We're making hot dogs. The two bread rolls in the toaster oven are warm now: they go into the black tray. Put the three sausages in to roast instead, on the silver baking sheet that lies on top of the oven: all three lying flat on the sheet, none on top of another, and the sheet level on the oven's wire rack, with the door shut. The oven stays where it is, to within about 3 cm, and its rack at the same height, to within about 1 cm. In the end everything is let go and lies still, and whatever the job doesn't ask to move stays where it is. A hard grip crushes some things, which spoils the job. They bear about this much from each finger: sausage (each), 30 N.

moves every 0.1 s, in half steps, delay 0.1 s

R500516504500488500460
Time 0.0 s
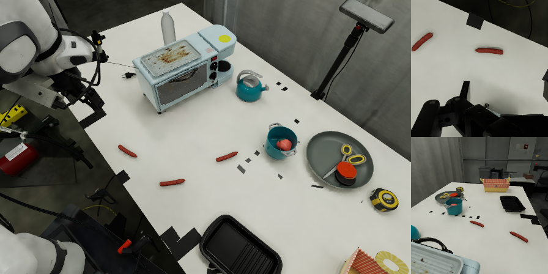C558 R416642356502600504410500543088e379544243

R500534506500476500460
R499554510498462500460
R501570512498452500465
R503580512498446500475
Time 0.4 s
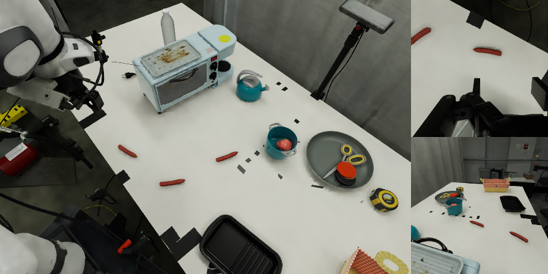C558 R415647357502600504405500530055e381543246

R505582514498444500484
R505582514498442498494
R503580514498442498500
R503578514498442498500
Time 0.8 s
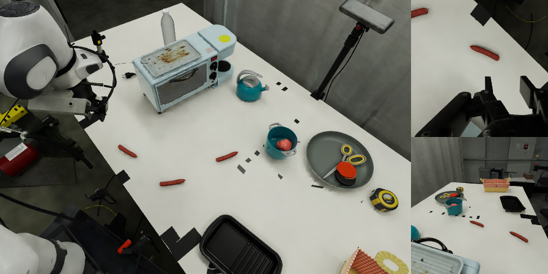C558 R415659359501600503400501503040e386541253

R503578514498442500500
R503578514498442500500
R503578514498442500500
R503580514500442498500
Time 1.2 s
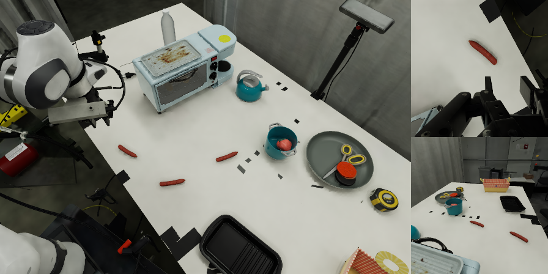C558 R415669361500600502403501476040e391541262

R503580516500442498500
R503580514500442498500
R503578514498442500500
R503578514498444500500
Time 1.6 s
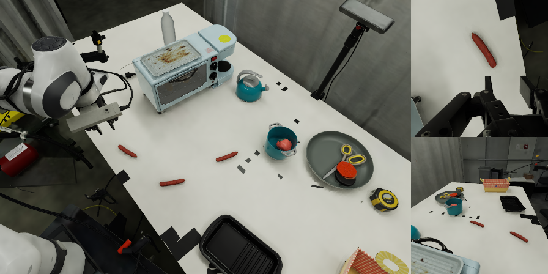C558 R414681363500600502414501450040e396541273

R505576516498444500500
R505556516500458500500
R505550518500462500500
R505542518500466498500
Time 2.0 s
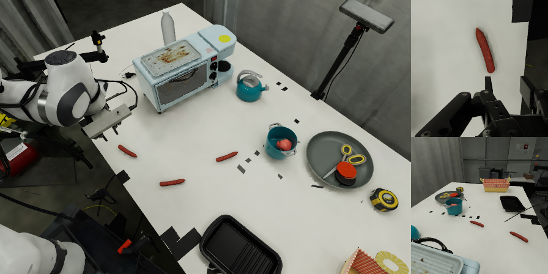C558 R414691364499600501427500432040e400543282

R505538518500468498500
R505534516500472498500
R505530514500476500500
R507526513500478500500
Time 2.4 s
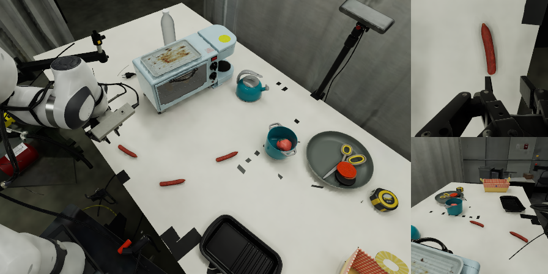C558 R414695365499600500436500423040e402545287

R507522513500480498500
R509520511502482498500
R507520511502482498500
R507518511502484498500
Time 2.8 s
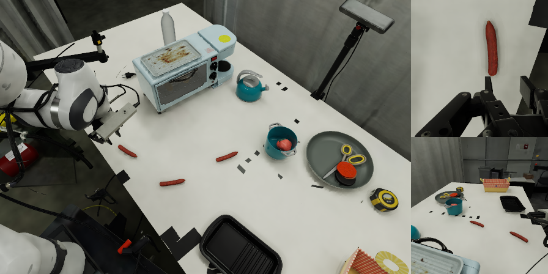C558 R414699366499600500443499418040e403546291

R507514509500488498500
R507508509500492500500
R508504507
R508500507
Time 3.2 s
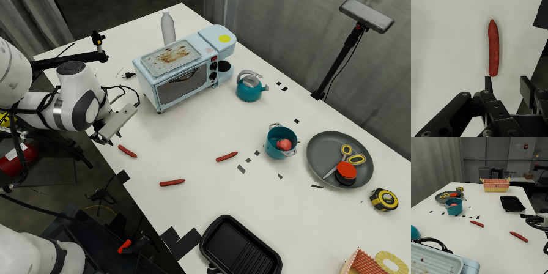C558 R414700366499600499446499416040e404547293

R508500505
R508500505
R508500503
R508500503
R508500503
R508500503
R508500503
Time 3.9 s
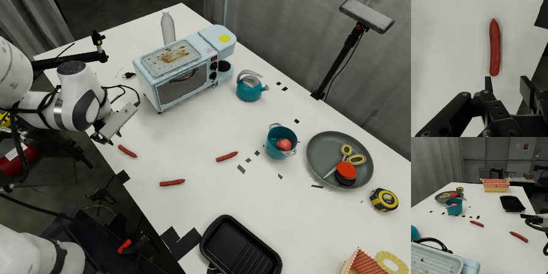C558 R414700367499600499447499415040e404547293

R508500503
R504500502
hold
hold
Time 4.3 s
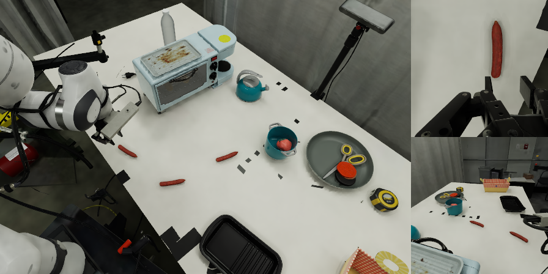C558 R415700367500600500448499415040e405547294

hold
R512522495
R525542488
R531564484
R531574482500498498500
R525572484
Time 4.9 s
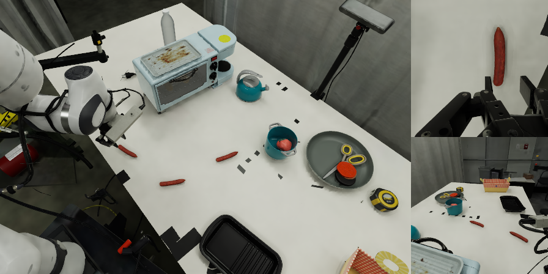C558 R418705366500600500447500415040e407549296

R517560487
R506548496
R500536502
R498528506
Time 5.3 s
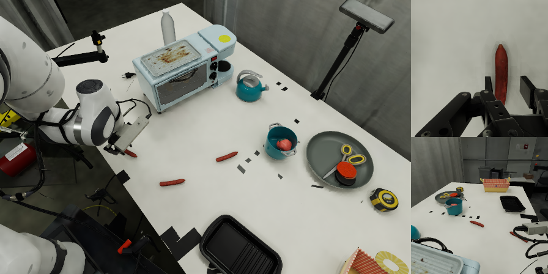C558 R421714363500600499449499414040e411553303

R496524506
R496522506
R496522504
R494522504
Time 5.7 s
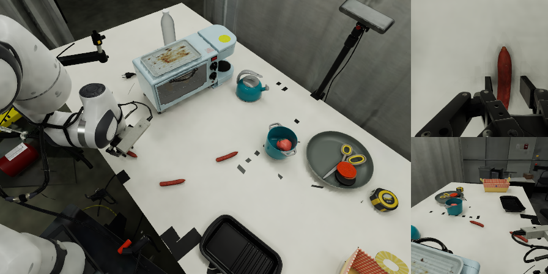C558 R421718363500600499450499414040e412556307

R494518504
R494512504
R496506504
R496502504
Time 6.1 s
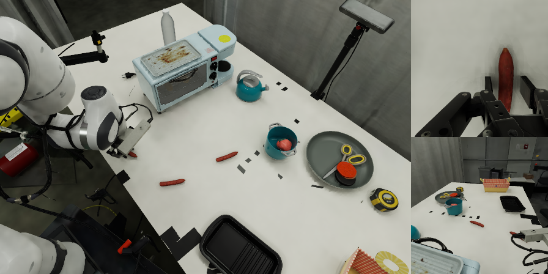C558 R421720363500600499450499414040e412557309

R496500504
R496498502
R494500502
R494500500
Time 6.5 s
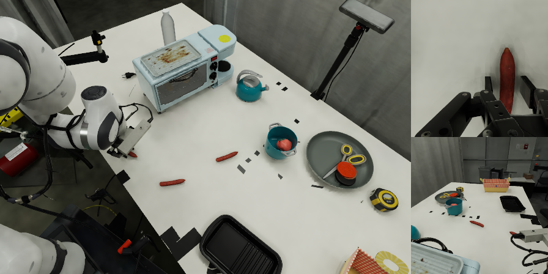C558 R421720364500600499449499414040e412558309

R496500500
hold
hold
R496500500502502500473
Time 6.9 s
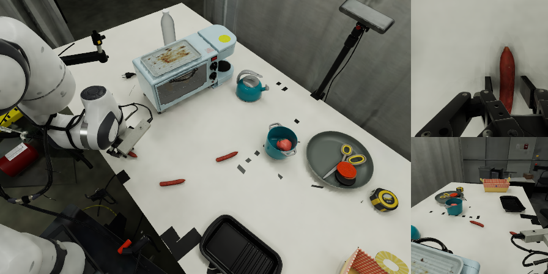C558 R421720364500600499449500414040e412558309

R496500500502502500473
R496500498500502500476
R496500498500502500486
R496500498
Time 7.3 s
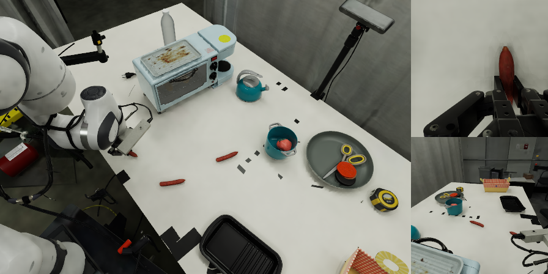C558 R421720364500600500449500414013e412558309

R496500498
R496500498
hold
hold
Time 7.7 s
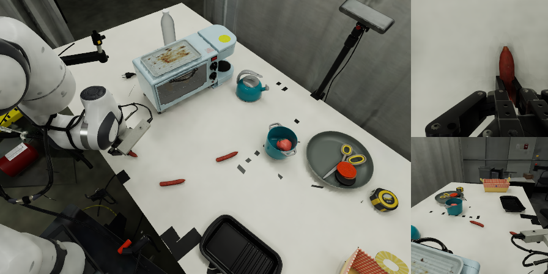C558 R421720364500600500449500414013e412558309

hold
hold
hold
R498470498
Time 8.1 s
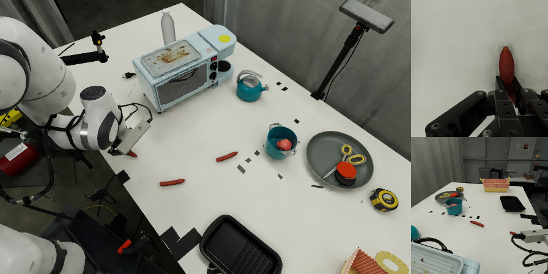C558 R421720364500600500448500414013e412557308

R500442498
R505406508
R515376515
R525368518
R529370520
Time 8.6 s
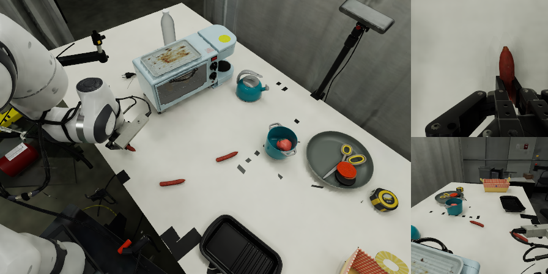C558 R421712368500600502447501415013e411554303

R521406512
R512442501
R503472492496496504500
R499490488496496504500
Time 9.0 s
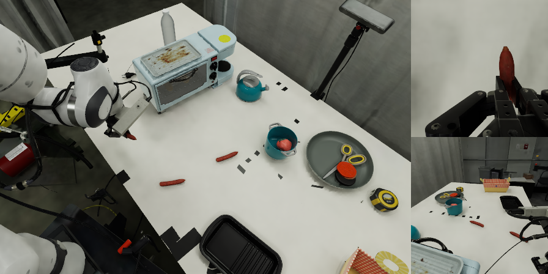C558 R424699371502600502447503415013e407548294

R499494488496496506500
R499492488496496504500
R499492490496496504500
R499492490496496504500
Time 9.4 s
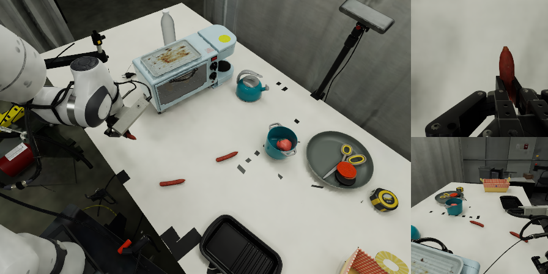C558 R424699371502600502447503415013e407548294

R499492490496496504500
R499492490496496504500
R499492490496496504500
R499492490496496504500
R501492492496498504500
R502490494
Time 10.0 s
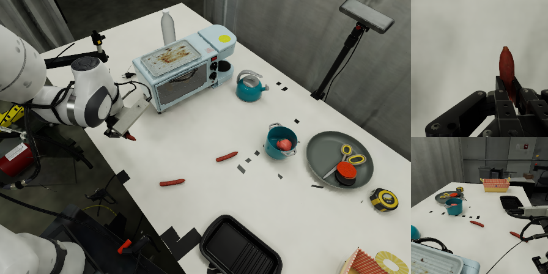C558 R424699370500600501448501415013e407548293

R502490498
R502492502
R500492502
R500494502
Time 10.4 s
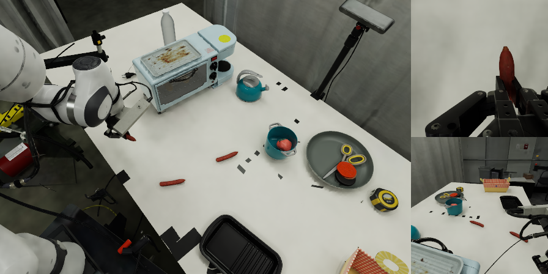C558 R424698369500600500448500415013e407547293

R500494502
R502494502
R502494502
R502494502
R502494502
R502494502
R502494502
R500494502
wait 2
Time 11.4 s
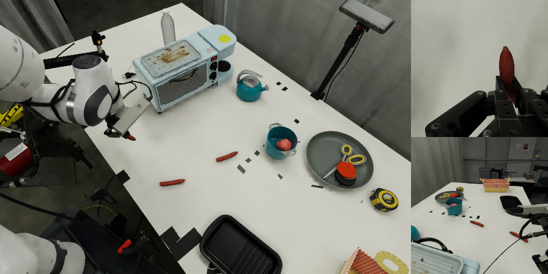C558 R424698370500600500448500415013e407547293

hold
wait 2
R509470515502504498500
R518438531506510494500
R528398548509516493500
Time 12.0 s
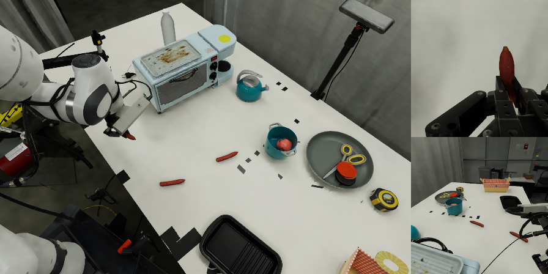C558 R425695371500600501447501415013e406546290

R536370559511520489500
R537356563511524489500
R537354563511526489500
R541364569511528489500
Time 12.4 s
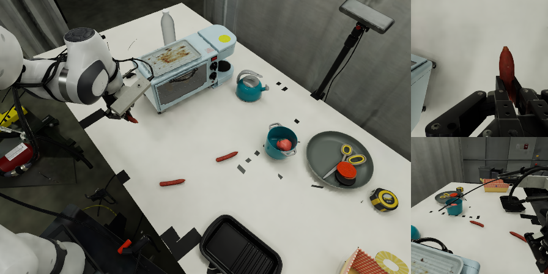C558 R431675381505600506441508420013e402544284

R544376578511528489500
R550408582509524491500
R554438584507522490500
R558462585505518490500
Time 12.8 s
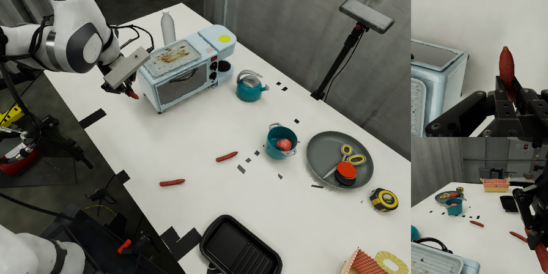C558 R436656391510599512434515427013e400543280

R547488568503514492500
R548506574500514494500
R554516582500512494500
R561518593500514494500
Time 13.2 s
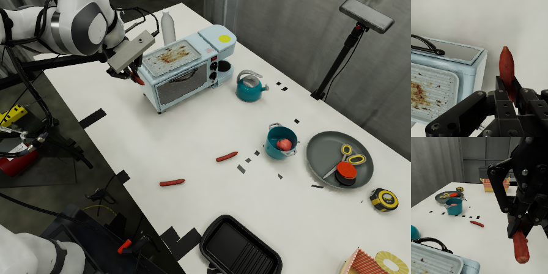C558 R441652400513598513431518430013e403544284

R554520580500512494500
R556522585500512494500
R560524587500512494500
R565524595502512494500
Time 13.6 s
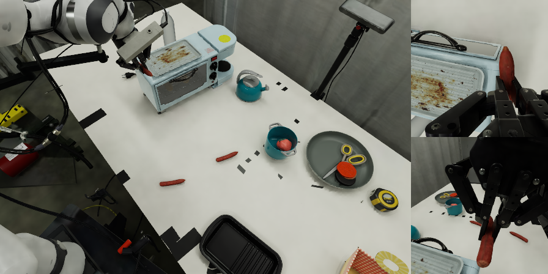C558 R447652410514598514429520433013e408547292

R556524581500510494500
R558528583500510494500
R560528587500512494500
R565526597501512492500
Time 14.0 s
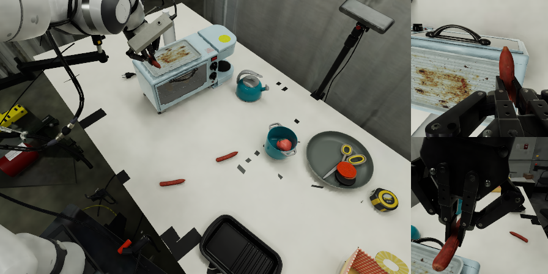C558 R453651419515598515428521434013e411551299

R554528582500512494500
R556530587501512492500
R557532591501512492500
R563530599501512492500
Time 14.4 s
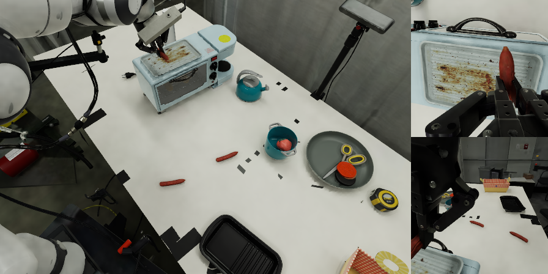C558 R460651430516597516426523437013e416558308

R552532582501510492500
R556540587501510492500
R556546587501510490500
R555548589501512490500
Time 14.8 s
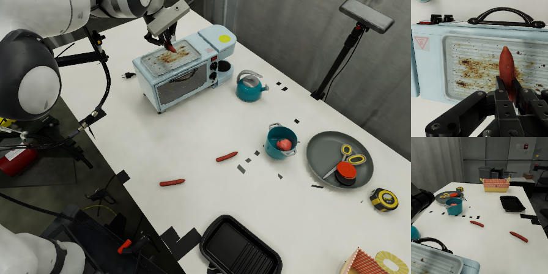C558 R465651439517597517424524439013e419565315

R552548580501512490500
R539560563499510490500
R529566544499508490500
R522568532499508492500
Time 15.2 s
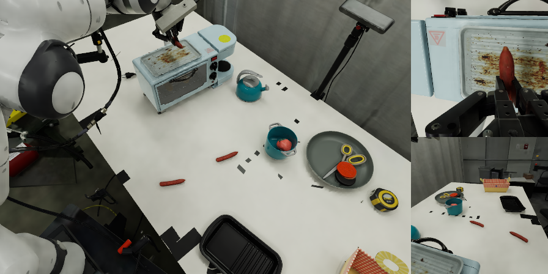C558 R471655448518597518423525441013e422574322

R516564523499508492500
R517558519499506490500
R517552517499506490500
R515550517501506490500
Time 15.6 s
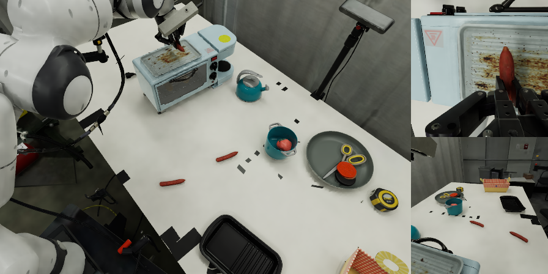C558 R471660449518597517423524441013e423578324

R515550517501506490500
R515552517501506490500
R515548517501506490500
R515542519503506490500
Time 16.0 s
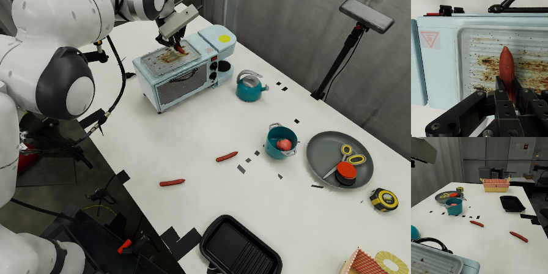C558 R471662448517597516423523441013e423579325

R515536519503506490500
R513534519503506490500
R513532517503504490500
R513534517503504490500
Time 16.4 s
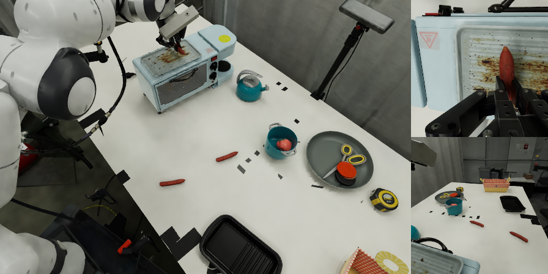C558 R471662449517597516422523441013e423580326

R513534517503504490500
R513534517503504490500
R513534517503504490500
R513534517503504490500
R509532515503504492500
R505524510500504494500
R504512506
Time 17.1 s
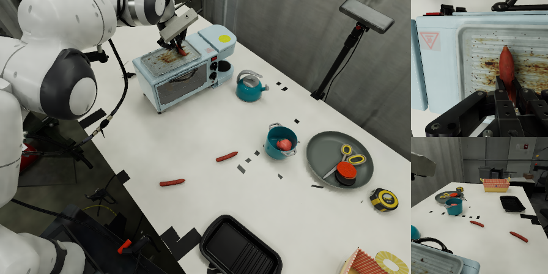C558 R472667450521596516423527443013e423581327

R506500502
R506494502
R506494500
R504496498
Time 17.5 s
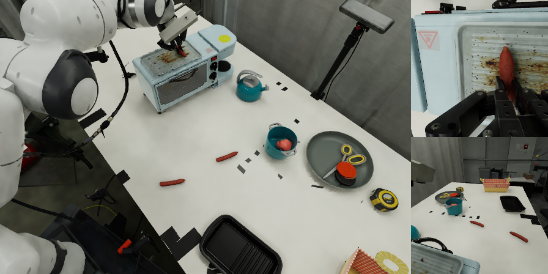C558 R473667451522596516422527443013e423582328

hold
hold
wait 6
R498500498500500500510
R498500498500500500510
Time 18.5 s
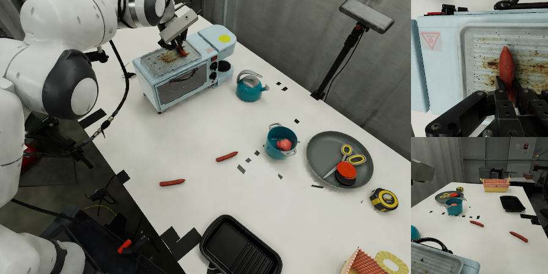C558 R473667451522596516422528443015e423582328

R498500498500500500507
hold
hold
hold
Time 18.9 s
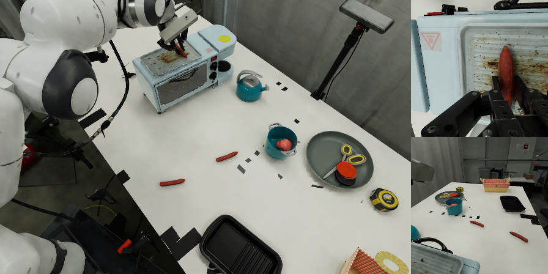C558 R473667451522596516422528444023e423582327

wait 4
R500464498
R500428498
R497406462498494500517
R492400425496488502517
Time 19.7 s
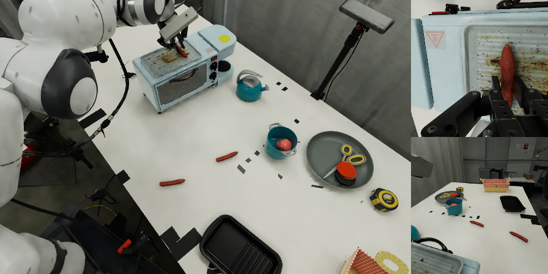C558 R474663452523596517422529444024e422581326

R486428395492484503513
R482460372490480505500
R476486366491480507500
R474500396495482508500
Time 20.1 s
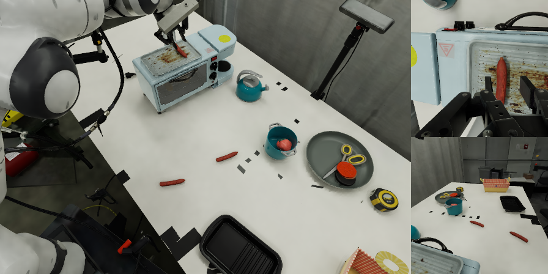C558 R475652439524596516426528439039e421569318

R472504400497482508500
R470502399497480508500
R470500393497478508500
R473496414499482508500
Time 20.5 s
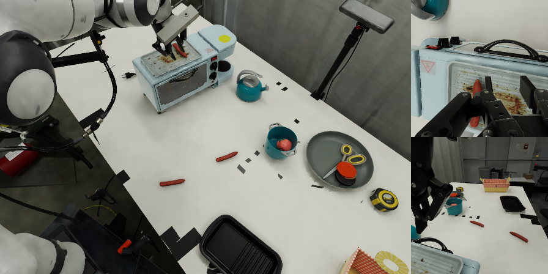C558 R473654426521597514429525434039e419560309

R475492410500482506500
R473492408502480506500
R474492400500478506500
R476492418502482506500
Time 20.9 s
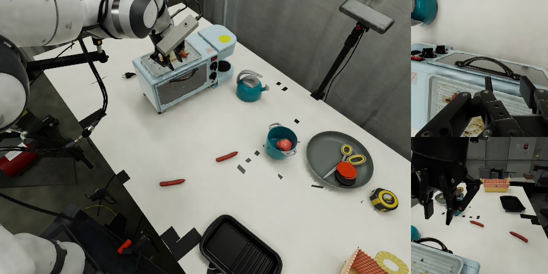C558 R472655414519597513433523429039e417554300

R476492416502482506500
R477496414502480506500
R475500406500476506500
R480496424502480504500
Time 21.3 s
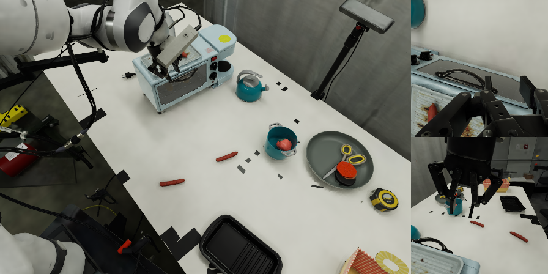C558 R471656402516598512438520424039e414549293

R480502424502478504500
R478506422502476504500
R477514414500472504500
R481508432502476502500
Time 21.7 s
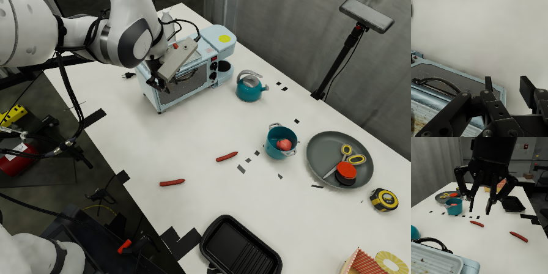C558 R469659390514598512444517419039e410546286

R483514431502476502500
R483520431500472504500
R484528423500468504500
R491518439500474502500
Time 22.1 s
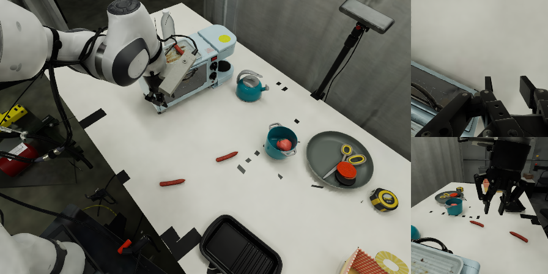C558 R467664379511599510453514413039e408544282

R493522439502474502500
R491526439500470502500
R489536433500466504500
R492526447502474502500
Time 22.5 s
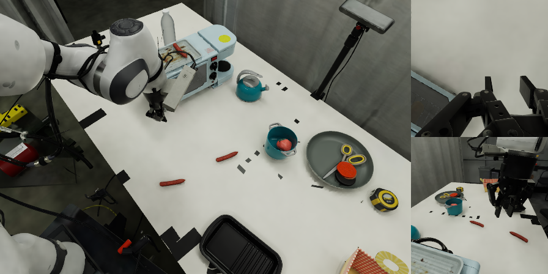C558 R466671369508599508464511407039e407543279

R492528447502472502500
R492530443500470502500
R493536435500466502500
R496524450502474502500
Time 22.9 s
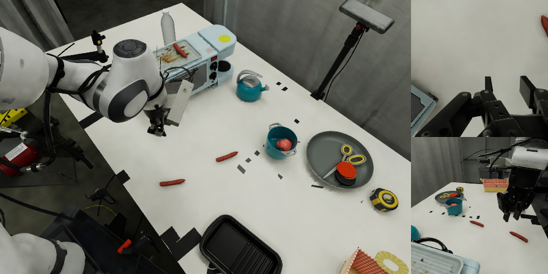C558 R465678359506600506476507403039e407543278

R496526448502474502500
R496528446500470502500
R495536437500466502500
R498526452502474502500
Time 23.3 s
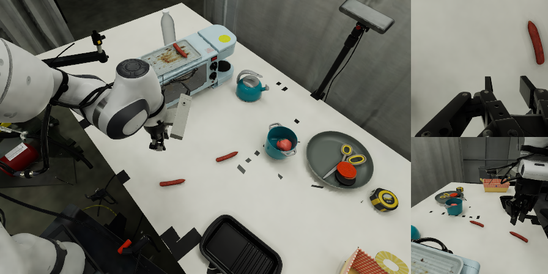C558 R464684351503600504486505401039e407543278

R500530450502474502500
R500532450500472502500
R500534448500470502500
R502534454500472502500
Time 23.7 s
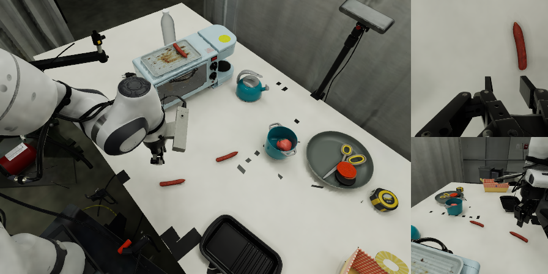C558 R462690342501600502498502400039e408543277

R505530462500476500500
R506524472502480500500
R510520479502482500500
R511516485502484500500
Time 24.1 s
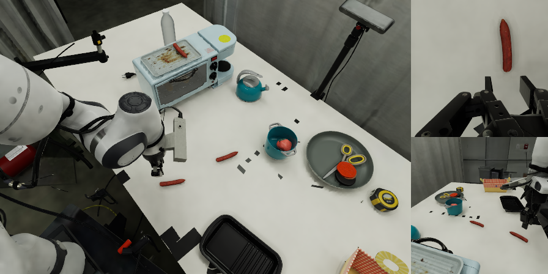C558 R461696334500600500508500400039e410543278

R513512489502486500500
R513508491502486500500
R513508493502488498500
R513508493502488498500
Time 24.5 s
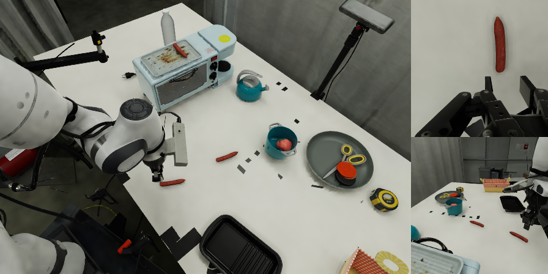C558 R460698331499600499512499401039e411544279

R513508493502488498500
R512504495502490498500
R514500499502490498500
R516496503502492498500
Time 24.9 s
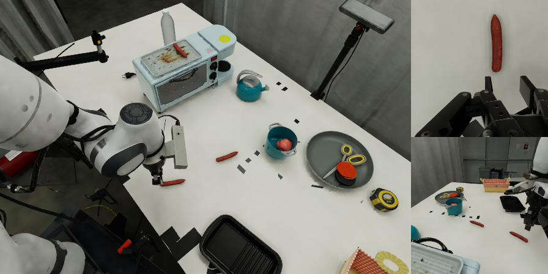C558 R460700329499600499514499401039e411544279

R516496505504492498500
R518496505504492498500
R516496505504494498500
R516496505504494498500
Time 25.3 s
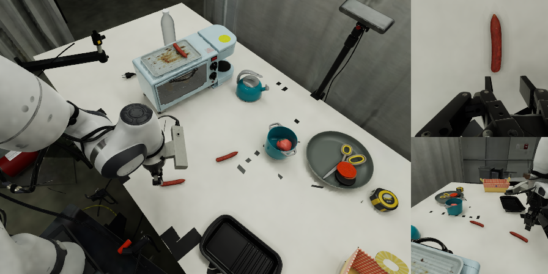C558 R460700329499600499515499401039e412544279

R515496507502494498500
R513496507502494498500
R515494507502494498500
R515494507502494498500
R515494507502494498500
R515494507502494498500
R515494507502494498500
R513494507
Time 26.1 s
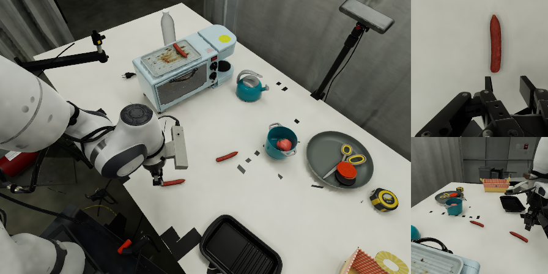C558 R460700329499600499516499401039e412544279

R512496507
R508498507
R504498506
R502500506
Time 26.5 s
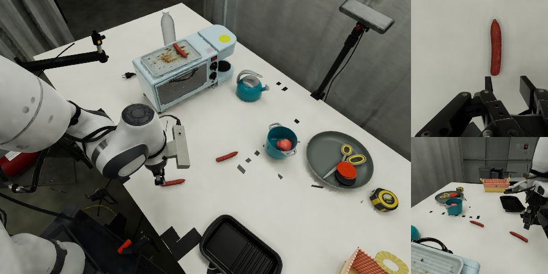C558 R462699329500600500517500402039e412544279

R502500506
R502500506
R502500506
R502500506
R502500506
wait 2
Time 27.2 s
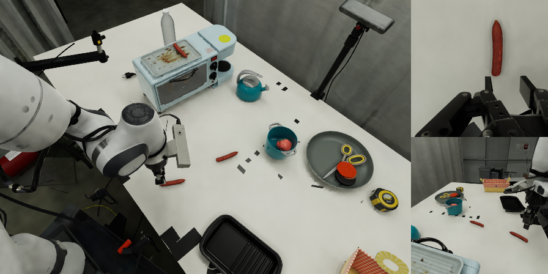C558 R462699330500600500518500402039e412544279

R514524503
R528546506
R536568507
R534578507
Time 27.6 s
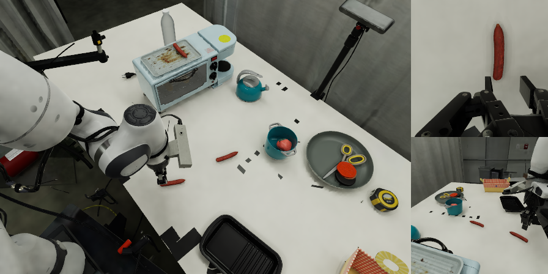C558 R464701331500600500518500402039e415545281

R530578506
R524566506
R518554505
R512542503
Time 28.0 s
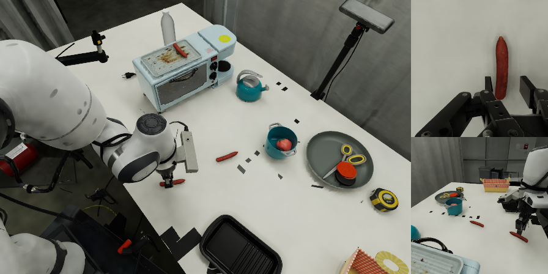C558 R468712332500600500518500402039e424551289

R508534501
R506528498
R504524498
R504522498e524514506
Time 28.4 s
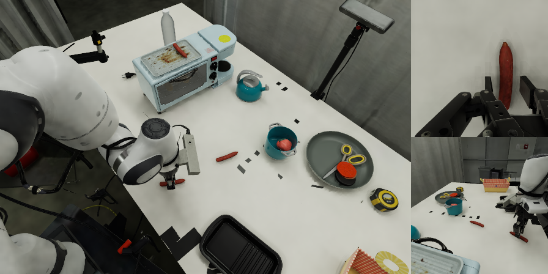C558 R468717332499600500518500402039e428554292

R504520496e524514504
R502518496
R500512498
R498508502
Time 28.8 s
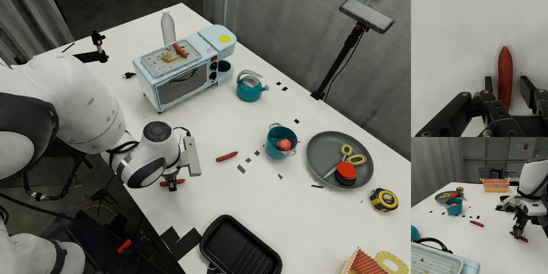C558 R469720331500600500520500402039e431556293

R496502504
R496500504
R496500504
R496500502
R496500502
R496500502
R496500502
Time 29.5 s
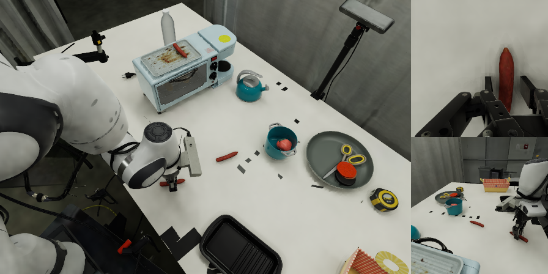C558 R469720332500600500520500402039e432557294

R496500500
hold
hold
hold
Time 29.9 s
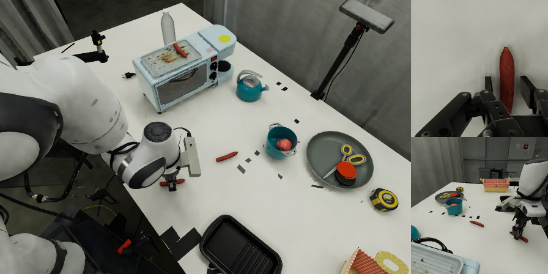C558 R469720332500600500518500402039e432557294

R498500500500498500474
R498500500500498500474
R498500500500498500478
R498500498500500500487
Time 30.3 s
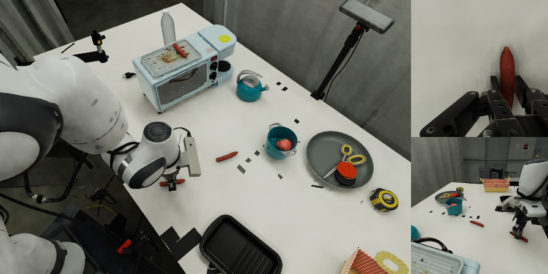C558 R469720332500600500518500402016e432557294

hold
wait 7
R498468500
R498436502
R496400526
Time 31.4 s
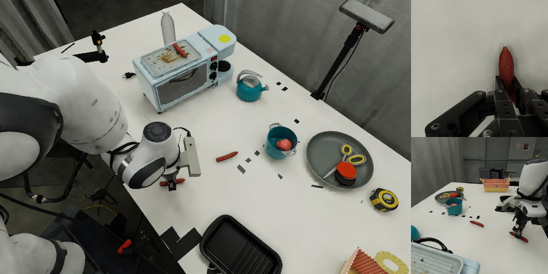C558 R469719333500600500519500402013e430555292

R491374543
R486368557
R485376567
R486412547
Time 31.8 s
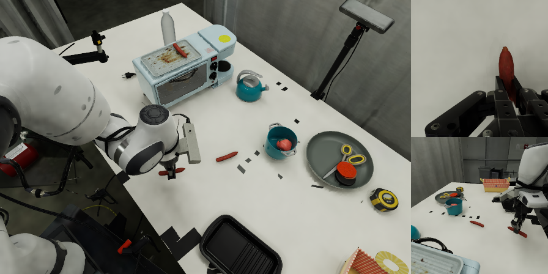C558 R469704340501600501519501402013e423550287

R486446527
R487474507
R490488499498502506500
R490492499498502506500
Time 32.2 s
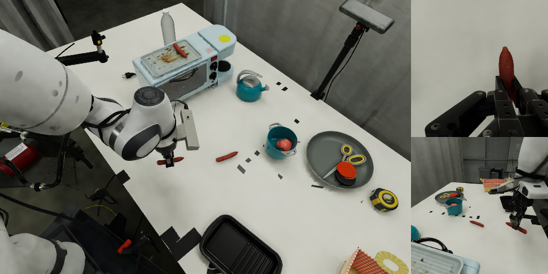C558 R469699344502600501519501402013e418547284

R490492499
R490492499
R490492499
R490492499
R492492499
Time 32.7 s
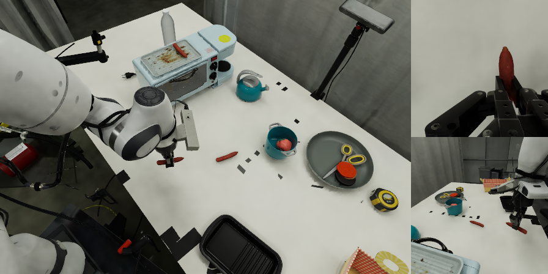C558 R468699343501600501518501402013e418547284

R494490502
R496488506
R498488506
R498488506
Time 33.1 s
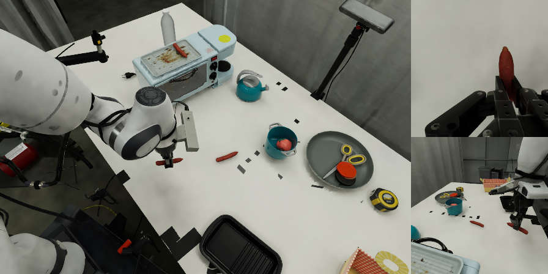C558 R468699343500600500517500402013e418547284

R498490504
R498490504
R500490504
R500492502
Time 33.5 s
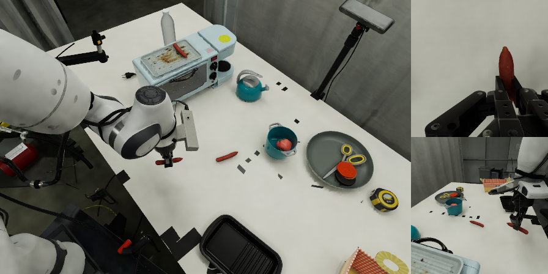C558 R467698343500600500517500402013e417547284

R500492502
R500494502
R500494502
R500494502
R500494502
R500494502
R500494502
R500496502
hold
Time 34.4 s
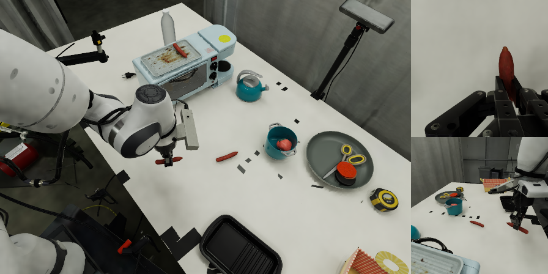C558 R467697344500600500518500402013e417547284

hold
R498476522500512500500
R496450546500524500500
R492418576500538500500
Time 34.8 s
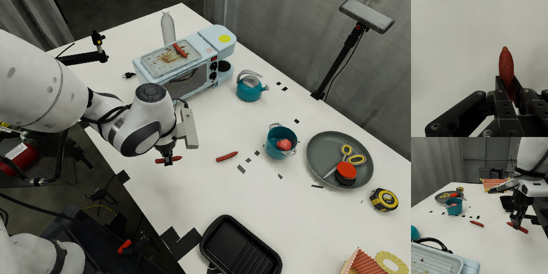C558 R467696345499600500516500401013e415546283

R489398595500546498500
R488388603500552498500
R488386605500556498500
R492390602500558500500
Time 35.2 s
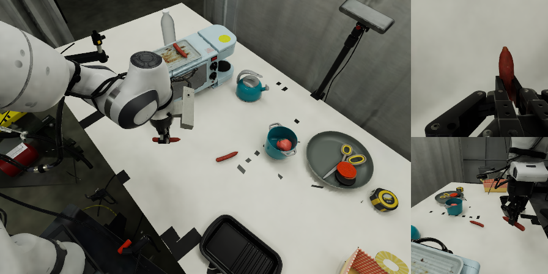C558 R465679360499600500494500400013e410544282

R494394602500558500500
R496404608498558500500
R497414614498558500500
R499438612498554500500
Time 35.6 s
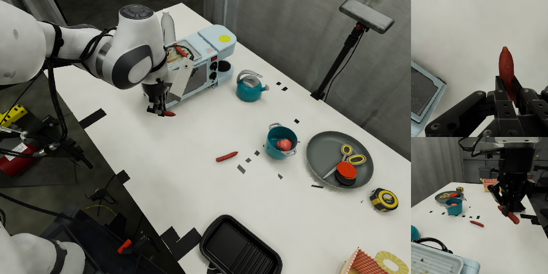C558 R462661375499600501469501405013e408544282

R506464609498548500500
R512486605496542500500
R518506578496532498500
R522518580494528498500
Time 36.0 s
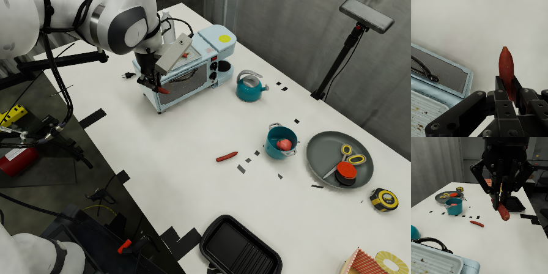C558 R459652389498600502452501412013e409545286

R521522586494530498500
R519522598494532496500
R520522582496526496500
R519526586496526496500
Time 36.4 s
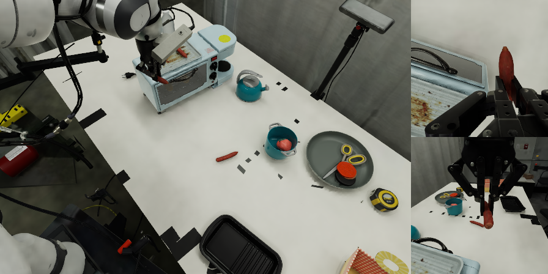C558 R458651400498600502442500418013e413549293

R521530590496526496500
R520530600496530496500
R522530582496524496500
R521534586494526496500
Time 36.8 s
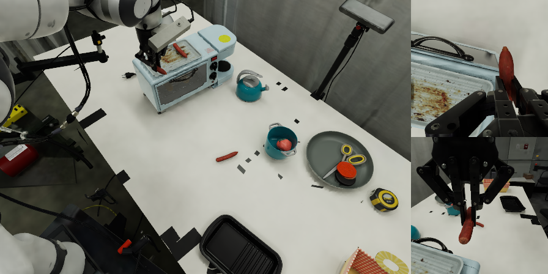C558 R456651412497600502435500424013e416554301

R523534590494528494500
R524534602494530494500
R526534584496524494500
R527544586496526494500
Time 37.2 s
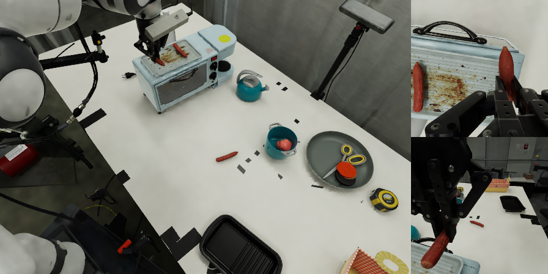C558 R454651421497600502429499430013e419559308

R529550587496526494500
R529554587497528492500
R530554579497524492500
R532564559497520492500
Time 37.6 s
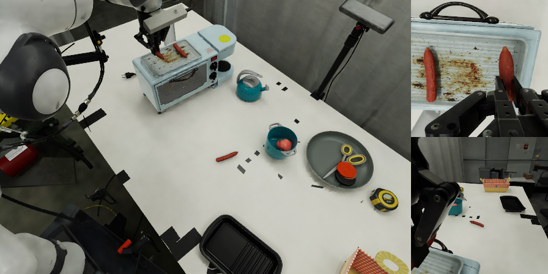C558 R453653433496600502423498437013e421568317

R533568539495516492500
R536570523495514492500
R537566515497512492500
R535560511497510490500
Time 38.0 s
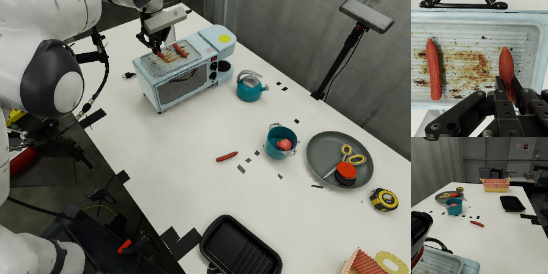C558 R453658437496600501421497439013e421573322

R533556509497510490500
R531554510499510490500
R531556510499510490500
R533556513501510490500
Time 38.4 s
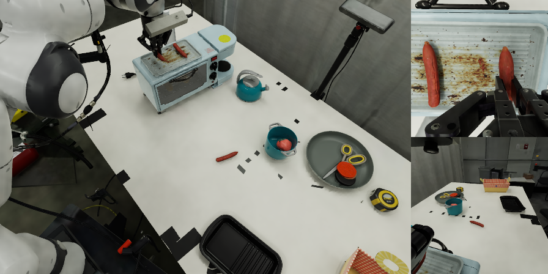C558 R453660437495600500421496439013e422575323

R533550513501510490500
R533546513501508490500
R533542513501508490500
R533540515501508488500
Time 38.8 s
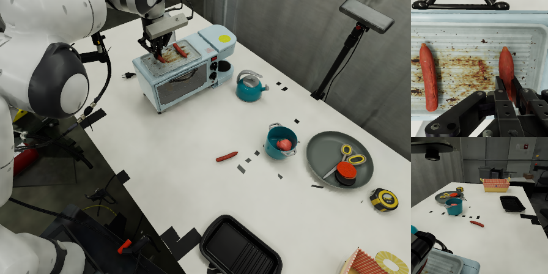C558 R453662437495600499420496440013e422576323

R533538515501508488500
R533538513501508488500
R533540513501508490500
R533540513501510490500
R533540511501510490500
R533540511501508490500
R533540511501508490500
R533540511501508490500
R531540510501508490500
R531540510501508490500
R531540512501508490500
R531540512501508490500
R531540512501508490500
R533540511501508490500
R533540511501508490500
R527536510501508492500
R523528512503506492500
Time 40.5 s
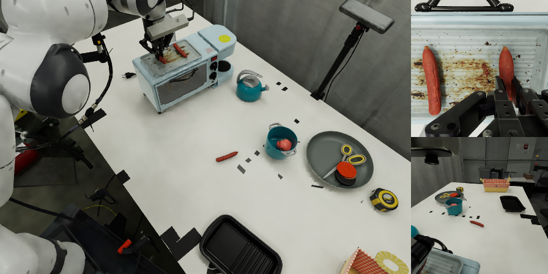C558 R454664437497600499420497440013e422576324

R521522512503506492500
R521522510503506492500
R519522508501506492500
R519522508501506492500
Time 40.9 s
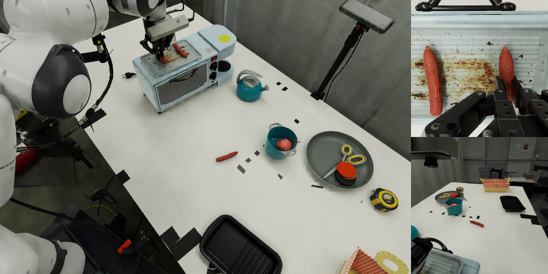C558 R455664438497600500419498441013e422577324

R519522508500506494500
R519522508500506494500
R522522506500506494500
R520524506500506494500
R518524503500506494500
R518524503500506494500
R518524503500506494500
R518524503500506494500
R518524503500506494500
R514522503500504494500
R510516503
R504508502
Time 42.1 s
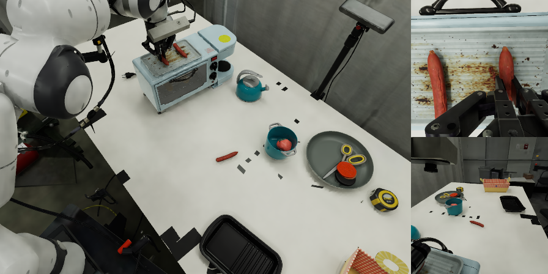C558 R457667438499600500418499443013e422578325

hold
hold
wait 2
R502498500500500500509
R502498498500500500509
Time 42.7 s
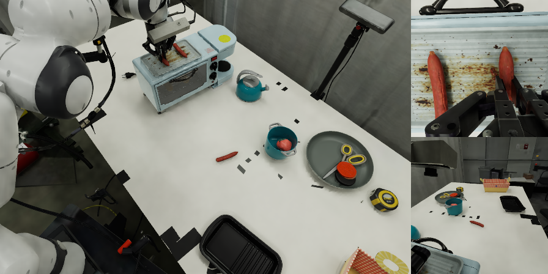C558 R457667438500600500418500443016e422578325

R500498498500500500507
hold
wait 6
R500462498
R500426498
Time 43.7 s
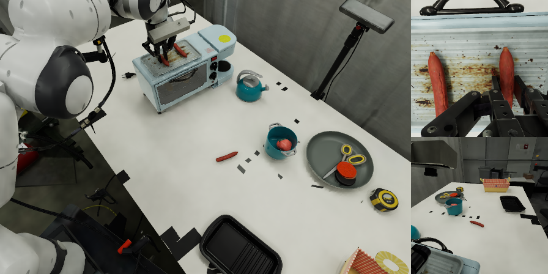C558 R457667438500600500418500443023e422577324

R518406469500492500516
R535402434498482502516
R549432409496474502513
R554466392494472504500
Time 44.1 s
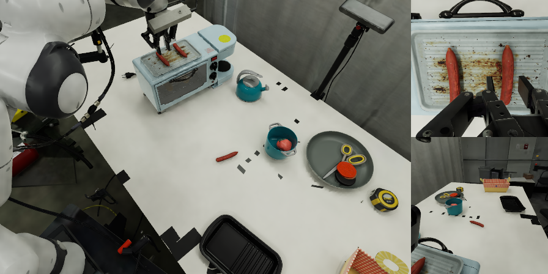C558 R462654436503600503421504439039e422573321

R551494386494470506500
R527506410496476506500
R522510417497474508500
R520508419499472508500
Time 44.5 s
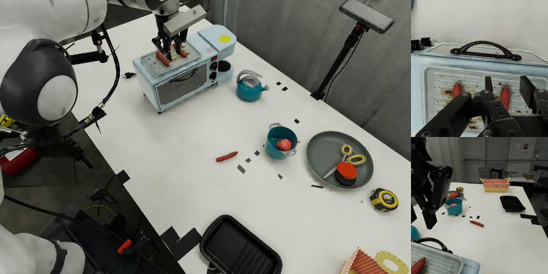C558 R472653423503600499427502432039e424566314

R527506414501470508500
R519504429504476506500
R522506427504474506500
R520510425504472506500
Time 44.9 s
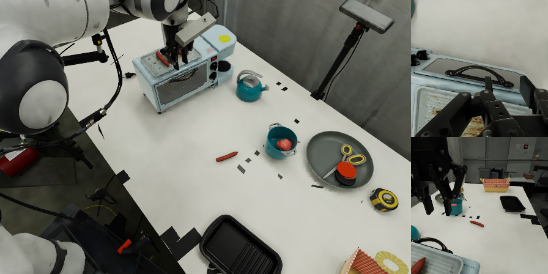C558 R478654413503600499435501424039e425562308

R524516420503468508500
R517512433503474508500
R519518433504470506500
R521524433504466506500
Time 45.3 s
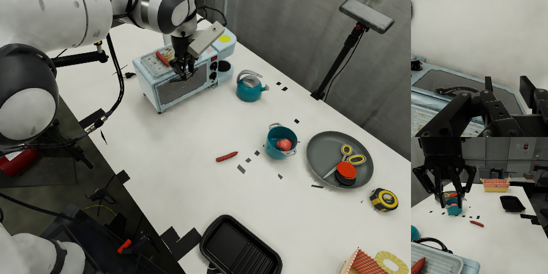C558 R485657403502600498444500417039e426559303

R524532428504462506500
R514524443504470506500
R516532445504468506500
R516538445506464506500
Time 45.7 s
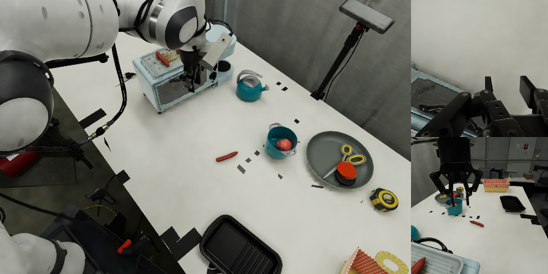C558 R491662394502600498457499410039e427557300

R518544443506462506500
R523550438506460506500
R525554436504458506500
R521552441504460506500
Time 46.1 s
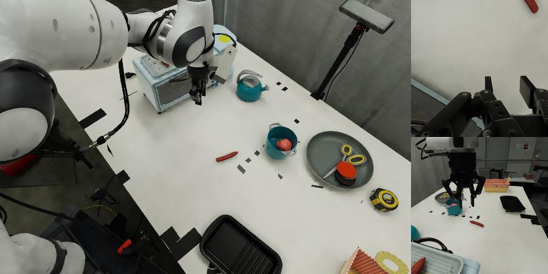C558 R496669385502600498473499404039e429557297

R522554444504458506500
R524556446506458504500
R526556450506458504500
R528562448504458504500
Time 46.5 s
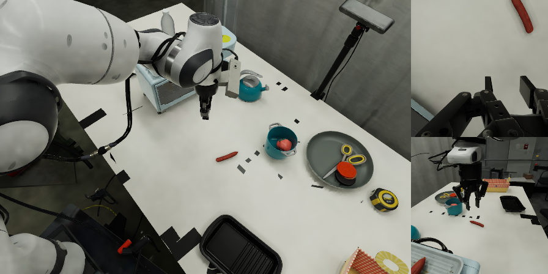C558 R501676377502600498489498401039e431557295

R532564448504458504500
R532562452504458504500
R534564452504458504500
R532560454504460504500
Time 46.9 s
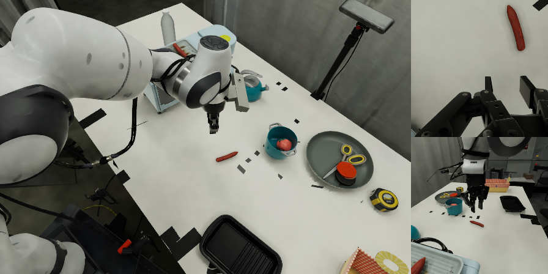C558 R507686367501600499510499401039e436559294

R529556460504462502500
R522546470502468502500
R518538477502472502500e536516481
R513530483502476502500e534514479
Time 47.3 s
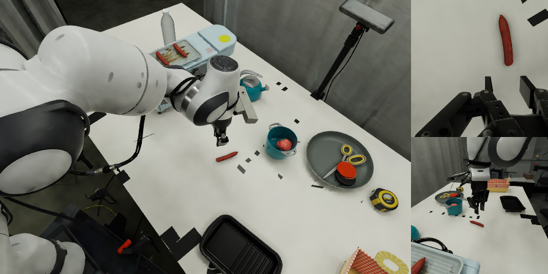C558 R511693360501600498524498403039e440561292

R511524487504478502500
R511522489504482502500
R509518493504484502500
R504518494504484502500
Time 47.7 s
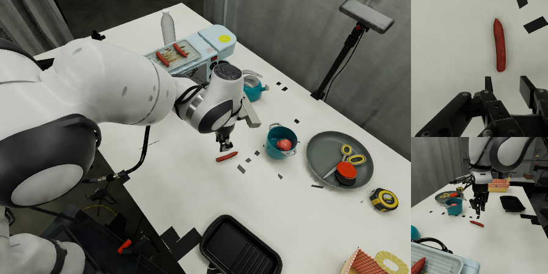C558 R513696358501600498530498405039e443562291

R504516496504484502500e528512476
R504516494504486502500e530512472
R504514496504488502500
R504512498504492502500
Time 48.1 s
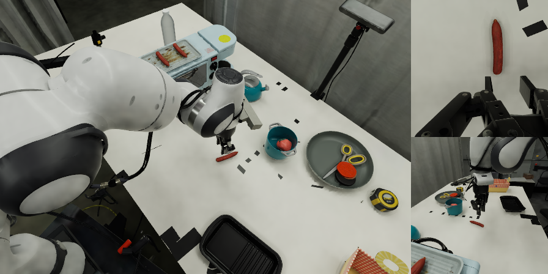C558 R514698356501600498536498407039e445563289

R500508504504494502500
R497504508504494502500
R497502510504494502500
R497502508504494502500
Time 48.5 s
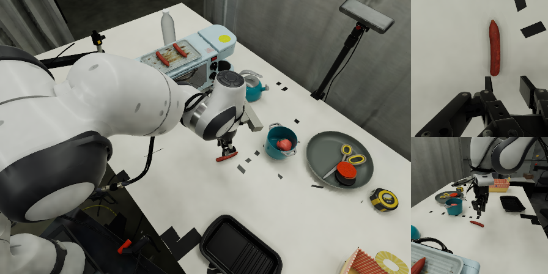C558 R515699355501600498536498407039e446564288

R500502506504494502500
R500502506504494502500
R500502504504494502500
R500502506504494502500
R500502506504494502500
R500502506504494502500
R500502506504494502500
R500502506504494502500
R500502504
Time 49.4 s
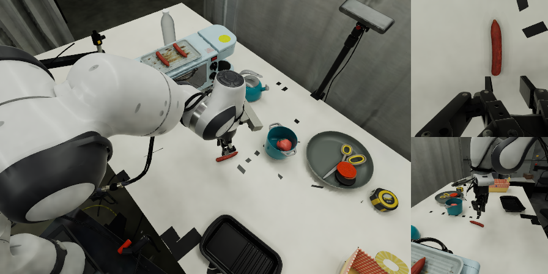C558 R514698356500600499537499407039e446564288

R500504502
hold
hold
hold
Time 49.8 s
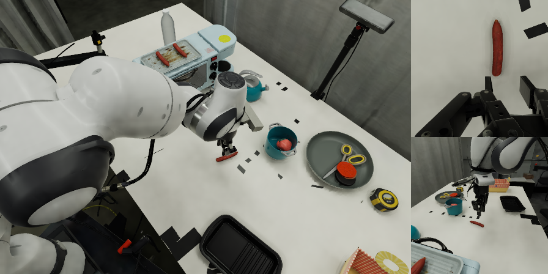C558 R514699356500600500538500408039e448565287

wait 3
R515522507
R529542512
R537564515500498500500
R541576515
R539576515e558568508
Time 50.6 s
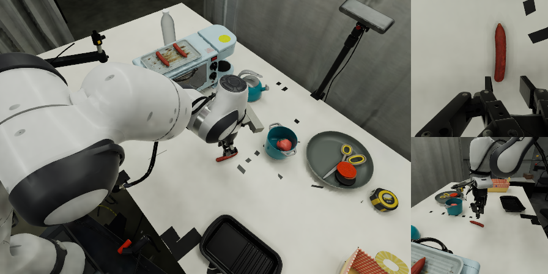C558 R516703357499600501539501408039e450568288

R533566515e550562504
R525552514
R519540512
R513530509
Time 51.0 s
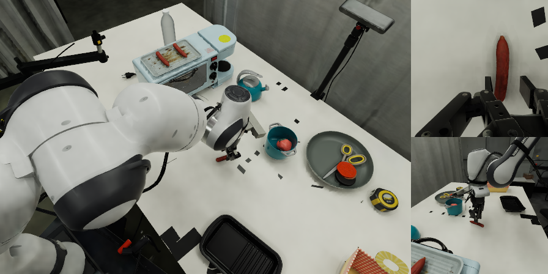C558 R520714358499600501542501409039e457576288

R509524509
R508520507e518524495
R506520506e519522493
R506522504
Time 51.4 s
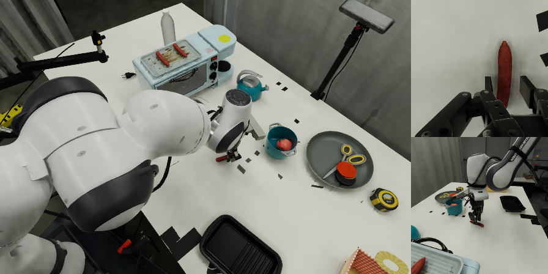C558 R520717359499600501542501409039e459579288

R506520502
R506516502
R506510504
R506504504
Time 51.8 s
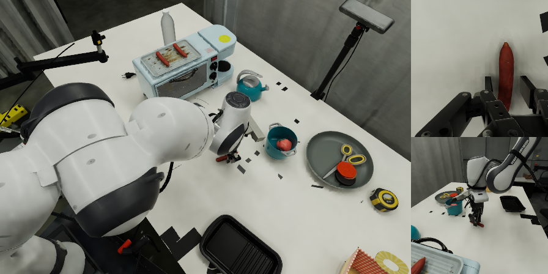C558 R520719359499600501542501409039e461581287

R506502502
R506502502
R504502502
hold
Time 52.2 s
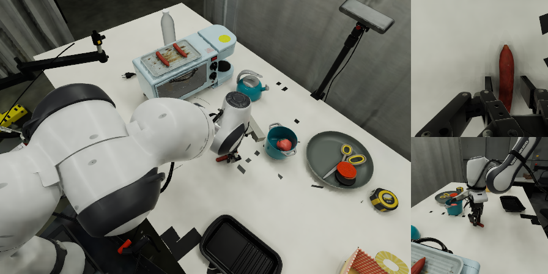C558 R521719359500600501540501409039e461581287

hold
hold
R500502500498500500473
R498502498498500500473
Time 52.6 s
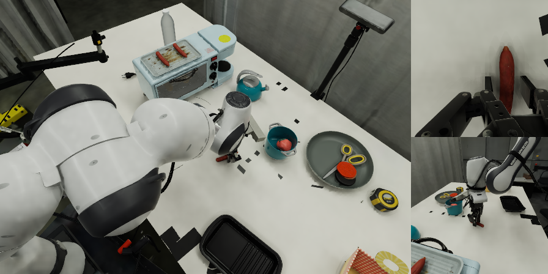C558 R521720359500600501540501408035e461581288

R498500498498500500477
R498500498498500500487
hold
hold
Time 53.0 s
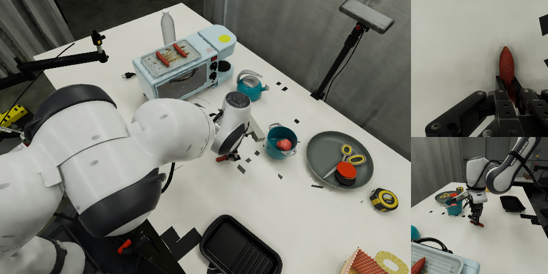C558 R521720359500600501540501408013e461581288

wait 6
R498466498
R498434500
R481400517
R461374533
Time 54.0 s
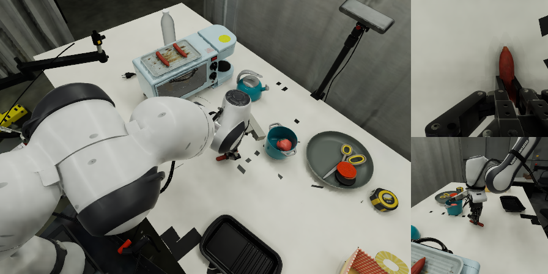C558 R521716360501600500540500408013e459579288

R442374544
R430386545e449432488
R442424524e463450487
R458458503
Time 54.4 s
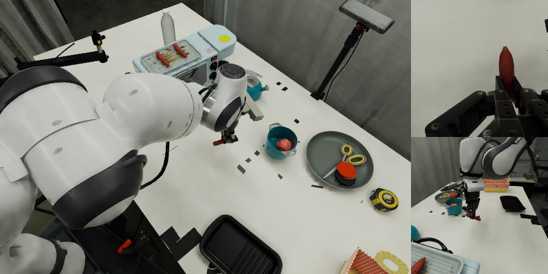C558 R515699370502600500540499409013e454573288

R477482486
R485494481
R489496483
R489492487
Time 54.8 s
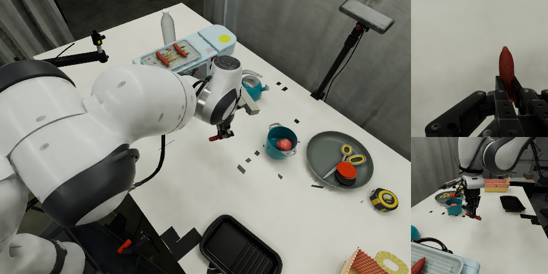C558 R514698369501600499540499408013e453570288

R489492491
R489490491
R487490493
R487490493
R487490493
R488490493
R488490493
R488490493
R488490493
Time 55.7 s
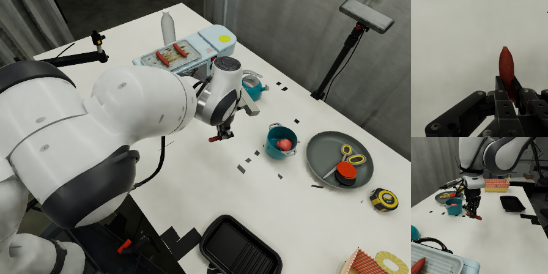C558 R514698369501600499540499408013e453570287

R490490493
R490490493
R490490493
R490490493
R490490493
R490490493
R492490493
R494492496
R496494498
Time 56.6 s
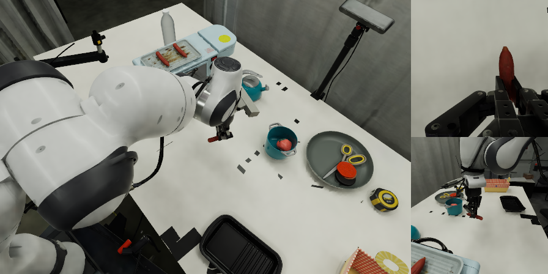C558 R513697368500600500539500408013e452569286

hold
hold
R502502504
R504504504
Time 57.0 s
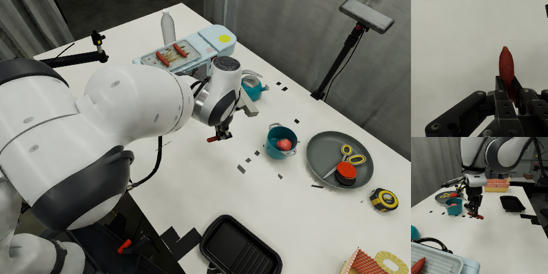C558 R512697368500600499539500408013e451568286

R488480521502510500500
R473458538502522500500
R454430555500536500500
R441410566498548500500
R433398569496554500500
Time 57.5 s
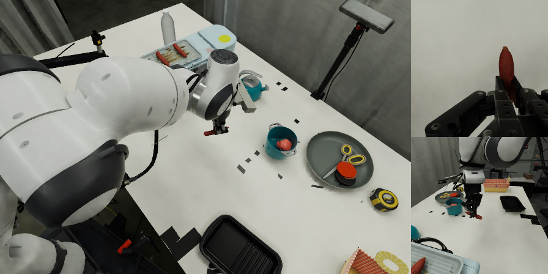C558 R507690374498600502526502403013e448565287

R432394571496556498500
R437394569496558498500
R440396570496558498500
R442400572496558500500
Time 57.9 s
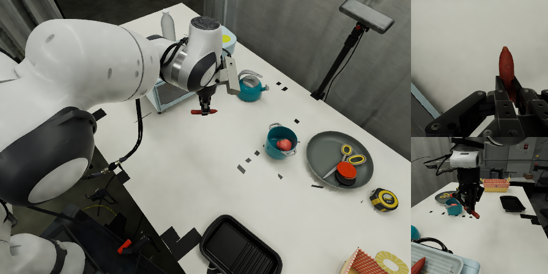C558 R495674385499600501499501400013e439559290

R444402574498558500500
R448418574498556500500
R450432572498552500500
R459450565498544500500
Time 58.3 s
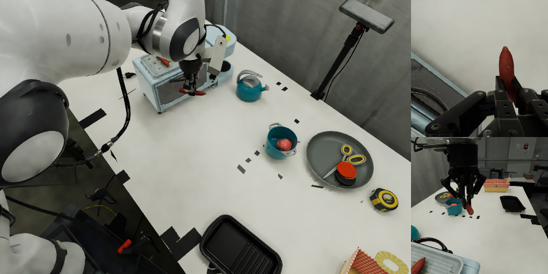C558 R485660394500600501473501404013e432556293

R457464569498542500500
R456474571500542500500
R456480575500542500500
R454490581498540502500
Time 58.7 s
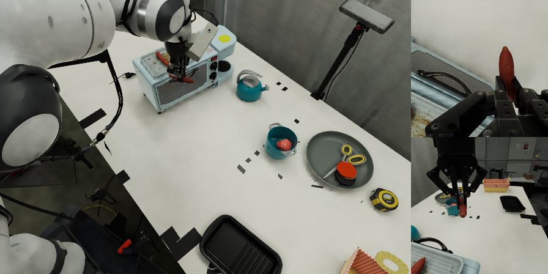C558 R476655403500600501456501410013e429556296

R453500585498540502500
R453508589498540502500
R472514572498530500500
R474516572498530500500
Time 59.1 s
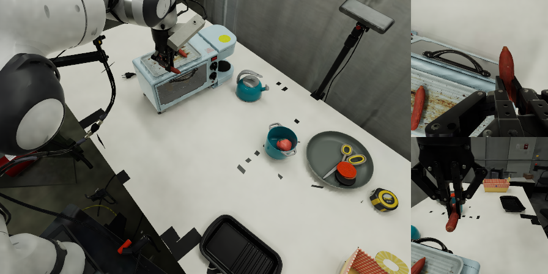C558 R465653413499600501441500419013e428558301

R476516574498532498500
R469516584496536496500
R481516571496528496500
R476524574496530496500
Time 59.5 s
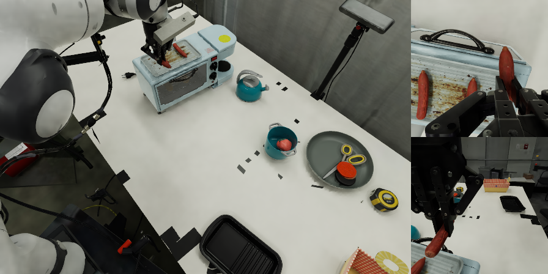C558 R457653421498600502431499428013e427562306

R478530573496530496500
R478534573496532494500
R483534567496528494500
R496544552496520494500
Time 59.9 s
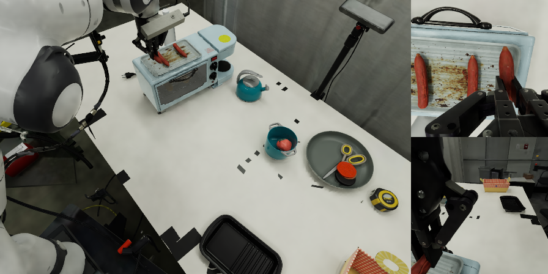C558 R450655429497600502422499437013e427566311

R509550537496514494500
R520552526496510494500
R524550522496508494500
R524544522498508494500
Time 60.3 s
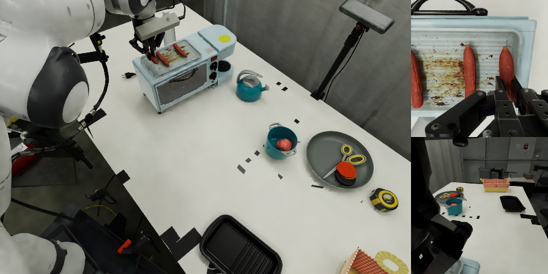C558 R448660431497600500420498440013e427569315

R522540526499506492500
R520538526501506492500
R520538528501506492500
R520540528503506492500
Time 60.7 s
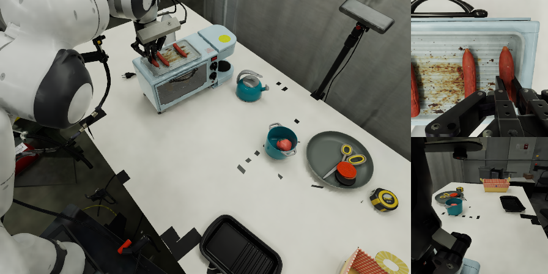C558 R448663431496600499419496441013e427570316

R520534528503504492500
R522530526503504492500
R520526524501504490500
R522522524501504490500
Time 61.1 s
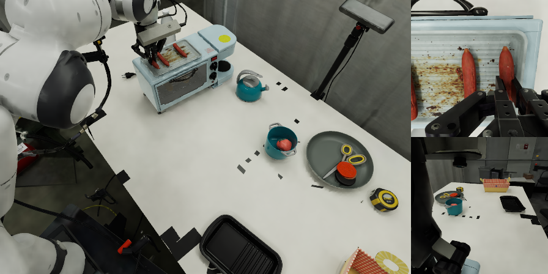C558 R448664431496600499419496441013e427571316

R520522524501504490500
R520520524503504492500
R522520524503504492500
R522520524503504492500
R522522522503504492500
R522522522501504492500
R522522522501504492500
R520520522501504492500
R520520522501504492500
R520520522501504492500
R520520522501504492500
R520520522501504492500
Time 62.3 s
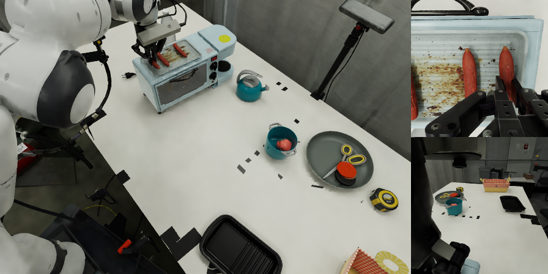C558 R449664431497600499419497441013e427571317

R516520521502504494500
R511516517
R507510511
R506502506
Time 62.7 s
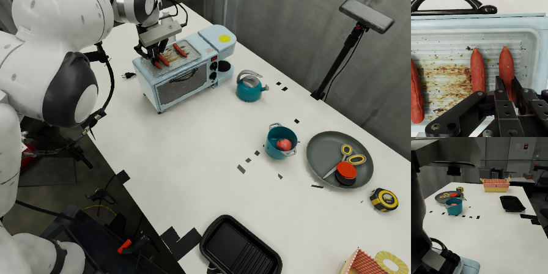C558 R450667433499600500418499442013e428573318

R504498504
R504498502
hold
hold
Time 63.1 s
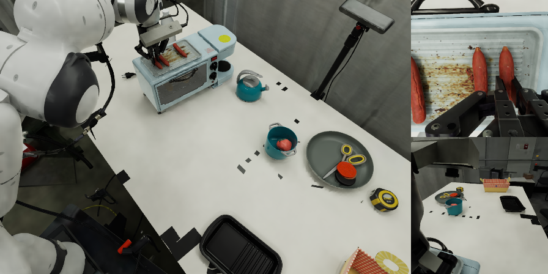C558 R450667434499600500418499442013e428573319

hold
R502500500500500498509
R502500500500500498509
R500500500500500498506
hold
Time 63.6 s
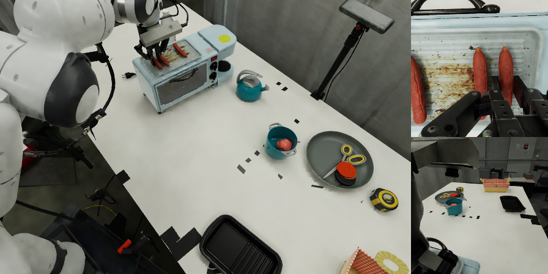C558 R451667434500600500418500442022e428573319

hold
hold
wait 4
R500462498
R500424498
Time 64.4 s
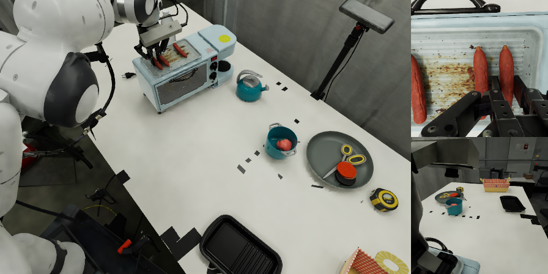C558 R451667434500600501418501443022e427573319

R508406495500514502500
R513400483498526506500
R518430475497540510500
R520464469497548514500
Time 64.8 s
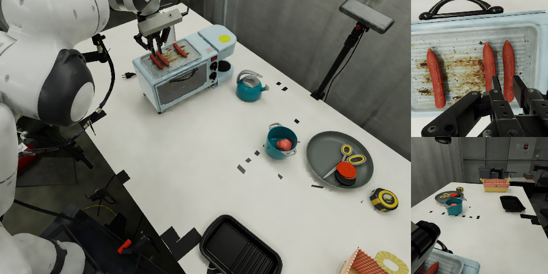C558 R454654436502600503413503451022e427571317

R527490466497552516500
R527504466497554518500
R527506468497556518500
R524504470499556518500
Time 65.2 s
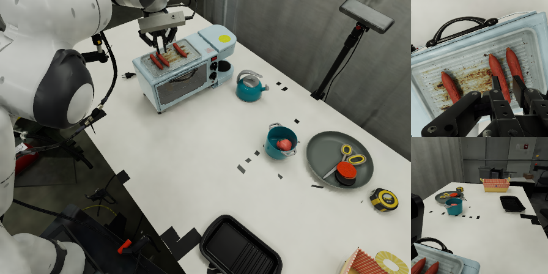C558 R460654433498600503403499476022e428571316

R522504472499556516500
R522504474501556516500
R522504476501556516500
R522504476503556514500
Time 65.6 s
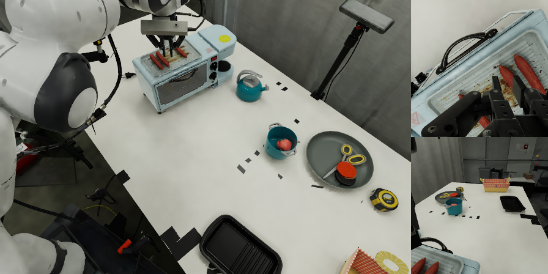C558 R465655430494600505400494505022e430571315

R522506476503556514500
R522506474503556514500
R520504471501556514500
R520502469501556514500
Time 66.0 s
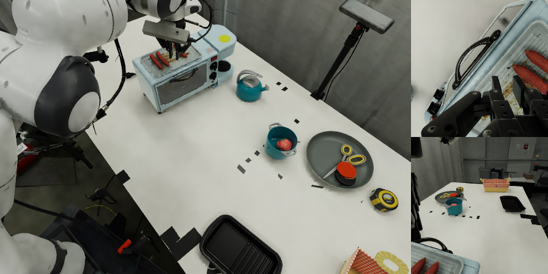C558 R471657429492599508406489533022e431571314

R520500469503556514500
R520500469503556514500
R521502467503556514500
R519502467501556514500
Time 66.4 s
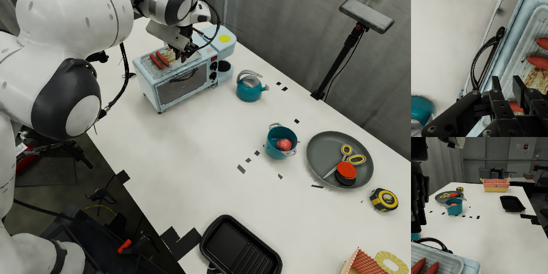C558 R477658427490599512420485558022e433570312

R519516467503554514500
R517528467505554516500
R506524472503538514500
R496530474503522512500
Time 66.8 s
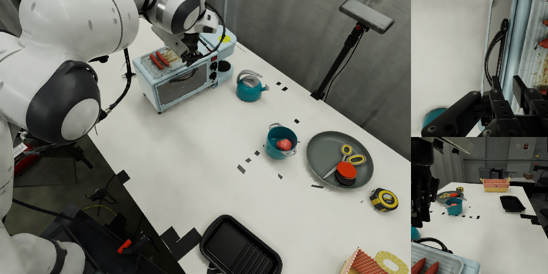C558 R483661425490598516438481576022e434570311

R488528479503510510500
R483530483505506508500
R483528485505504508500
R485526485503502508500
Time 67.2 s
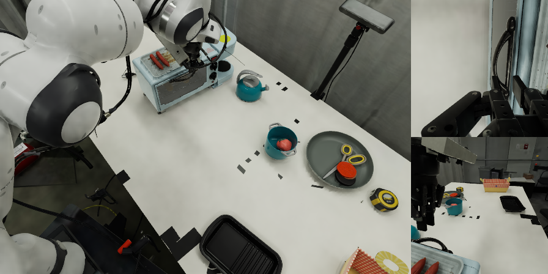C558 R483665423489598518441479578022e434570310

R485522485503502508500
R485518487503500508500
R487518489503500508500
R487520491505498508500
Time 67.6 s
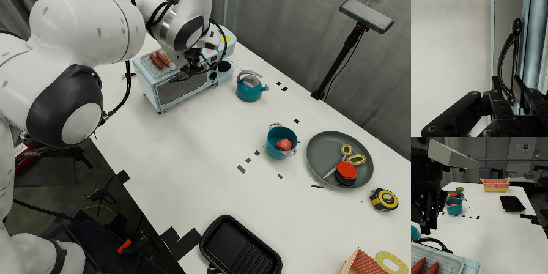C558 R483669422488597519443478579022e435570310

R487516493505498508500
R487512493503498508500
R486508495503496508500
R484504497503496508500
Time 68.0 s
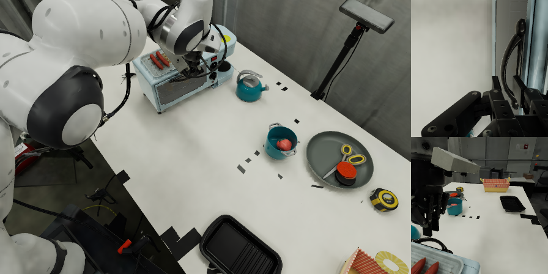C558 R483670422488597519444477579022e435570310

R484502497504496506500
R486502497504496506500
R486502497504496506500
R484504497504496506500
R484504497503496508500
R484504495503496508500
R484502495503496508500
R484502495504496506500
R484502495504496506500
R484502495504496506500
R484502495502496506500
R484502495501496508500
R486502495502496506500
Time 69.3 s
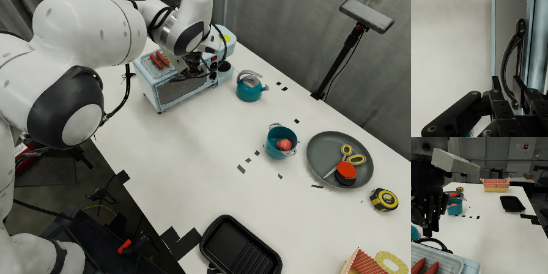C558 R483671422488597520444477580022e435570310

R486500495502494506500
R488500495502494506500
R488500495502496506500
R488500495502496506500
R488500495502496506500
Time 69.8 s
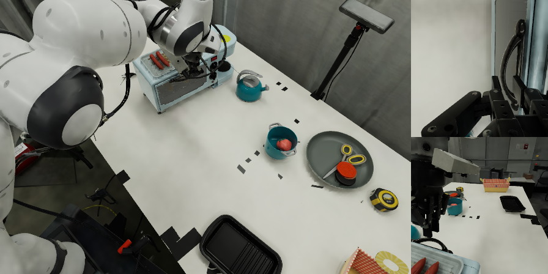C558 R483671422488597520444476579022e435570310

R488500495502496506500
R486500495502496506500
R486500495502496506500
R488500495502496504500
R490500495
R490498495
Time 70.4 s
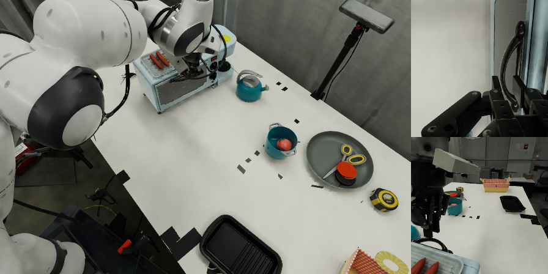C558 R483671422487597520444476579022e435570309

R492498497
R492498497
R490514497
R490532497
R488548497
R490558499
R492546501
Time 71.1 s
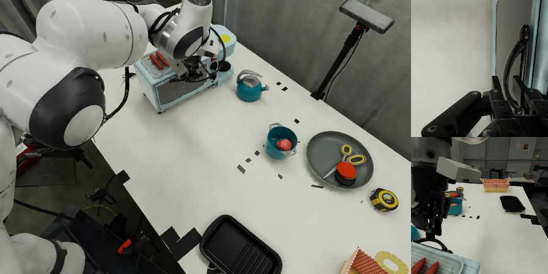C558 R482676421486597520444476579022e436570310

R494528502
R496510504
R496502502
R507504487508498507500
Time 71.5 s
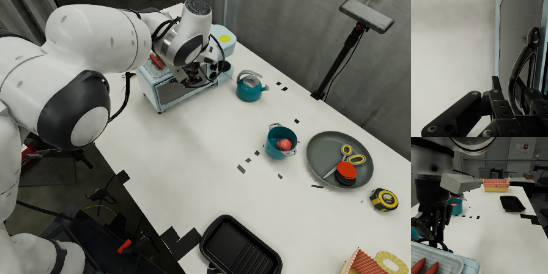C558 R481679421486597520444475579022e437572310

R518508471511498509500
R534520450521498516500
R543530431529498520500
R533524442523498516500
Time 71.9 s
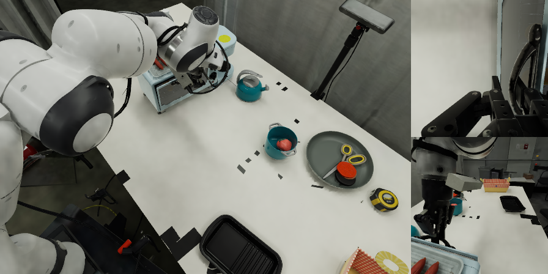C558 R485682417480594528446465577022e441572307

R531532442527498520500
R524538452532498523500
R517548459542498527500
R521560460546498530500
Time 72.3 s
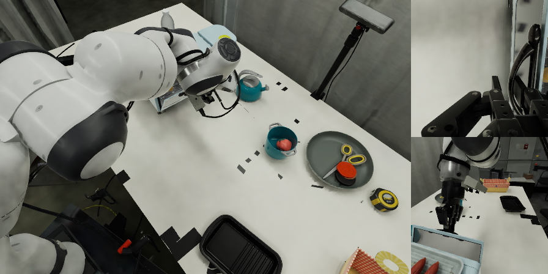C558 R491687408470586541451449571022e449574298

R523564466548498532500
R522564476548498532500
R517562485548498532500
R513562489548498532500
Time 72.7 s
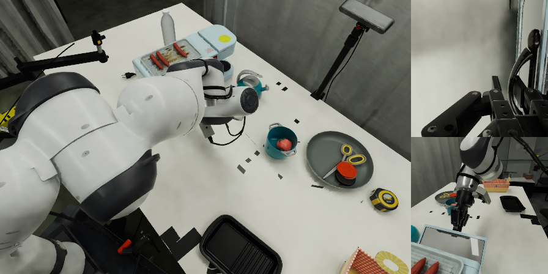C558 R494696402460572557459430559022e459581290

R508562495548496532500
R506562498548496532500
R508554497542496527500
R508548495538496525500
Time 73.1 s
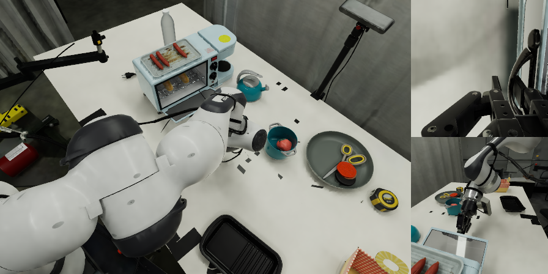C558 R496706399450549571473413541022e470597282

R517524483527496516500
R526502470517496509500
R533476462505498508500
R538454455495500510500
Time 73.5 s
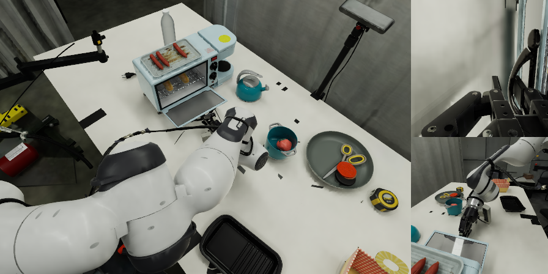C558 R496710399447538576479408532022e474607278

R537426459485506519500
R537402461476514528500
R522388472469516534500
R499388488465516539500
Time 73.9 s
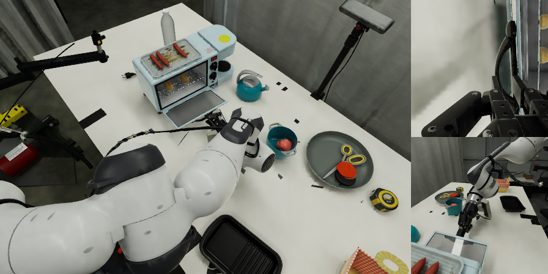C558 R502702396448538577492408539022e473603277

R480410502463516541530
R471432510463516543530
R469456516465518543526
R471472518464518545517
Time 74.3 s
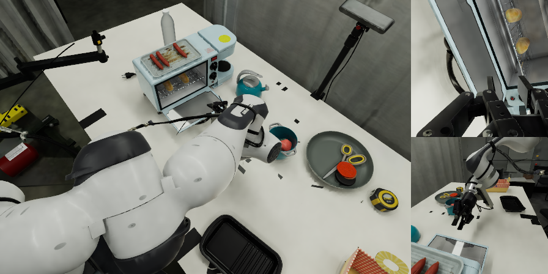C558 R501692398448539576510415551039e471596277

R473480518464518545508
R476480520466520546500
R478478522466520546500
R482476523466520546500
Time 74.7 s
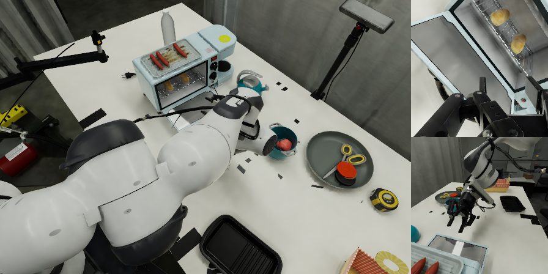C558 R498690402447539575533428561052e469593280

R482476525466520546500
R484474527466520546500
R486474529466520546500
R488474529466520546500
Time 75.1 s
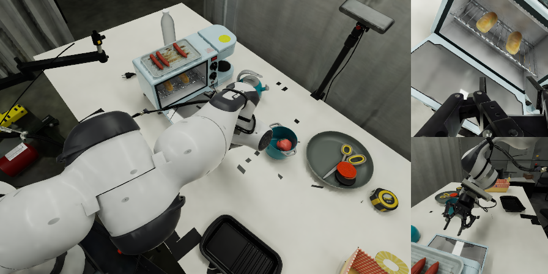C558 R494689407446538575556450566052e468592284

R488474531468520546500
R488474529469520544500
R492476521475514532500e482482531
R493478517478512528500
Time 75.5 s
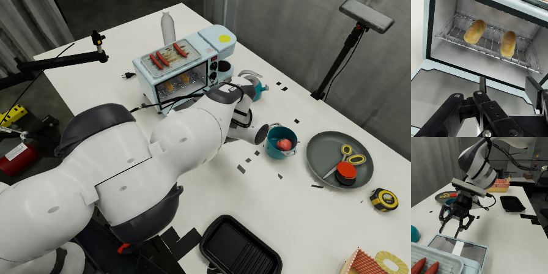C558 R492687411446538575570469565052e466592287

R495478516480510527500
R493476517480510529500
R495476514484508525500
R493476513484508523500
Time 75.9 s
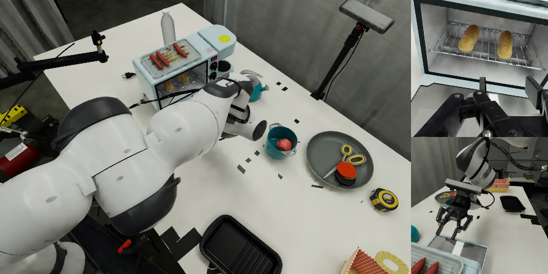C558 R491687414447538575577485562052e465591290

R493476513484508525500
R493476513484510525500
R493478510488506519500
R496480506491502513500
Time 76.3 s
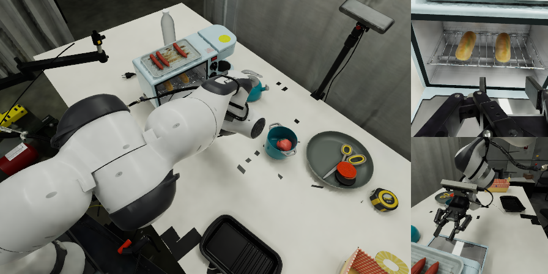C558 R490686416447537576581496559052e465591291

R498482502493500508500
R500482500496500506500
R500482500496500506500
R500482500496500506500
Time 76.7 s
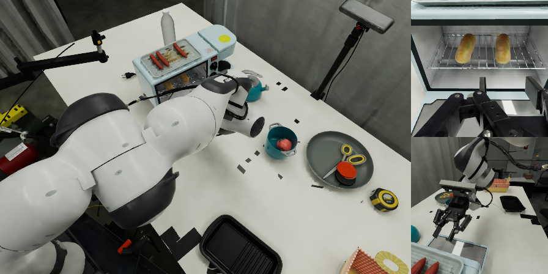C558 R490686416446537576581498558052e464591292

R500482500496500506500
R500482500
R500482500
R498484500
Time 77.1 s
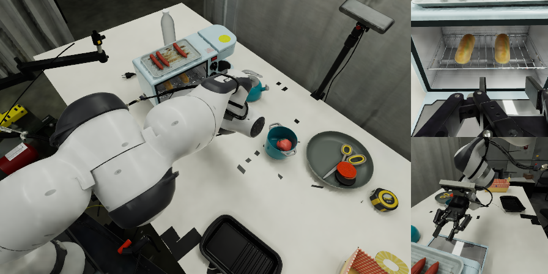C558 R490685416446538576581499558052e464591292

R498488500
R498494500
hold
hold
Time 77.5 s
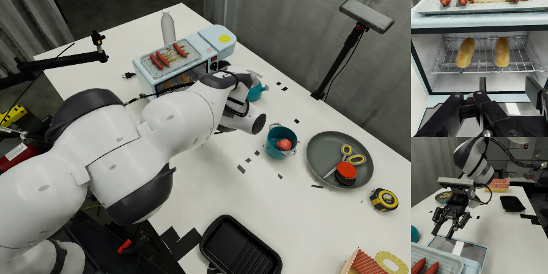C558 R490683417446538575581500558052e463589292

hold
hold
hold
hold
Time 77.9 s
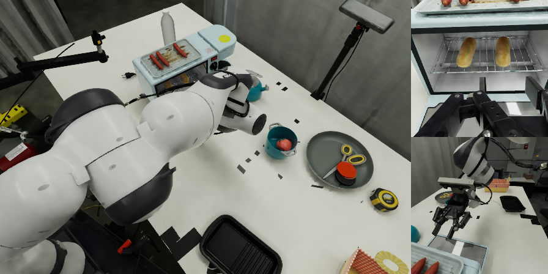C558 R490684416446538575581501559052e463589293

R484512525502506500500
R470522550502512500500
R472526546502510500500
R463536559502512496500
R463540565504516496500
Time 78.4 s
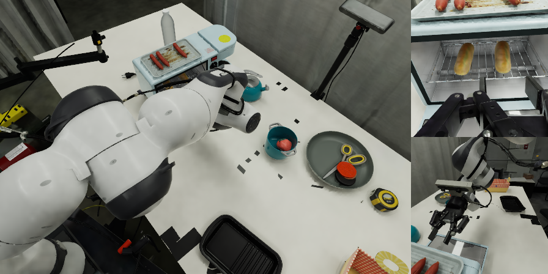C558 R486685422447537577583503556052e462590295

R465540567504518496500
R462540573504514494500
R464536571502510494500
R473530568502510494500
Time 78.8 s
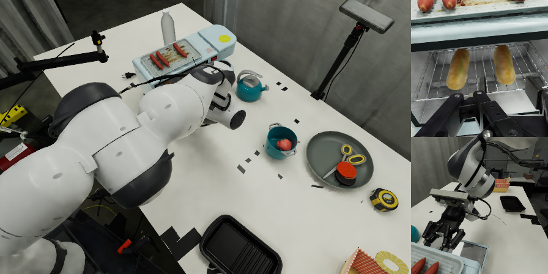C558 R480689431452536580586504551052e461593299

R483524561504508494500
R492520554504508494500
R499518544504506494500
R503516538504506494500
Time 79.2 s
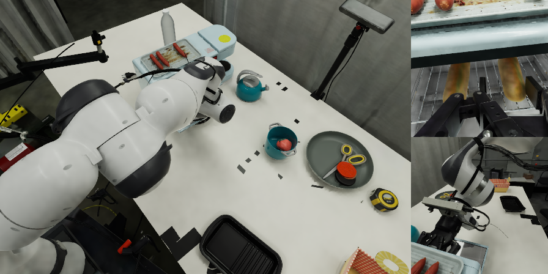C558 R474691438453536580587504549052e460596304

R505514535504506494500
R506514533504506494500
R506512531504506494500
R504514530504504494500
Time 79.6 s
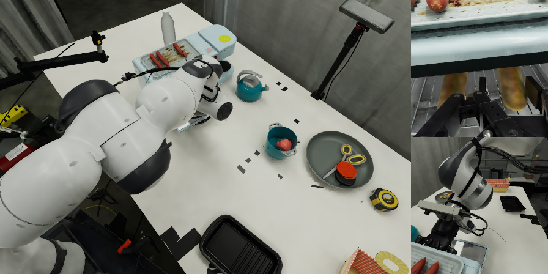C558 R473692442453536581587503549052e459598306

R504514530502504494500
R506514525502504496500
R509512519502506496500
R511512513502506496500
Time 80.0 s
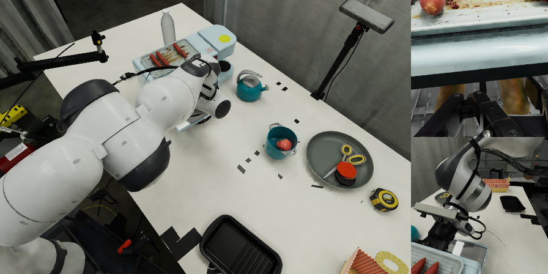C558 R471692444453535581587502549052e458599308

R513512511500506496500
R513510509502506496500
R513510509502506496500
R513510509502506496500
R511510509502506496500
R511510509502504496500
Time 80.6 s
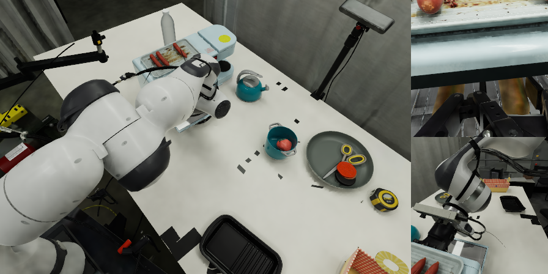C558 R472693445454536581587502549052e458600308

R509508509
R510506507
R508506507
R506504504
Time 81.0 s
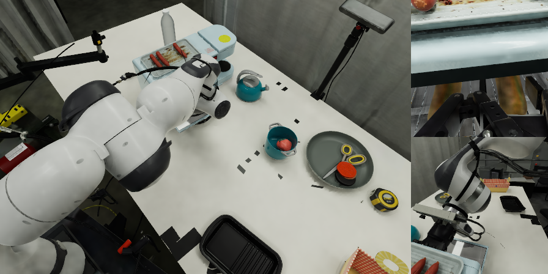C558 R472693445455536582588502548052e459600308

R506504504
R504504504
R506504502
R504506502
R504506502
R504506502
R504504502
R506504500
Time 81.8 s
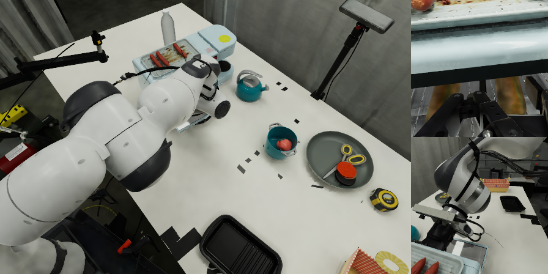C558 R472693446455535582588502548052e459601308

R504504500
R504504500
R504502500
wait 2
R504504498
R506506498
R504504498500500498460
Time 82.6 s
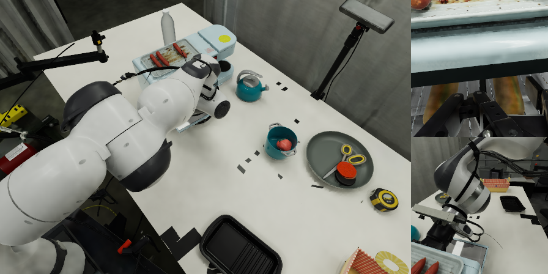C558 R473694446455535582588501547052e459601308

R504504498500500498460
R504502498500500498460
R502502498500500498461
R502502498500500498470
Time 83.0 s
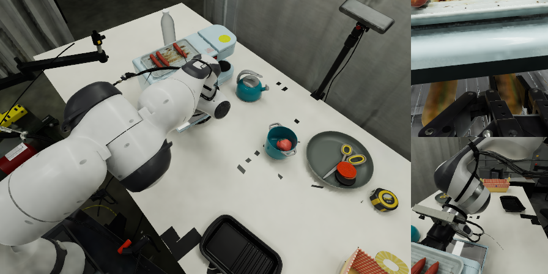C558 R473694446456535582588501547027e459601308

R502502498500500498473
R500502498500500498473
R500502496500500500473
R500502496
R500502496
R500502496
R500502496
R505488484
R510474471
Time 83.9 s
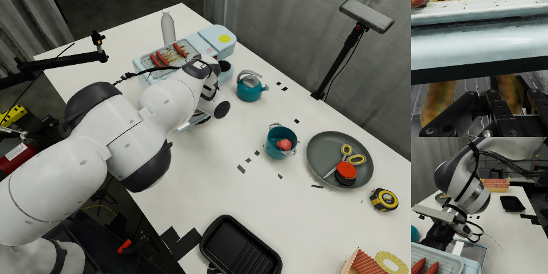C558 R474694446456535583589501547027e459601307

R522472446
R528472422
R527474408
R524472398498494498490
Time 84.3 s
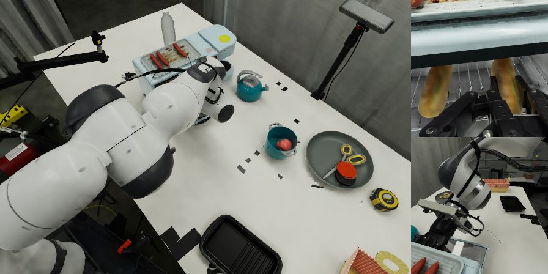C558 R480692440459535584590500544027e461599303

R520470393498492500490
R518470391496490500490
R507474414496490500490
R505478412496488498490
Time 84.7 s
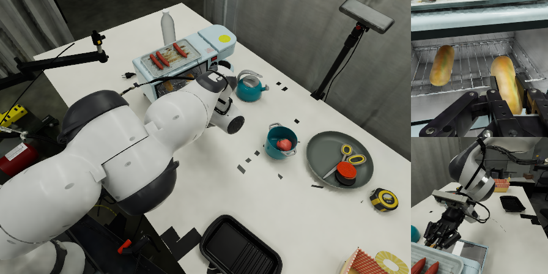C558 R487690428458534584590500544027e464594296

R505482408494486496490
R510484396492482495490
R507484412494486496490
R507482408492482495490
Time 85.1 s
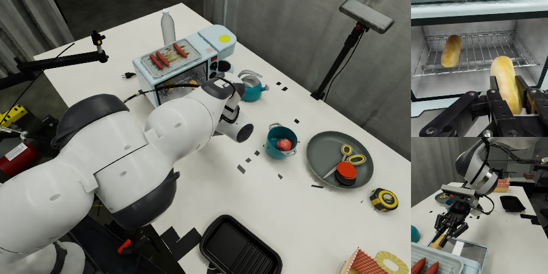C558 R490689419456536582588498548027e465591291

R505484404492478493490
R506486394490474493490
R503486414492480495490
R505486410490480495490
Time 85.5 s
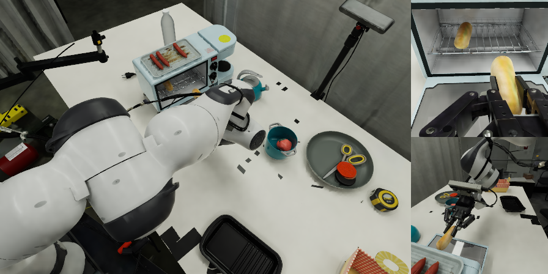C558 R494689407451539578584496554027e465589287

R505486406490476493490
R506488394489472491490
R505484414490478493490
R511482413492478493490
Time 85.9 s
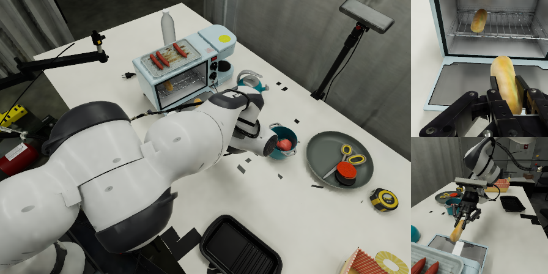C558 R498689394445544571577495563027e465587283

R513482411492476493490
R516484401491474491490
R512484419492478493490
R512484417492478493490
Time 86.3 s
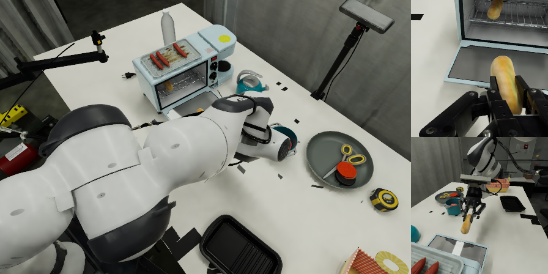C558 R501689383441549564571494570027e465585280

R513484411492476493490
R516484401493472491490
R512482419494478494490
R515482415494478494490
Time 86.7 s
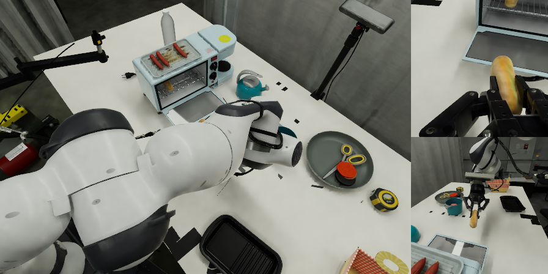C558 R504690373437552558565493576027e466585278

R515482411492476493490
R518484399491472491490
R514482419492478493490
R516482417492478493490
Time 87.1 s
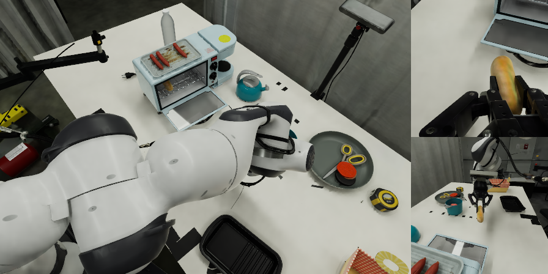C558 R508690360434557550556492583027e466585276

R515482411492476493490
R518484399492472493490
R514482417494478496490
R517482415494478496490e496492504
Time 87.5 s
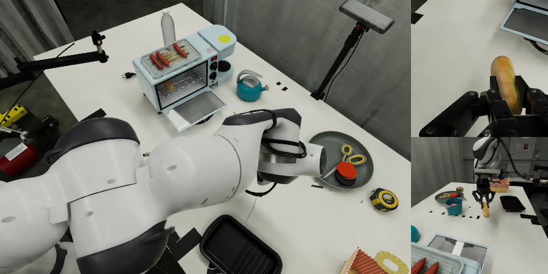C558 R511690349432561541547492588027e467585275

R517484411492476493490e496494504
R520486401491474491490
R514484423492478493490
R514482421492478495490
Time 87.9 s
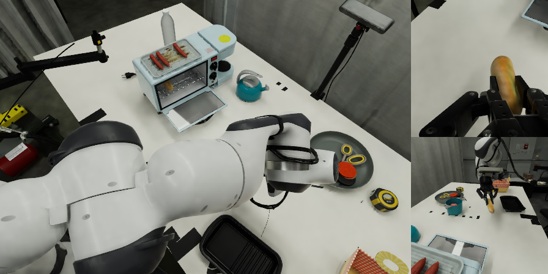C558 R515690337432565534539492592027e467586274

R517482415492476493490
R520484401490472493490
R516484421492478495490
R516482419492478495490
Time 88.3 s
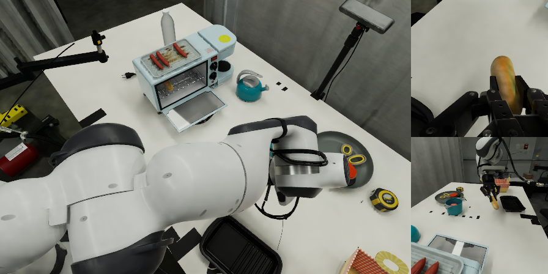C558 R519690326432569525529494596027e467586273

R519484413492478495490
R522486401492474495490
R516484419494480498490
R516486419494480498490
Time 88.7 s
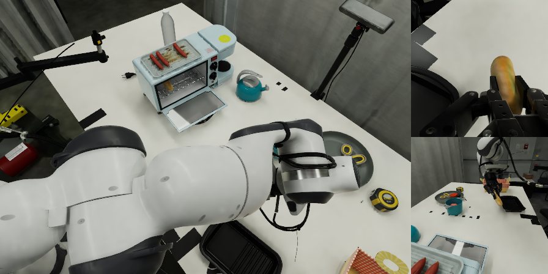C558 R522690314433573516519496598027e467586272

R519488413494480498490
R521492403492478495490
R516490423494482498490
R514494421496484500490
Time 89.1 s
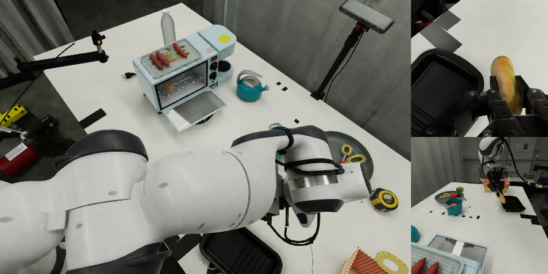C558 R526691305435575509511497599027e468586270

R514496417496486500490
R517500405496484500490
R514498423496488502490
R514504421498492502490
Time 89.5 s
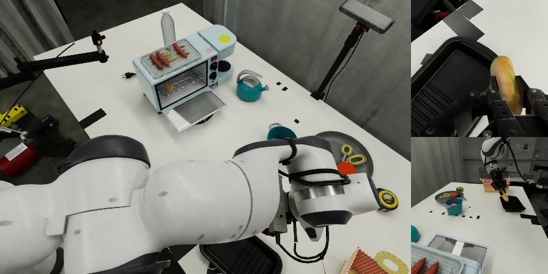C558 R529692293436577504505499600027e468586268

R514508421498494504490
R514510419498494504490
R512508425498494504490
R509506435498496504490
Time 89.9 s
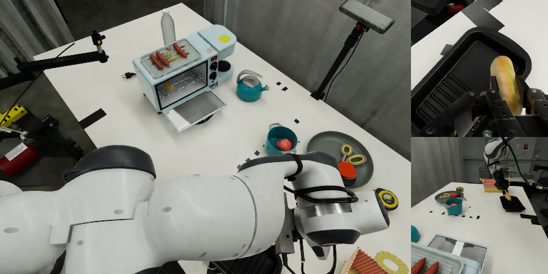C558 R532695281437578503503499600027e469589265

R508502446498496504490
R505498456
R505496462
R502494468498496504490
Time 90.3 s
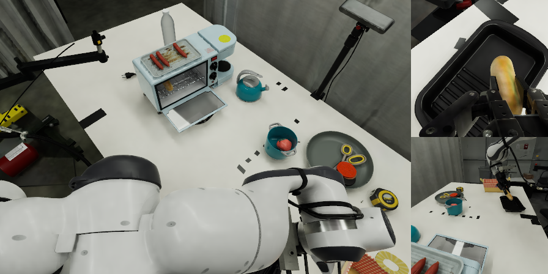C558 R533697276437578502503499600027e470591263

R500494470498498506490
R500492470498498506490
R500492470498498506490
R500492470
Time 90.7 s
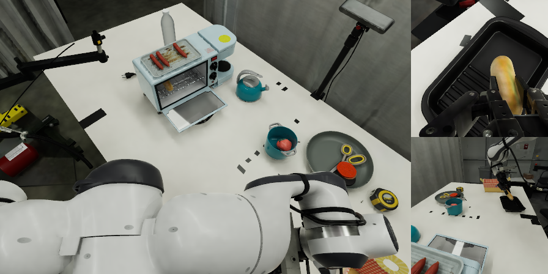C558 R534698273437578502503499600027e471592262

R498490476
R497488482500496504490
R495488486500496504490
R495486488498496504490
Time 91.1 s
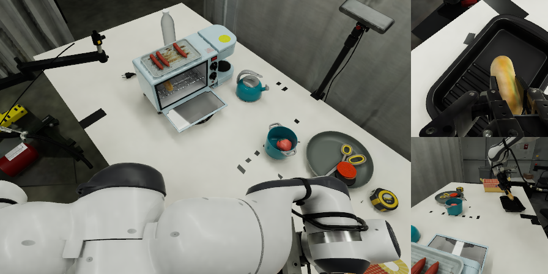C558 R534699271437578503503499600027e471593261

R495486490498496504490
R495486490
R495486490
R495486490
R495486490
R495488492
R496490494
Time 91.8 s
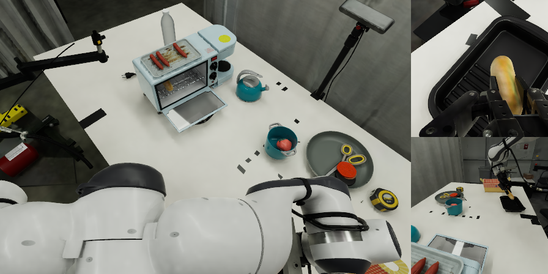C558 R534698270436577502502499600027e471593261

R498494496
R498496498
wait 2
R493518487498502502490
R486536475498504502490
R486558471
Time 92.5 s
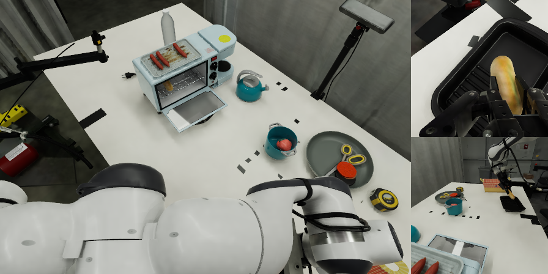C558 R534698268436577501502500600027e472594261

R488568475500506500490
R493570481
R499562486502504496490
R503550492
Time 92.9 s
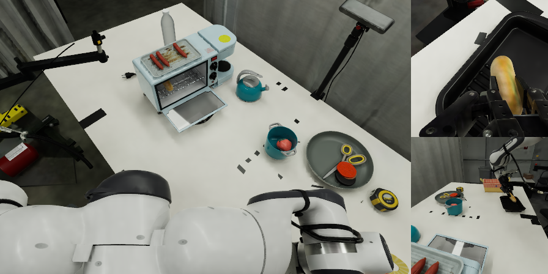C558 R532706265434575502503501600027e473597260

R506540496
R510532501
R512530501
R514530501
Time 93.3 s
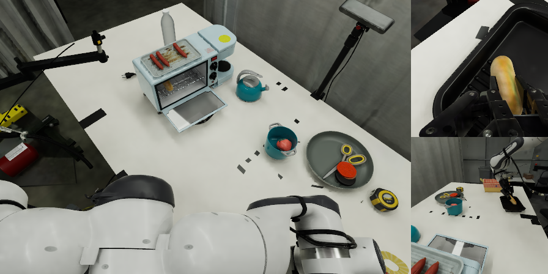C558 R531711264434575502504501600027e473600259

R516532501
R516538501
R514536501
R512532501
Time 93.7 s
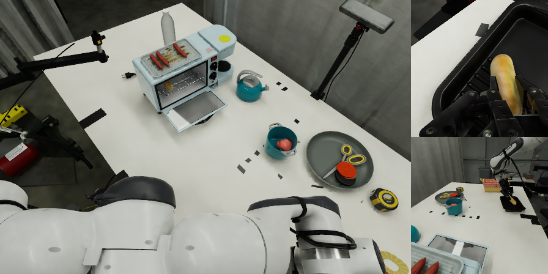C558 R532712264434575502504501600027e474601259

R510528503
R510526503
R508524503
R508522503
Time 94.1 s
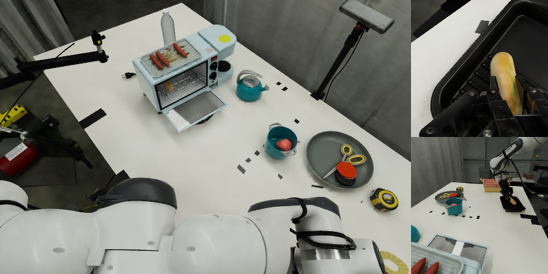C558 R532713264434575502504500600027e474602259

R508520503
R506518502
R506518502
R506516502
R506516502500502496514
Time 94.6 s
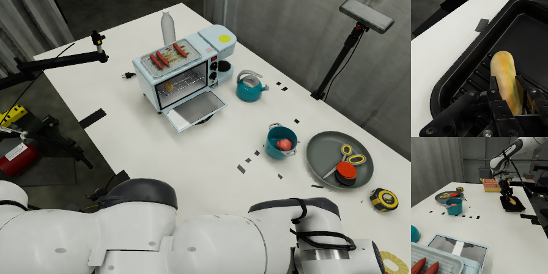C558 R532714264434576502504500600027e474603259

R506516502500502496514
R506516502500502496514
R504512502500502498507
R506508502
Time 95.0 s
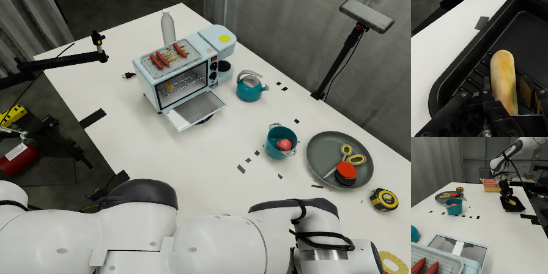C558 R532715264435576503504500600041e474603259

R506502502
R506500502
R504498502
R504498502
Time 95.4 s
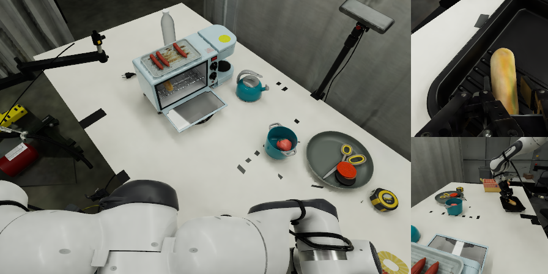C558 R533716264435576503504500600041e474603260

R504498502
R504498502
R501464508
R501428516
R492398548
R480374577
R466382598
R454400605
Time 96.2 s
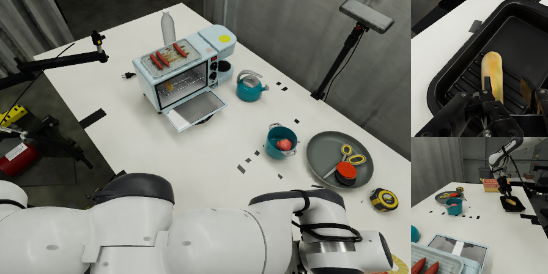C558 R535706269437578502503499600041e473599261

R448418600498504504500
R450444570498506506500
R451450566500508506500
R453452569500510506500
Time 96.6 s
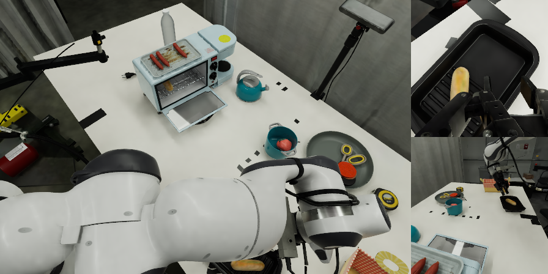C558 R532696283437578501501500600041e470590266

R452446581502512506500
R457452565500510506500
R454452571499512508511
R450452576499514508511
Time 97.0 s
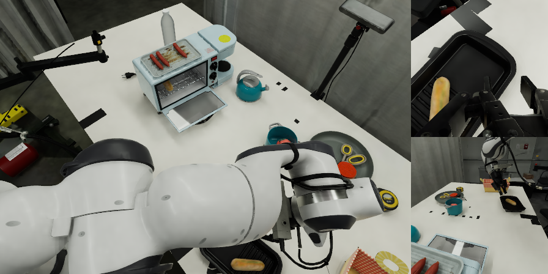C558 R530692293437577503503499600044e468587269

R447452586501516510507
R453458567499512508500
R451462568499514510500
R448464574501518510500
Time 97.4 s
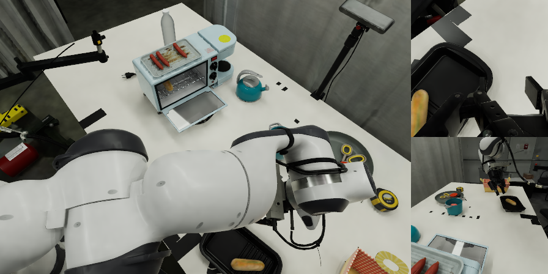C558 R526689304435576506507498600052e467586271

R443464586501522512500
R451468566501518510500
R451472568501518510500
R448476574501522512500
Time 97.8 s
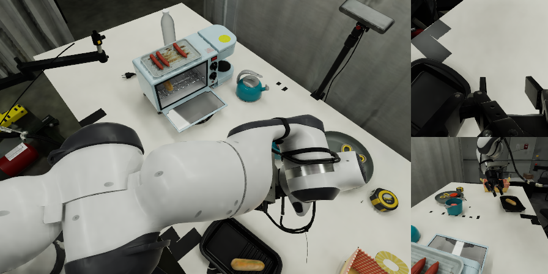C558 R521687315433573512514496599052e467585273

R445478586503526512500
R455482567501522510500
R454484571501522508500
R454482577501524510500
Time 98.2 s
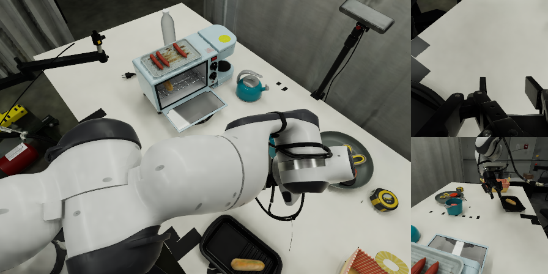C558 R516687325430569520522495597052e466584274

R449482588501526510500
R457482569499522508500
R454482571499522508500
R454482575499524510500
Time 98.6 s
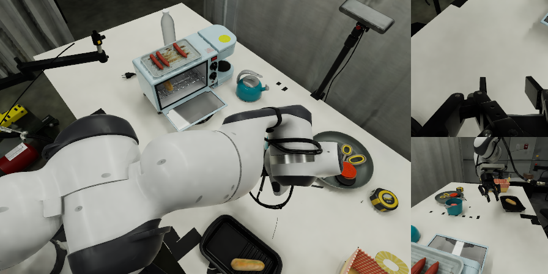C558 R512687336429565527530494595052e466584276

R449480586501528512500
R459482565499522510500
R457482567499522510500e477466516
R454482573499524510500e475464516
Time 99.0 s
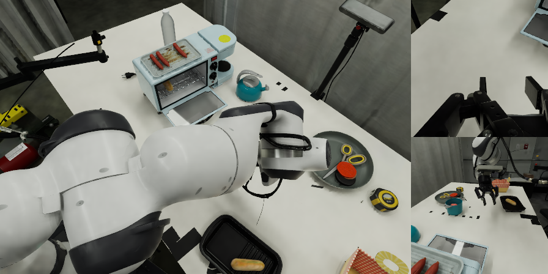C558 R507686347429561535539493592052e465583278

R451482585501528510500
R459484561497522508500
R457482563497522508500
R457480569499524510500
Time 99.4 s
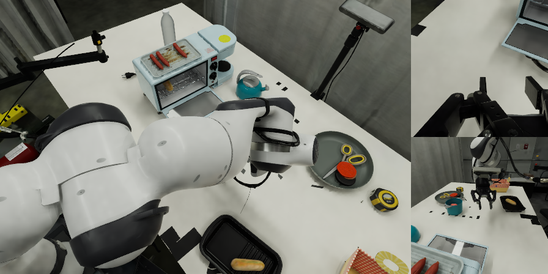C558 R503687358430557542547492588052e464582280

R452480581501528512500
R459482561499522510500
R457484563497522510500
R457482569497524512500
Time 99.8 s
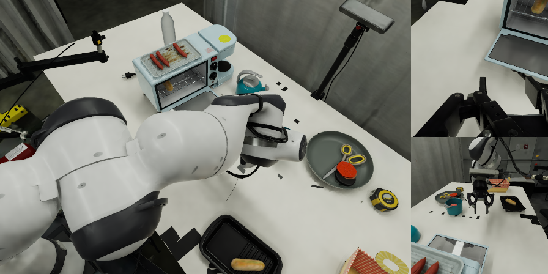C558 R498686369431553550554492583052e463582282

R454480581499528514500
R459482561497522510500
R457484563497522510500
R457482569497524512500
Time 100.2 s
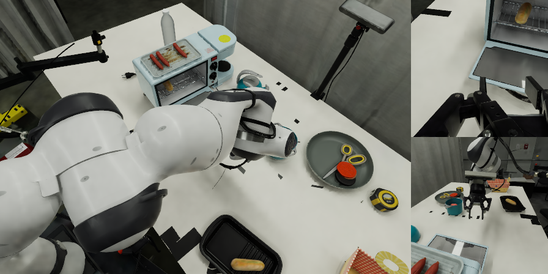C558 R494686380434548557562493578052e462582284

R454482579499526514500
R461482559497520512500
R459486561497520512500
R463486563497522512500
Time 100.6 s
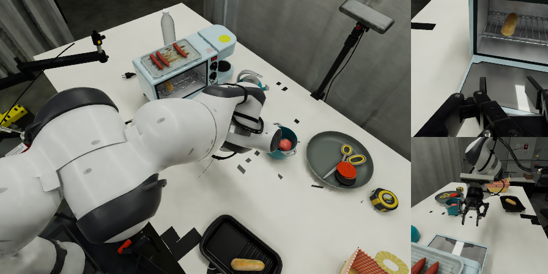C558 R489685391437544563568494573052e461581286

R463486567499524512500
R463488561497522512500
R466490554497520512500
R473492544497518512500
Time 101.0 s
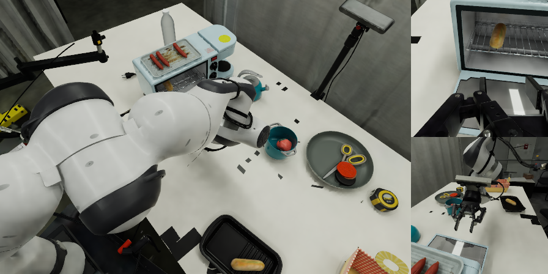C558 R485685401441541569575495567052e460581288

R477492534497516510500
R482494529497514510500
R484494523497512510500
R484494523497510508500
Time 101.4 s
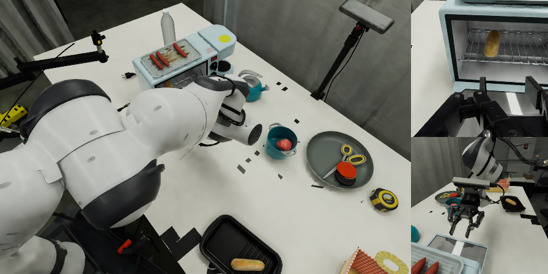C558 R483684405443539572577496563052e460581290

R484494521495510508500
R484494523495510508500
R484494521495510508500
R487494515495510508500
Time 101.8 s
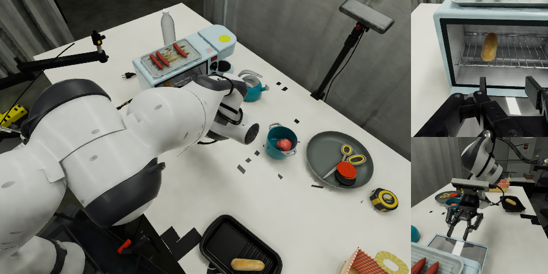C558 R482685407444538573579497562052e460582290

R489494509495508508500
R492494505496508506500
R494492504496506506500
R492492503496506506500
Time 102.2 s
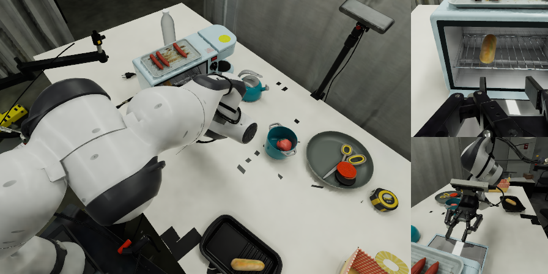C558 R481685409444538574579497561052e460582291

R492492503496506506500
R492492503496506506500
R492492503496506506500
R492492503496506506500
R492492503496506506500
R492492501496506506500
R494494500496504504500
R496494496
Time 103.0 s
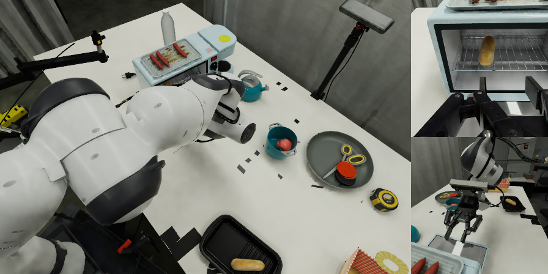C558 R481685410445537575581500559052e460582291

R498494496
R498492496
R498492496
R498492496
R498492494
R498492494
R498494494
R498494494
R498494496
R498494496
R498494496
R498494496
R479504514500496500500
R459516535500490500500
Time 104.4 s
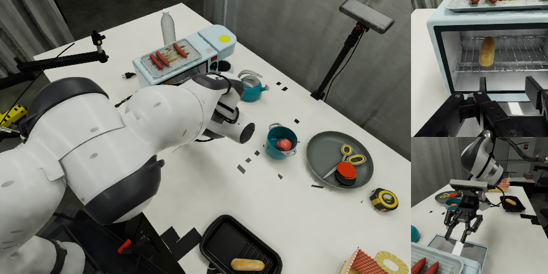C558 R480684410445537575581501559052e459581292

R461516535500492500500
R452526548500490500500
R451534558502488500500
R453538563504488502500
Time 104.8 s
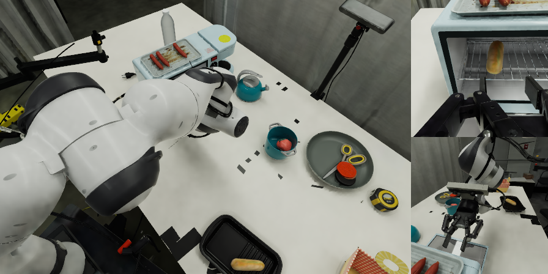C558 R473685414442538573578501562052e458582294

R455540569504490502500
R459540569504492502500
R465538566502494500500
R474532556
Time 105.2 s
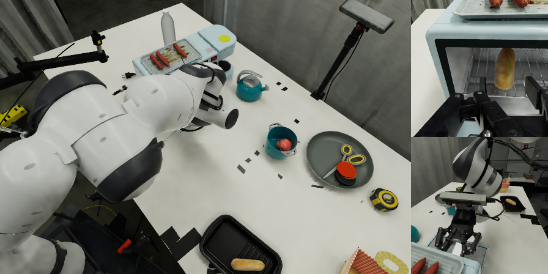C558 R463689423439537570575501566052e458586300

R482526549
R487522541
R491518535
R496518532
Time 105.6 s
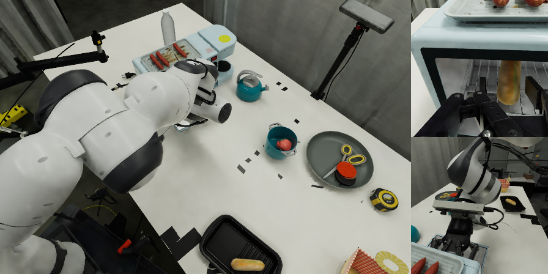C558 R459691428438537569575501566052e457589304

R498518528
R498518528
R498518528
R496516528
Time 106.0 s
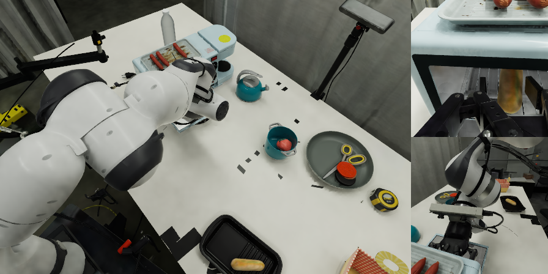C558 R457692431438537569575500567052e456590305

R498516524
R502514520
R507514517
R509512515
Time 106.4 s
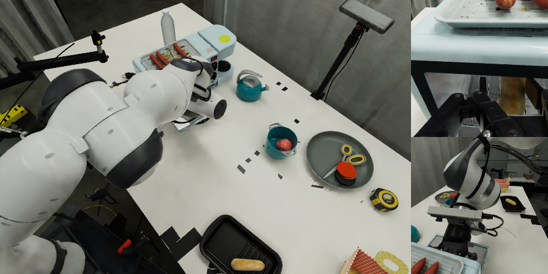C558 R456692432438537569575500567052e456591306

R509512515
R507512513
R505510510
R503508508
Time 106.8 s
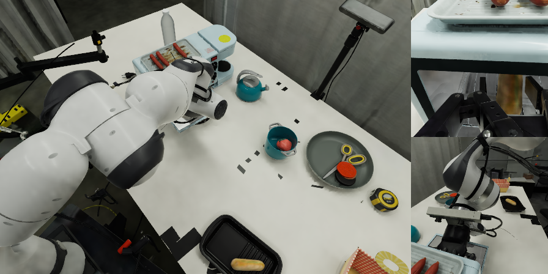C558 R456693433438537570575500566052e456592306

R504506506
R502504504
hold
hold
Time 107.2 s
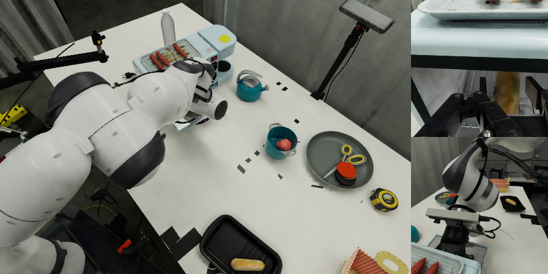C558 R457693434438536570575500566052e457593307

hold
hold
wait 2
R498502498500496500460
R498500498500498500460
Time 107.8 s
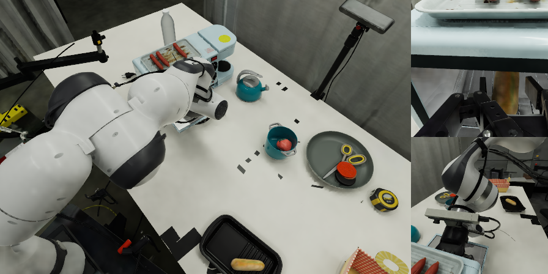C558 R457694434438537570575500566048e457594307

R498500498500498502460
R498498498502498502462
R498498498502498502471
R498498498502498502473
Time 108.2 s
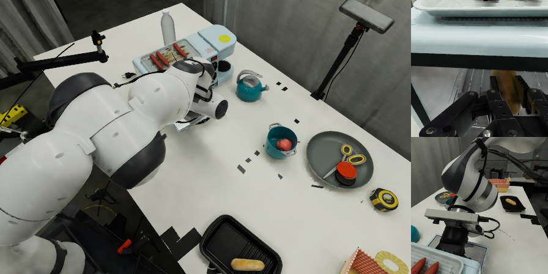C558 R457694434438537570575500566027e457594307

R498498498502498502473
R498498496502498502473
R496498496
R496498496
R496498496
R496498496
R507484485
R518472473
R538470453
R555468432
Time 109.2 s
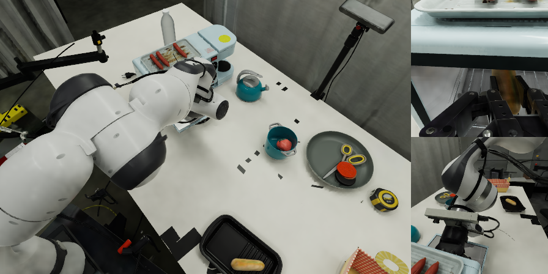C558 R459693433438535570575500567027e458594305

R560470422
R561472412
R555474408
R551476406496496498490
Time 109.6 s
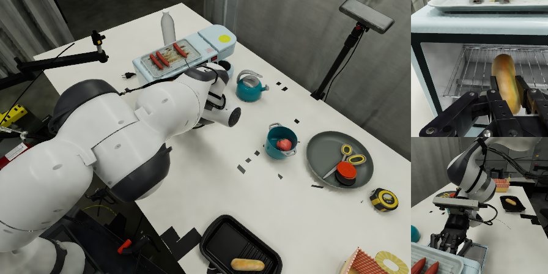C558 R469690424438534571575500566027e461592300

R532478426496496496490
R528480422494494496490
R526482418494492494490
R531482406494490494490
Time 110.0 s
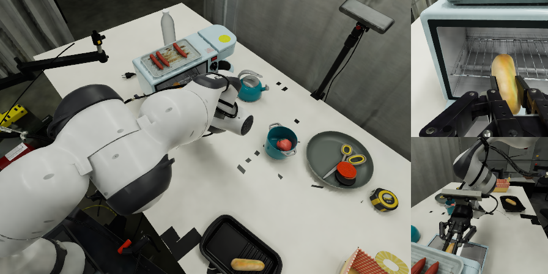C558 R476689415437535569574500568027e462590295

R526482422494492494490
R525482416494490494490
R521484409495488492490
R522486399495484490490
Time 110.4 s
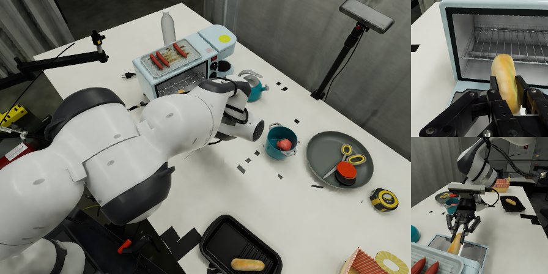C558 R482689405435538566571499571027e463588292

R514484417495488490490
R515484413497486490490
R515484409497484488490
R516486399497480486490
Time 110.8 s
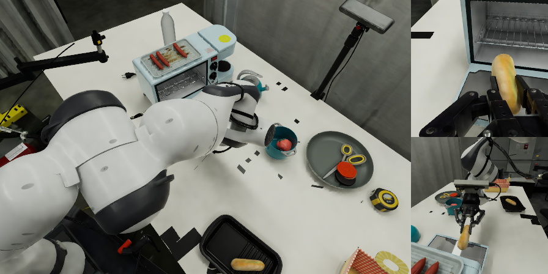C558 R486689393432543560566500575027e463586289

R512486419499484488490
R515484415499484488490
R517484411499482488490
R520486401499478486490
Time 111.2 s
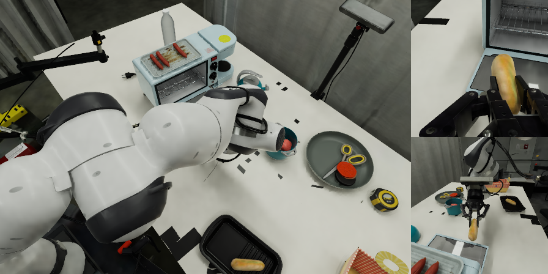C558 R490689382430548553560499580027e463584286

R516484423501482488490
R520482421503482488490
R520484417501482488490
R523484408501478486490
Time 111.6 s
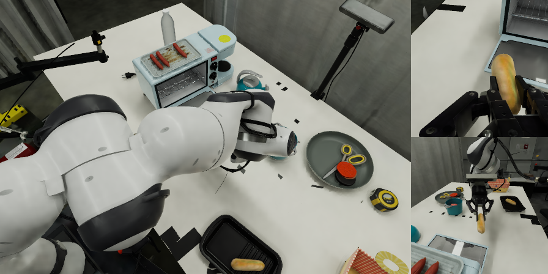C558 R493689370428552546554499584027e463583283

R520482425503484488490
R520482423503482488490
R520482417503480488490
R523484408501478488490
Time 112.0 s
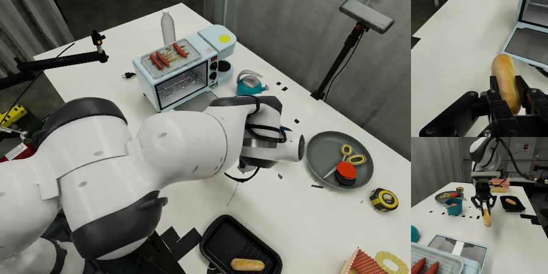C558 R497690359428557540547498588027e463582281

R520482427503482490490
R520482425503482490490
R522482421503480488490
R525482410501478488490
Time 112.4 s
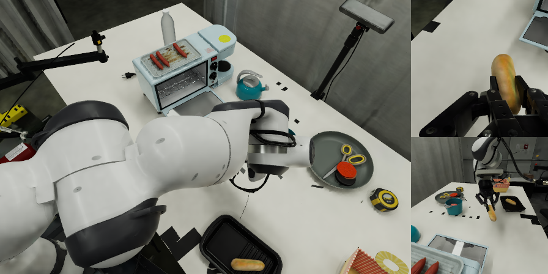C558 R501690348428561533540498592027e463581279

R517482429503482490490
R520480425503482490490
R520482421503480490490
R523482409503478488490
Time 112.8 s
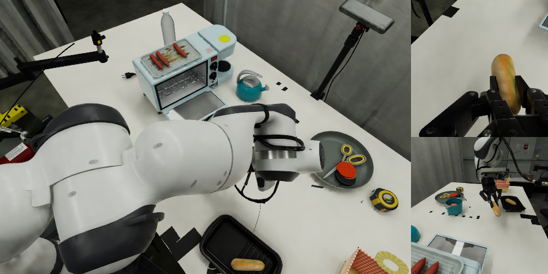C558 R505690337428565525533499594027e463580278

R517482429505482490490e488480495
R518480427505482490490e488480495
R518482421503478490490
R523482411501476488490
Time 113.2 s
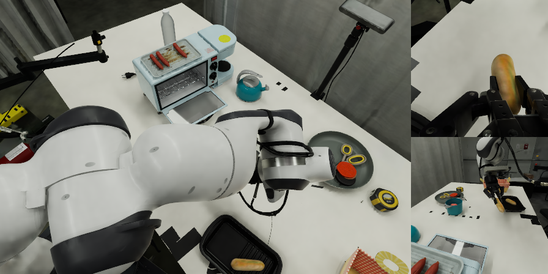C558 R510690325430569520526499596027e463580276

R515482433503480492490
R515484431503480492490
R516488425503480492490
R521490413503478490490
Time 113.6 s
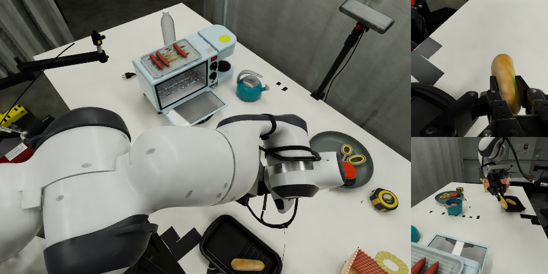C558 R514690314432572512518501598027e463579275

R513488433505482492490
R513494431504484494490
R514502427504484494490
R517510415504482494490
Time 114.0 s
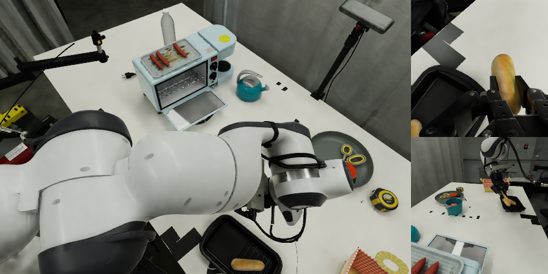C558 R517691303434575506512503599027e463579273

R511508435506486494490
R511520437508490497490
R509536436508490497490
R510550429508490497490
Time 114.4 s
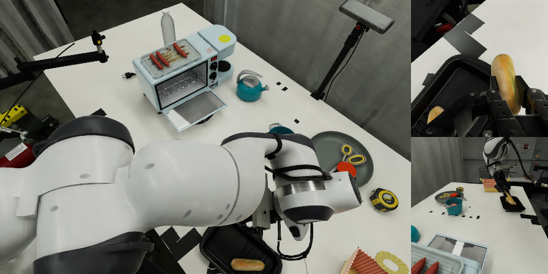C558 R519693292435576502508504600027e464579271

R508546446508492497490
R508554446508494497490
R510556449508494497490
R512558449508494497490
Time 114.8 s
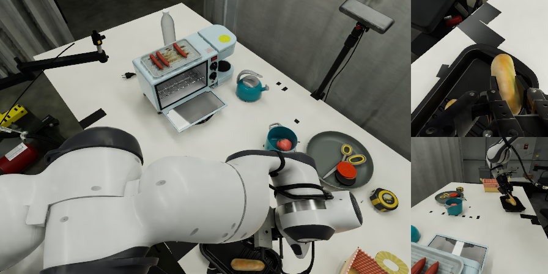C558 R520700283435576502507504600027e466582269

R511552455510494497490
R514550471510494497490
R515546485510494497490
R516540495508494497490
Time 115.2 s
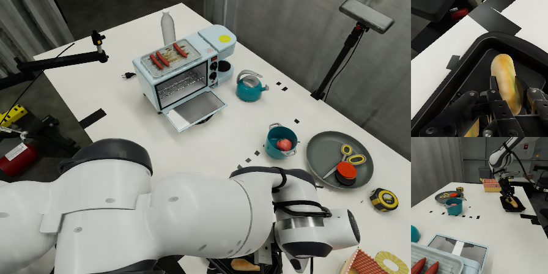C558 R520707278435576502508504600027e468586267

R516536499508494497490
R514530501508494497490
R514528501508494497490
R514526499508494497490
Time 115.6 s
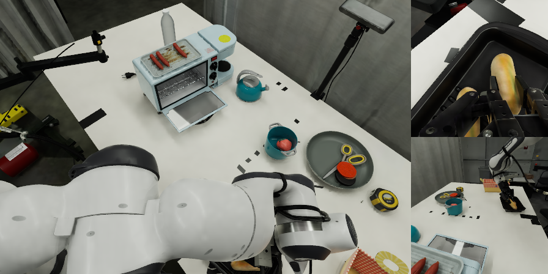C558 R521711277435576502508504600027e470589267

R512528499508494497490
R512530499508494497490
R510528499508494497490
R508524499508494497490
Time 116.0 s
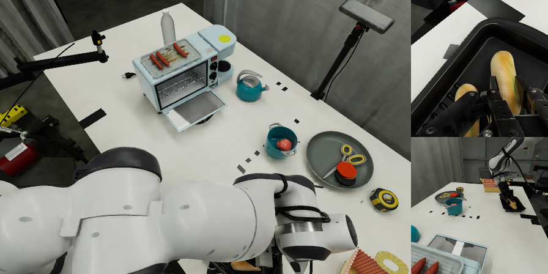C558 R522713277435576502508504600027e470591267

R506522498508494497490
R506518498508494497490
R506518498508494497490
R506516498508494497490
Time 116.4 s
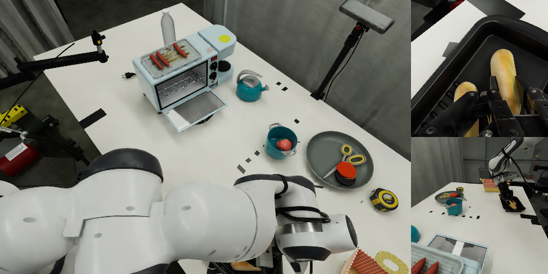C558 R522713277435576502508503600027e471592267

R504516498508494497490
R504516498508494497490
R504516498506494496514
R504516498506494496514
R504516498506494496514
R504514498508494497507
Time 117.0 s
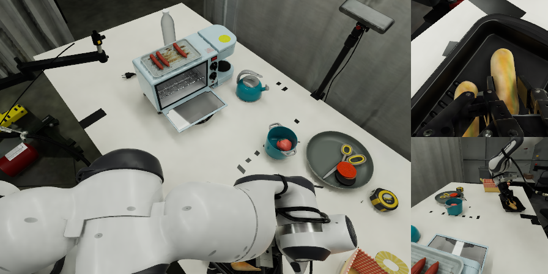C558 R522714277435576502507504600037e471592267

R506510500508494497500
R504504500506496496500
R504502500506496498500
R504500500506496498500
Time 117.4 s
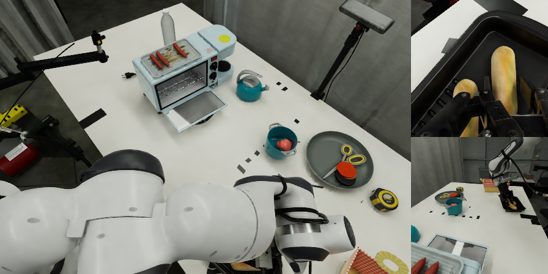C558 R523715277435576502506503600041e471593267

R504500500506496498500
R504500500506496498500
R502500500506496498500
R501464508506498498500
R499426516
R490396549
R475372584
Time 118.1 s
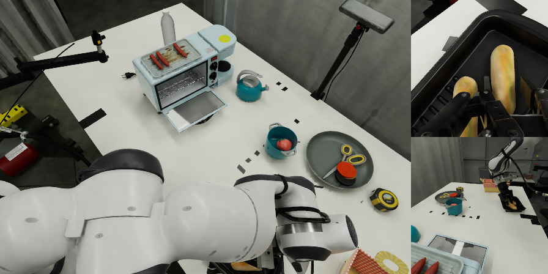C558 R524711278436577502505501600041e470590267

R464382604
R456400609
R450422602
R454446575500504504500
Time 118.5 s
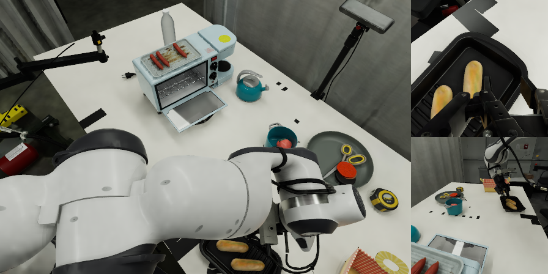C558 R524698291437578502503500600041e466584271

R454450571502504504500
R454450573504504504500
R454442583506506502500
R459446569504506502500
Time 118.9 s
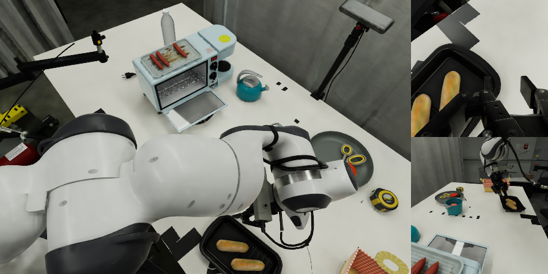C558 R520693303437578501502500600041e464580275

R456444573504504500500
R454446577506502500500
R451444587508500499500
R456452571508502499500
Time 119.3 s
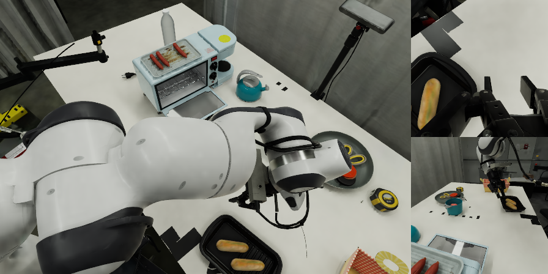C558 R517687314438579502500497600041e461576277

R458454573510500497500
R458456577513500493500
R459458587515498491500
R462464571513500491500
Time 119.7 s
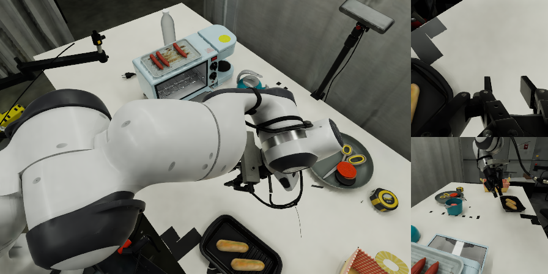C558 R514682325440580504497492600041e458573279

R460464575513498491500
R458464577515496489500
R457462585519496487500
R461466569515496489500
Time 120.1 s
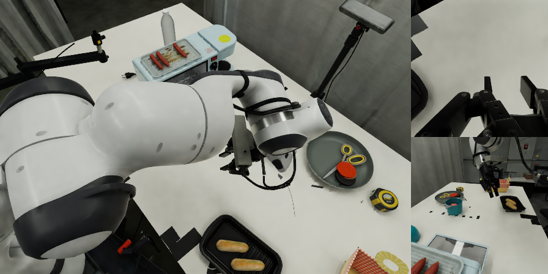C558 R511679337444583507493487599041e455570281

R461466569517494489500
R460464573519494487500
R458464581521492488500
R461468565517494489500
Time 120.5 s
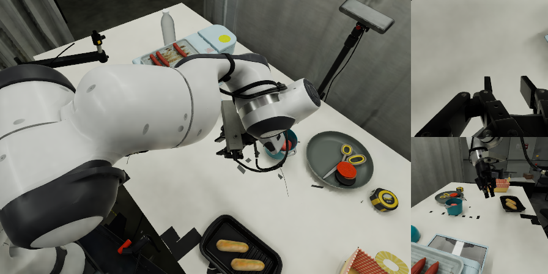C558 R508675348448585511488480597041e451567283

R461466567517492489500
R460466571519492487500
R460462581521490488500
R463468563519492489500
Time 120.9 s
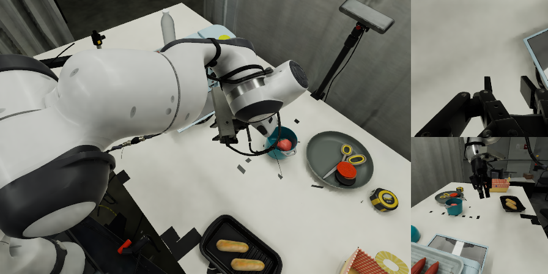C558 R505671360453587515483474595041e448564285

R463466565519492489500
R463466569519492489500
R460464577521490488500
R465470564517492489500
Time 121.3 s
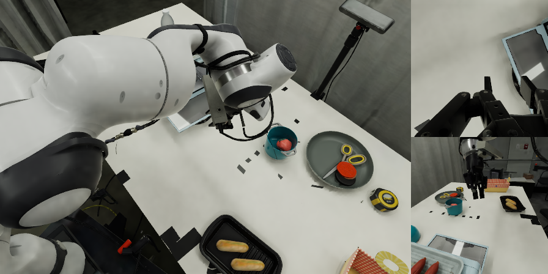C558 R501668371456588519477468592041e446563287

R463470565517492489500
R461470569519492489500
R460468577521490488500
R463472561517492489500
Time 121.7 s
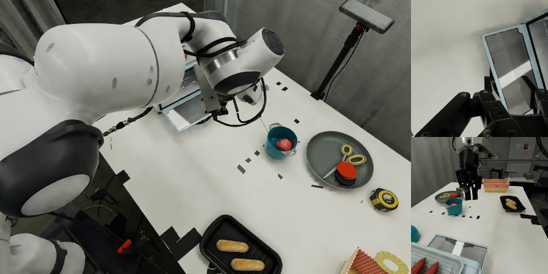C558 R498665382460589524470463588041e444562289

R461474563517492489500
R459476567517492489500
R456478577519492489500
R459482561515494491500
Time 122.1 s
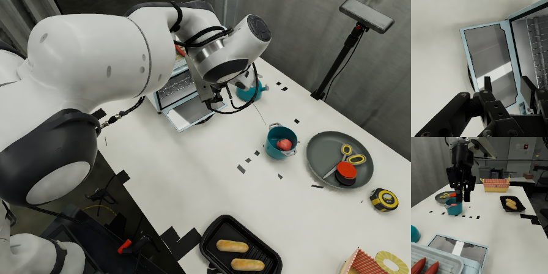C558 R494662394464589528464459584041e442562291

R457486565515494491500e473490518
R455492569515492491500
R452494577515492491500
R459496561513494493500
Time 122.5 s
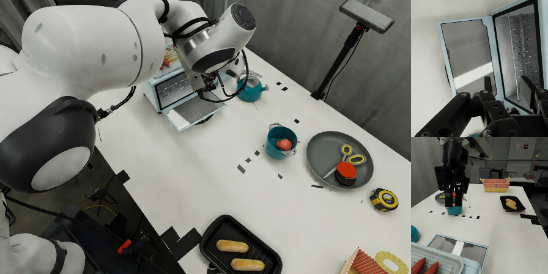C558 R488660405467589532459456580041e440562294

R461502563512494495500
R461506567512496495500
R460508571514496495500
R463508569512496495500
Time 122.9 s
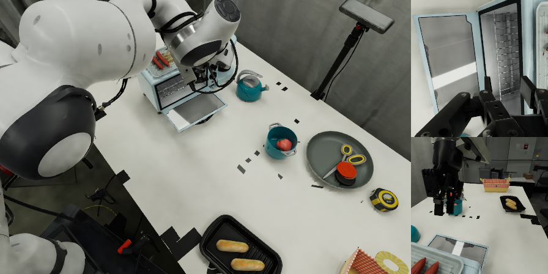C558 R482661414470589535455454577041e438563298

R467504564512496497500
R474502554510496499500
R481500545508498499500
R485500539508498499500
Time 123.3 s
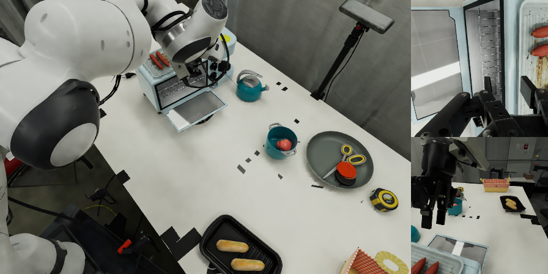C558 R477662421471588538452452574041e438565301

R487500533506498498500
R490500529506498498500
R490500527
R490500525
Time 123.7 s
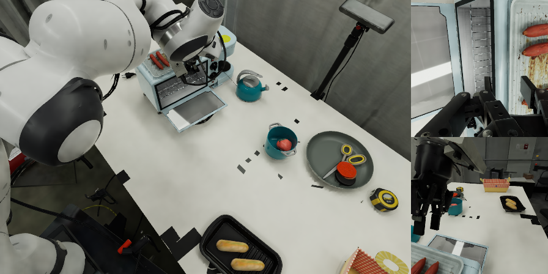C558 R476663425471587539451451573041e438566302

R490500525504498498500
R492498521
R495498516
R497498510
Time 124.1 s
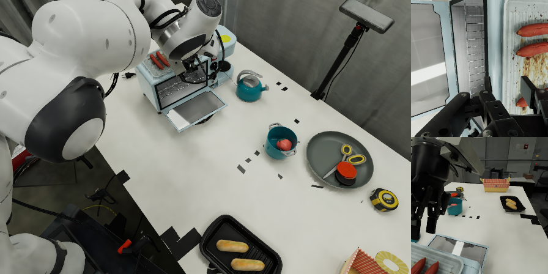C558 R475663427471587540451451572041e438567303

R500498506
R500498506
R500500506
R500500506
R500500506
R500498506
R500498506
R500498504
R500500504
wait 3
R498498504
hold
hold
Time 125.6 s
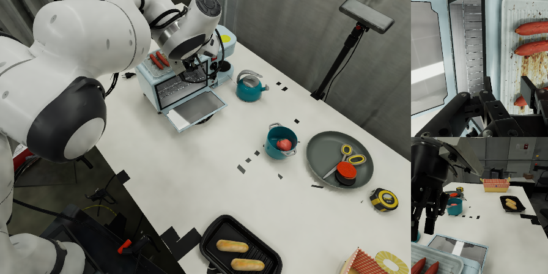C558 R475663428471587540450450571041e438567304

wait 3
R500514500
R500524500
R500532500
R500532500
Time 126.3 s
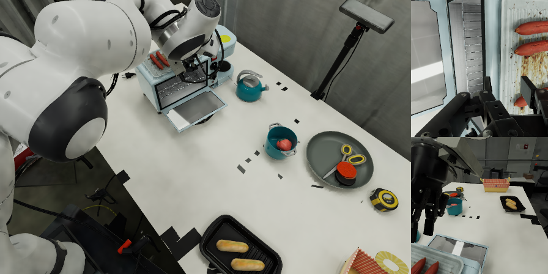C558 R475664429471587540451450571041e439568304

R500528498
R500524498
R500520496
R500518496
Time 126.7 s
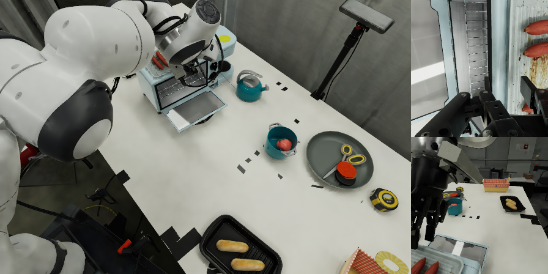C558 R475668429471587540451450571041e440569305

R500520496
R500518496
R498514496
R498508496
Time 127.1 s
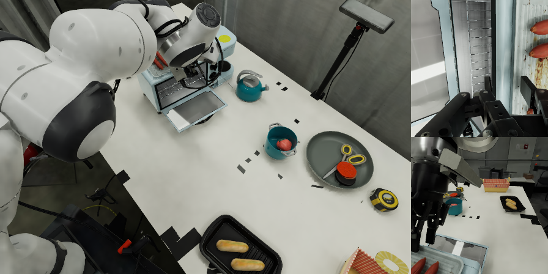C558 R475671429471587541451450571041e440570306

R498504494
R498502494
R500502494
R500502494
R500502494
R500502494
R500504494
R498502494
R498502494
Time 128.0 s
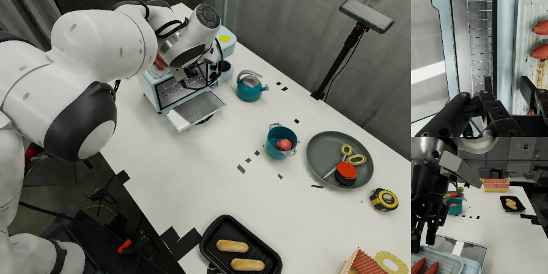C558 R475671429471587541451450571041e440570306

R498502494
R498504494
R498504494
R498504494
R498502494
R498502494
R498502494
R498502494
R498502494
R498502494
R498502494
R498502494
R498502494
R498502494
R498502494
R498502494
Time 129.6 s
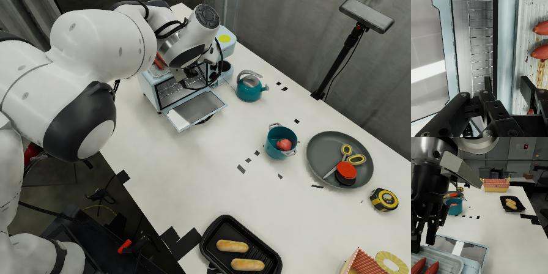C558 R475671429471587541450450571041e440570306

R498502496
R498502498
R498502498
hold
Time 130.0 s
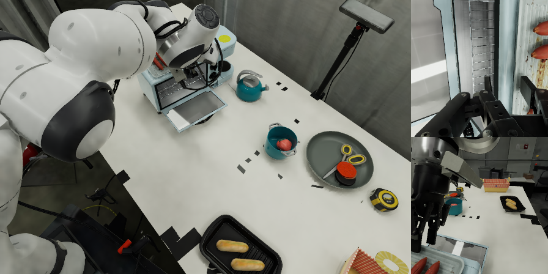C558 R475671429472587540450451571041e440570305

R507502488
R514502477
R520502469
R523502468
R520500469
R514500477
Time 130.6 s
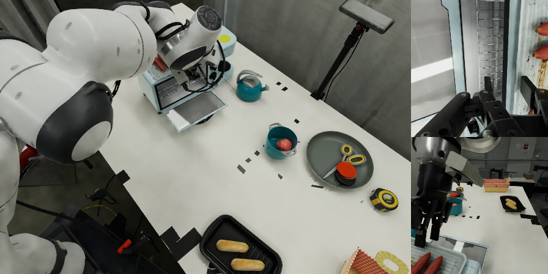C558 R478671425473587540450451571041e440569304

R510500481
R507498483
R507494485
R507492485
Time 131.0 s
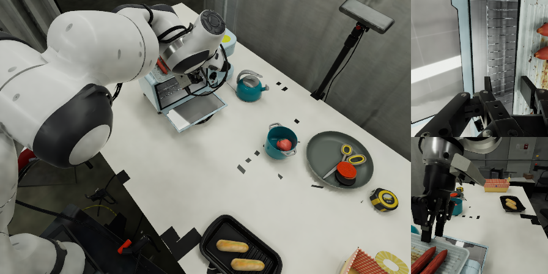C558 R480672422473588540450452572041e441568303

R505490488
R500490494
R498488498
R496488502
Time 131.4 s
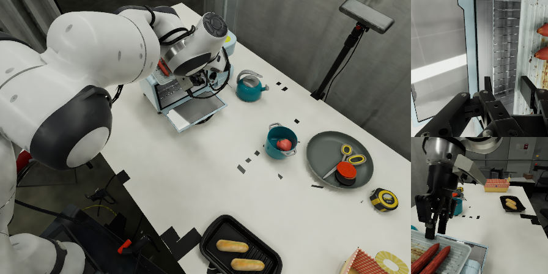C558 R481672420473588540450452572041e441568302

R496488504
R496488504
R496488504
R496488504
R496488504
R496488504
R496488504
R496488504
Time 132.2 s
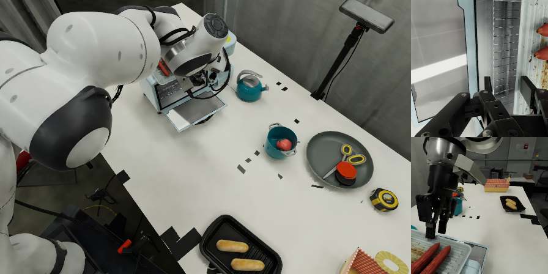C558 R481672420472587540450451572041e441567302

R496490504
R498494504
R500496506
R500498506
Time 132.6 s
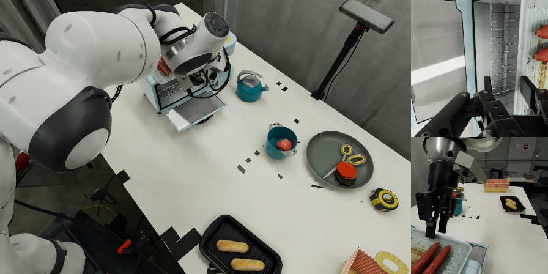C558 R480671420471587540450451571041e441567301

R502498504
R502498504
R502498504
R502498504
R502498504
R502498504
R504498504
R504498504
R504500504
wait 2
R502498504512500507500
R500496504521500514500
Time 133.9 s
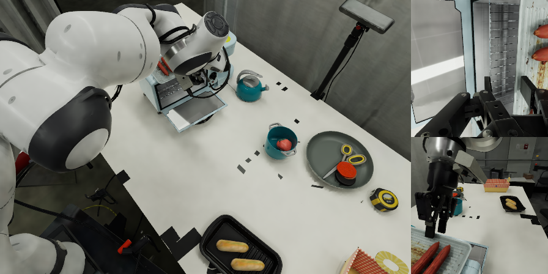C558 R480671420471587541450450571041e441567301

R502498502533500521500
R504504498538502525500
R506508498542502527500
R506510502542504527500
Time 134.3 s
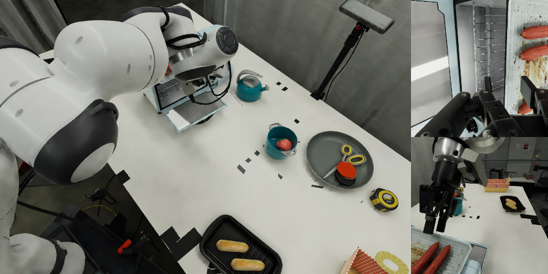C558 R479667420460573555458432560041e446568296

R501512510544504527500
R495512518544502529500
R490514521544502529500
R490514523544502531500
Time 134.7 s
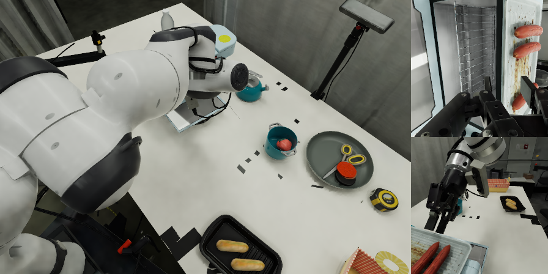C558 R478667421451553569470415543041e455574289

R494512522542502529500
R496510522538502527500
R505506518527502518500
R509506517517502511500
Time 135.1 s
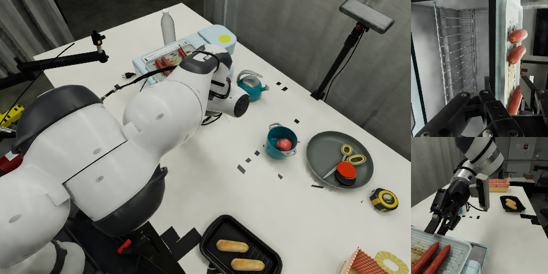C558 R476668423445532577482405526041e462582286

R509504515508502507500
R509502513
R507504511
R507506509
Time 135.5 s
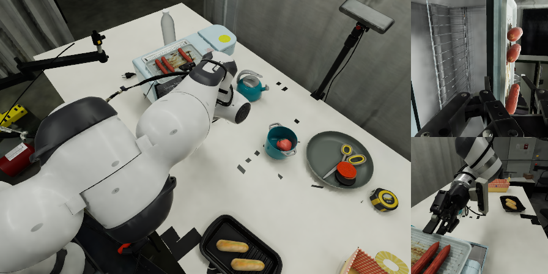C558 R476667424444528578484404522041e464586285

R508510507
R508510505
R506512504
R506510504
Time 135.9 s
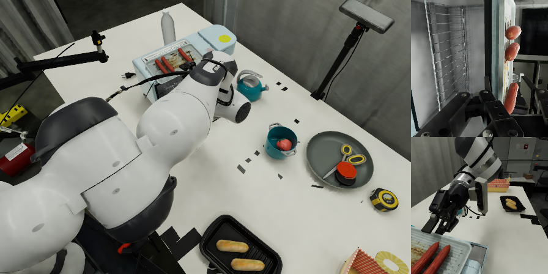C558 R477667424444527579484404522041e464586285

R504508504
R504508502
R504506502
R502506502
R502506502
R502508502
R502508502
R502508502
R502508502
R502506502
R502506502
R504506502
R504506502
R504506502
R502506502
R502506502
R502508502
R504510504
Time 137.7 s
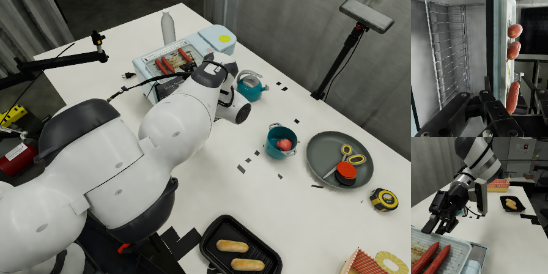C558 R477668424445527579485404522041e465587285

R504508504498500498460
R504508502498500498460
R504508502498500498463
R504508500498500498473
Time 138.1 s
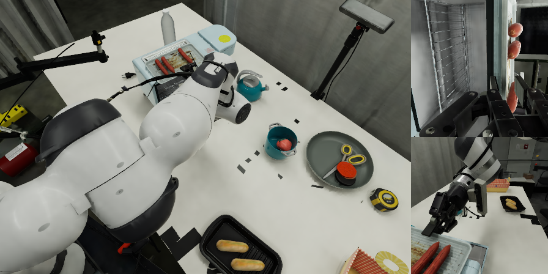C558 R477668425445526579485404522018e465587285

R502508500498500498482
R502508500498500498492
R502508500498500498492
R502506500498500498492
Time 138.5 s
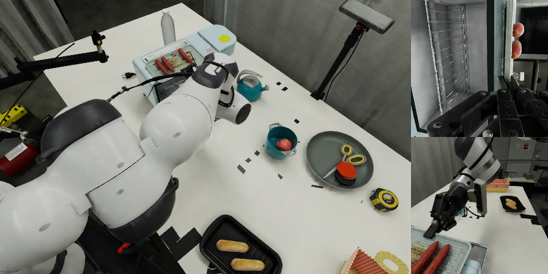C558 R477668425445527579485404522008e465587285

R502506500
R502506500
R502506500
R502506500
R504490494
R507472487500498500492
R525472462
R541470439
R535474436
R540478425
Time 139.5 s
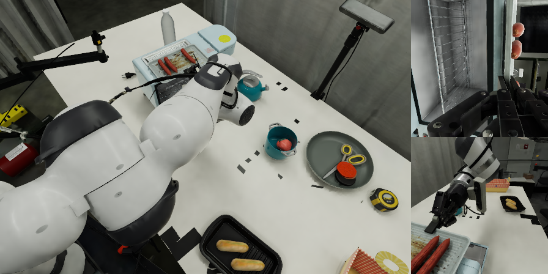C558 R483667421446526580485403521008e465587283

R538482419
R530484426
R532484420
R535484416
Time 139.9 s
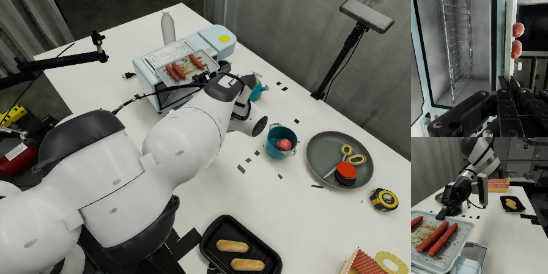C558 R490667412446525580485403521008e466586278

R528484424498494500492
R530502424
R530518426
R521522441
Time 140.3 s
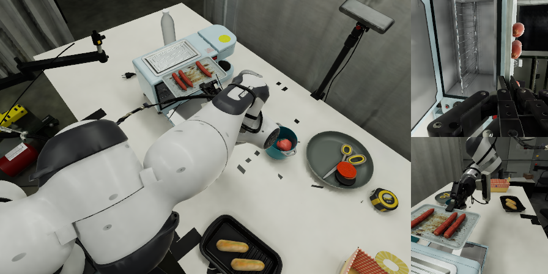C558 R497668402446526580485404522008e467586274

R509540461
R500558478
R495558490504494500492
R492568497504496502492
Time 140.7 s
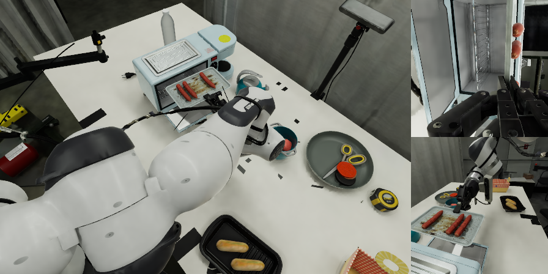C558 R499676396445528579485404524008e469589272

R496566502504496500492
R498562504
R500548506
R497536512
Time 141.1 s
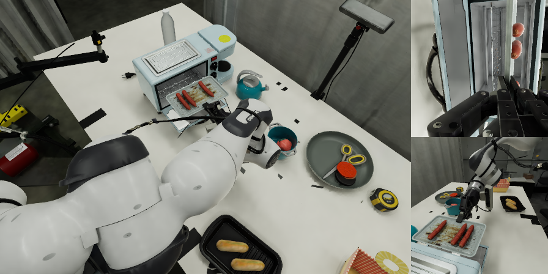C558 R498685396444527578486404523008e471594273

R495528516
R495522516
R495520516
R495518514
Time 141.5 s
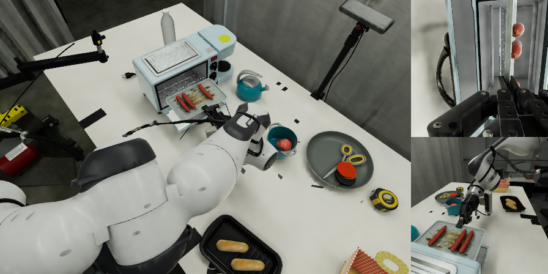C558 R497690397444526578486404522008e472598275

R495516512
R495516512
R495516512
R495512508
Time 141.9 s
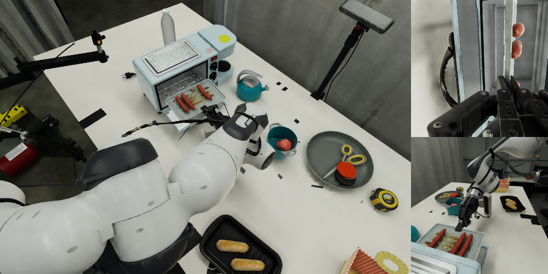C558 R496693399444526578486404522008e472600276

R498506506
R500502504
hold
hold
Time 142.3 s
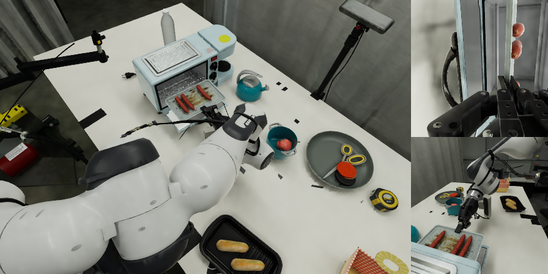C558 R496694399444526578486404522008e472601277

hold
hold
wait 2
R498496504
R498496502
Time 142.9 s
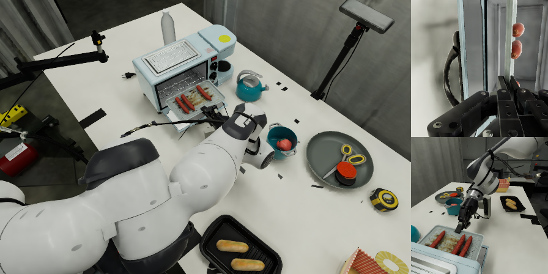C558 R496694400444527578484404522008e472601277

hold
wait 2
R489498511
R478500524
R467500540
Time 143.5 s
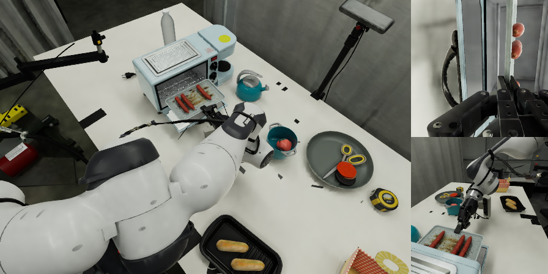C558 R495694401444527578484404522008e472602277

R456502547
R450504556
R447502564
R447500568
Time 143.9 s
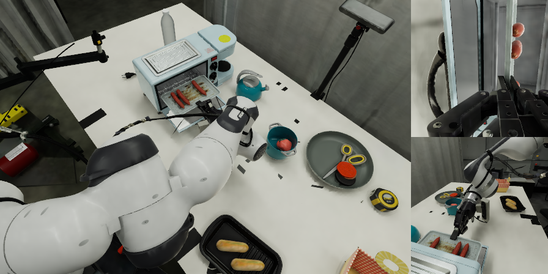C558 R490694408443527578483404521008e472603280

R448498570
R464498547
R471496544502504504492
R477496538502504504492
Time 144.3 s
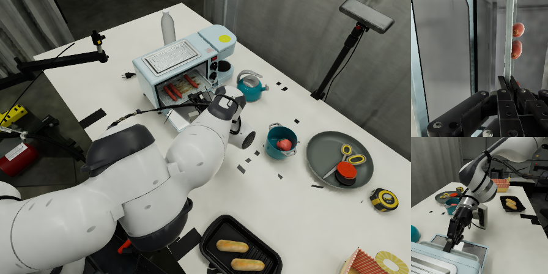C558 R481695418443528577482404522008e471604286

R479496539502506504492
R486496531502506504492
R488498531502504504492
R490500527
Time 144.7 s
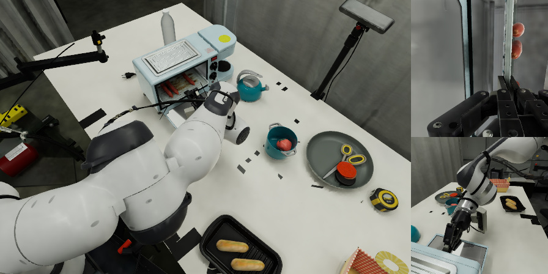C558 R478695422443527577483404521008e470605288

R492502525
R492502525
R492502525
R492502525
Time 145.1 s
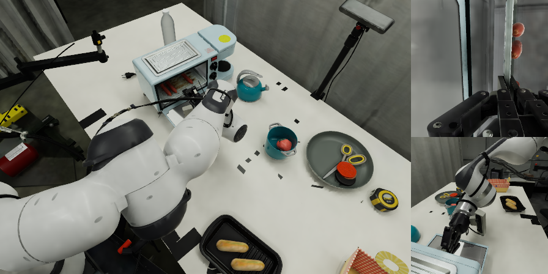C558 R476696424443527577483404521008e470606290

R492502525
R494502522
R497502516
R501500510
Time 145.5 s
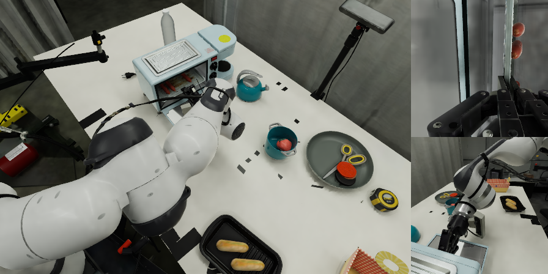C558 R475696427442527577483404521008e470607291

R503500508
R504500506
R504500506
R504500506
R504500506
R504500506
R502500506
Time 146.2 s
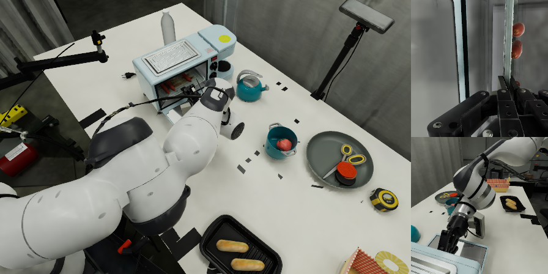C558 R475696427443526578484403521008e469607291

R502500504
hold
hold
hold
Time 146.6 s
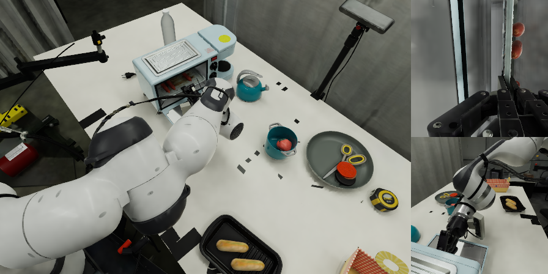C558 R475696428444526579485403521008e469607292

hold
hold
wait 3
R498500498498500500516
R498500498498500500516
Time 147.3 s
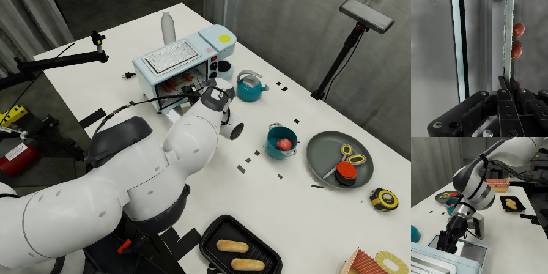C558 R475696428444526579485403521008e469607292

R498500498498500500515
R498500496498500500506
R498500496
R498500496
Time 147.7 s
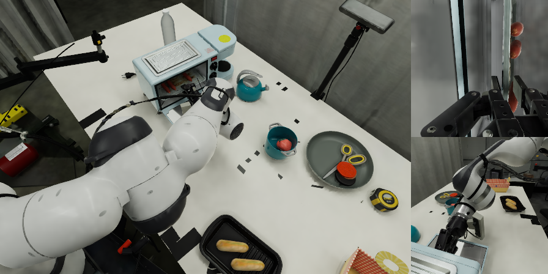C558 R475696428444526579485403521024e469607292

R498500496
R498500496
R498500496
R498500496
R498500496
R507500483
R516498469
R525496456
R528492446
R517490455
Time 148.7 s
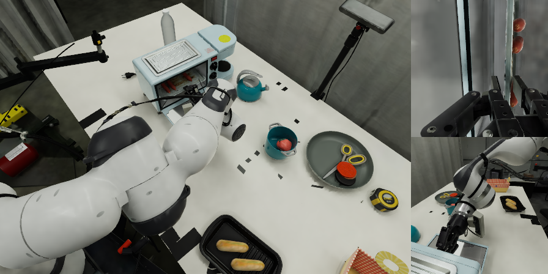C558 R479696426445527579484404522024e469606291

R505490466
R492492479502494502476
R485496487502494502476
R483496489502494502480
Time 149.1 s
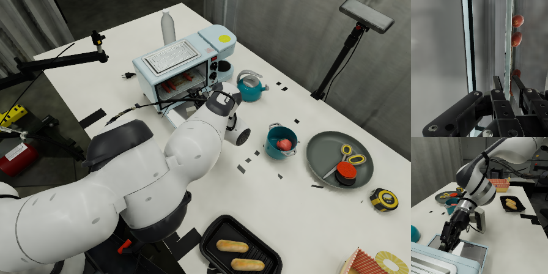C558 R482696422446527580485404523010e470605288

R485496489502494502490
R489494489502494502500
R489494489502494500500
R491494489502494500500
R491494489502494500500
R489496489502494500500
R489496489502494502500
R489496489502494502500
R482494501502494502500
R475492510502494502500
R475494510502494502500
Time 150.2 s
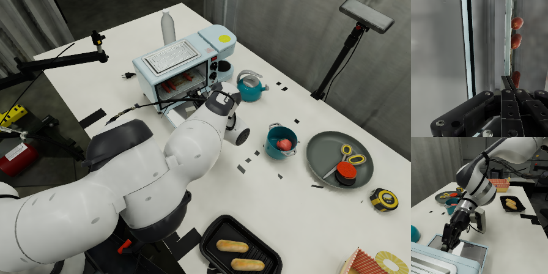C558 R481696422446527579485404522000e470605289

R473492518
R476492520
R480492521
R487492517
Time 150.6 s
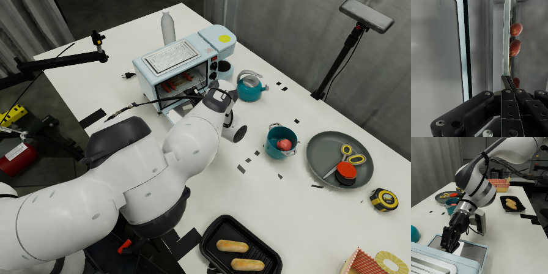C558 R477695425444527578484404522000e469605290

R491494517
R492494519
R492496523
R490496525
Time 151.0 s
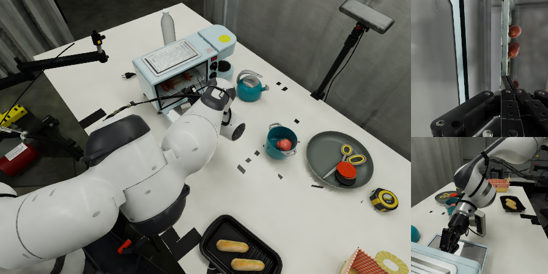C558 R475695426443527578484404522000e469605291

R492496525
R496498522
R501498516
R503498512
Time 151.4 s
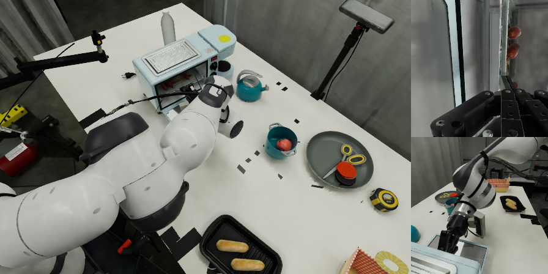C558 R474695427443527577483404522000e469605292

R505498510
R505498510
R505498510
R505498510
R505498510
R503498510
R503500510
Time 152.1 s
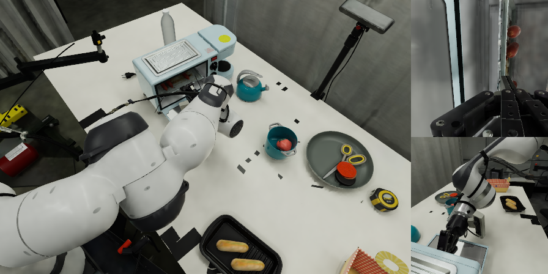C558 R474694428443527578484404522000e469605292

R502502506
R502504506
R502504504
R502504504
R500502504
R500502504
R500502504
R500502504
R500502504
R502502504
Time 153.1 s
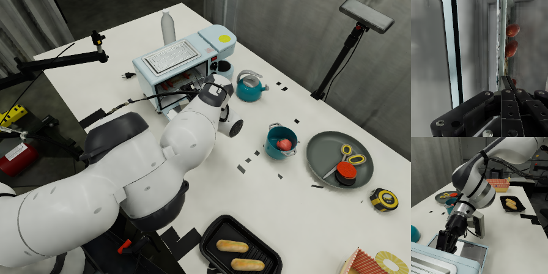C558 R474694429443527578484404522000e469605293

hold
hold
hold
hold
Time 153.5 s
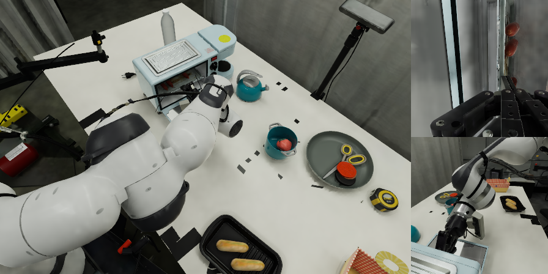C558 R474695429444526578485403521000e469606293

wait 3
R512496471498500498500
R524492444494500496500
R530488428494500494500
R527486408491498491500
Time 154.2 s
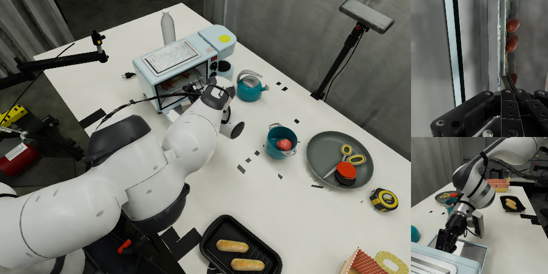C558 R477695427445526579486403522000e469606291

R520484395489494489500
R515482387487492489500
R504484402487492489500
R498492398485490489500
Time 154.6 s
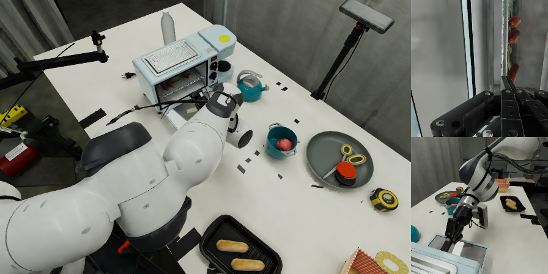C558 R484693417448530580484405525000e470601284

R492500391481490488500
R491506381479490486500
R488504395481490488500
R488506391481492487500
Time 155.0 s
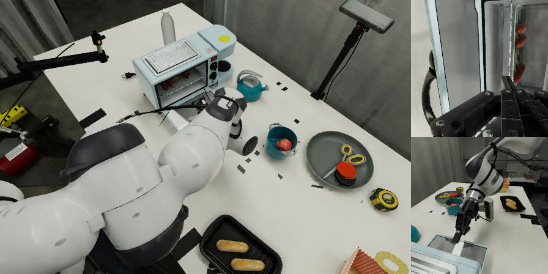C558 R487694405449537578480407531000e469594279

R487510387479492486500
R485516379477492484500
R486514395479492484500
R486526399479492482500
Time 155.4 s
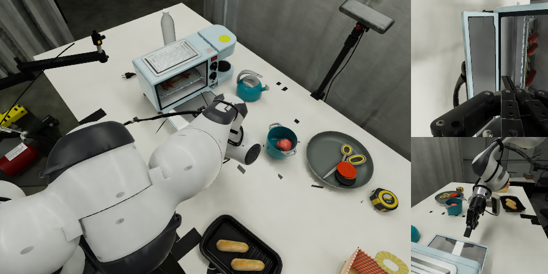C558 R488696393450545574476410538000e467587275

R485538403479492482500
R483548406481492483500
R482564424485494485500
R480578444491494487500
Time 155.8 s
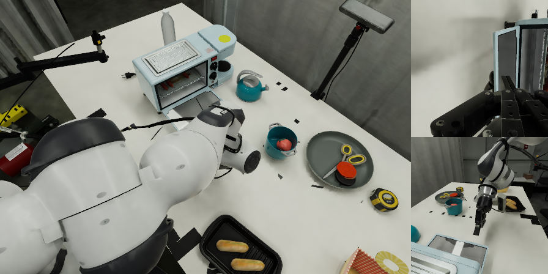C558 R488703381452554569471416546000e466583273

R479572462495494490500
R471564492497492492500
R461554517498492494500
R453536539498492494500
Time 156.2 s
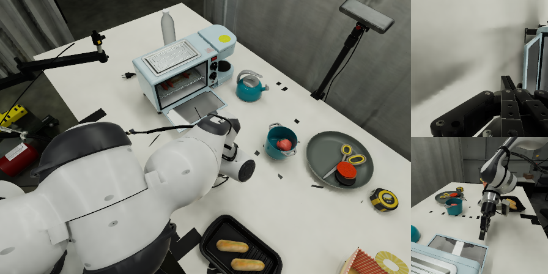C558 R485712378453556568470417548000e467585273

R450522552500492494500
R467508544500494494500
R482502527502496494500e492496525
R495478512
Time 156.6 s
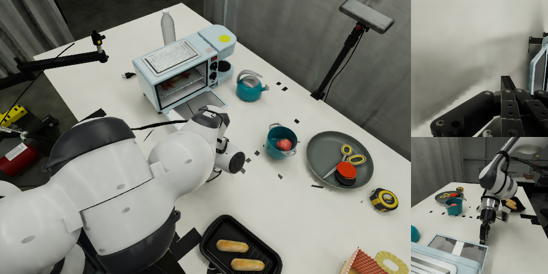C558 R478714385451557566468418547000e467587277

R502456504
R498432504
R489410507
R473384518
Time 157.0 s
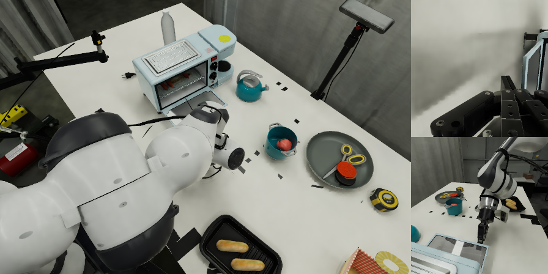C558 R480710387453557567467418547000e465585278

R456366529
R439362541
R426366550
R424390554
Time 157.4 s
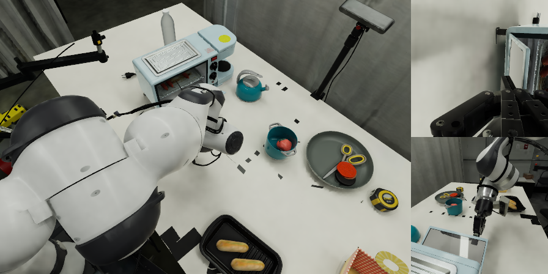C558 R476693395453556568467417546000e460576279

R426412554
R432436545
R441456540
R449470534
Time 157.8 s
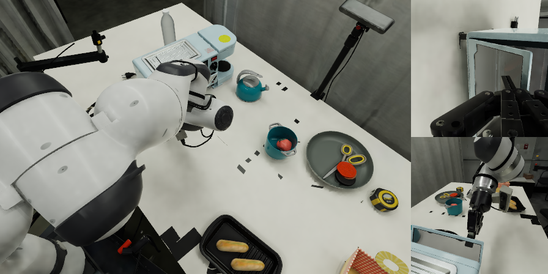C558 R467682405452556567467417545000e455571283

R458480529
R466486521
R473488518
R479488514
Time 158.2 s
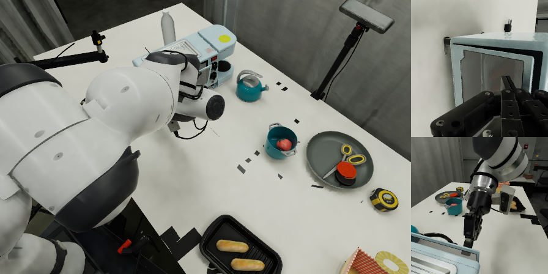C558 R462681410451556567467417545000e453570285

R483488515
R483488515
R485488517
R485488517
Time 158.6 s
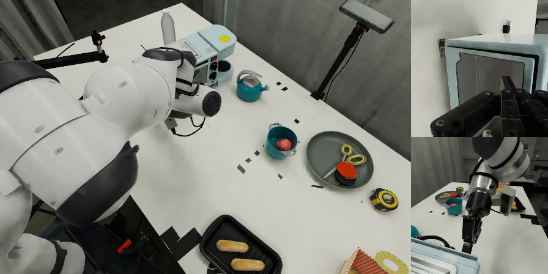C558 R460680412451557567467418546000e453570286

R485490517
R489490511
R493492508
R494492506
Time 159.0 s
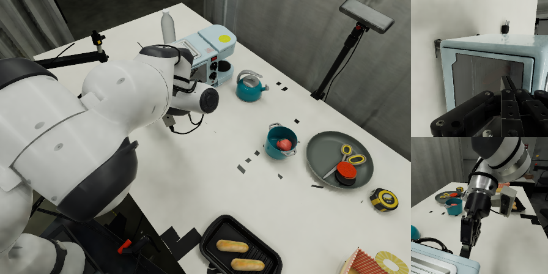C558 R459680413452557567467418546000e452570287

R494492506
R494492506
R494492506
R494492506
R492492503
R492492503
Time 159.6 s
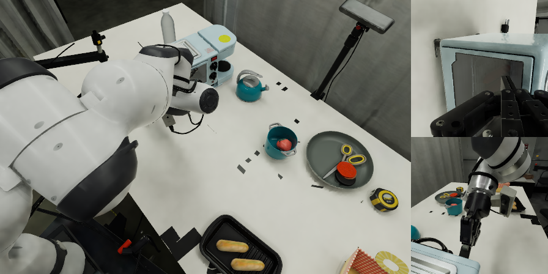C558 R459680413452557567467418546000e452569287

R492494503
R490494503
R490494503
R490494503
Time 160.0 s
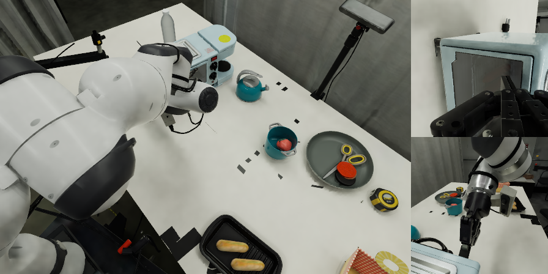C558 R459680414453557567467418547000e451568287

R490494503
R508486481
R523476456
R528474450
R548456423500498502540
R564442403498498502540
R568434393498496502540
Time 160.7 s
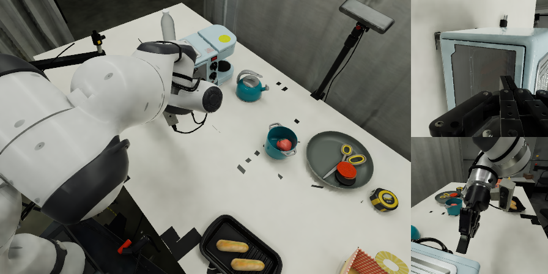C558 R465674410454557568467418546012e449565284

R569432391496496502540
R541456413494496500540
R515480435492494499540
R496502454492494499540
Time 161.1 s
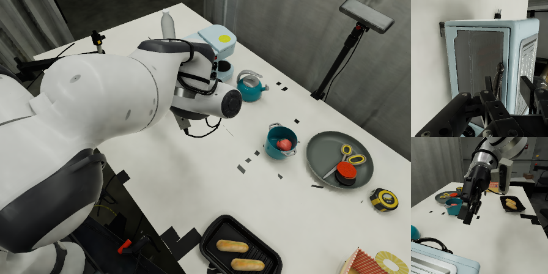C558 R475664401455556570467417545049e446560279

R487512461492492501539
R491514463494494502530
R495514465494494502521
R497512466494494502512
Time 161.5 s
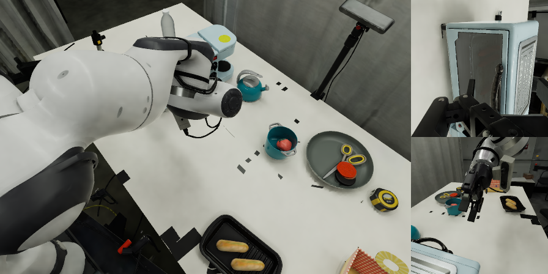C558 R474664401454556569467417546085e444559279

R497512466494494502500
R496510468494494502500
R496510468496494502500
R496510468496494500500
R496510468496494500500
R498510468496494500500
R498510468496494500500
R498510468496494500500
R498510468496494500500
R498510468496494500500
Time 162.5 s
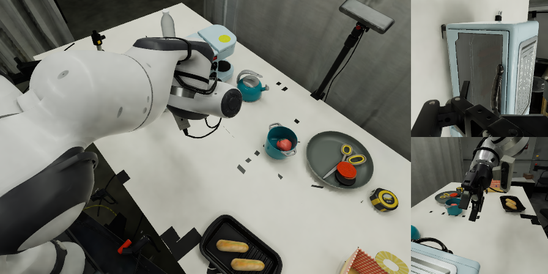C558 R474664400454556569467417546088e444559278

R498508468496494502500
R500506474
R501502484
R499500492
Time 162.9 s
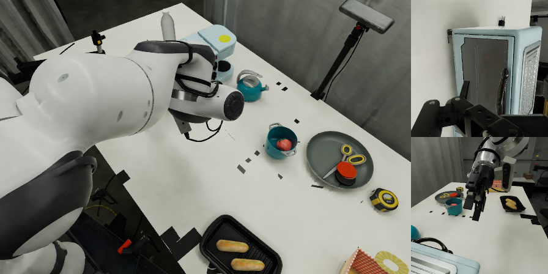C558 R474665397453557567467418546088e444559278

R496500496
hold
hold
hold
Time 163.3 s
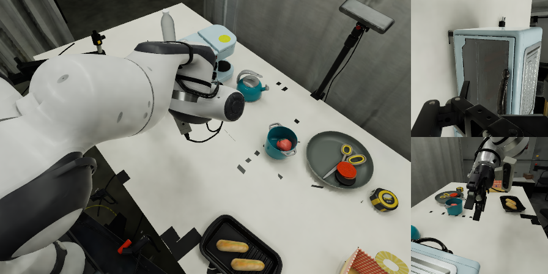C558 R474666397452557567467418546088e444559277

hold
hold
hold
hold
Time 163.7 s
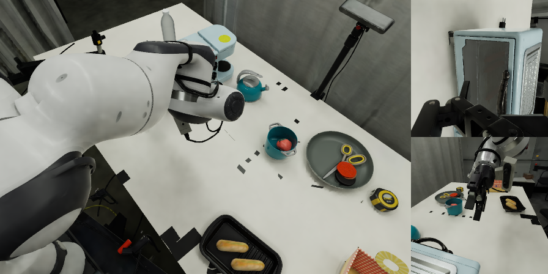C558 R473665396452557566466418546088e444559277

hold
hold
hold
hold
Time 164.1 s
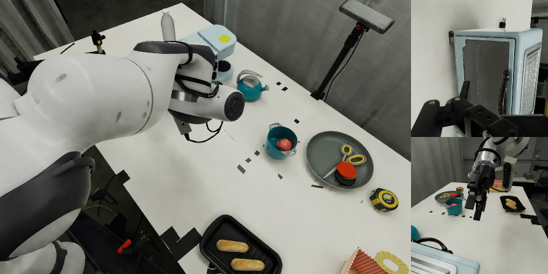C558 R474665396452557566467418547088e444559277

done
